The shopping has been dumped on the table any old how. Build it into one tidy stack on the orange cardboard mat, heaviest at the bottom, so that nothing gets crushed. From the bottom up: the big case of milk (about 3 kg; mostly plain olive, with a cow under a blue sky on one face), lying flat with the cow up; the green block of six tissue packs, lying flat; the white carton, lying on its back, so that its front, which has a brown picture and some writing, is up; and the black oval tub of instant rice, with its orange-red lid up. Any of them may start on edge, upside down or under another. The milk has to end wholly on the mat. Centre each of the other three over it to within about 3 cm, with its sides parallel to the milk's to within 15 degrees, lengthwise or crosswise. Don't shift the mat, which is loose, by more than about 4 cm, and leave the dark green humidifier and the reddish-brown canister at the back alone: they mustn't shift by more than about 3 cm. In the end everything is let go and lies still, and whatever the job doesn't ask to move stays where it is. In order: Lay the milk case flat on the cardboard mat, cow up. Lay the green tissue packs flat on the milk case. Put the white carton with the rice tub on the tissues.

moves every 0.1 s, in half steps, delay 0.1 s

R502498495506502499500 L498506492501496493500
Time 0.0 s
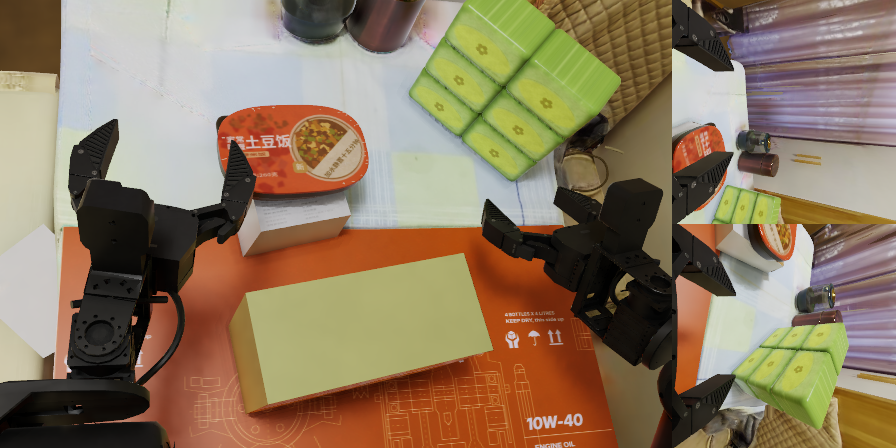C565 R602677338479560577597501526108e635669221 L493644332508526596600499492108e491673203

R504498491512502498500 L499510485503494487500
R508504476519502497500 L498522470503490476500
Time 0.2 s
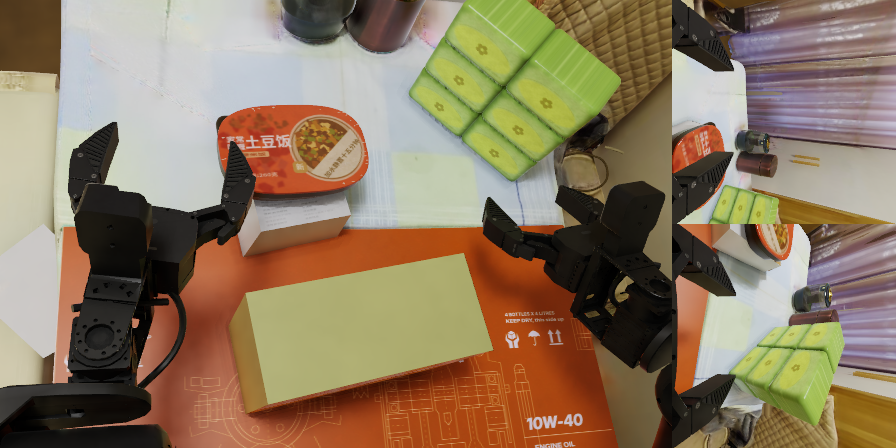C565 R603675338480555581597500524108e637668216 L493645331507525597600494494108e495673200

R510504468526504498500 L495528460505486466500e540484403
R505512457523502501500e567452385 L496540453504486460500e508470381
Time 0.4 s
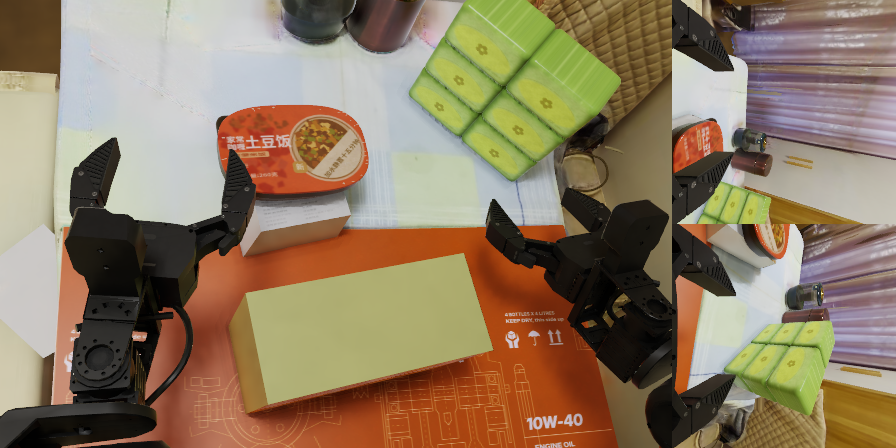C565 R605673337482546587598496522108e642665206 L493645327506520598598481498108e499672192

R500518453520498503500e557446401 L490550449502488461500
R504520455514496506500 L497554450501492459500
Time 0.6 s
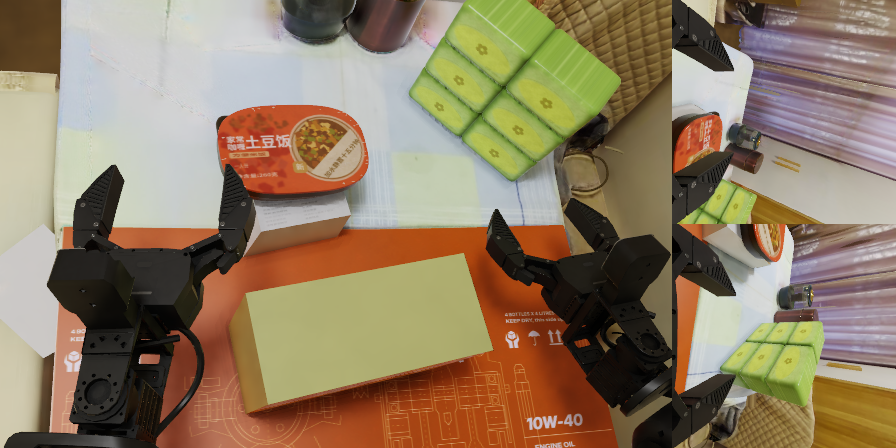C565 R605673333482537591598496521108e647661196 L493649322505517598594467501108e500669181

R497522454510494511500 L501552450502494456500e498452404
R497518459506492515500 L507554449502500456500e494452418
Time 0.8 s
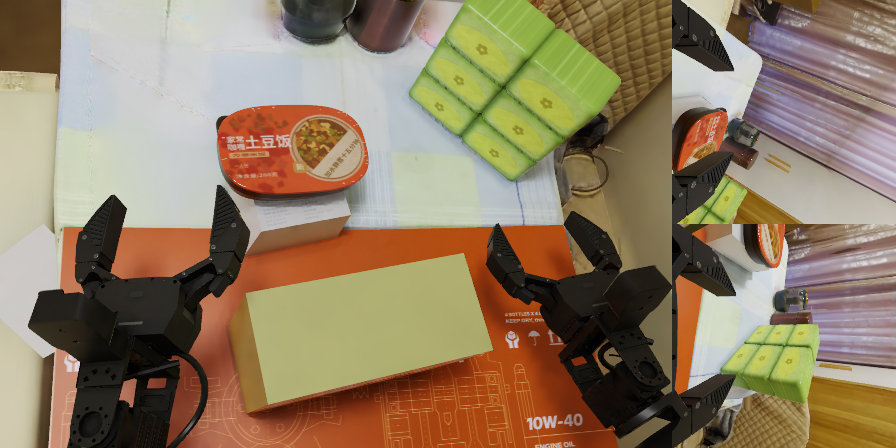C565 R604674329478531592597499524108e649656188 L492653317506514599587451502108e501664171

R495520460500490518500 L511558452500504457500
R494516463494488523500 L512556453497506459500
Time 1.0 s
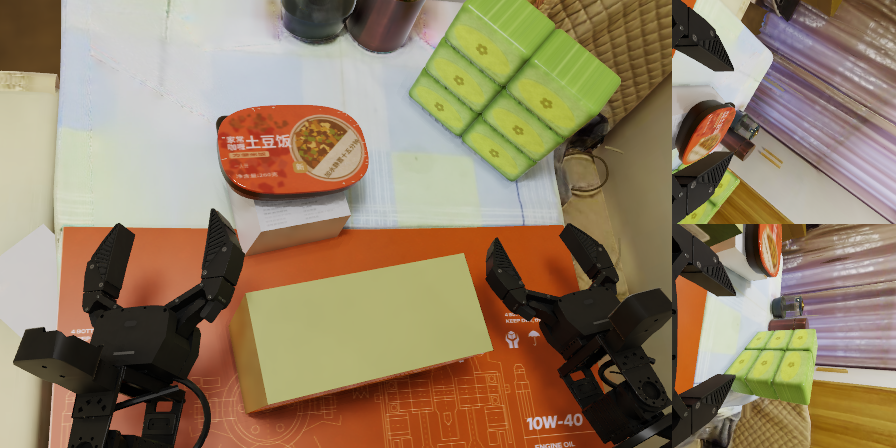C565 R603675325472529592596506528108e649653183 L494658312510511599579438500108e501660164

R491518464490488528500e516474474 L513550455496508457500e483464455
R491516469484488531500e519478485 L514548457495510460500e465466462
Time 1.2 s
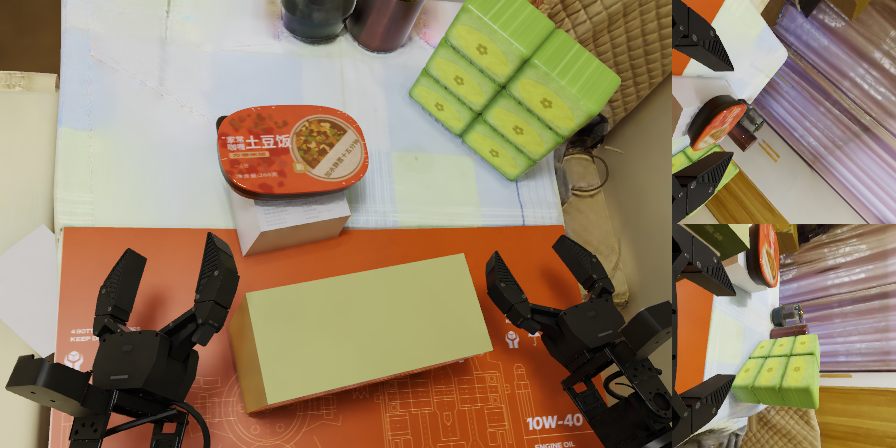C565 R601676321464528589593517532108e651651181 L495662308514510598567426498108e500656160

R483518468480484531500 L520550460494514463500
R484514474478486532500 L518544466494516467500
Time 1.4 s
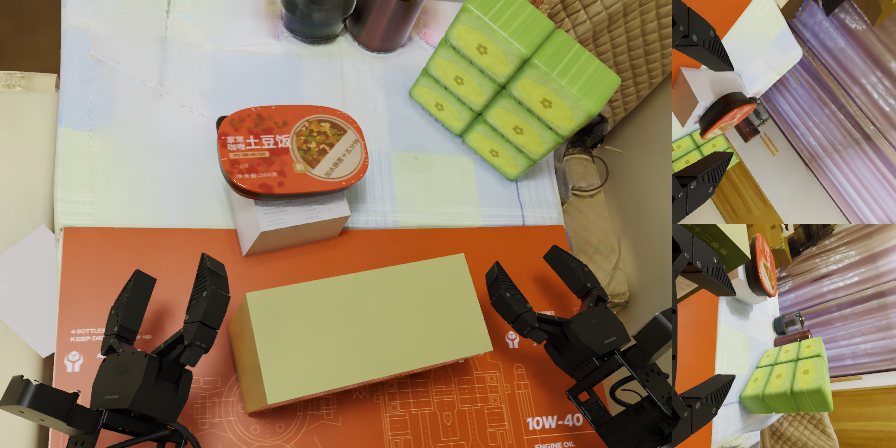C565 R599678318455530584588531536108e652649180 L498666304521508597555417495108e497654157

R484514477475488531500 L516542469492514472500e443478485
R484512481475488531500 L516536474492514475500e429476489
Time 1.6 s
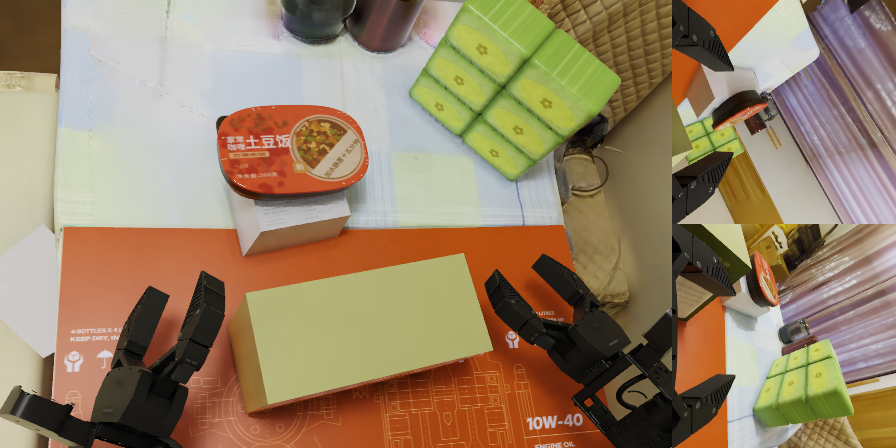C565 R596680315447532579581545536108e653649180 L499670301527508596546411494108e492651155

R484510486475488531500 L522536473489516474500
R486512487475490531500 L519532477490516476500
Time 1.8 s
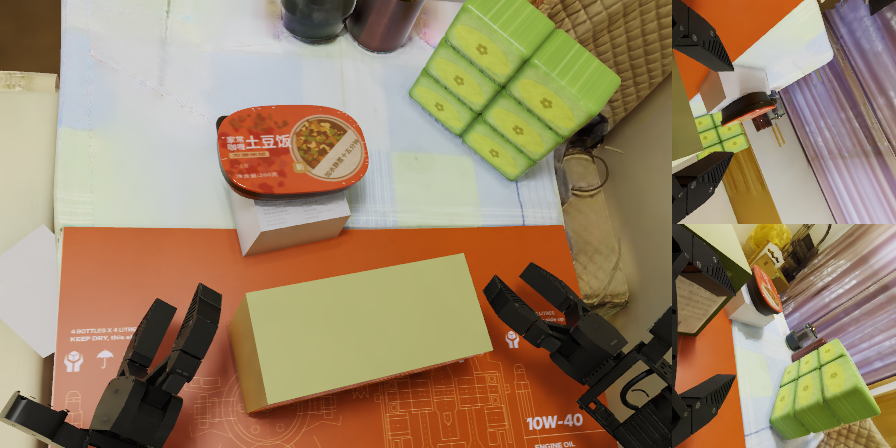C565 R594681312440532573573559535108e654650182 L501673298533508594536407495108e487650154

R485510488475490531500 L517530480492516480500e442484505
R483510489473490530500 L516528483490514480500e438484507
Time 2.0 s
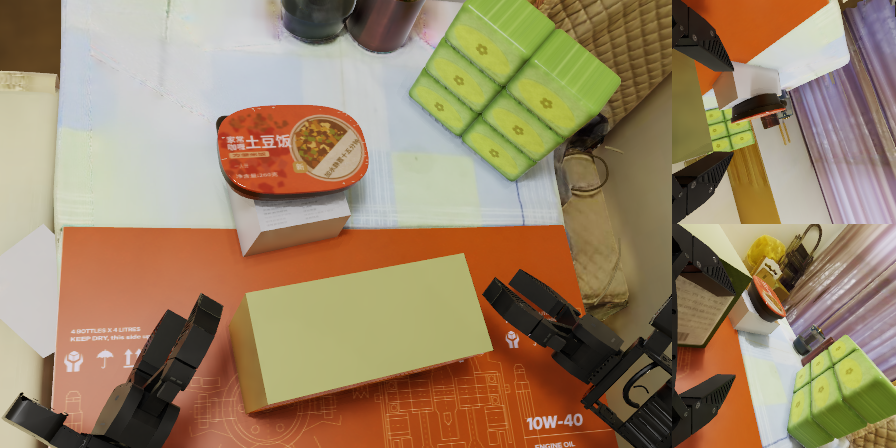C565 R592682310433531568564570531108e655650184 L503675296539507592528404496108e482648155

R482510491473490530500 L519530481488514481500
R483510493473492530500 L520526483488516481500
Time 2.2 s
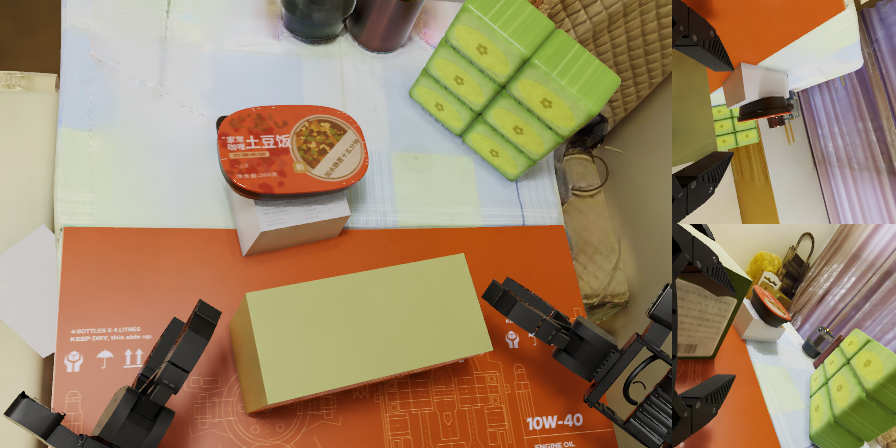C565 R589683309427529562554580525108e657651188 L505678295544508589521402499108e476647156

R485512492473492530500 L519524484489514483500
R482512491473492530500 L516522487490514485500
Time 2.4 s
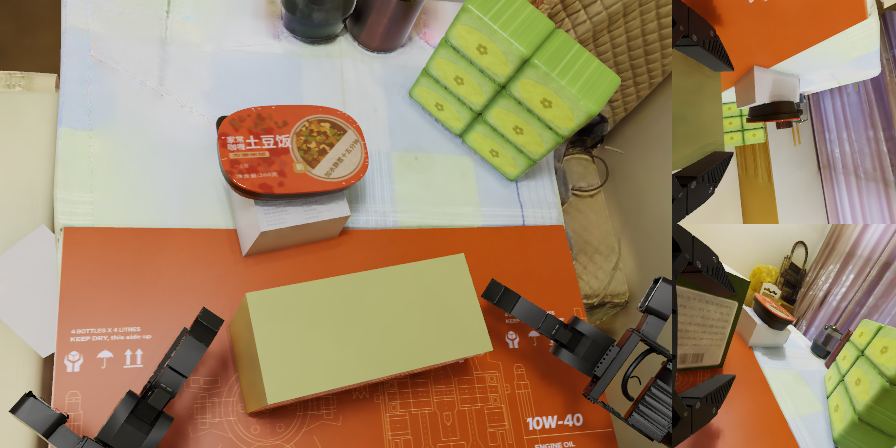C565 R587684308422527556543588518108e658652191 L507681293549509587514401502108e473647157

R480514492471492531500 L518522486489514483500
R479514490471492531500 L517520489487514484500
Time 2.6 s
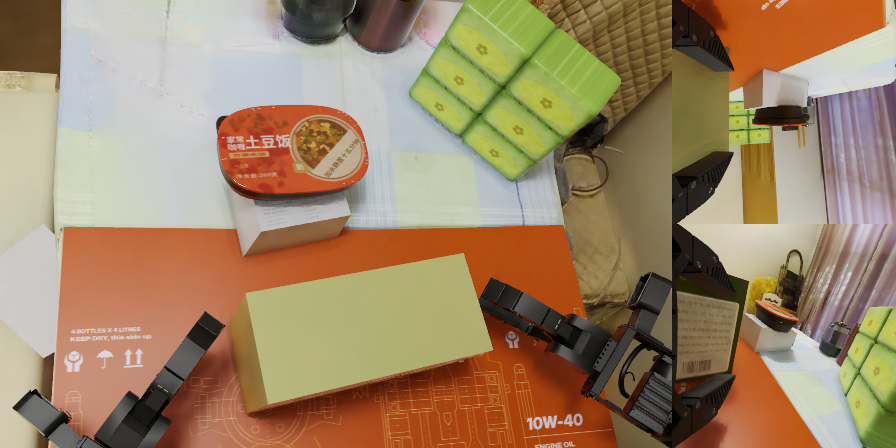C565 R585685306417523551532594509108e659653195 L509683291554509584508400505108e470646159

R480514492471494531500 L519520488487514484500
R480514492470494529500 L517518489489512488500
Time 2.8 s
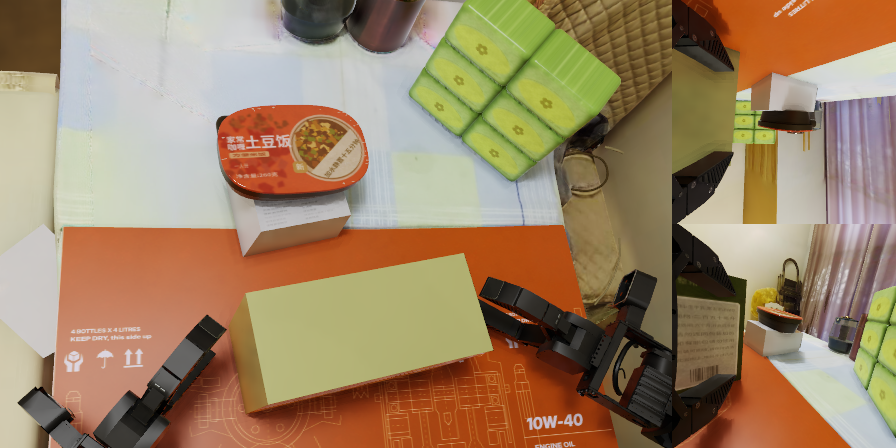C565 R583686305414518547520598499108e659654198 L510685290559509580502401510108e468646160

R480514492471494526500 L515518490487512489500
R486510494479496520500 L512514494490510489500
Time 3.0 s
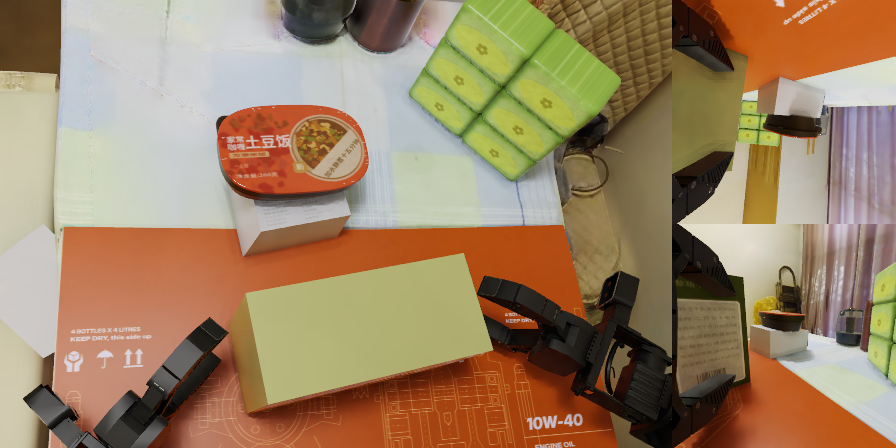C565 R581687304411514544510599489108e659655201 L512686289563510577498401514108e465647162

R489508497485496515500e491510518 L509510495495508494500
R495506498493498508500 L505506497
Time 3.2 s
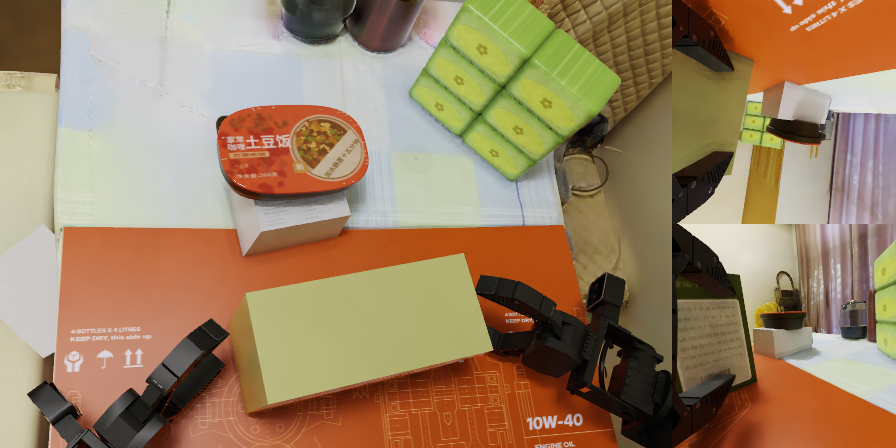C565 R580688304410512541505598483108e659656203 L513688288565510575496401517108e464647164

hold
hold
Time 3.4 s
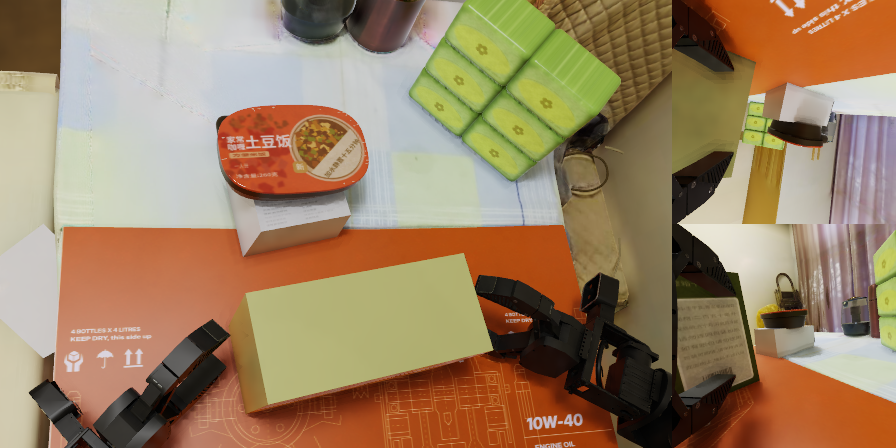C565 R580688304410511542504598483108e658657204 L513688288565510575496402517108e463647164

hold
hold
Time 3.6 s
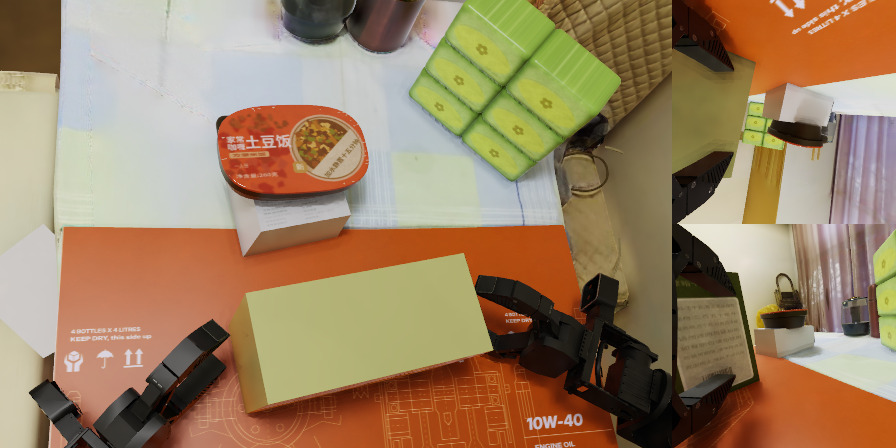C565 R580688304410511542504598483108e658657204 L513688288565510575496402517108e463647164

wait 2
R498500496500496500500 L503500487500496500500
R498500492500492500500 L503500476500492500500
R484500490 L519502485
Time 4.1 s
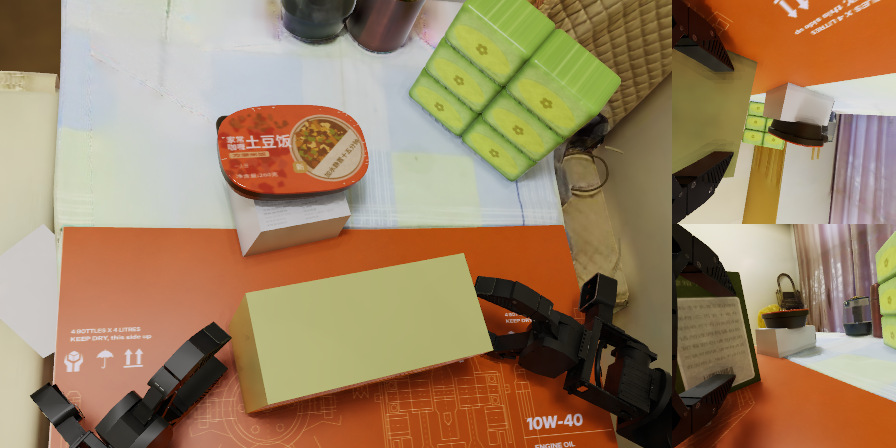C565 R579688303409511539504598483108e659657205 L514688286564510576496401517108e465646162

R466500491 L535500502
R453496475499494503500 L548492502501504497500
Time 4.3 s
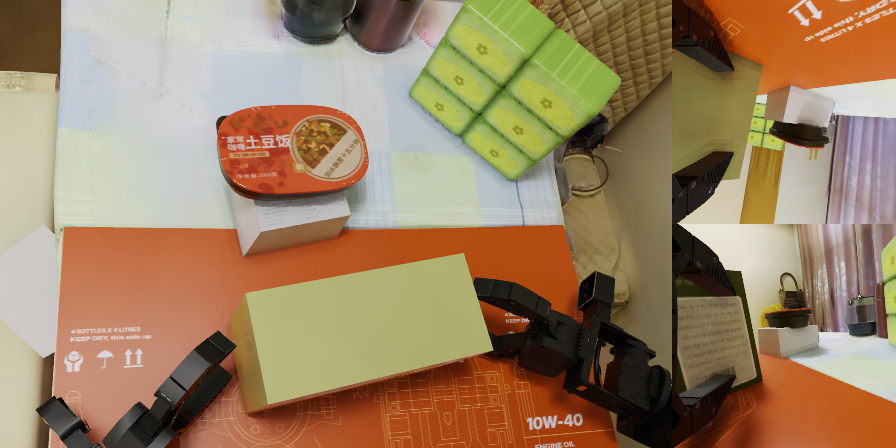C565 R576688302408511539505598483108e658657205 L517688286563511577496402517108e467646160

R450492460498490505500 L551484494502508495500
R448490451498486505500 L555482485501512493500
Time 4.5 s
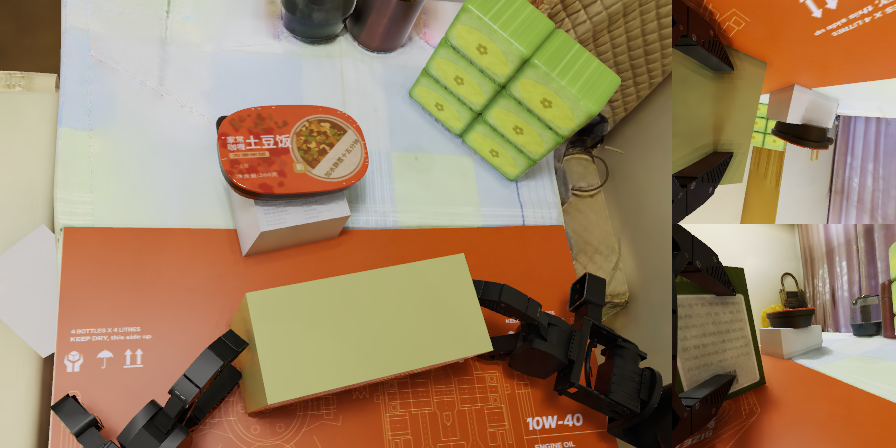C565 R575688302408510539504598483108e657658204 L518688286563511577496402517109e468647160

R438488437497482508500 L566476479502516490500
R440488441497482508500 L564478480502514490500
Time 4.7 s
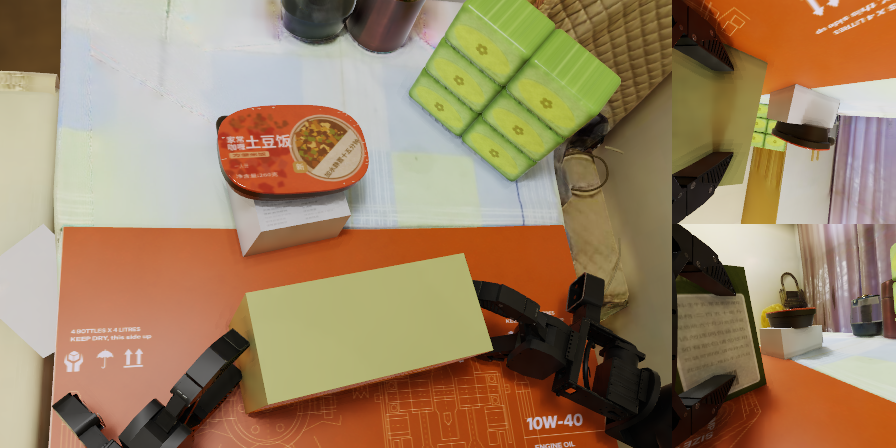C565 R574688302408510538504598483108e657658205 L519688286564511576496402517109e468647161

R441488443497484508500 L562478481502512490500
R440458445497486508500 L562448484503512489500
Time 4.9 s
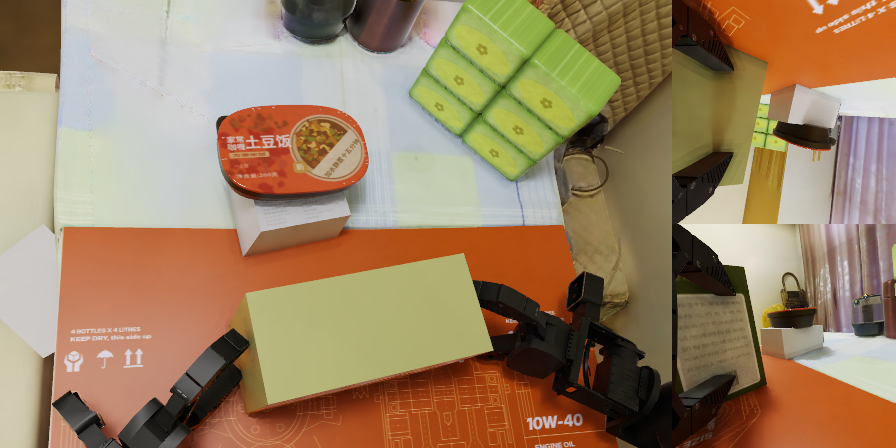C565 R574688302408510538504598483108e657657205 L519688286564511576496402517109e467647161

R439426448500486509500 L562418486503512489500
R439414452491488509500 L566404488494510485500
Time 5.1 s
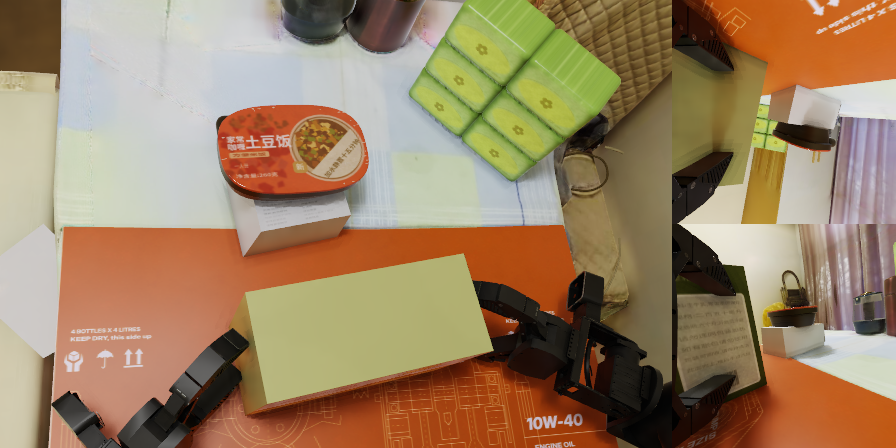C565 R574687300407513536506598481108e658657204 L519688285565513575496402520109e466645160

R441404463481490507500 L569392498485508483500e515490481
R444416466476492506500 L572402504480506483500
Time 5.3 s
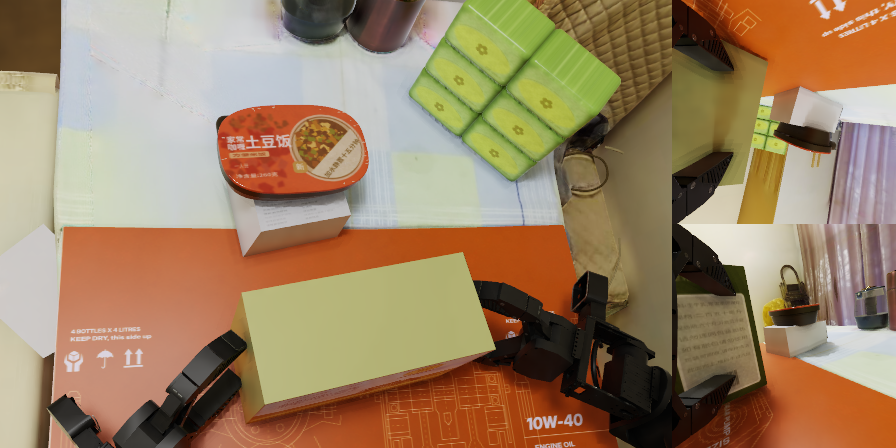C565 R573684300408519536508596472108e660655204 L518684285565518574493405529109e465643159

R446432465474492502500 L573416503478506484500
R444442461471492501500 L572426501474506484500
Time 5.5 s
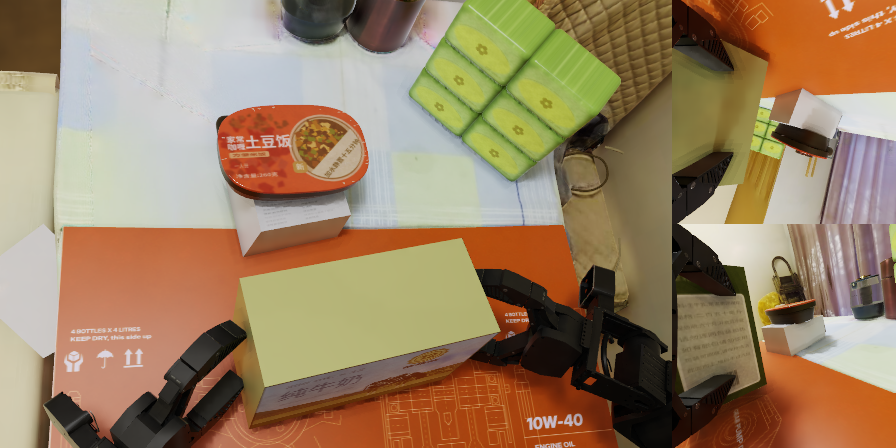C565 R574682301410527535512591461108e663653204 L518683285564525572490409540109e465642158

R444442461471492504500 L573424503474506484500
R445442463472490503500 L573426503477506485500
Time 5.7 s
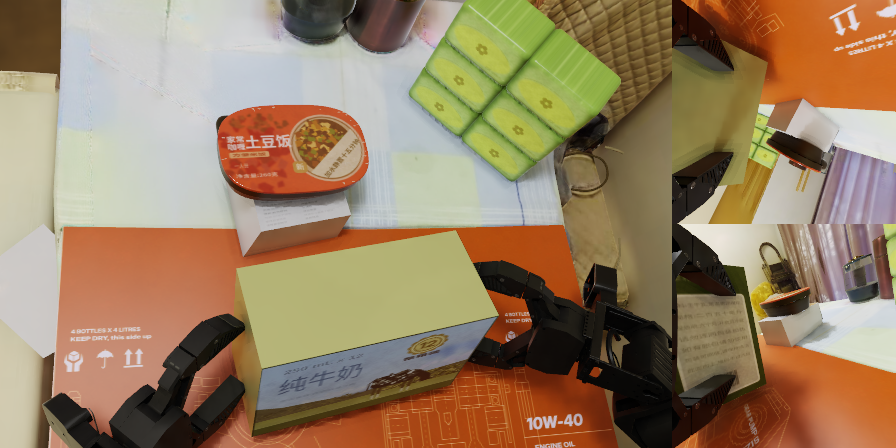C565 R574683301412535533514584448108e665652205 L518683285564534569487416552109e464640158

R445444463471490501500 L575426502477506485500
R446448465471492501500e490514519 L575430502475506486500e520530512
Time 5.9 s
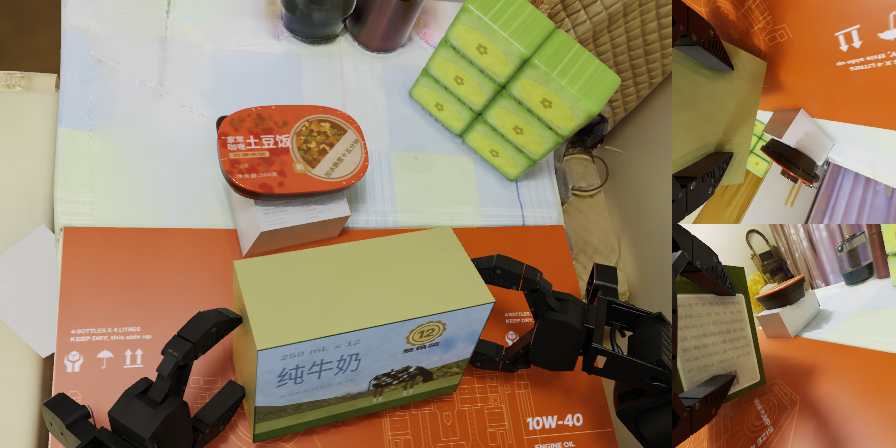C565 R574683300414543528517576438108e666652206 L517684285563541565485424563109e463640158

R447452467471492501500e480520522 L575432502475508486500e521540519
R445454468472490503500 L573434503477508485500
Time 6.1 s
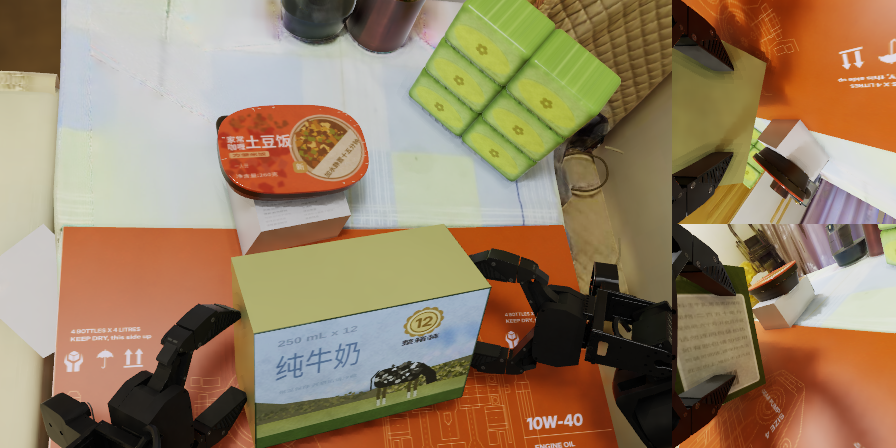C565 R574684299417551523520566427108e665652209 L517685284563550559483434573109e464642159

R446458469471490501500 L573440503477508485500
R450464468470490499500 L574448500475508486500
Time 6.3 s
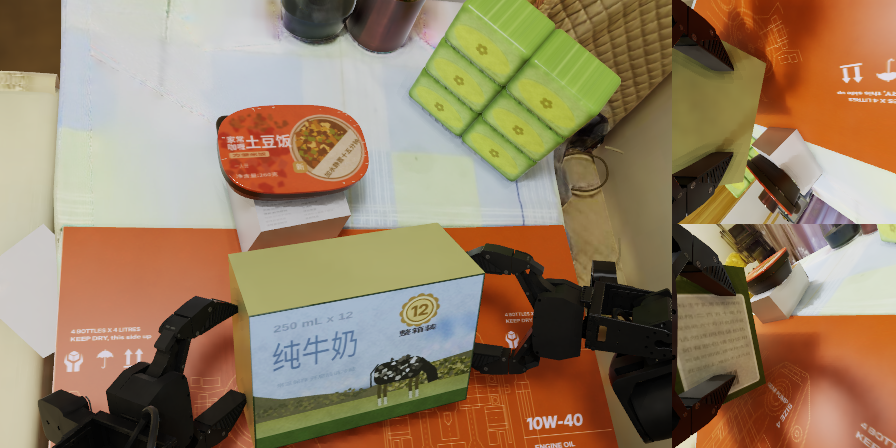C565 R574685299420557518521555419108e665654212 L517686284563556553481445581109e463645162

R450468468470488499500e464530543 L576452499475508486500e511560560
R451472467470488499500e459530548 L574454495473510487500e515564569
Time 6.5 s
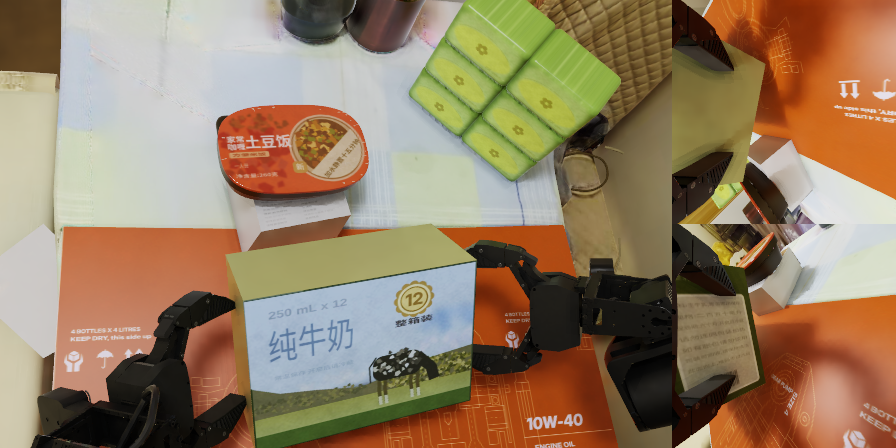C565 R574686298423563510524543413108e663655217 L517688284563563546479457588109e463649166

R450474469471490501500 L571456497472510485500
R453482470470488498500 L571462497473512487500
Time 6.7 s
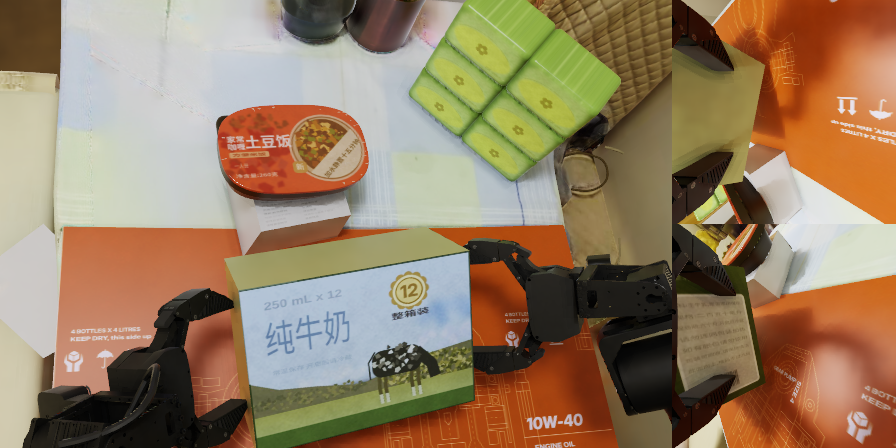C565 R574687298426567503524531408108e660657222 L517689283564567537478470593109e463653173

R452486468467488497500 L568472496471512488500
R454490467467488497500 L567478495471512488500e485534602
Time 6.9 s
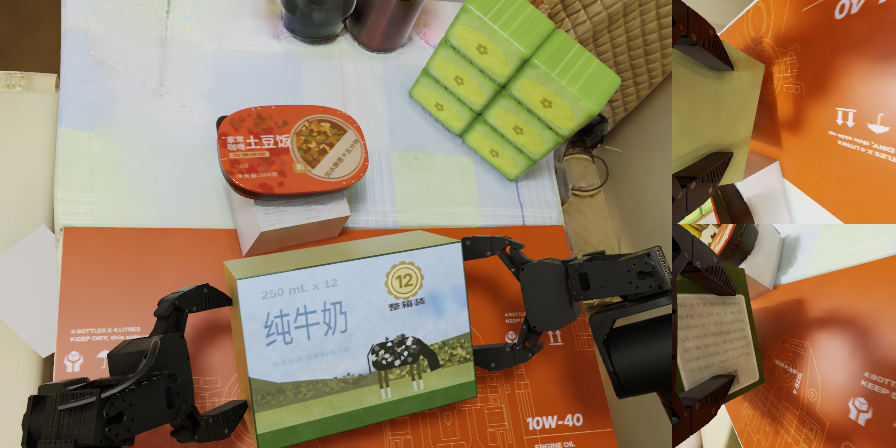C565 R575689298429570495525518405108e659657228 L517690283565571528477483596109e461656180

R453494466467486497500 L563484492469510489500e482526604
R453494466466486495500e488486576 L563488492468510490500
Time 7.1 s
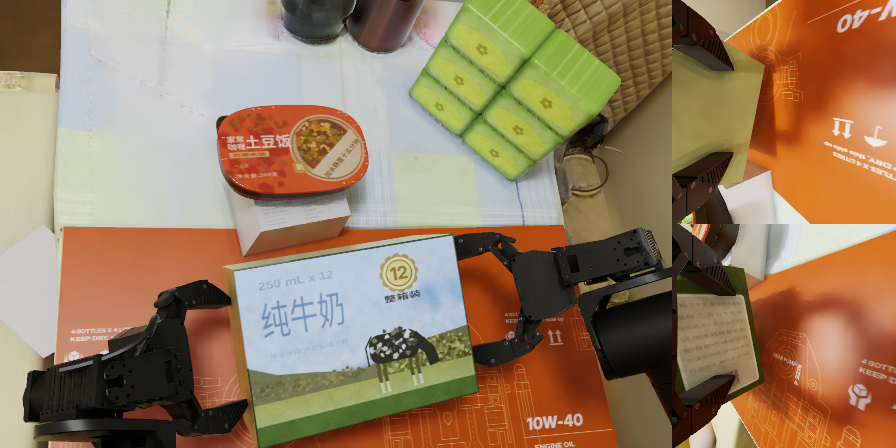C565 R575692298433573486526505403108e658657235 L517692282566573519476496597109e459658188

R453494466466488495500e486482577 L560490494468512490500
R452496464469486496500 L560496494472512490500
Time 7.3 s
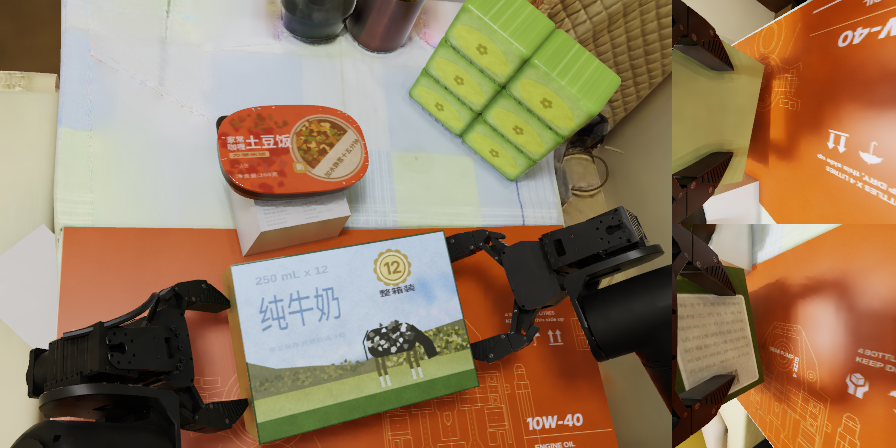C565 R575695297437574477525492404108e657655242 L517695282567574509477509597109e457659196

R448500464472486499500 L560502494475512490500
R447504462482488505500 L562506493486512491500e498504553
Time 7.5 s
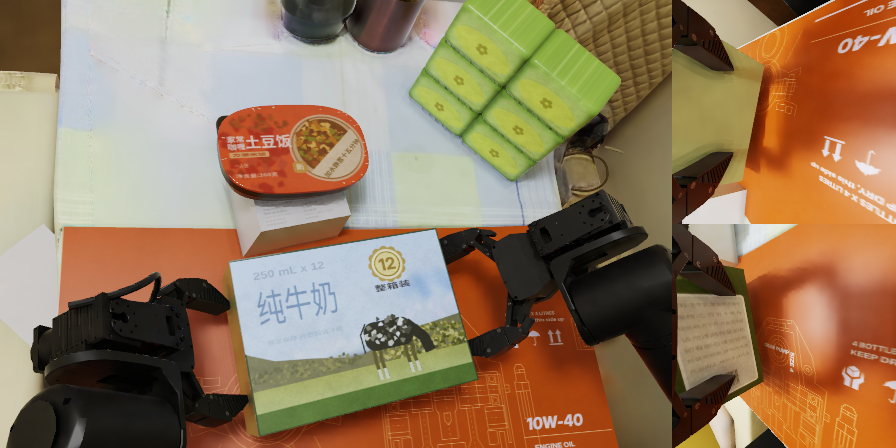C565 R576698297440574470525482405108e657653246 L517698282567574502477519595109e455659201

R445506463491488509500 L562508493497510490500e502504526
R443506460495488512500 L560506489500510491500
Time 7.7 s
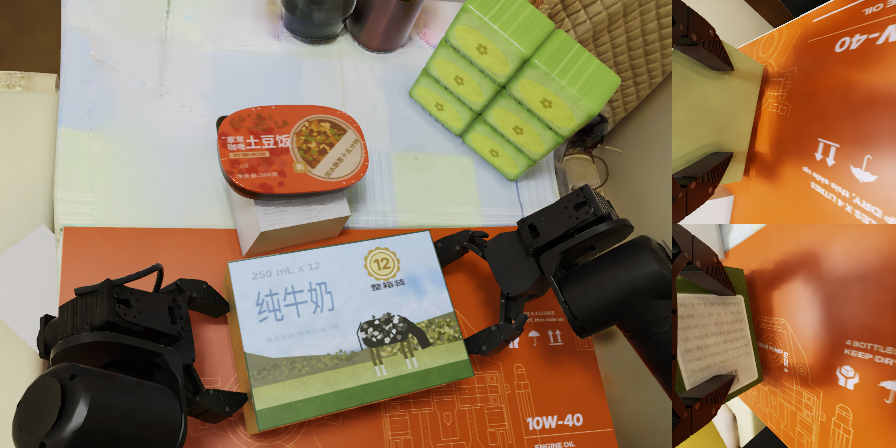C565 R576702297441574468525480405108e656653248 L518702282567574500477521595109e455658203

R442504458495490512500 L559506488500510491500
R457498468496494509500 L546500494501506493500
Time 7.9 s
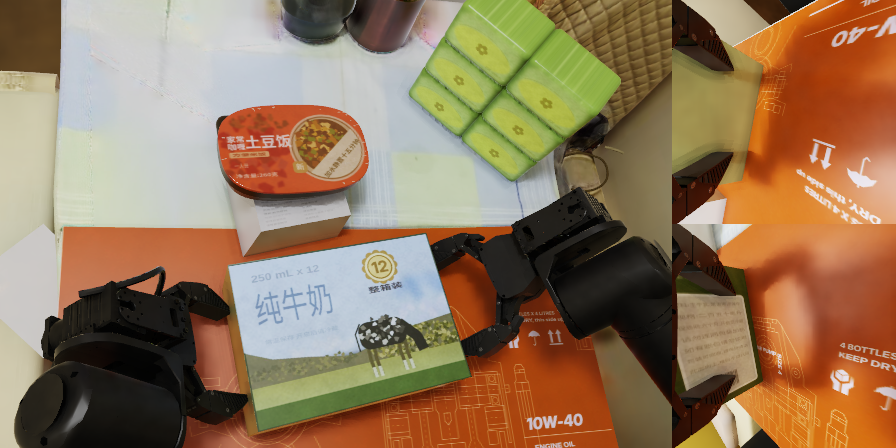C565 R576703297441574468526479406108e656653248 L518703282567574500477521595109e454658203

R469502480497496504500 L533502499501504497500
R485504488498498501500 L520506499500502500500
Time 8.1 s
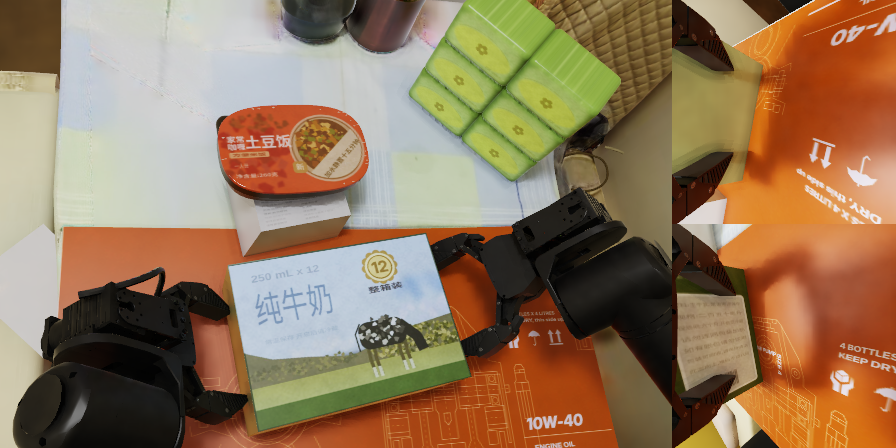C565 R576703297441574468525479405108e656653248 L518703282567574500477521595109e454658203

R496506493500500500500 L510508502498500501500
R504506498 L501510502
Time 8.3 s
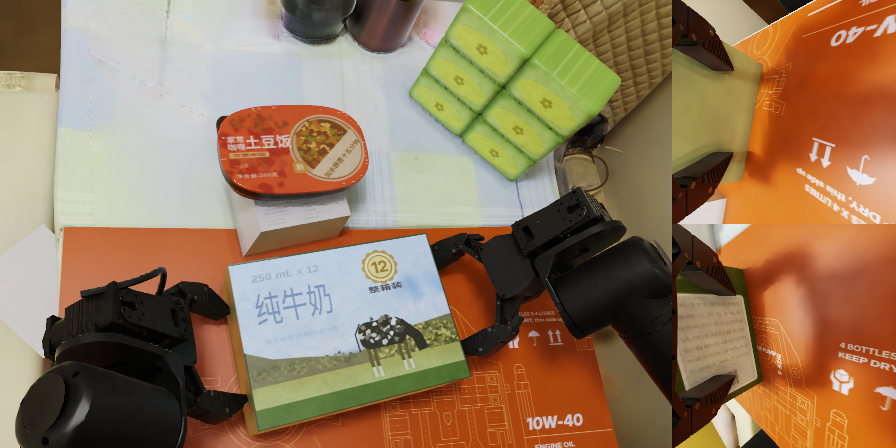C565 R576704297441575468525479405108e656653248 L517704282566575499477521595109e454658204

R510508502499502498500 L495508503500498500500
R510508502 L494504501
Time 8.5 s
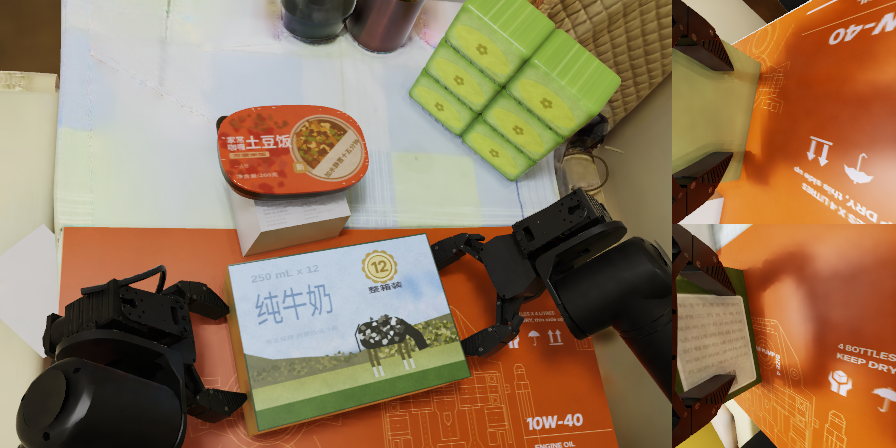C565 R577704297441574468525479405108e657653248 L517705282566575500477521595109e454658204

R514504502 L492502497
R517502502 L487502497
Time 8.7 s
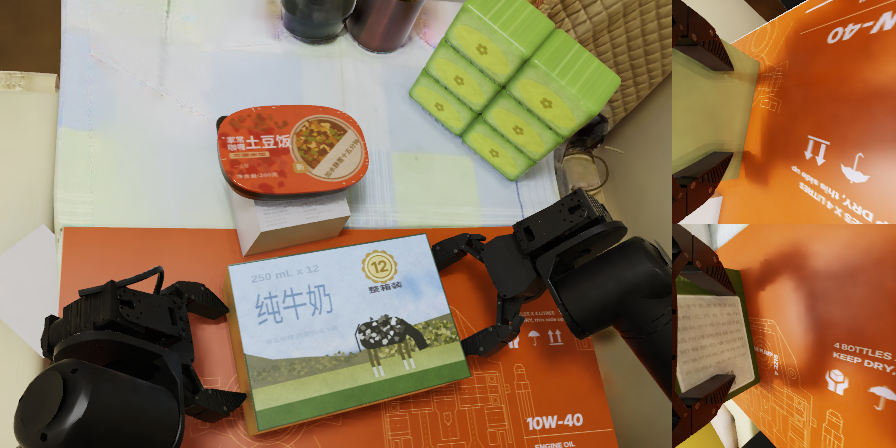C565 R578705298442575468524479405108e657653248 L516705282566575500477521595109e454658203

R519502502 L485502497
R518502500 L484502495
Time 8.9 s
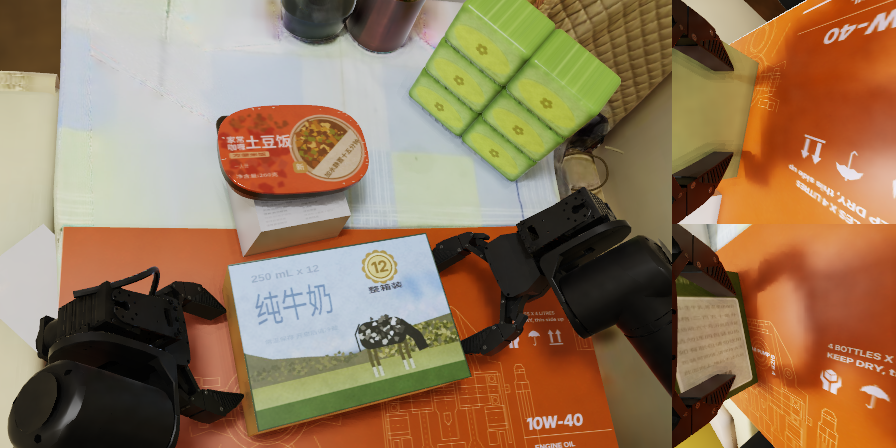C565 R579705298441575469524479405108e658652247 L515705282566575500476521595109e453657202

R518502500 L484500495
R513500500 L487500496
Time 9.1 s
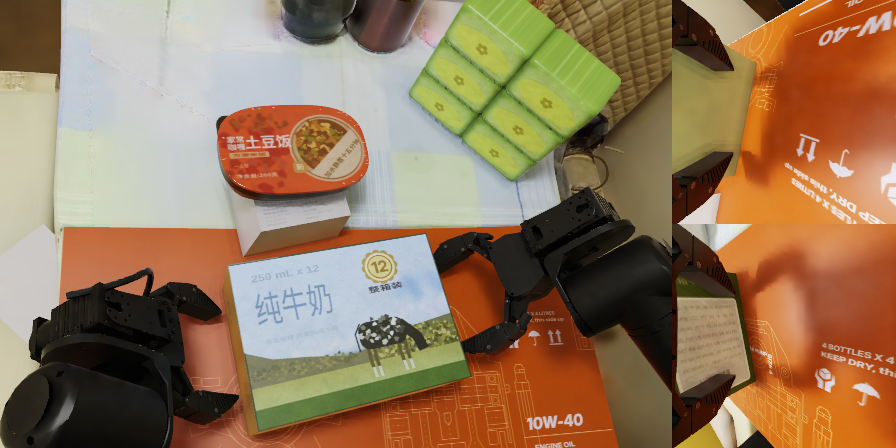C565 R581705299442575469524479405108e658652247 L513705281566575500476521595109e453657201

R508500498 L495502498
R504500498
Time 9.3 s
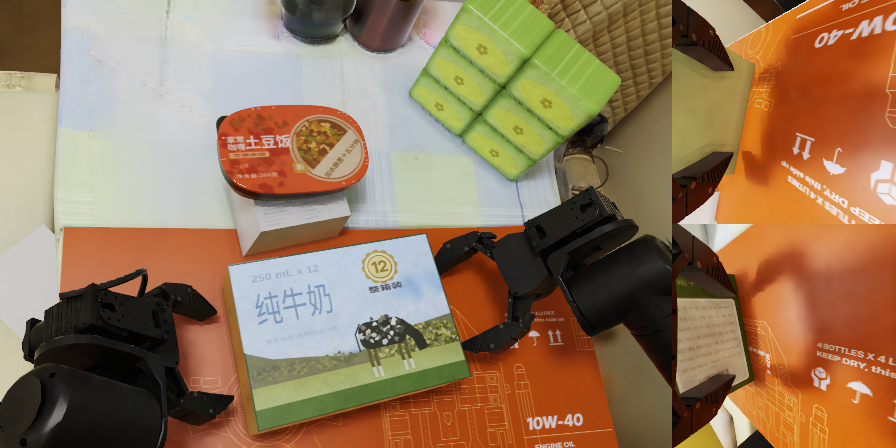C565 R582705299442575469524479405108e659652247 L513705281566575500476521595109e453657201

R503502496
R503502496
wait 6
R507490514507498496500
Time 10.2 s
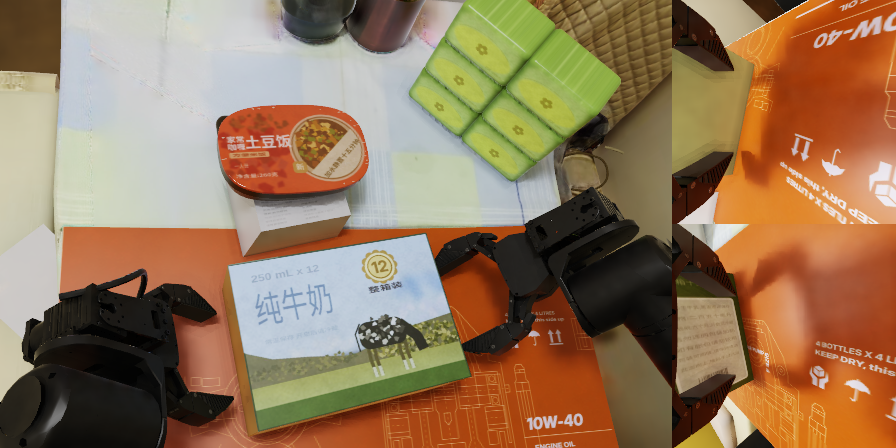C565 R582705298442575468524479405108e659651247 L513705281566575500476521595109e453657201

R516482530515494494500
R527466556528488492500
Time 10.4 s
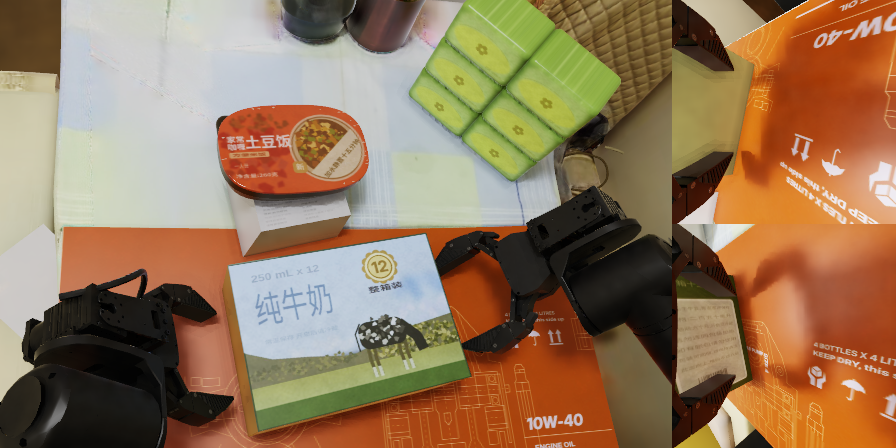C565 R583703301444577471526483405108e660650248 L513705281566575500476521595109e453657201

R537456571535484489500
R541448580538480487500
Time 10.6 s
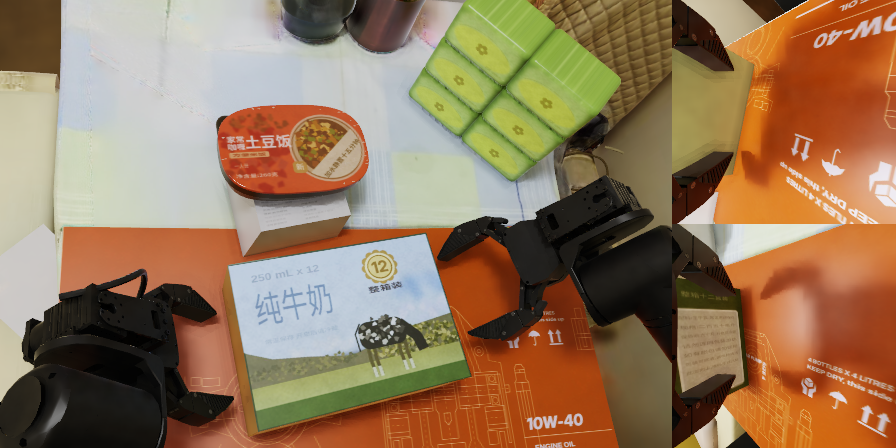C565 R587699308448582477531493405108e662648251 L513705281566575500476521595109e453657201

R541446580538478487500e529448535
R542446577539478489500e533444530
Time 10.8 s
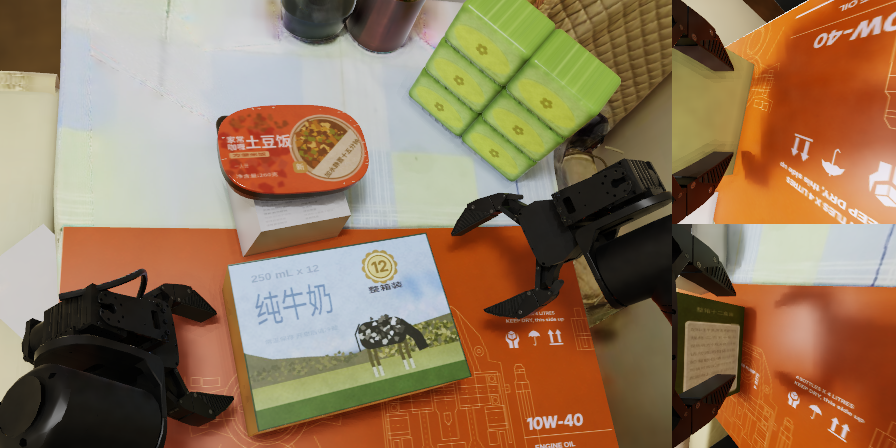C565 R591694316453587485538505408108e664643254 L513705281566575500476521595109e453657201

R544444576541478488500
R543446570539476489500
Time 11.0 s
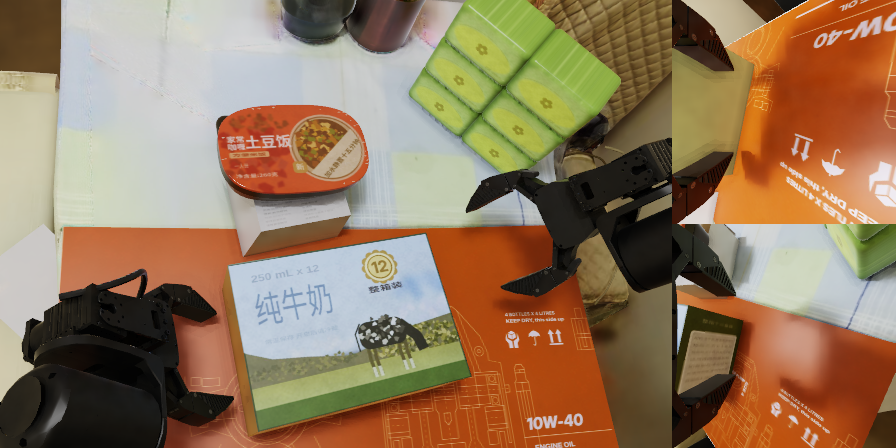C565 R596689323458591494546516413108e667638256 L513705281566575500476521595109e453657201

R542446568539476489500
R542446568539476489500
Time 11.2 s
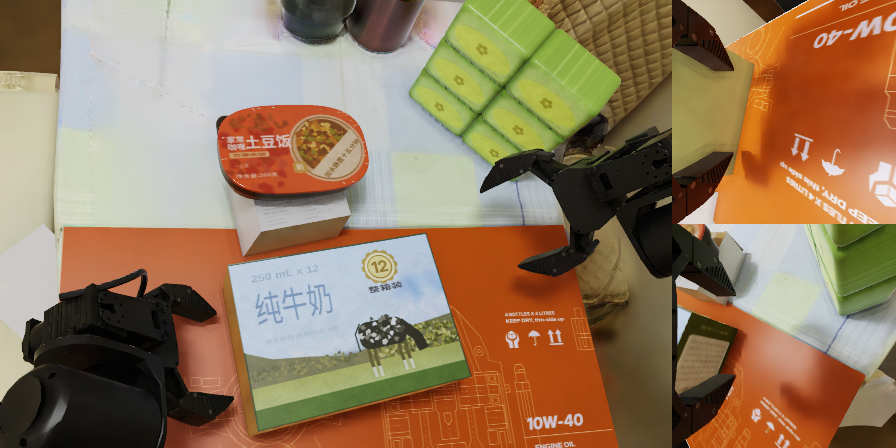C565 R600684330462592503555526421108e669634257 L513705281566575500476521595109e453657201

R540444565537476490500e528448510
R540444560537476490500e529446508
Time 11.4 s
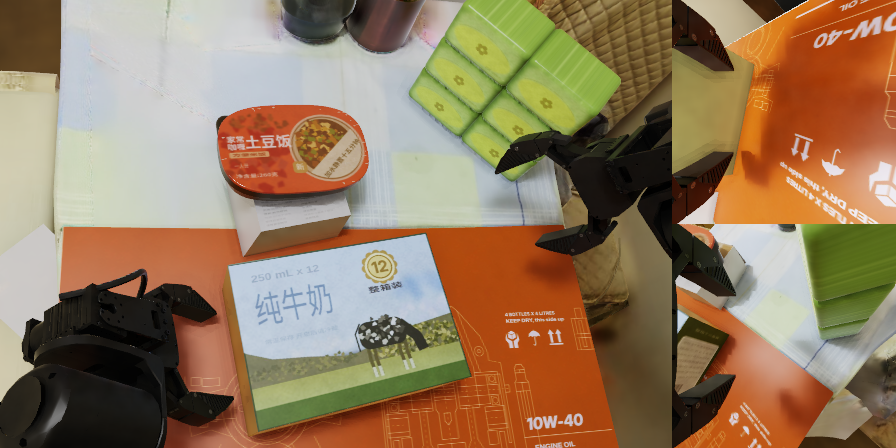C565 R604678336464592513563534430108e672630258 L513705281566575500476521595109e453657201

R541446558537476488500
R537448555537474488500
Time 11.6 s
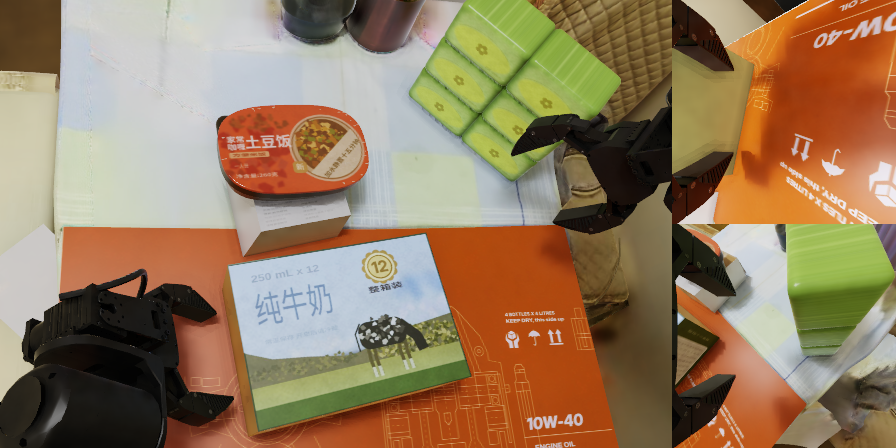C565 R608673342466592522571540442108e674625258 L513705281566575500476521595109e453657201

R536448553535474489500
R537446551535474489500
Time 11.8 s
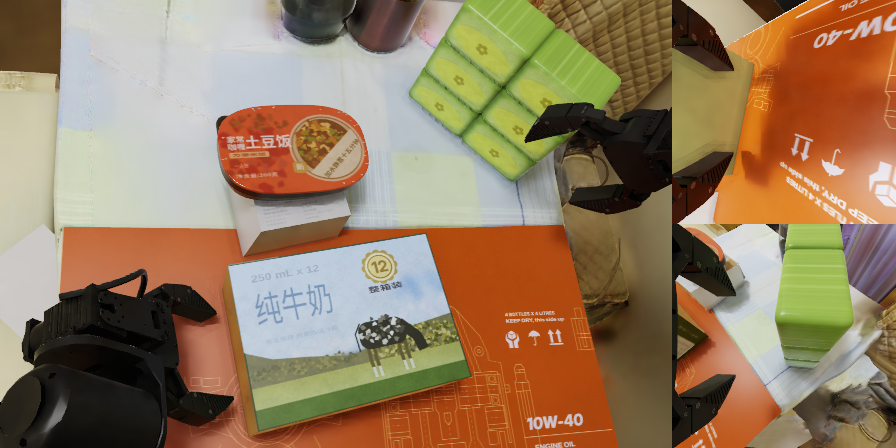C565 R611668347467590530578543455108e676623258 L513705281566575500476521595109e453657201

R535446550535474489500
R533448546535474489500
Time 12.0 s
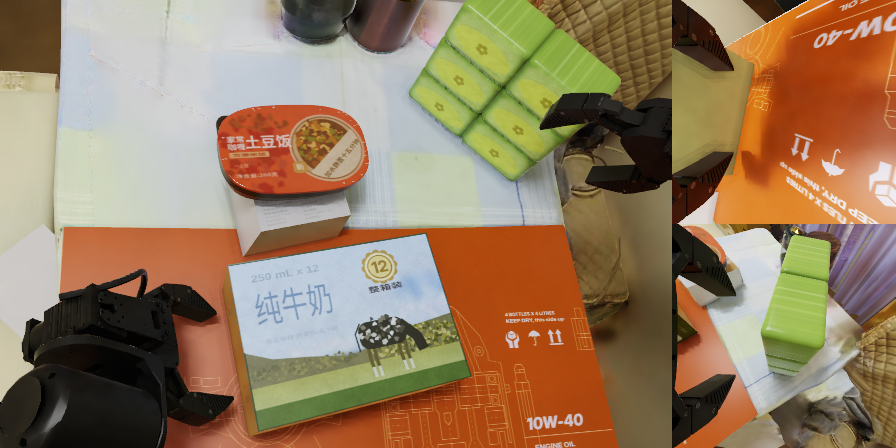C565 R615663352468587538584545469108e677620258 L513705281566575500476521595109e453657201

R530450545535472489500
R528452542534472487500
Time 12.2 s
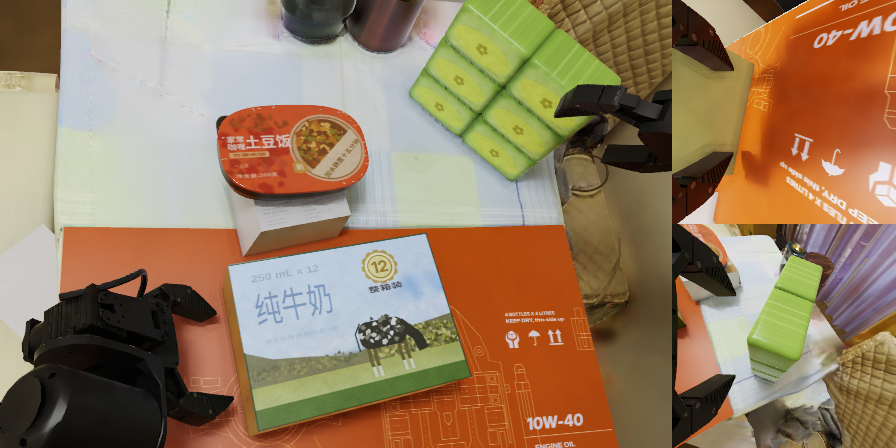C565 R617658356466583545588544484108e678617258 L513705281566575500476521595109e453657201

R527452540533472485500
R522454538531470486500
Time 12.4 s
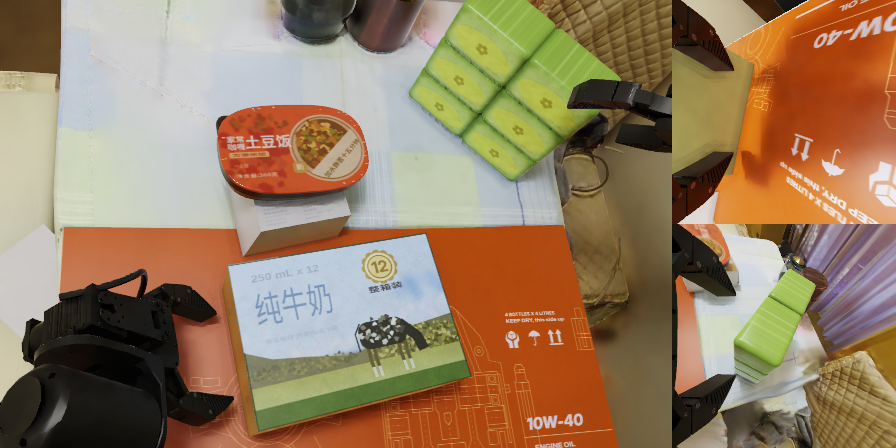C565 R620654360466579551591540499108e679615258 L513705281566575500476521595109e453657201

R519456537530470484500
R516460535528470484500
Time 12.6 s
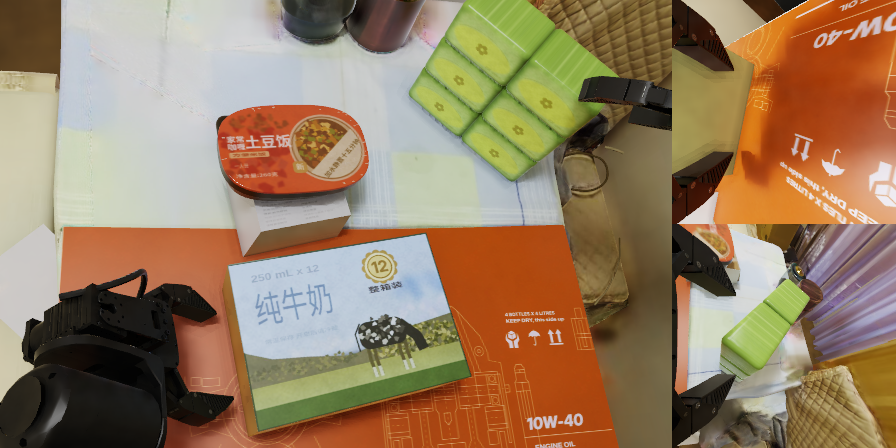C565 R622650364464575555593534514108e679614259 L513705281566575500476521595109e453657201

R508462534525468483500
R500466531522466482500
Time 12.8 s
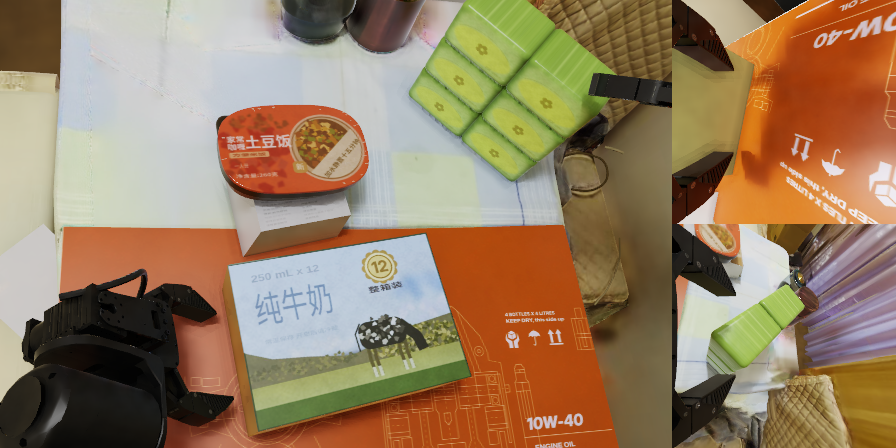C565 R624648367462573557592526528108e678612260 L513705281566575500476521595109e453657201

R494470528519466481500
R486482525513464477500
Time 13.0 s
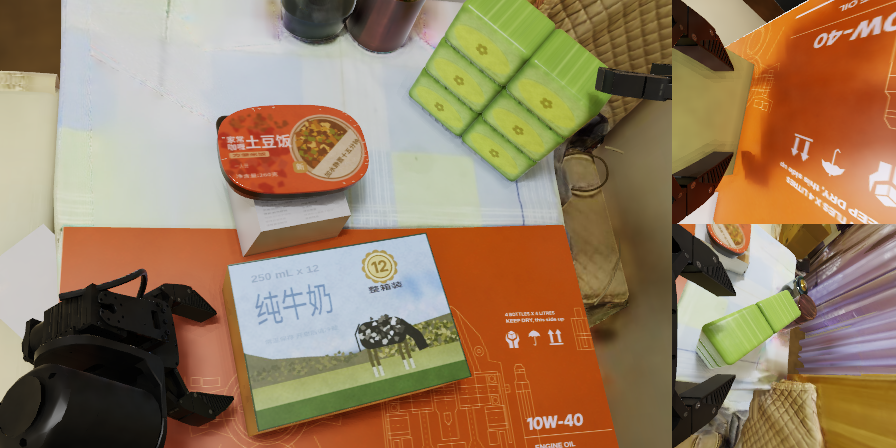C565 R624645370460571558590517541108e677611262 L513705281566575500476521595109e453657201

R478490523510462475500
R470496520502462474500
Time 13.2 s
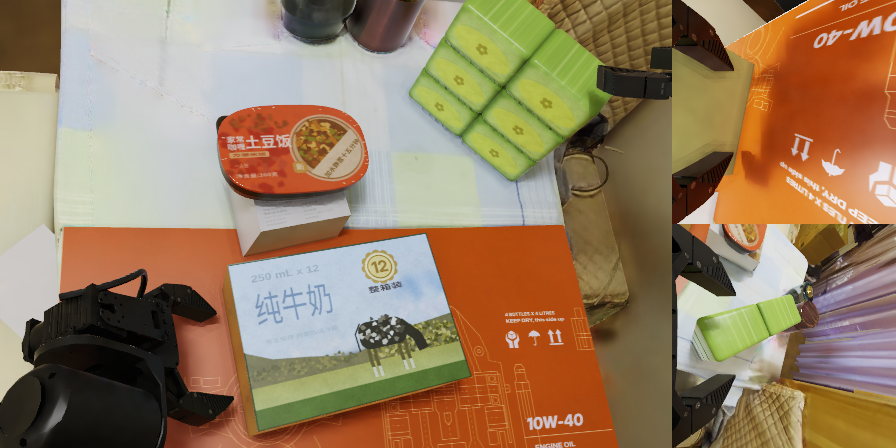C565 R623645372459573554584508553108e675609266 L513705281566575500476521595109e453657201

R466506517495462473500
R462510517490464476500
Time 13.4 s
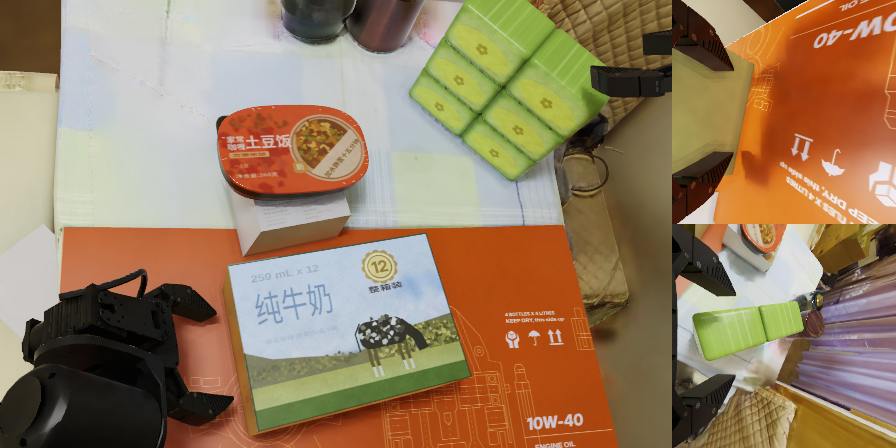C565 R620646374459578547576501565108e671605271 L513705281566575500476521595109e453657201

R464514517487468475500
R471512513488476481500
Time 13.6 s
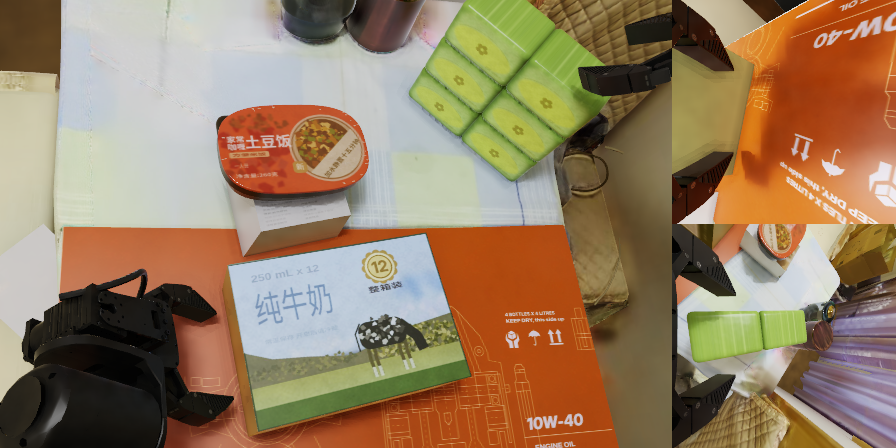C565 R616648375461584538568499573108e667601276 L513705281566575500476521595109e453657201

R476508510491484487500
R492502506496494493500
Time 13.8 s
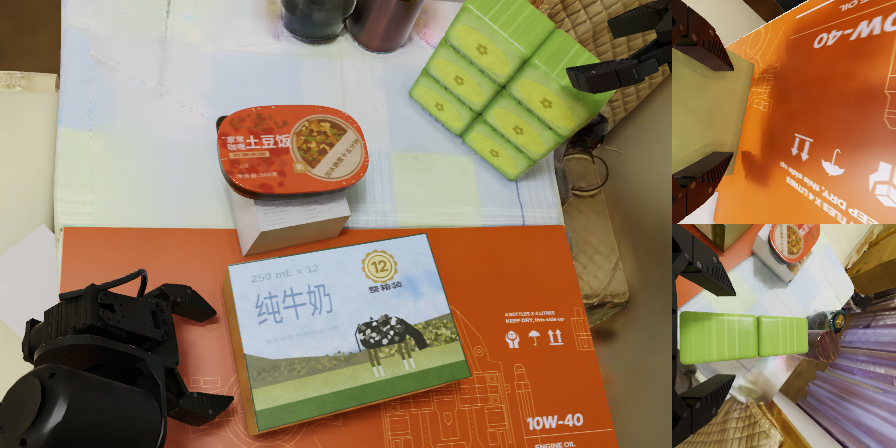C565 R614649376463587532564499577108e663599279 L513705281566575500476521595109e453657201

R493498504
R498496501
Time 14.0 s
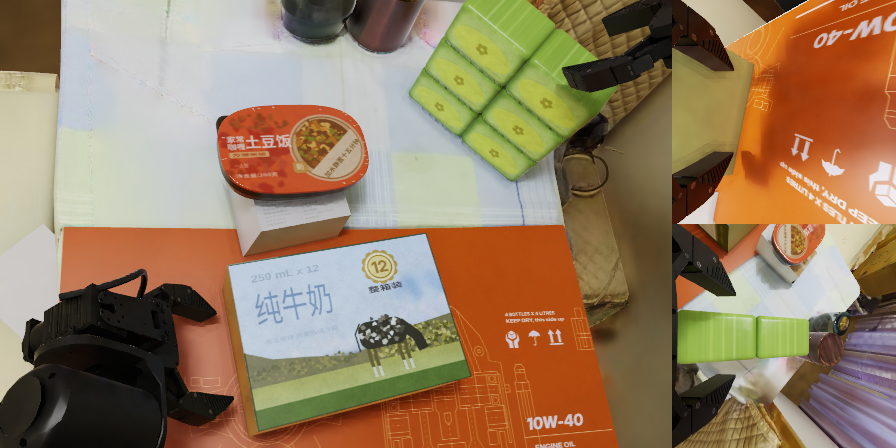C565 R614649376464588532563498577108e662598280 L513705281566575500476521595109e453657201

hold
hold
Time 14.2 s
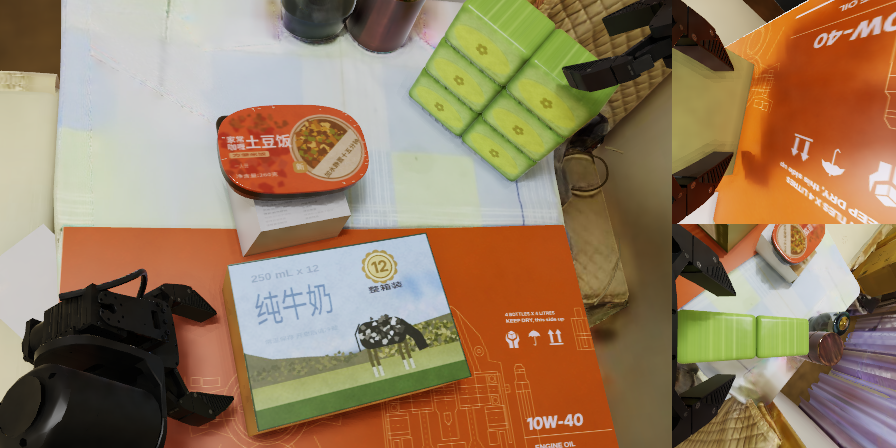C565 R614649376463588532563498578108e662598280 L513705281566575500476521595109e453657201

hold
hold
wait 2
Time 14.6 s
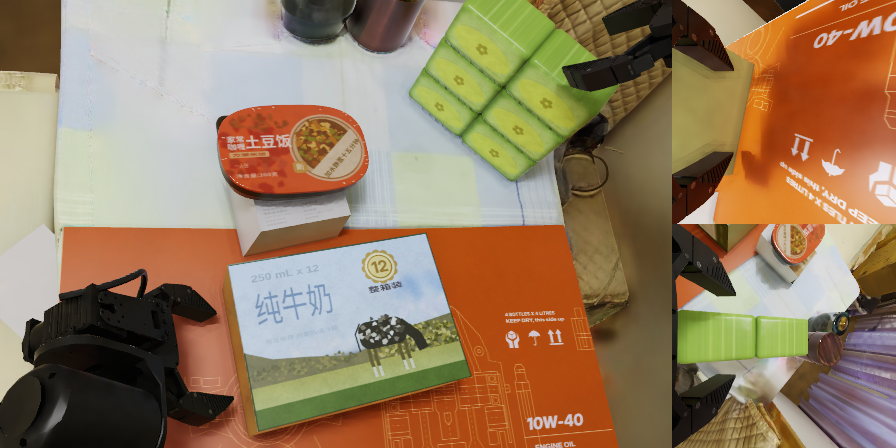C565 R613649376463587532563498578108e662598280 L513705281566575500476521595109e453657201

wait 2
R493520508
R485538515
R474560516
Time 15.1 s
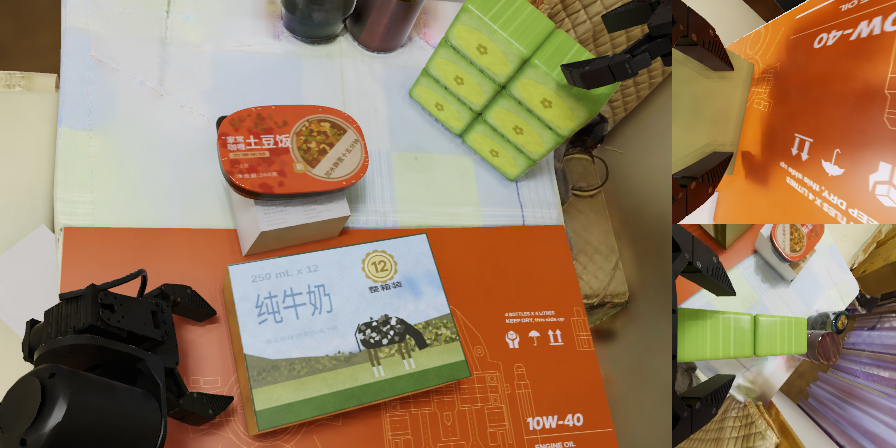C565 R612652378464587533563497577108e661599281 L513705281566575500476521595109e453657201

R472566519496500502500
R474564516
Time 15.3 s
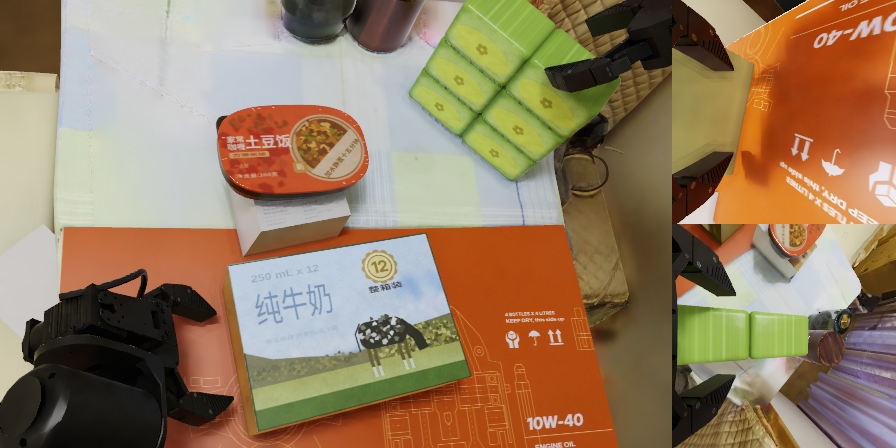C565 R609658380463587532563498577108e658601282 L513705281566575500476521595109e453657201

R479556515496502500500
R488534506497502499460
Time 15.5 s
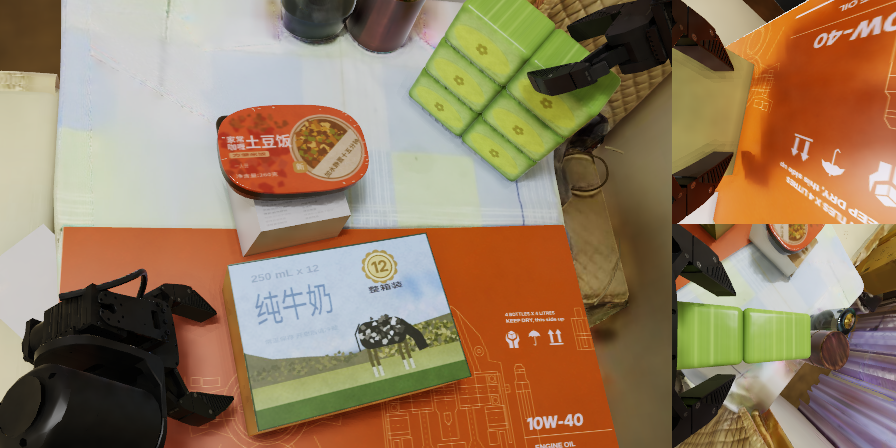C565 R608663382463588531564499577108e656603284 L513705281566575500476521595109e453657201

R494514501500500500460
R499502498500500500460
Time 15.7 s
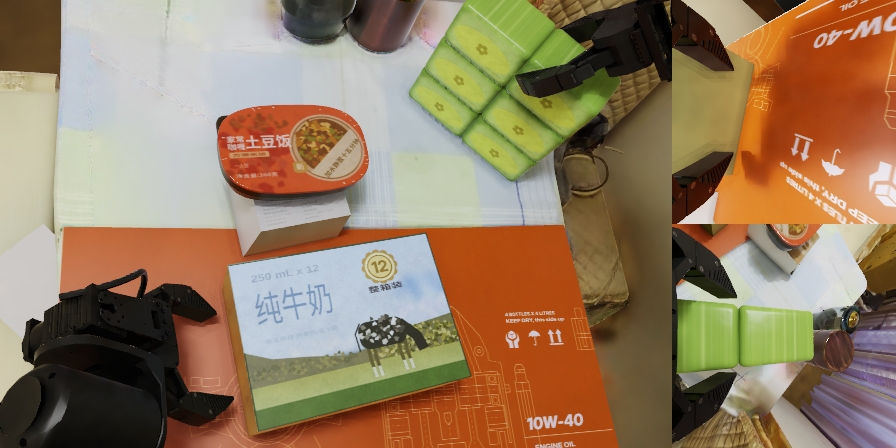C565 R607665382463588531564499577088e655604284 L513705281566575500476521595109e453657201

R500502500500500500461
R499504498498500501471
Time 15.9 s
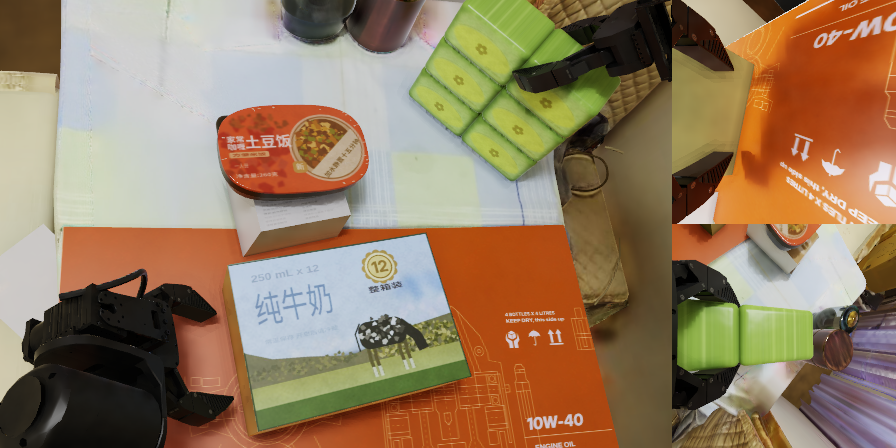C565 R607664382464588532564499577079e655604284 L513705281566575500476521595109e453657201

R499504498498500501470
R496504497498500501471
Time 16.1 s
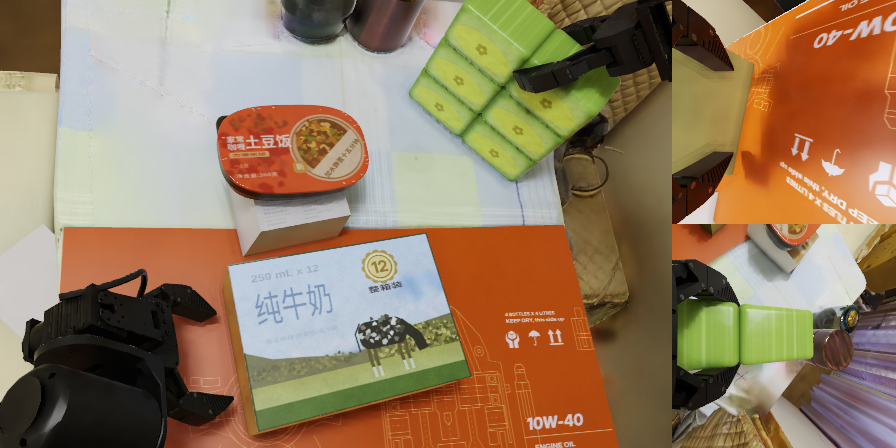C565 R607664382463588532564499577079e655604284 L513705281566575500476521595109e453657201

R496484497
R496464497
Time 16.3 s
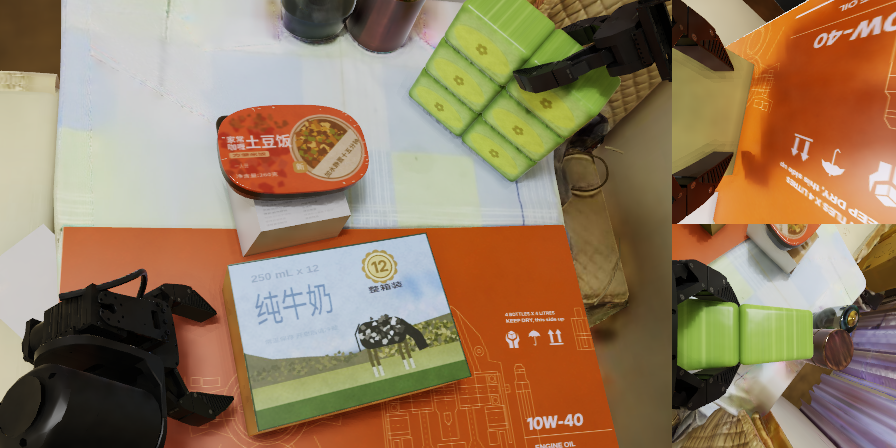C565 R607664382464588531564500576079e655603284 L513705281566575500476521595109e453657201

R496448502
R495436507
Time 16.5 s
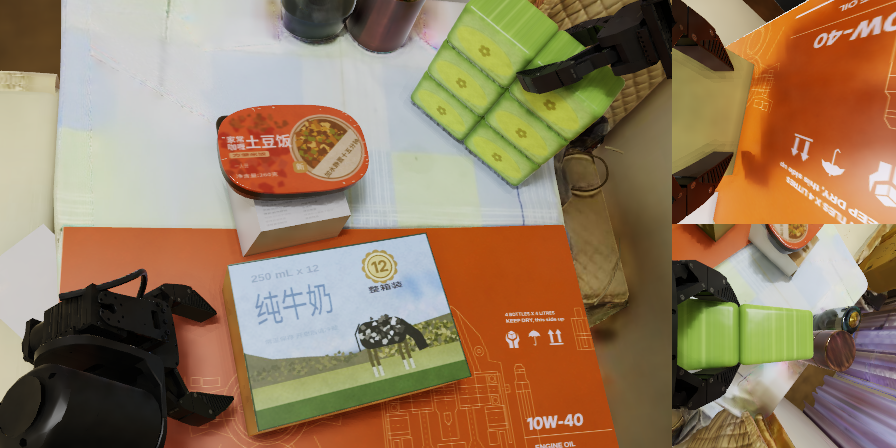C565 R608661381464588530565501576078e654601285 L513705281566575500476521595109e453657201

R495456507
R495478507
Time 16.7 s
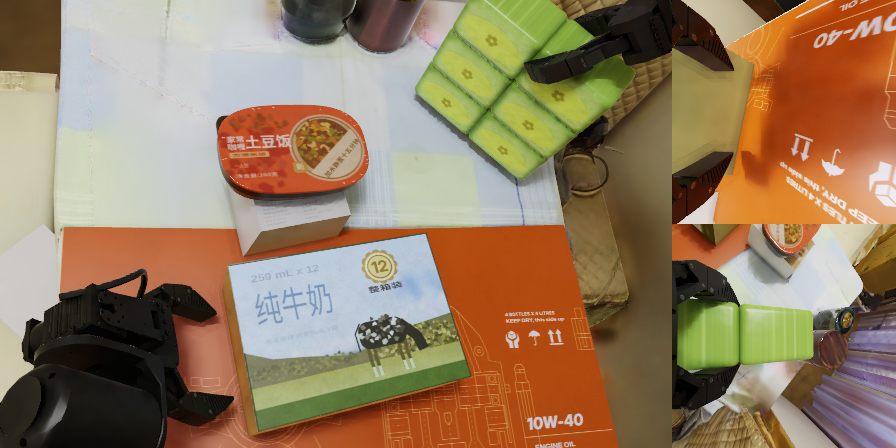C565 R608656381464588530565500576078e654599285 L513705281566575500476521595109e453657201

R493490504
R496490505
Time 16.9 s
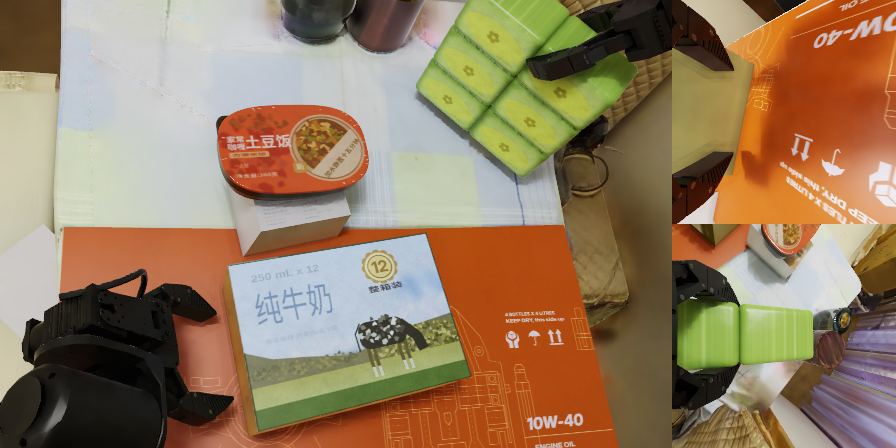C565 R607656381464588530564500576078e655599284 L513705281566575500476521595109e453657201

R496490505
R496490505
R496490505
R494490505
R494490505
R496490505
R496490505
R496490505
R496492505
R497492504
R497492504
R503486487503500505490
R508480471502500512490
R516470440498504521490
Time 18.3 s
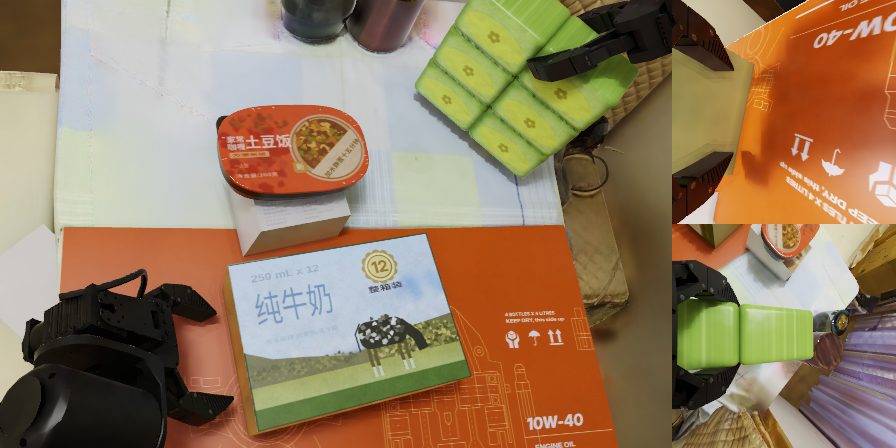C565 R608654378460586530564503577078e659600282 L513705281566575500476521595109e453657201

R520462417496506527490
R510450407495504530490
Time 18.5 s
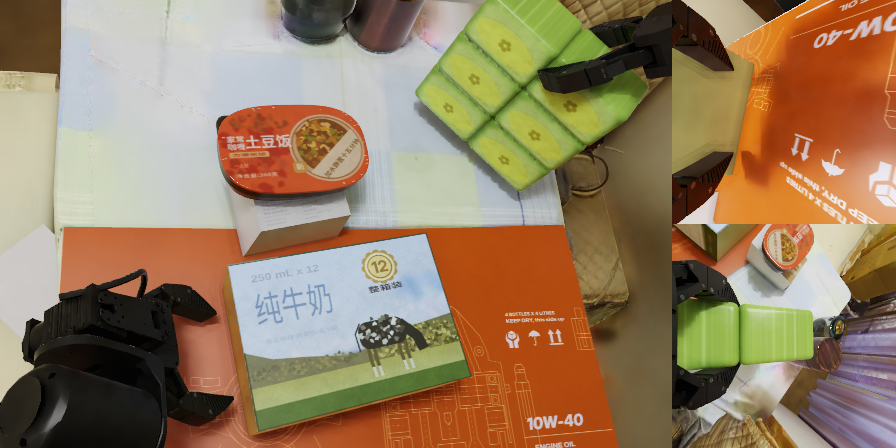C565 R609651369452583529565511575078e666601276 L513705281566575500476521595109e453657201

R502446404493504530490
R487444405492504529490
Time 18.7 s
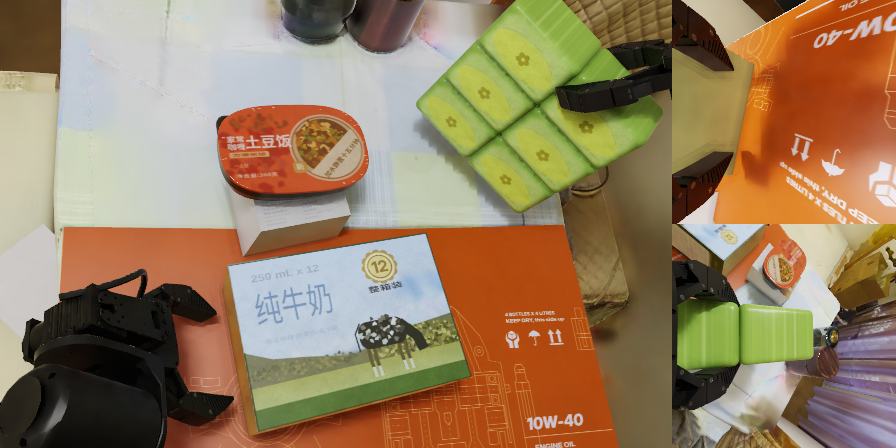C565 R609646359444578528565521573078e673602269 L513705281566575500476521595109e453657201

R480446409491504527490
R469448415490502525490
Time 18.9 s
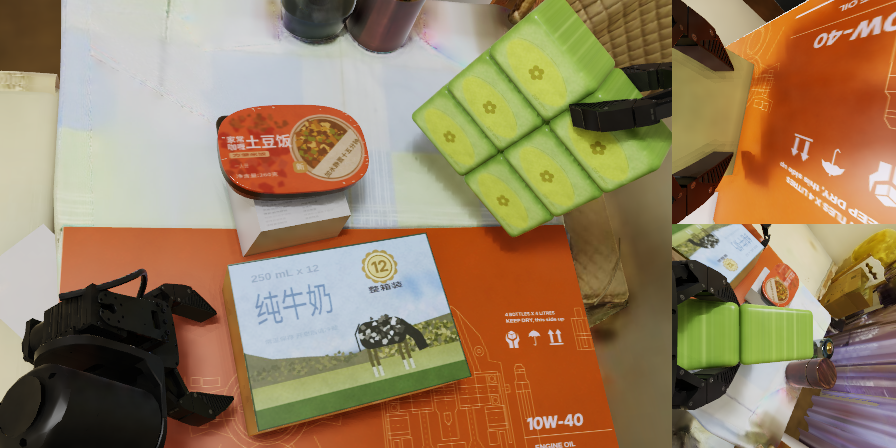C565 R607641349437573526564529571078e678602263 L513705281566575500476521595109e453657201

R461448416487502523490
R452450421486502521490
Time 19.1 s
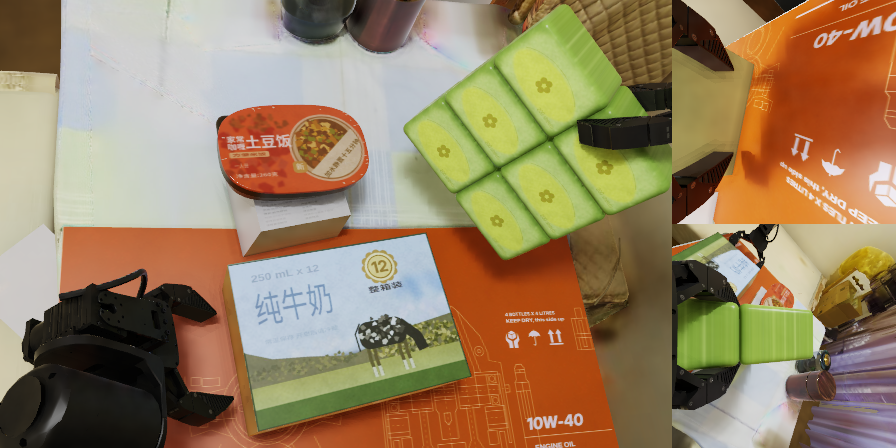C565 R603636340432570523562538569078e681601259 L513705281566575500476521595109e453657201

R444452423486502521490
R436458427485504519490
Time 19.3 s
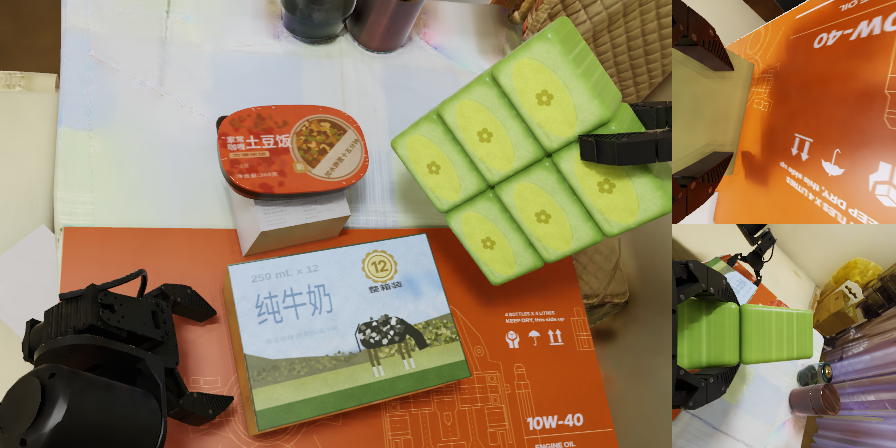C565 R597631332427566520559546566078e683600256 L513705281566575500476521595109e453657201

R431462428483506520490
R425472428481508519490
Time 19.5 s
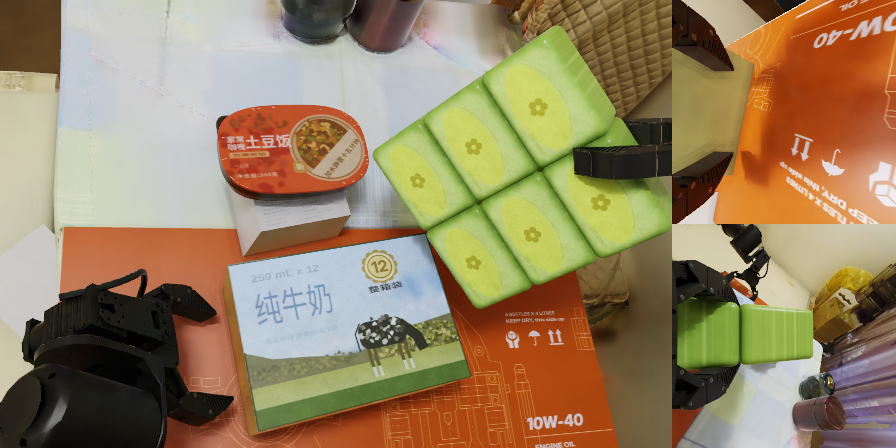C565 R590627324423562518558553562078e684600254 L513705281566575500476521595109e453657201

R422482428478508518490
R417492426476510519490
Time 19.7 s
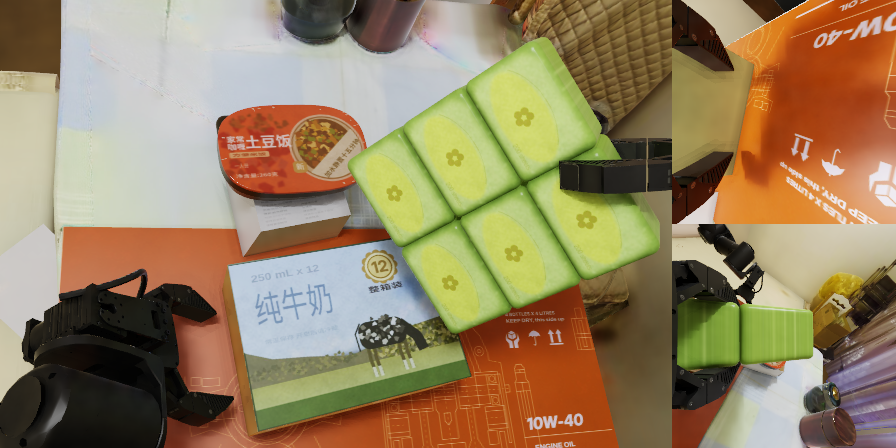C565 R582625317420558516556561555078e686599251 L513705281566575500476521595109e453657201

R415500427475512517490
R415522427473516518490
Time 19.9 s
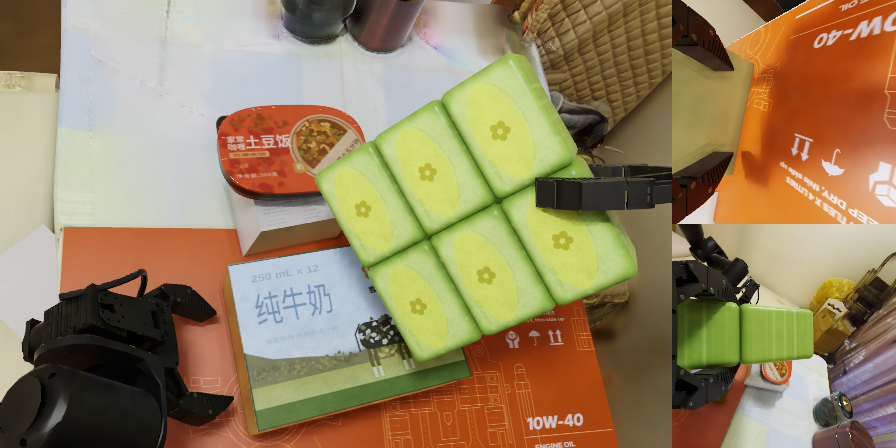C565 R573625311418555516555569547078e687599248 L513705281566575500476521595109e453657201

R413534423473518521490
R421556426472522519490
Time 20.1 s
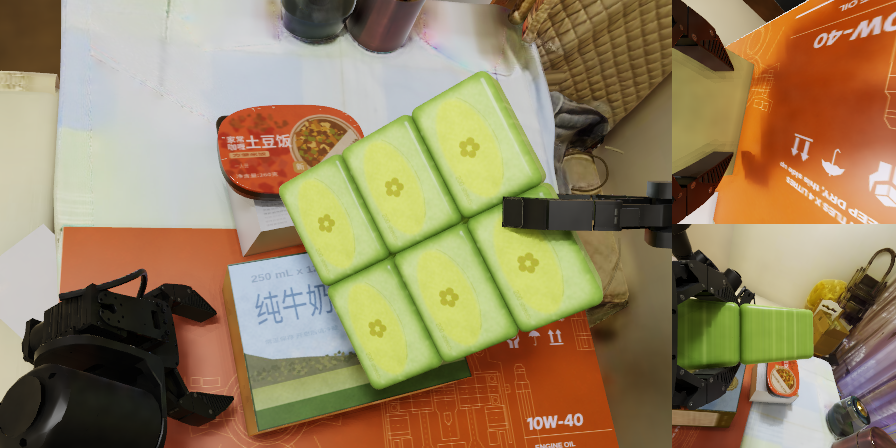C565 R565628304415550518553577536078e688599246 L513705281566575500476521595109e453657201

R427568428473522518490
R443574437477522516490
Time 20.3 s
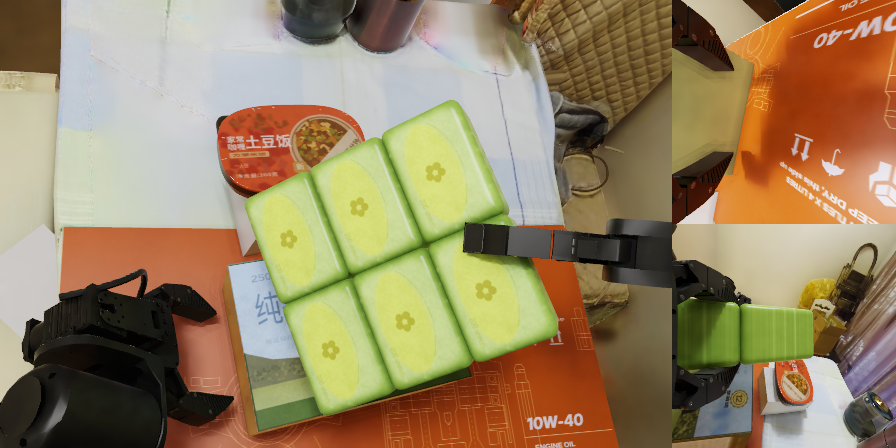C565 R558634299414547522551582524078e688601244 L513705281566575500476521595109e453657201

R455572442478520518490
R472562463486510512490
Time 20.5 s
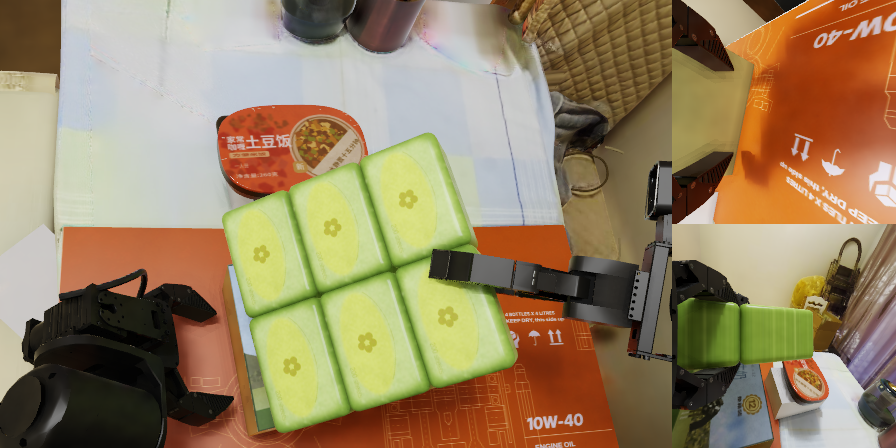C565 R554642294414544527548586515078e688604243 L513705281566575500476521595109e453657201

R485552476492502506490
R493534495
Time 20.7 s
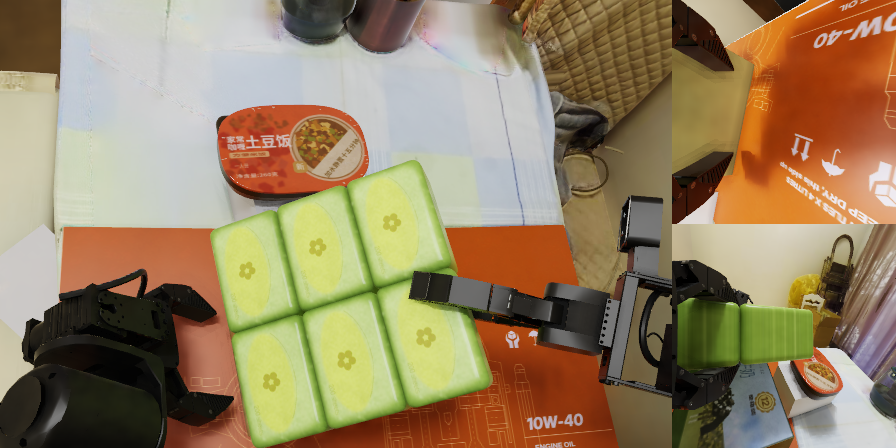C565 R552648292414543526547587512078e688606243 L513705281566575500476521595109e453657201

R495528498
R490512498499498503514
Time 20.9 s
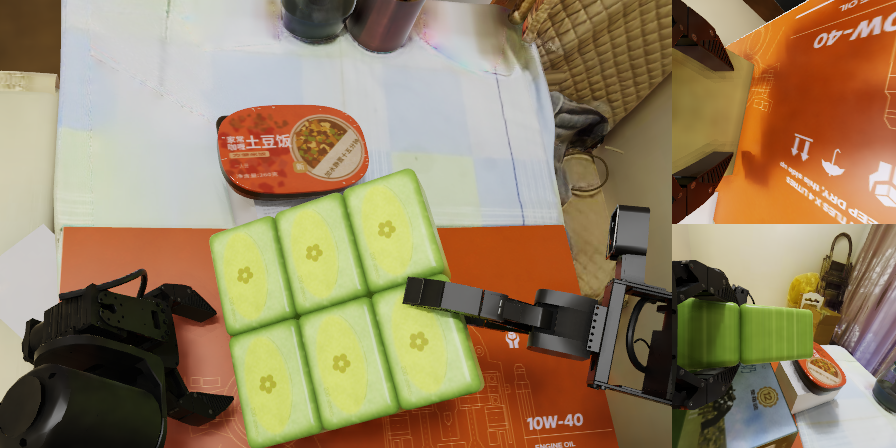C565 R552650292413542527546588511078e688608243 L513705281566575500476521595109e453657201

R489508501499498503510
R485506501501500502526
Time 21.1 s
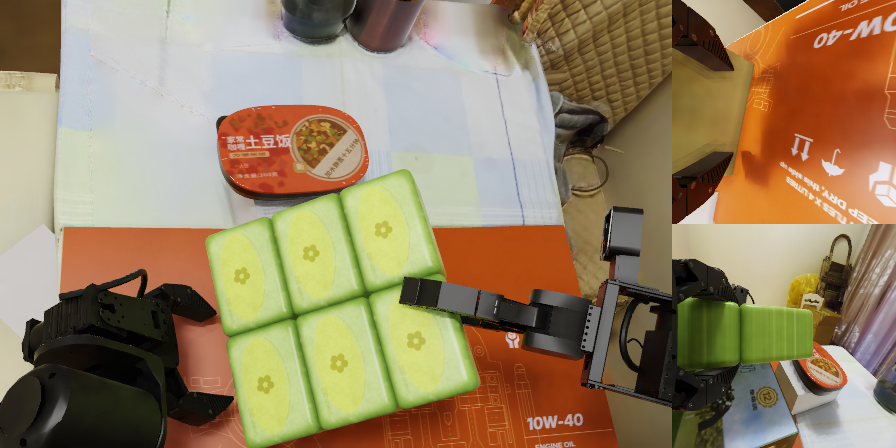C565 R551651292413542526546588512086e687609244 L513705281566575500476521595109e453657201

R482506505500500500520
R497512504498500501515
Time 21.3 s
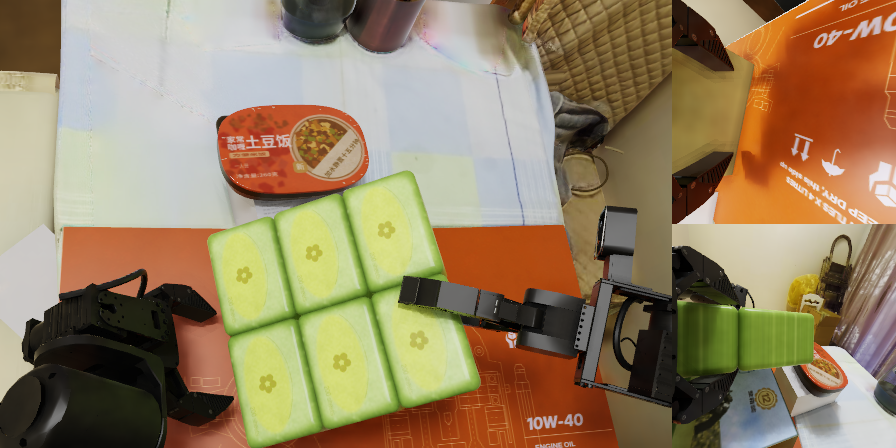C565 R550652293413542527546588512100e686611245 L513705281566575500476521595109e453657201

R514520506498500501507
R526530507
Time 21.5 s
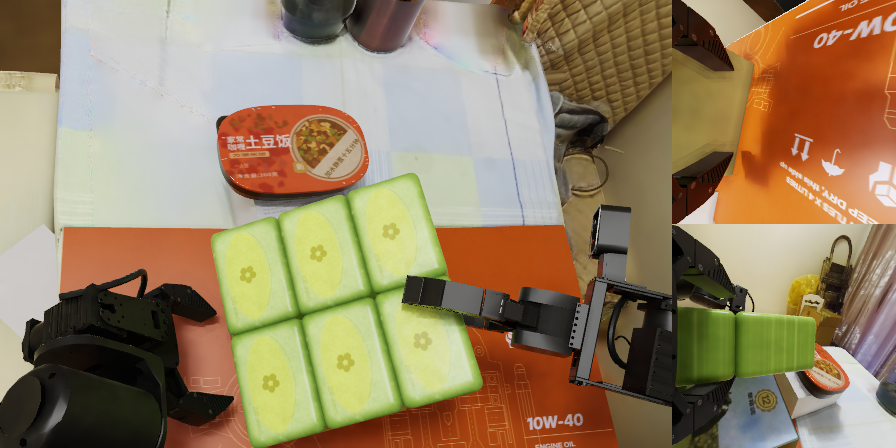C565 R551653293413542526546588511107e686611245 L513705281566575500476521595109e453657201

R529530508
R530532507
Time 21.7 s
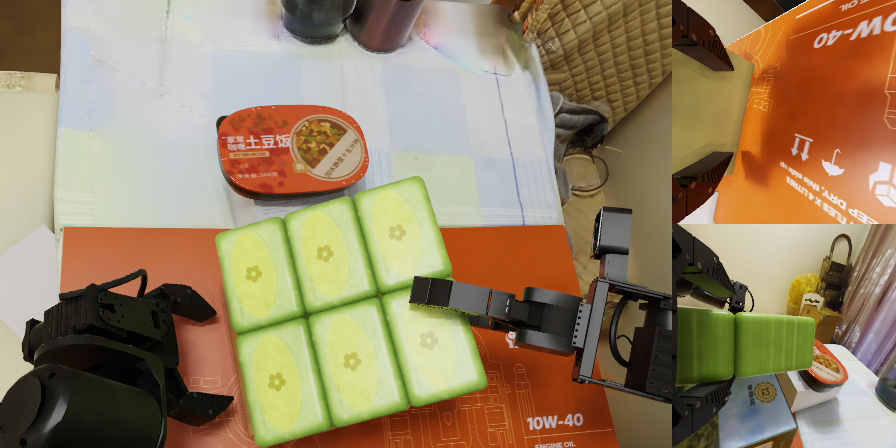C565 R553656294413542526546588511107e687609243 L513705281566575500476521595109e453657201

R530532507
R529532508
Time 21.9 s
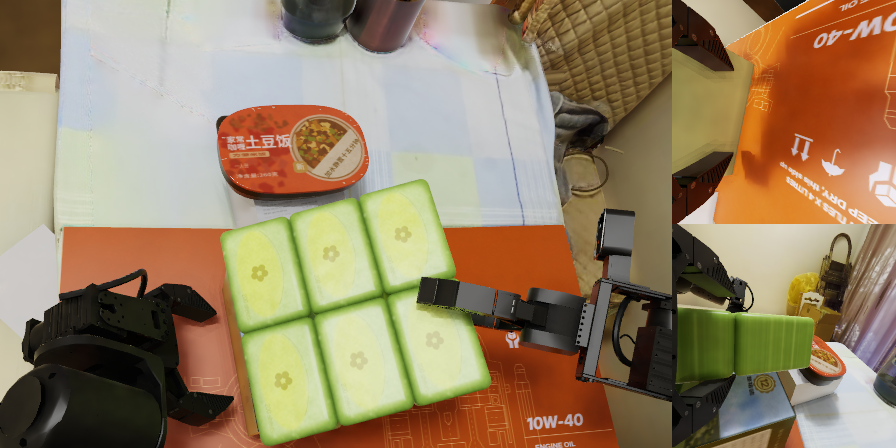C565 R556659295413542526546588511107e688608242 L513705281566575500476521595109e453657201

R529530508
R530530505
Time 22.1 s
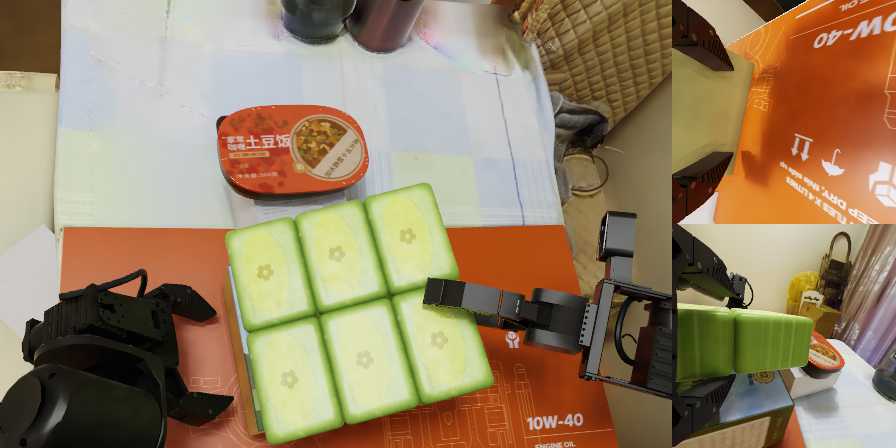C565 R559661296413542526546588511107e689606241 L513705281566575500476521595108e453657201

R530532505
R530532507
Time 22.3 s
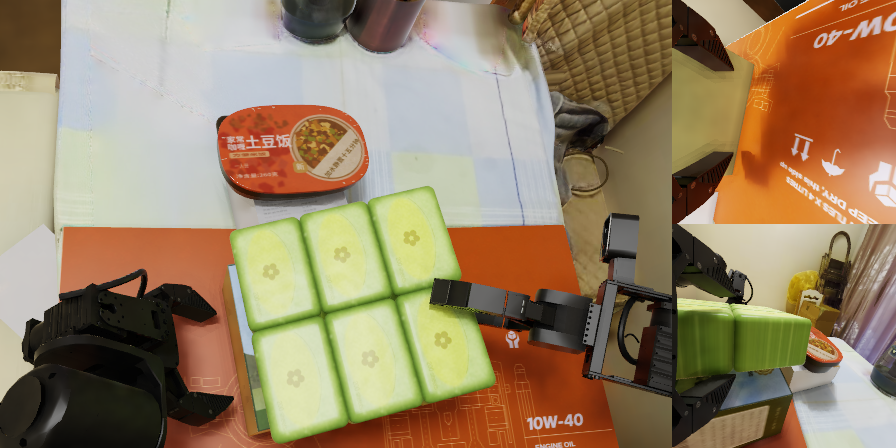C565 R562664296413542526546588511107e689605240 L513705281566575500476521595108e453657201

R530530507
R548512498
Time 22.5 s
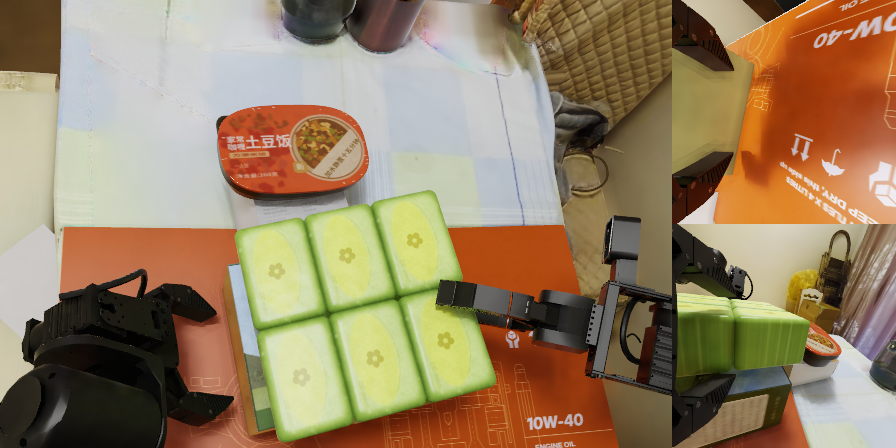C565 R565667297413542526546588511107e690603238 L513705281566575500476521595108e453657201

R563494488
R562486486
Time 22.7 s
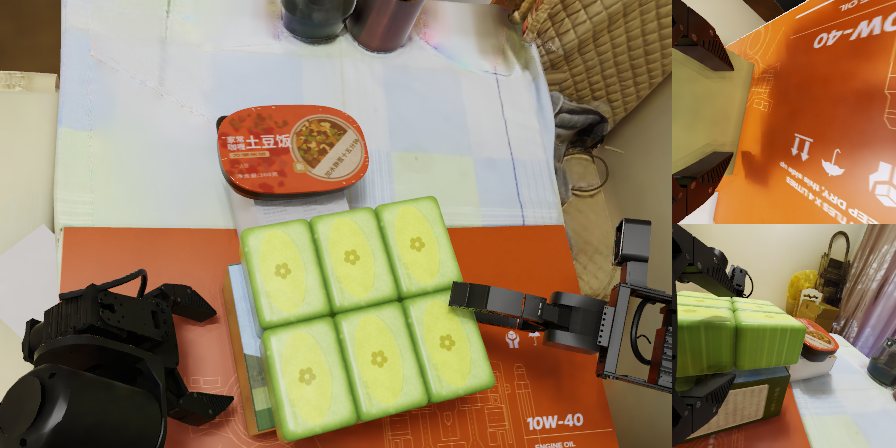C565 R571666296413541526545588512107e691598235 L513705281566575500476521595108e453657201

R553484484
R528492490
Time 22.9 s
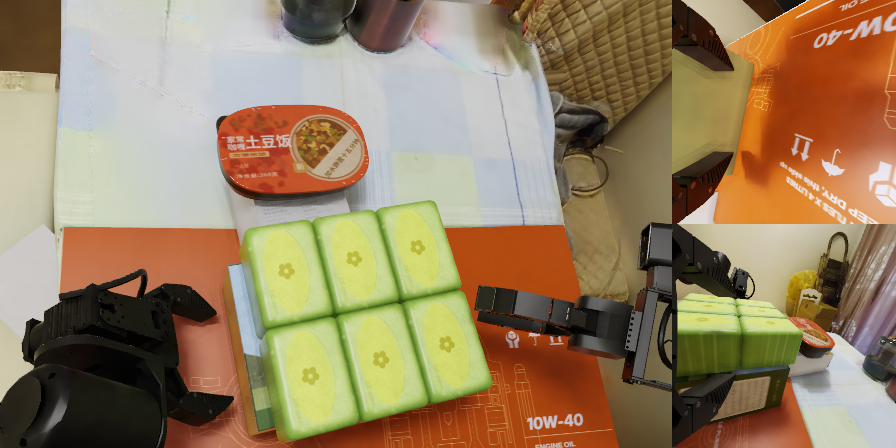C565 R576664294413542526545588511107e692593232 L513705281566575500476521595108e453657201

R510500497
hold
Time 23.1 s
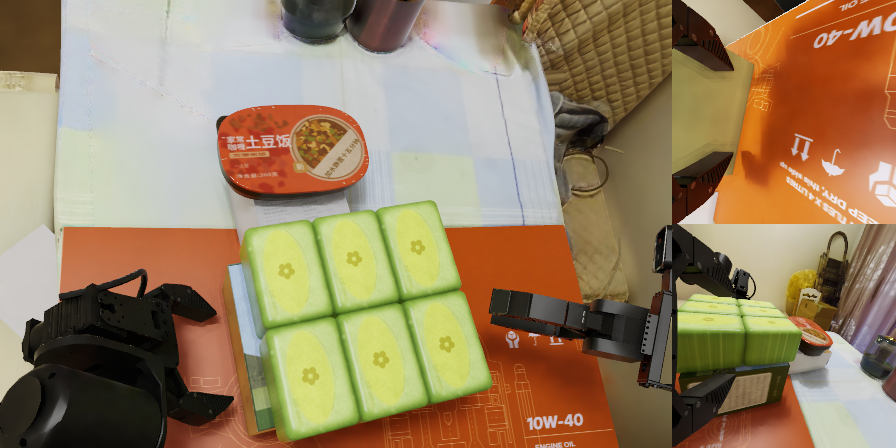C565 R577664294413542526546588511107e692590231 L513705281566575500476521595108e453657201

hold
R513510511497502495500 L493500513503500501500
R526518525494504488500 L488500524505500502500
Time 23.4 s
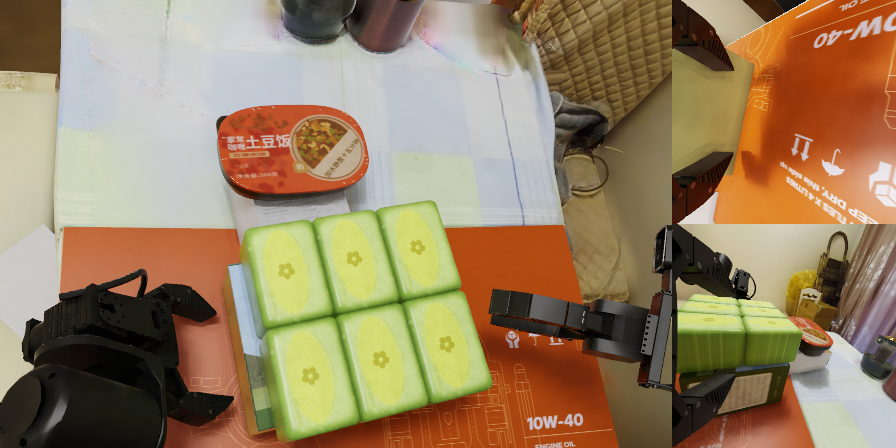C565 R578664295414544526547588510107e692590231 L512705282566575500476521595108e453657201

R541530558486512478500 L479498547511500503500
R548540579481516472500 L474496563513500504500
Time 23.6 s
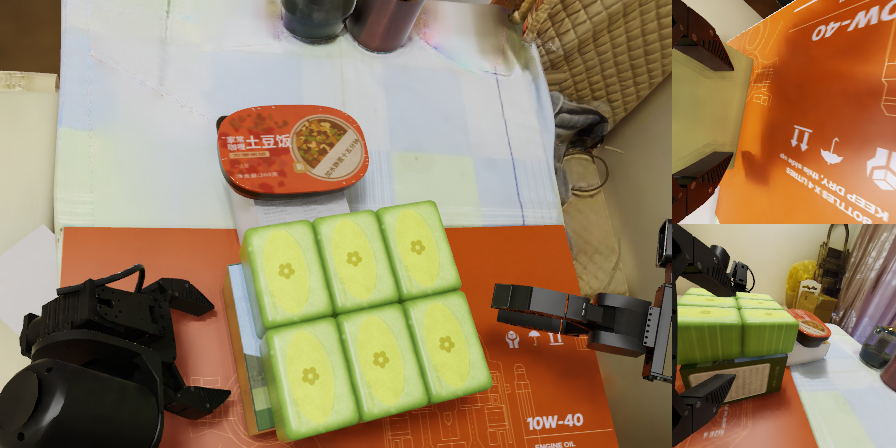C565 R583668299419552527555583503107e691592232 L511705286566575503476517596108e453657203

R538542595479518473500 L470496569513498504500
R528546603477520473500 L470498567511498503500
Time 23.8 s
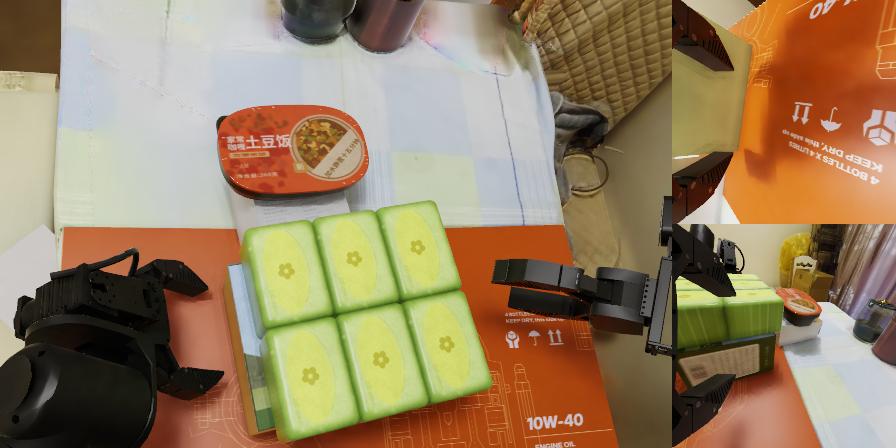C565 R588674308428564527564576492107e690598237 L508705293564576507476512596108e452657206

R510548607476522474500 L472498564510500502500
R499550611475524477500 L475496565510500502500
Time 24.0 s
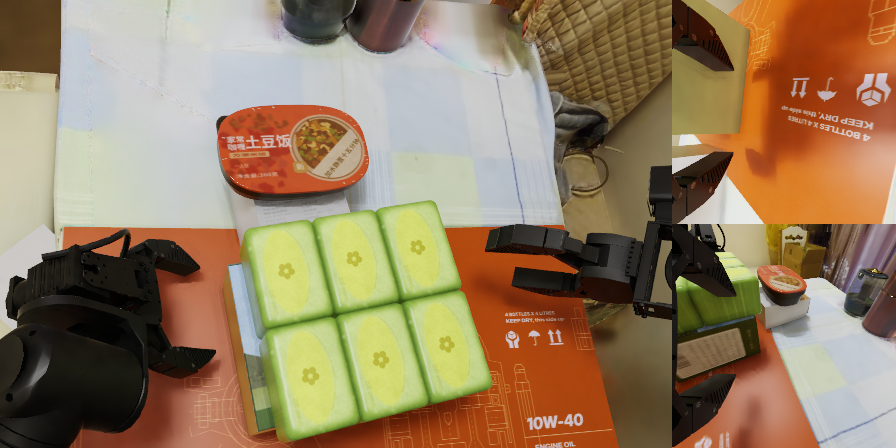C565 R591680318438574525571567479107e687607244 L505705299564576509476509597108e452657209

R478548610473526482500 L478496561509498500500e513508534
R469552610472528485500 L481496559509498500500e515510533
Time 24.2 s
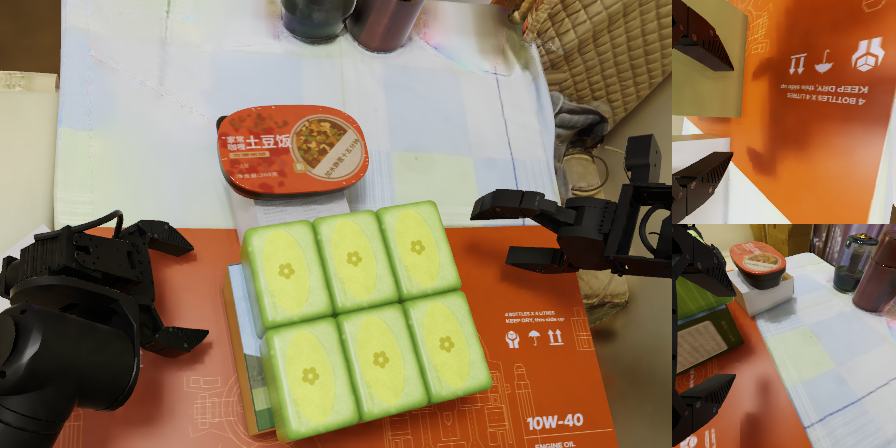C565 R590685330446581523574558466107e680617253 L503704305564576512475505597108e453657213

R452552603469528489500 L486498559509498500500
R443554599467528492500 L488498560509498500500
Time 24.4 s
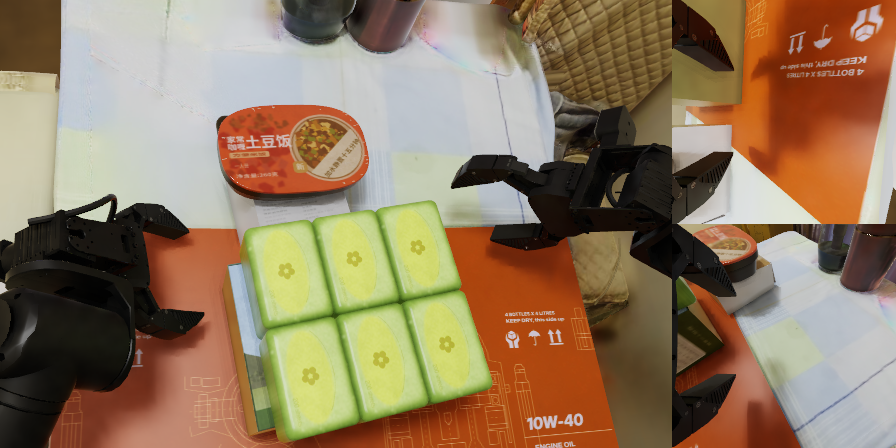C565 R586691340453586519572550452107e670625263 L501704311564576515475502597108e455658216

R429550589468530499500e366556585 L494500559508498498500
R422548581467532501500e360542572 L499500559508500498500
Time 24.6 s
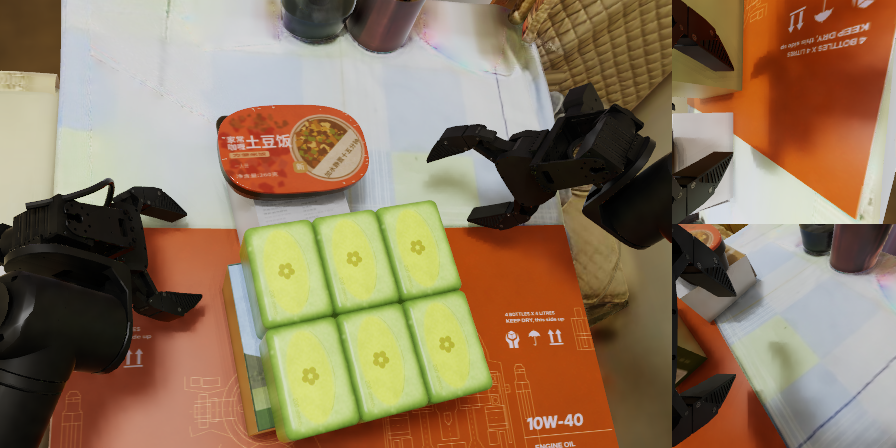C565 R580697349456589513567542439107e657630272 L500705317564575517474500597108e456659219

R413544558467530510500 L506500560510500497500
R408536545470530516500 L511502560511500499500
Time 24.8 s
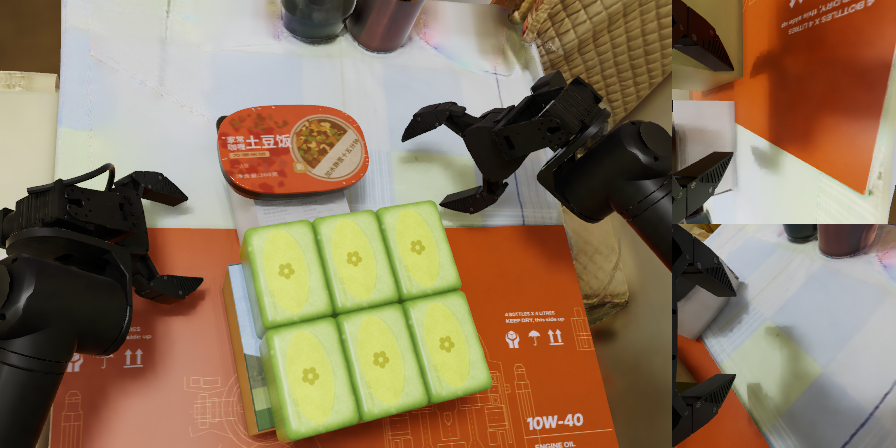C565 R571702356454589507558536427107e643633278 L501705323565574520474496597108e457659223

R413530523470528520500 L518504556512502498500
R410520504473526525500 L523504558512502496500e534512534
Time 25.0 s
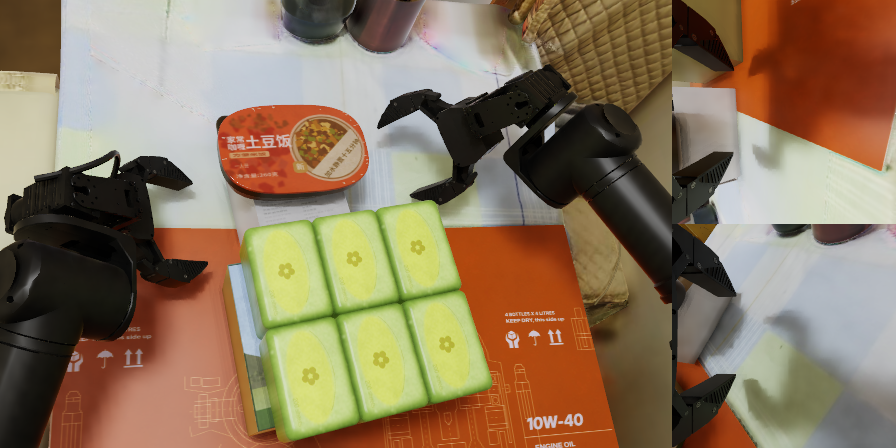C565 R562705358449586503548531418107e633634282 L503705329565572523475492596108e460660227

R420514485476522528500e440534488 L526506554512502496500e537514533
R424510470478518532500e459548474 L529504552513502495500
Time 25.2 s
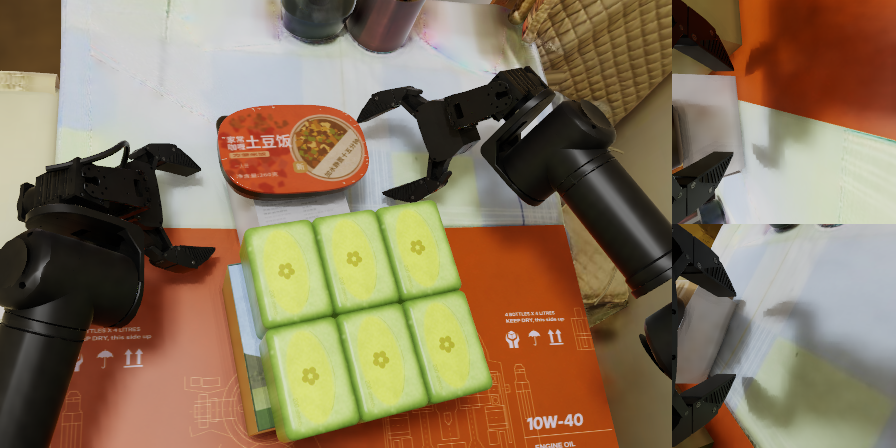C565 R554705358441581501539529412107e626636282 L506706335566570525476488596108e463661230

R443510464481516528500 L520504539511502499500
R462506470488510520500 L516504526506502499500
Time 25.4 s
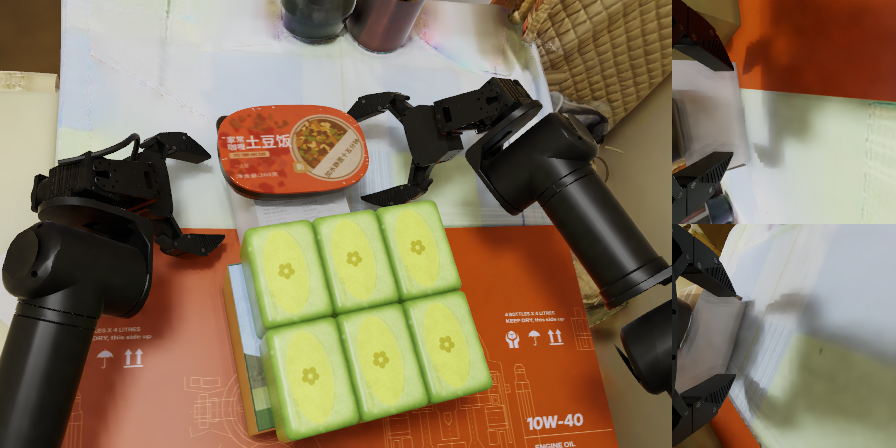C565 R547706355433574499530526408107e624640279 L508707339567569528476485596108e465661232

R480502483496504509500 L507500514
R494506492 L501498506
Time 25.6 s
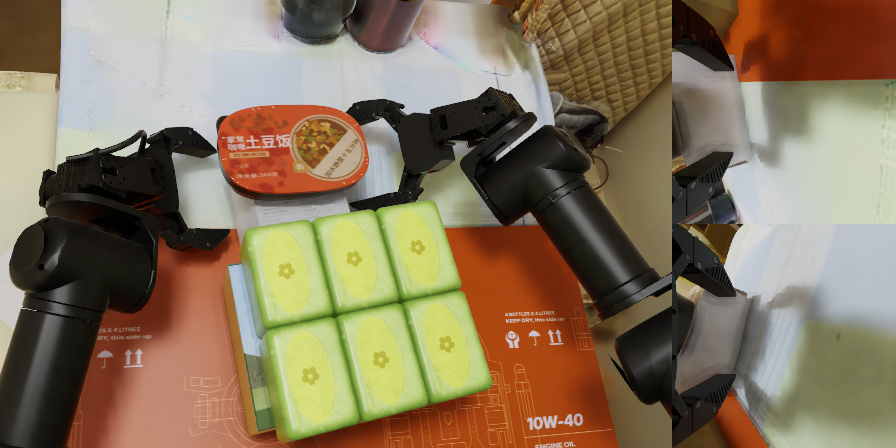C565 R545706353430571499528526407107e624642278 L509707340567568528476484596108e466661233

R499502498
R501504497
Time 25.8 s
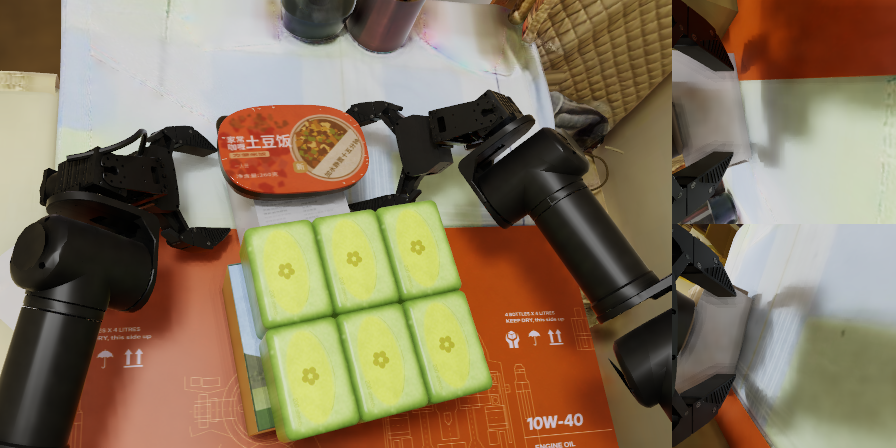C565 R545706353430571499528526407107e624642278 L509707341567568528476484596108e466661233

R501504497
R501504497
R502504499
R502504499
R502506499
R501504497
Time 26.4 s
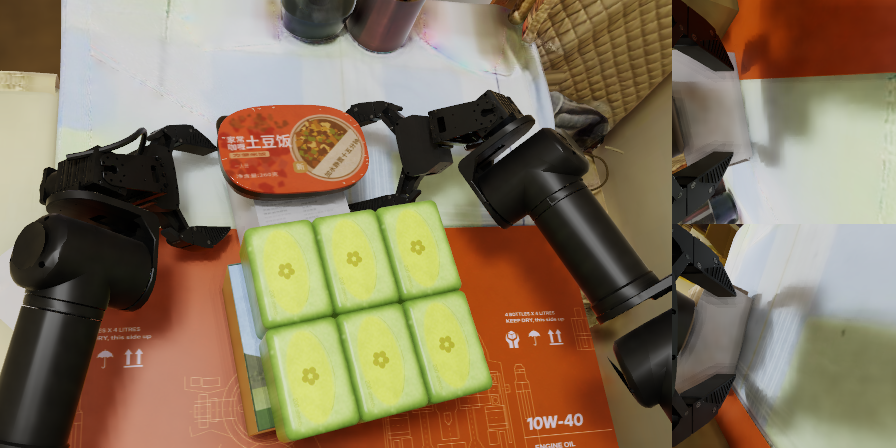C565 R545706353430571499527526407107e624642278 L509706341567568529476483596108e466661233

hold
hold
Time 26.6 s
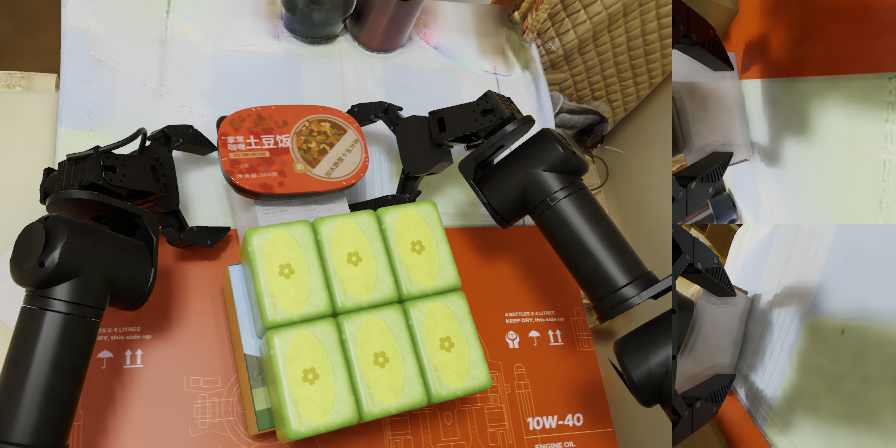C565 R545706353429571499528526407107e624642278 L509706341567568529476483596108e466661233

R502506499
R502504499
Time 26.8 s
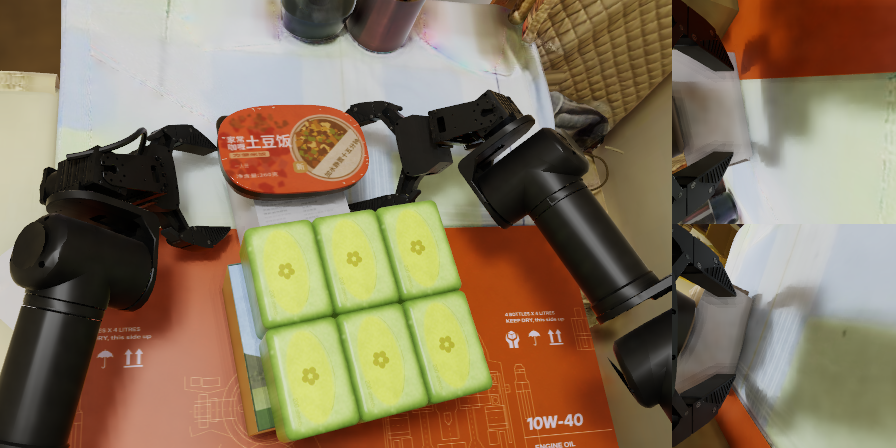C565 R545706353430571499527526407107e624642278 L509706341567568528476483596108e466661233

hold
hold
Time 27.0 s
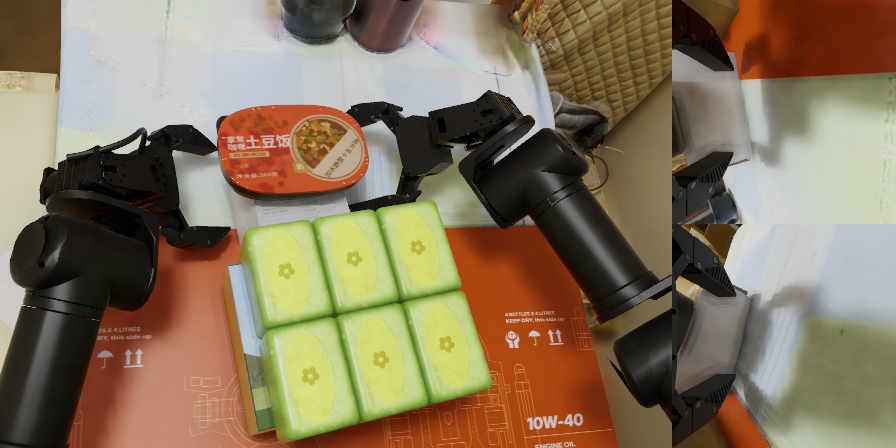C565 R545706353430571499527526407107e624642278 L509706341567568528476483596108e466661234

hold
R482502496 L513500504
R464502492 L527500509
R456496484499496503500 L534498509
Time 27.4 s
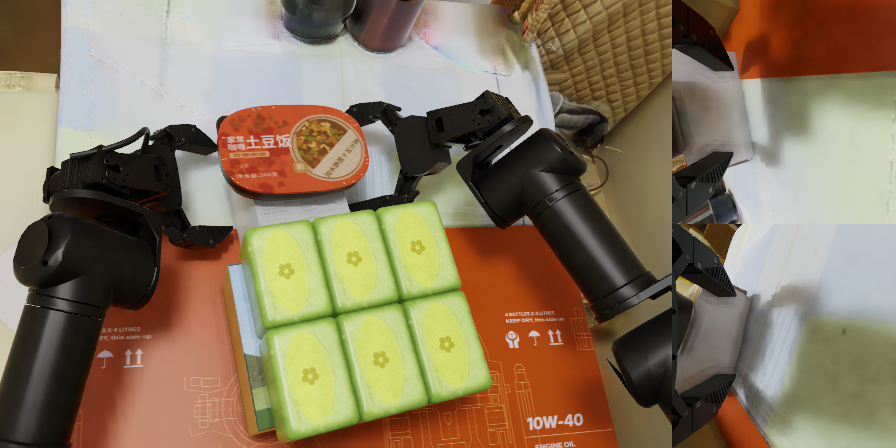C565 R542706352430571499527525407107e623643278 L511707341568568528477484596108e467661234

R459494481500494504500 L532494506502502499500
R473496487e480510492 L520494503
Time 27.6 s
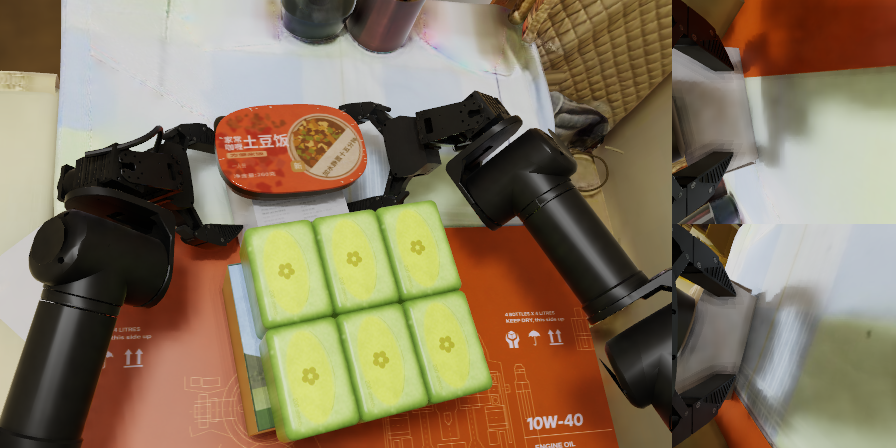C565 R540706352429571499527526407108e621643278 L513707342567568528477484596109e468662235

R477496487e483510493 L516494501e513506500
R478474491 L513474504e510504502
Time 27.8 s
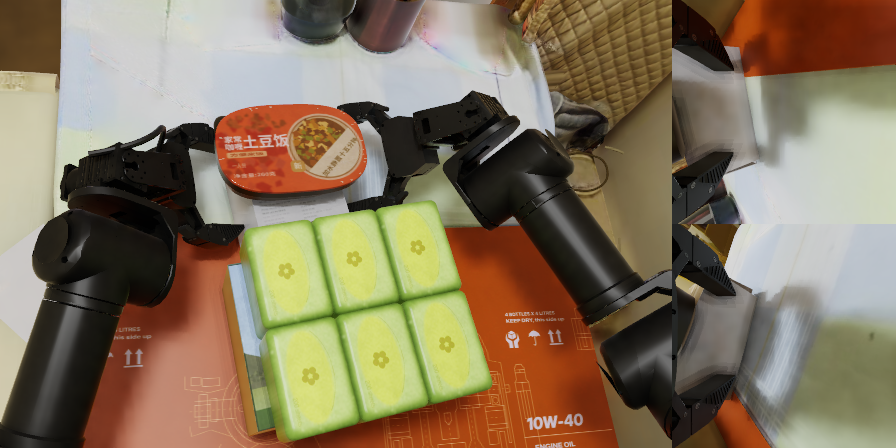C565 R540706352430571499528526407108e620643277 L514707342567569528477483596109e469662235

R478452493 L512452505
R479438498502496504500 L512436510504502495500
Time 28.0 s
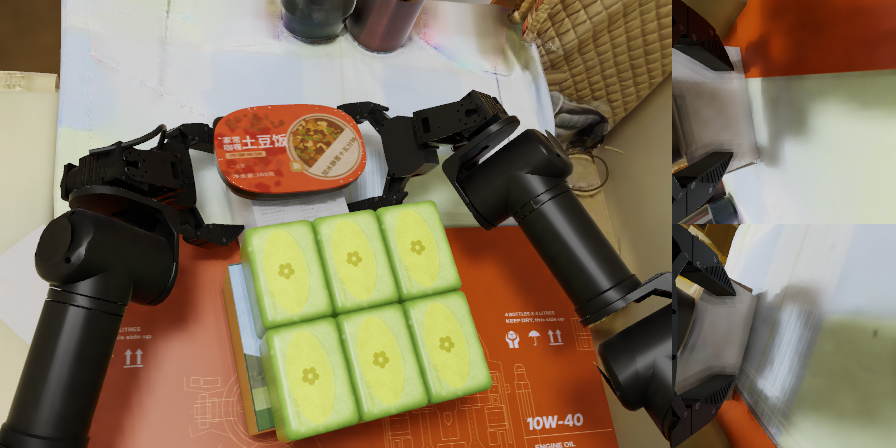C565 R540704351430572498528524407108e621644277 L514704342567569527476485596109e469662236

R477432499503496505500 L511432512505502497500
R479454498503496505500 L512456510
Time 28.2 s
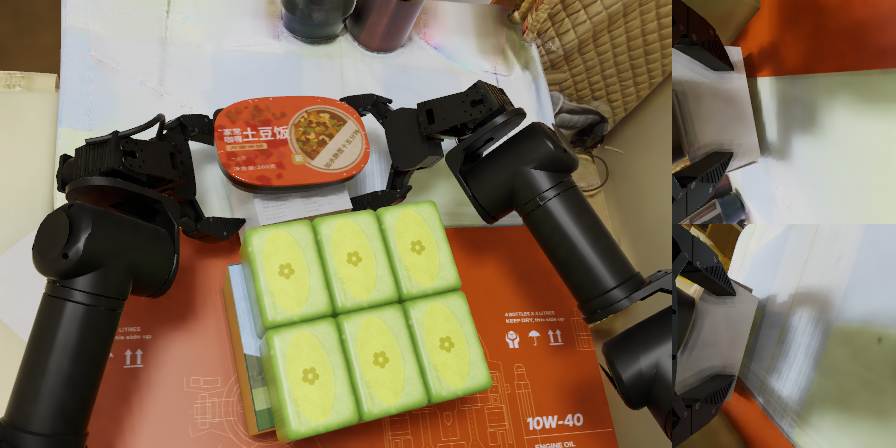C565 R539699352430572498528525407108e621643277 L513699342567569528476485596109e469661237

R479474495501496506500 L513476507
R480486492500496504500 L513488503
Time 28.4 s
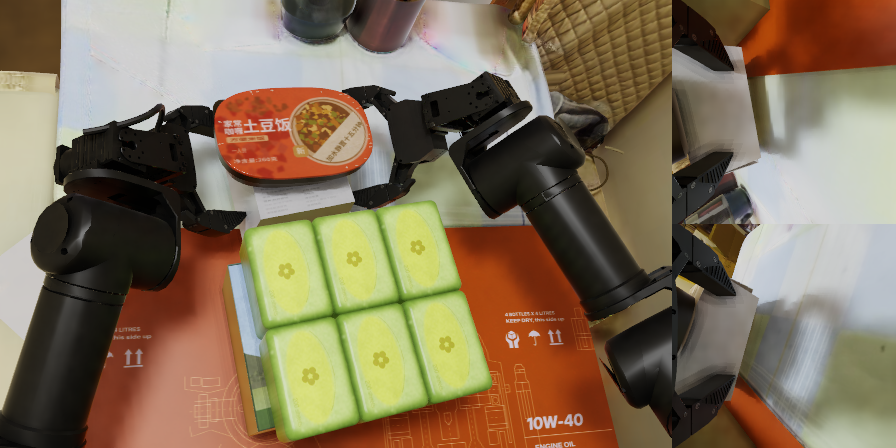C565 R539697352430571499527525407108e622643277 L513697343567569528476484596109e469661237

R480486492500496504500 L513488503
R480486492500496504500 L513490503
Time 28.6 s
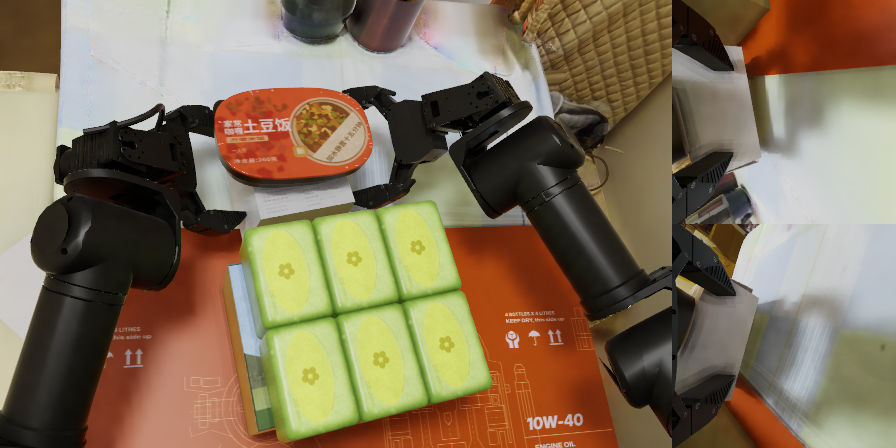C565 R539697352430571498527525407108e622643277 L513697343567569528476484596109e469661237

R480486492502496504500 L513490503
R478484493502496504500 L513490503
R480486492502496504500 L513490503
R480486492500496504500 L513490503
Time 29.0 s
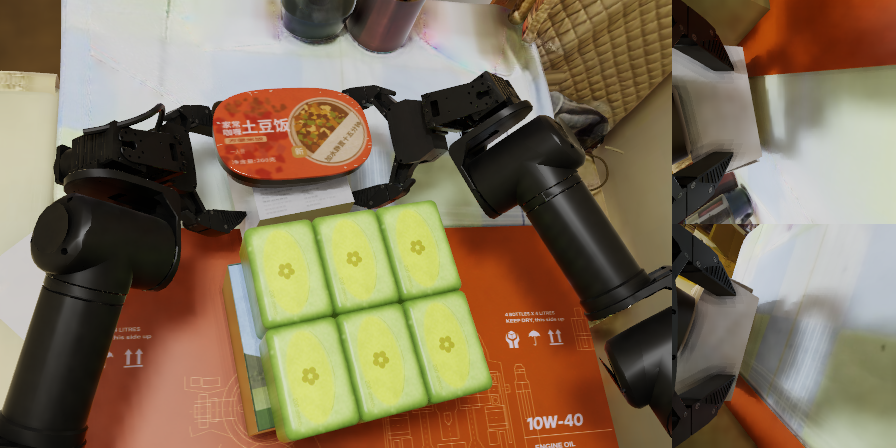C565 R539697352430571499527525407108e622643277 L513697343567569528476484596109e469661237

R480486492501496506500 L513490503
R480486492501496506500 L513490503
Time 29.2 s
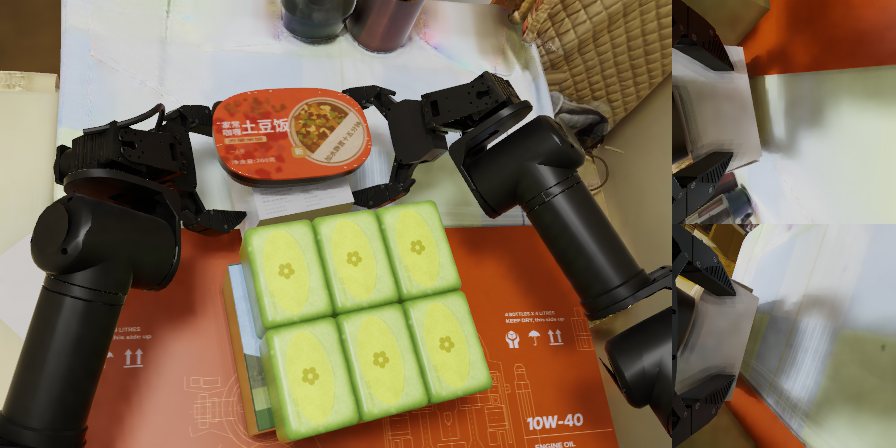C565 R539697352430571498528525407108e622643277 L513697343567569528476484596109e469661237

R480486492500496504500 L513490503
R480488492 L513490503
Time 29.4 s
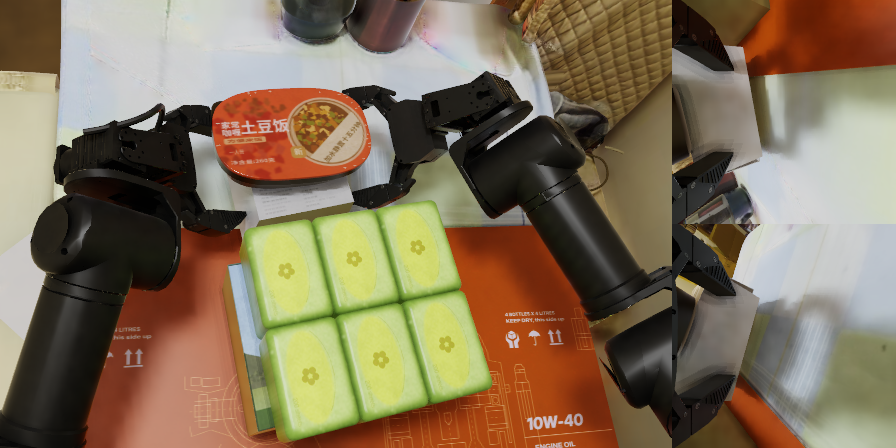C565 R539697352430571498528525407108e622643277 L513697343567569528476484596109e469661237

R480488492 L513490503
R480486492502496504500 L513490503
R478486493502496504500 L513490503
R480486492502496504500 L513490503
R481486494502496504500 L513490503
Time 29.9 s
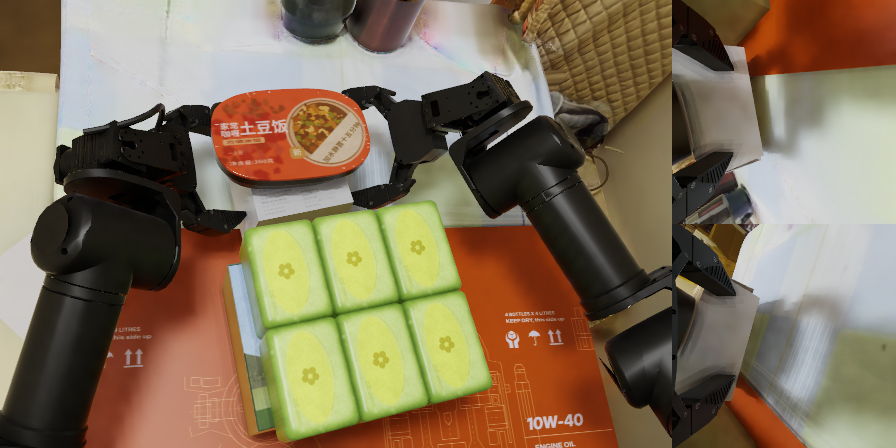C565 R539697352430571498528525407108e622643277 L513697343567569528476484596109e469661237

R481486494500496504500 L513490503
R477466494500496504500 L516468505
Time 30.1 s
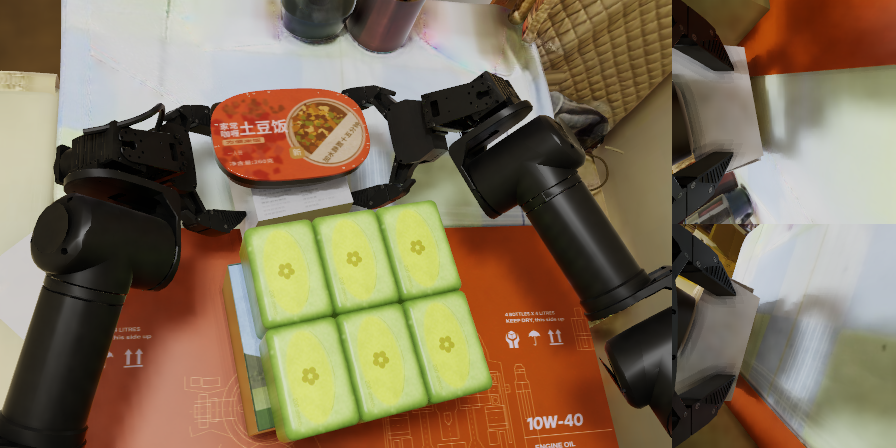C565 R539697352430571498528525407108e622643277 L513697343567569528476484596109e469661237

R473442496502496504500 L517446507
R471402501503496505500 L514406513
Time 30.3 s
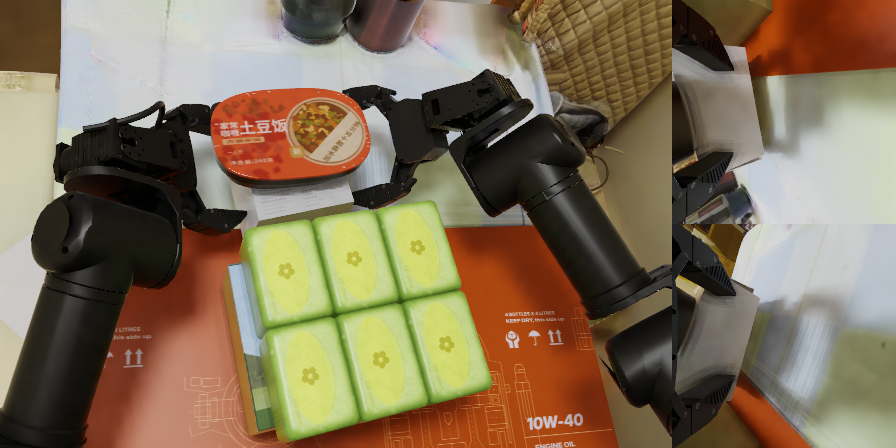C565 R539694352430572498527524407108e622642278 L513694343567569528476485596109e468660239

R473376505503496505500 L514382513505502497500
R474362507505496506500 L511368517505502497500
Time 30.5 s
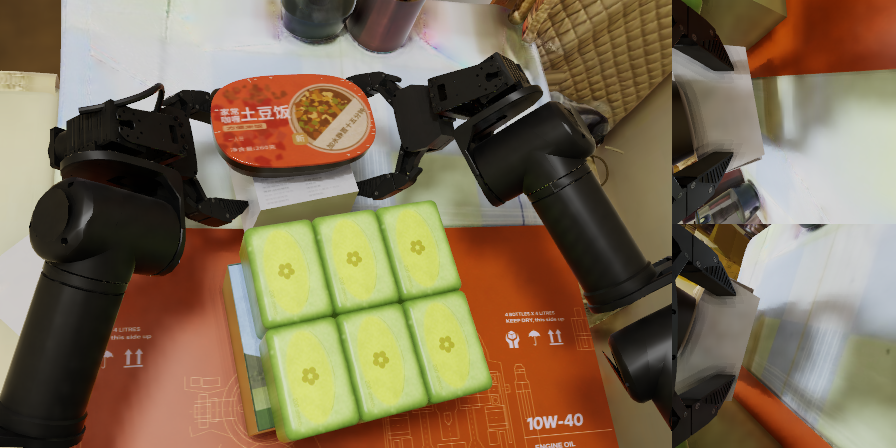C565 R539684353431572498527523407108e622640280 L513683344567569528476485596109e468658242

R473362505505494506500 L512368514505504497500e469450550
R479364490504494507500 L517370502505504497500e463446542
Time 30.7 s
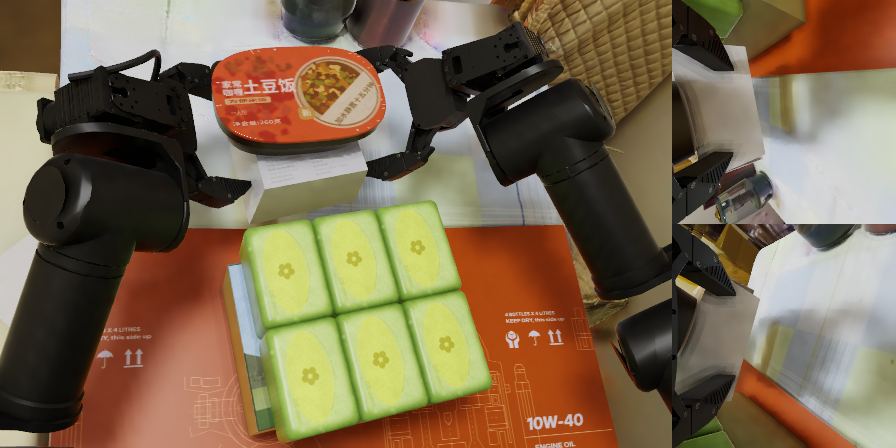C565 R539672354431572498527524407108e623637282 L513671345568568528475485596109e465653246

R485366476503494505500 L520374487506504499500
R500388444501494506500 L534398453506504495500
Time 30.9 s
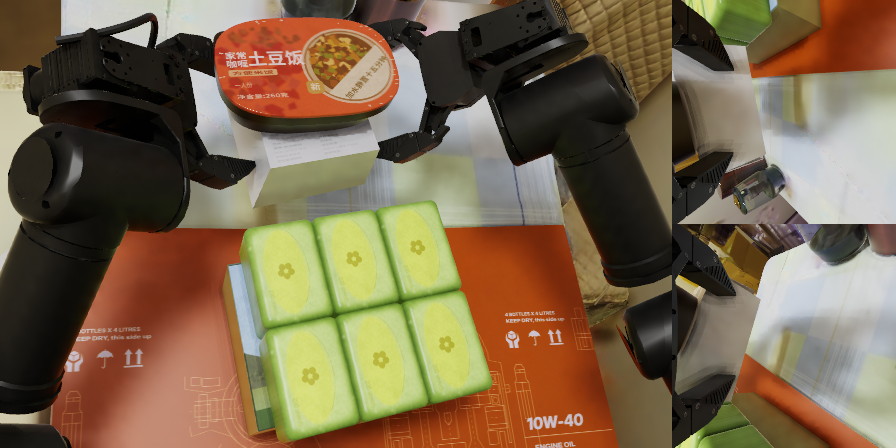C565 R539660353430572498527524407108e624634283 L513659344568568528475484596109e462649249

R509408417502494508500 L543416426506504490500
R517444394502494508500 L551448402503506489500e477510465
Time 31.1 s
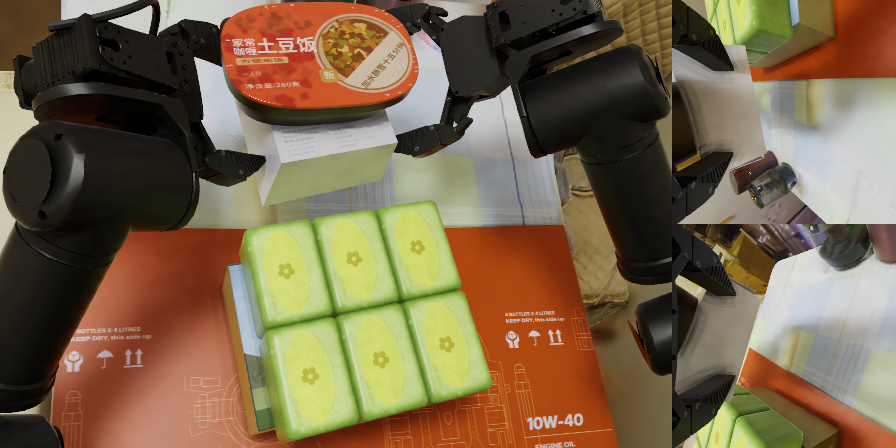C565 R542651346429571498527524407108e628635282 L516651338570565530475484595109e460648248

R523466383501494506500e570530462 L555468393505506488500e482520453
R526484376499494507500e574530455 L556484386505506488500
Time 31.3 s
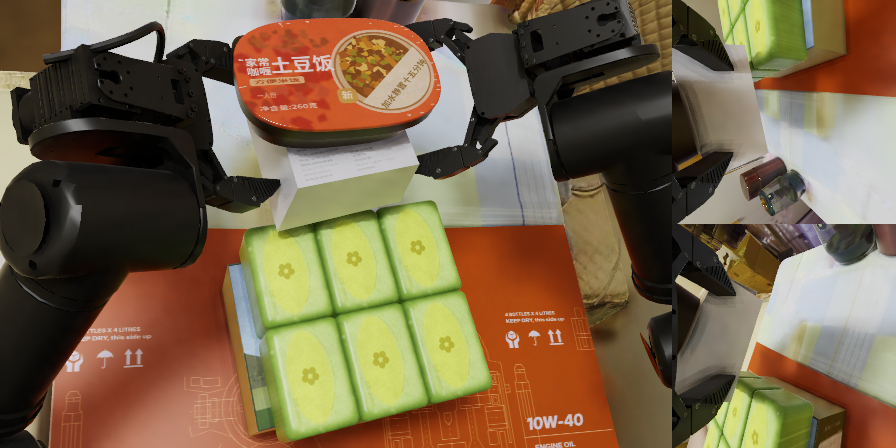C565 R546647336428569498526525407108e635638278 L520647327572562530475483595109e458650244

R526488376501492506500 L555490384503506489500
R529498377500494504500 L555496384503506489500
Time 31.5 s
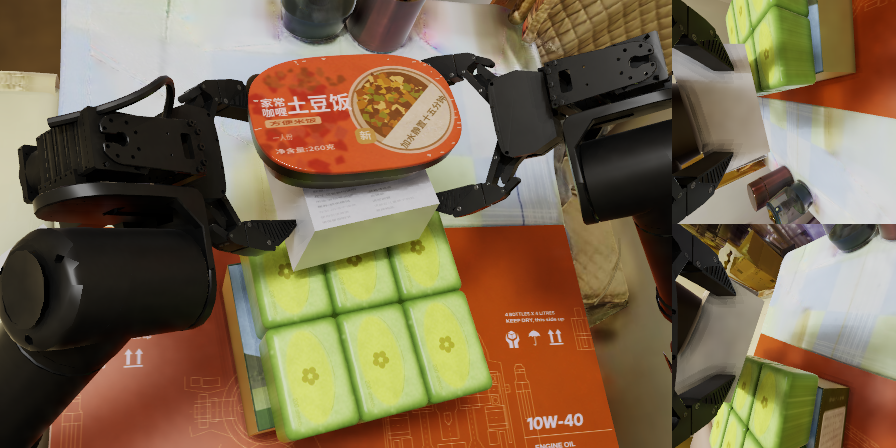C565 R550646324427568498527525407108e642641273 L525646316574560530475484595109e458654238

R530502379500494504500 L556500386505506488500
R528508380498494505500 L554506387503506489500
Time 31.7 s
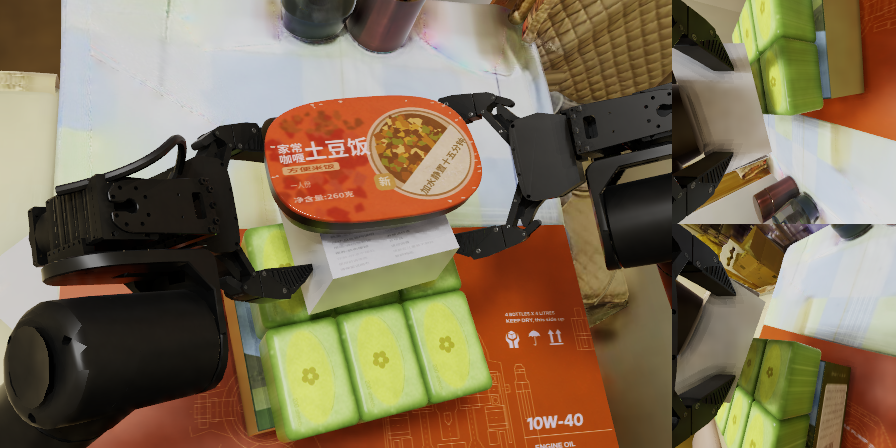C565 R554647314427568497527526407108e648645267 L529647305577556530475483595109e459658231

R529510382498494505500 L552508388503506489500
R515522416498496505500 L538522422503506492500
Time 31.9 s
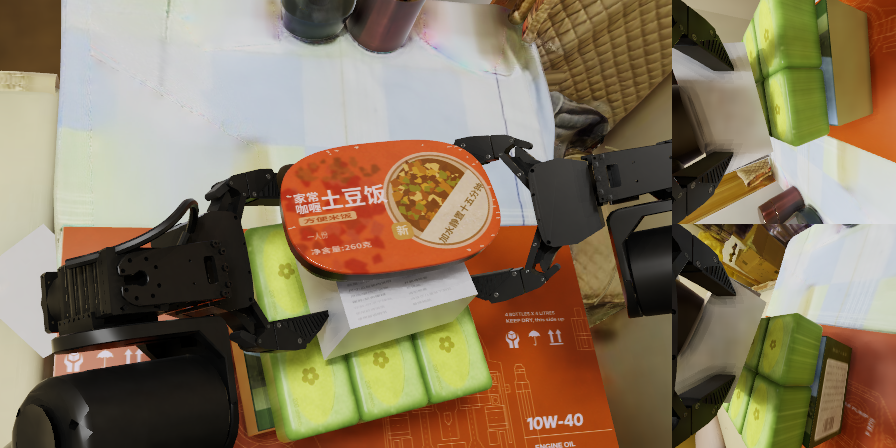C565 R558648303426567497527525407108e653648260 L534647295579554530476482595109e461661222

R503536449 L524536456500504496500
R495538473 L514538479
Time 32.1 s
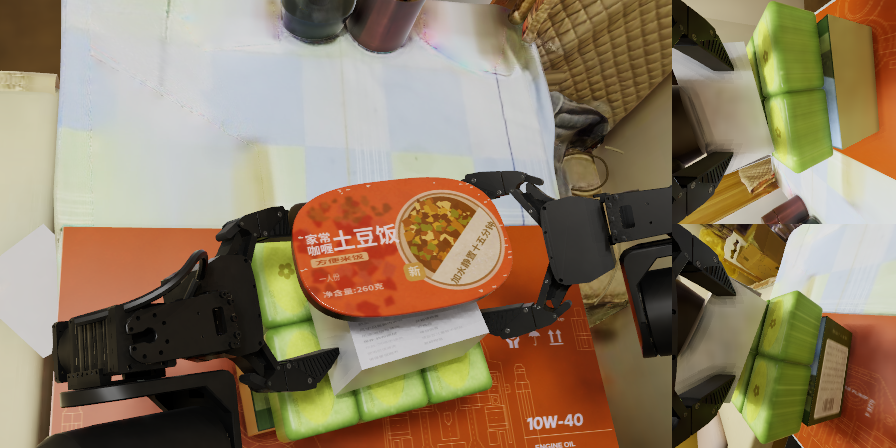C565 R559652299425566497526526407108e655650254 L535651291579553530476482595109e463664215

R492536480 L512536485
R499522489 L501526488
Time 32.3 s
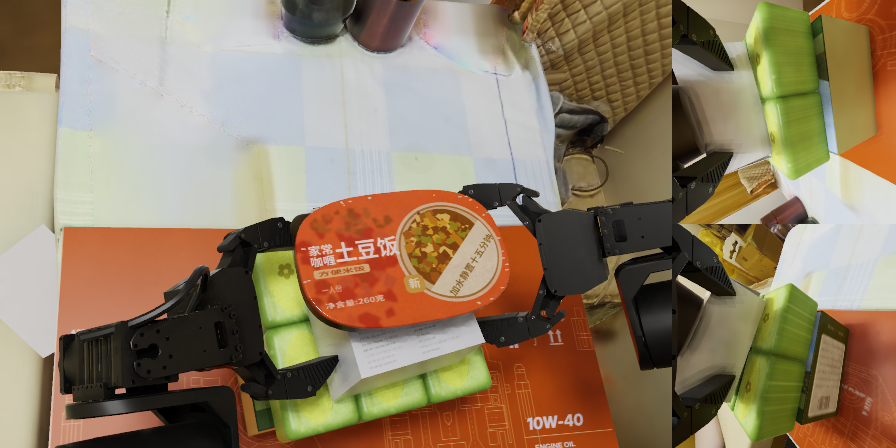C565 R560655298425566498526526407108e656651251 L536654290580552531476480595109e464665210

R507508496498496501500 L490516489
R522502504 L474508489
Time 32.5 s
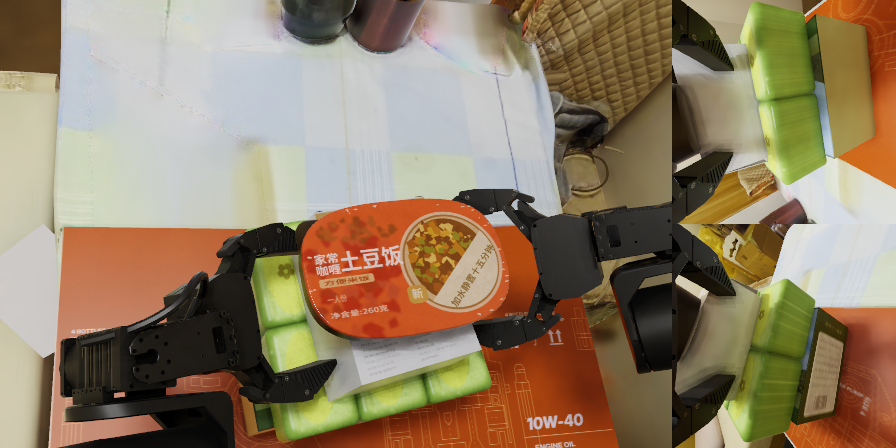C565 R560656298425566496528526407108e657652249 L536655289581552529477482596109e465665207

R537502510 L461504489
R527502509 L470502495
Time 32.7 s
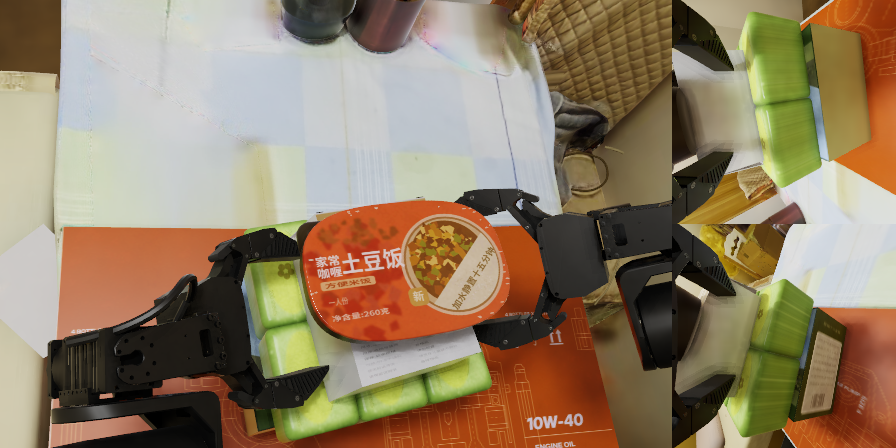C565 R563656299425566496528526408108e658651248 L532655288581552528478482596109e465665204

R510502502 L488502499
hold
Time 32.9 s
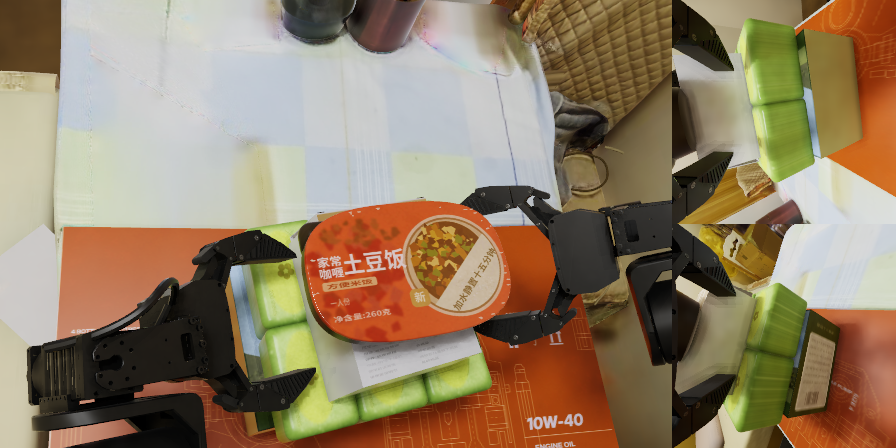C565 R565656299425566496528526407108e659651248 L531656288580552529477483596109e465665202

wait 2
R512492501504504503500 L487494505505496502500
R524484503510510506500 L474486511512496505500
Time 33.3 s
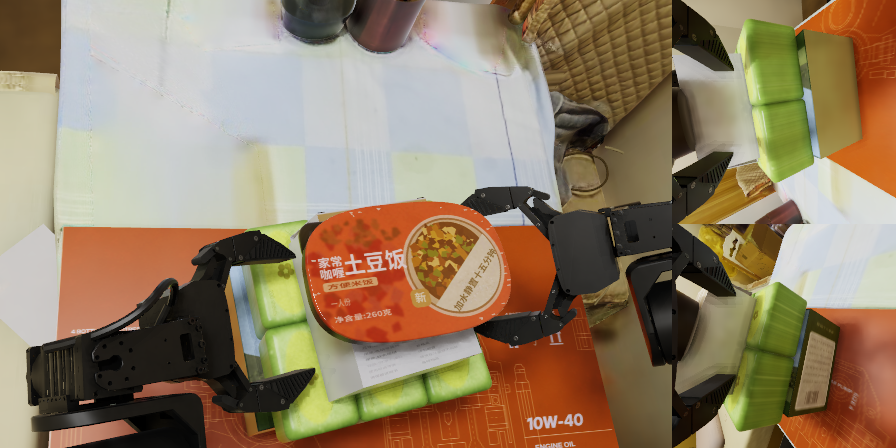C565 R565655299424565497527527407108e660651246 L530655288580552530477481595109e465665201

R539472507516516510500 L454478519521496510500
R548464507519520510500 L442472523527496513500
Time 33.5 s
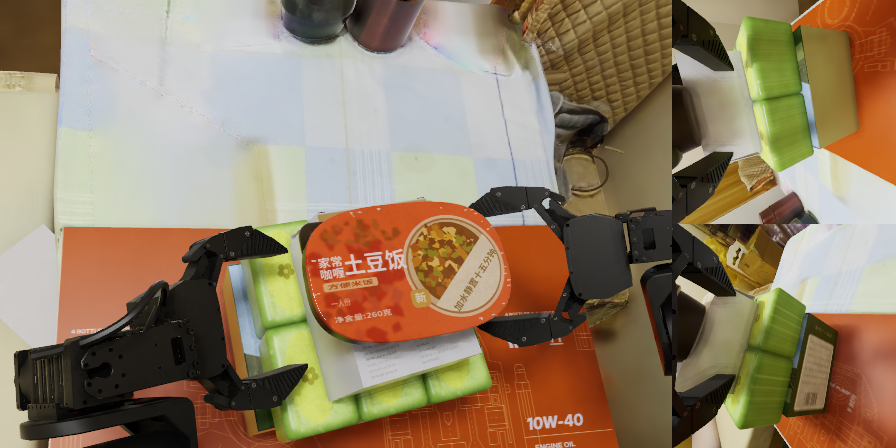C565 R569652300422563505521533408108e662652241 L526653290578552534477473593109e465665199

R554462508522522511500 L436472524527494513500
R556460507522522511500e485530413 L434472525527494513500
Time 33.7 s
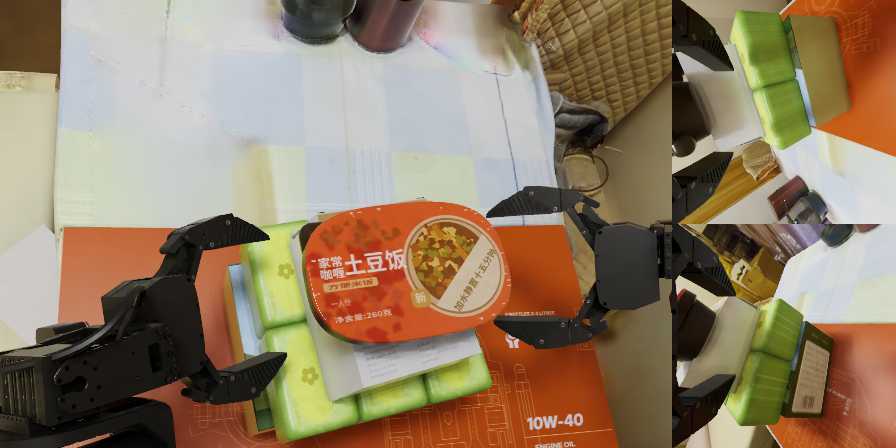C565 R574648301421559516513542410108e662654233 L520649292575552541477462590109e466665197

R556462507520522512500e472532415 L434472525527494513500
R554460508523522513500 L434472525526494511500e498494479
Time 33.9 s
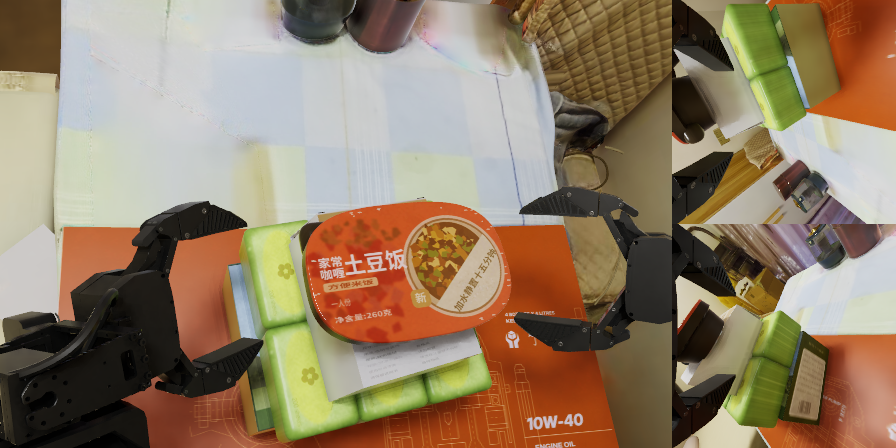C565 R580644302420554526504549413108e660657225 L513646295572551547478452585109e467665194

R547468507516520510500 L445478519521494510500e493492481
R536478504511514508500 L456486516514494509500
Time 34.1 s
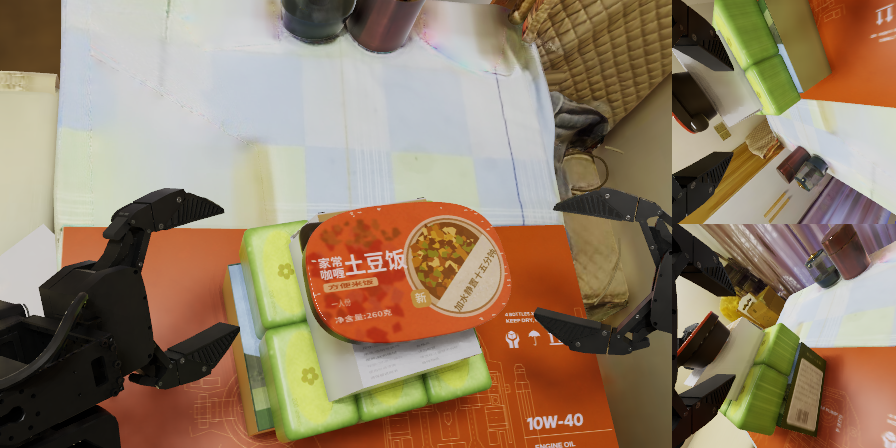C565 R585640302420549535496554416108e657659218 L508643297569549553478444580109e467664192

R517488502507508505500 L480492508507498505500
R505498502 L493498504
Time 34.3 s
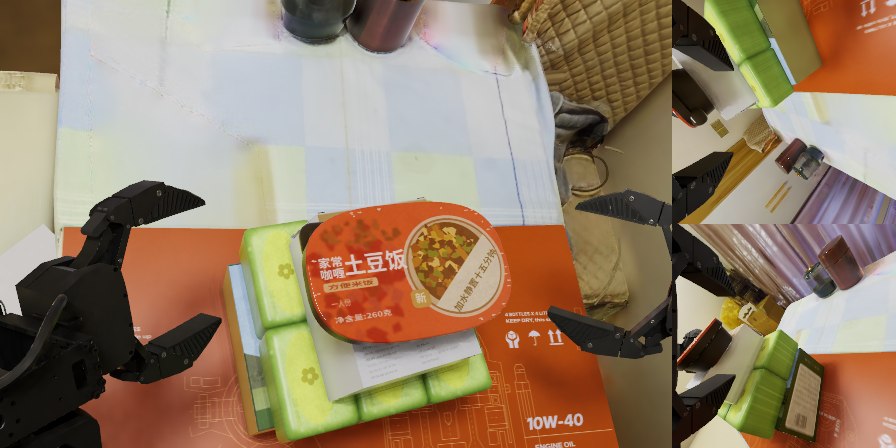C565 R587639303420546539493557418108e656660215 L505643298568549555479442578109e466664192

hold
hold
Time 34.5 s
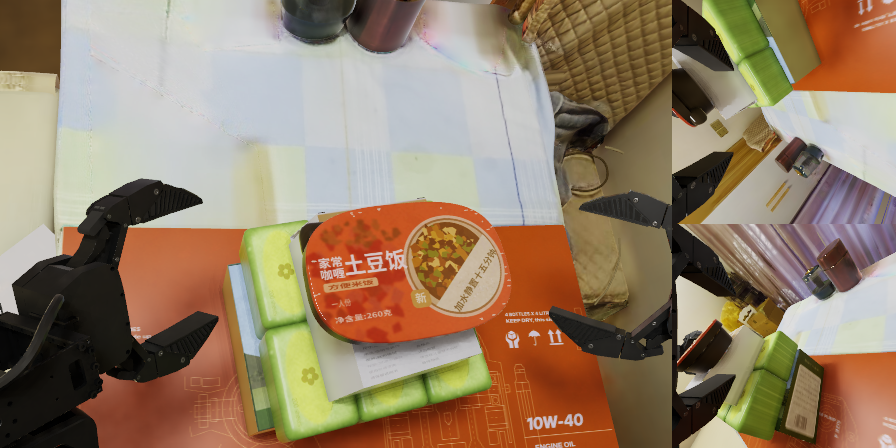C565 R587639302420546539492557418108e656660214 L505643298568549555479441578109e466664192

hold
hold
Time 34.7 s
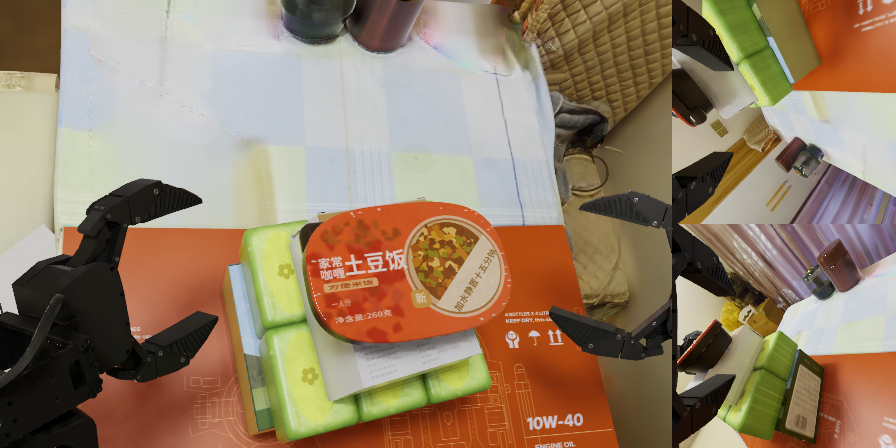C565 R587639303421546539492557418108e656660214 L505643298568549555479441578109e466664192

hold
hold
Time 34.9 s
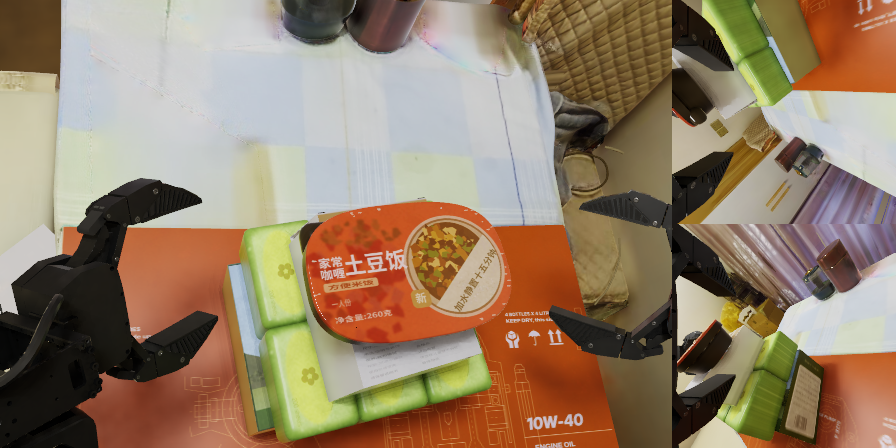C565 R587639303421546540492557418108e655660214 L505643298568549555479441578109e466664192

hold
hold
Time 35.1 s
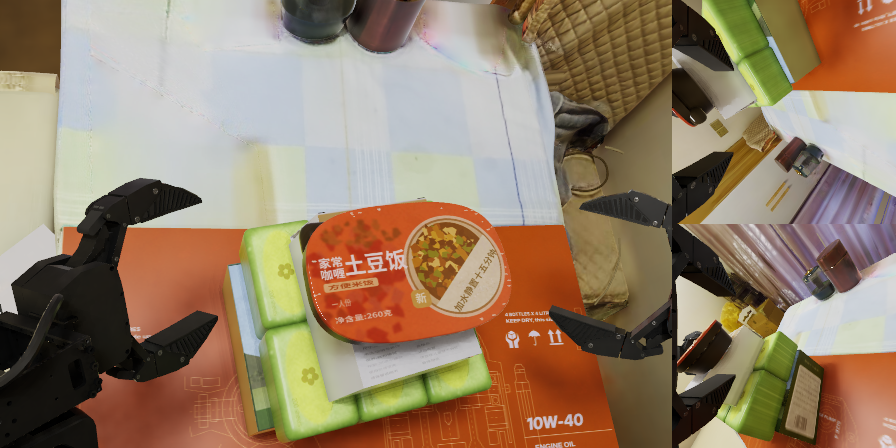C565 R587639303421546540492557418108e655660214 L505643298568549555479441578109e466664192

hold
hold
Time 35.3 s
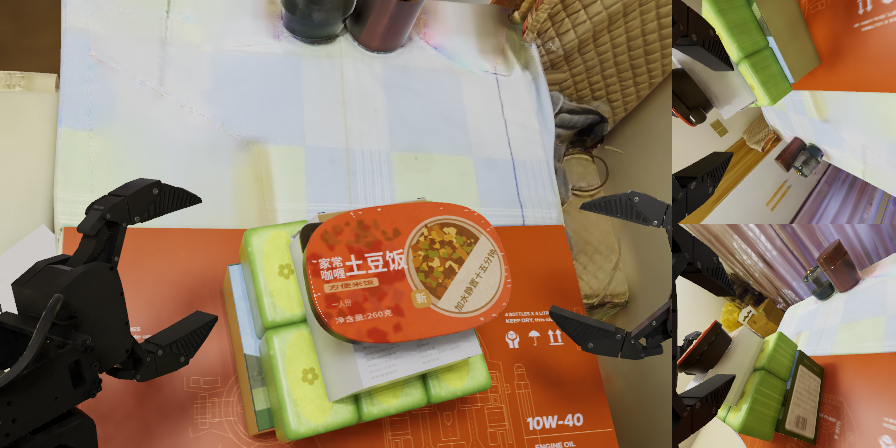C565 R587639303421546540492557418108e655660214 L505643298568549555479441578109e466664192

hold
hold
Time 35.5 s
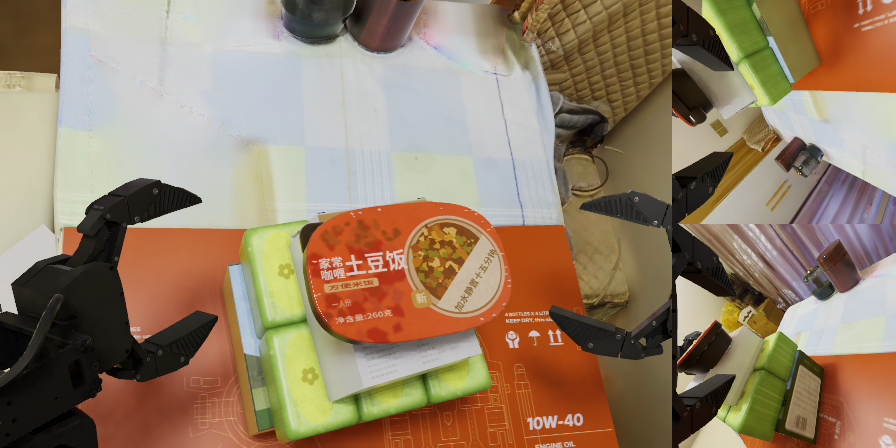C565 R587639303421546540492557418108e655660214 L505643298568549555479441578109e466664192

hold
hold
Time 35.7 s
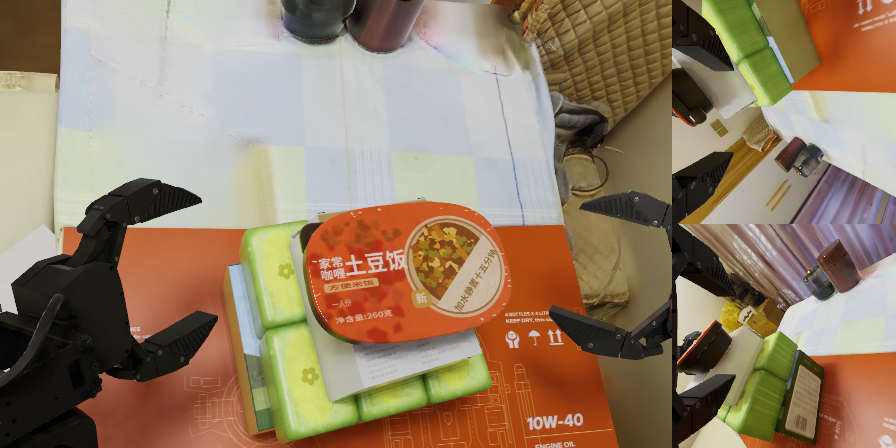C565 R587639303421546540492557418108e655660214 L505643298568549555479441578109e466664192

done
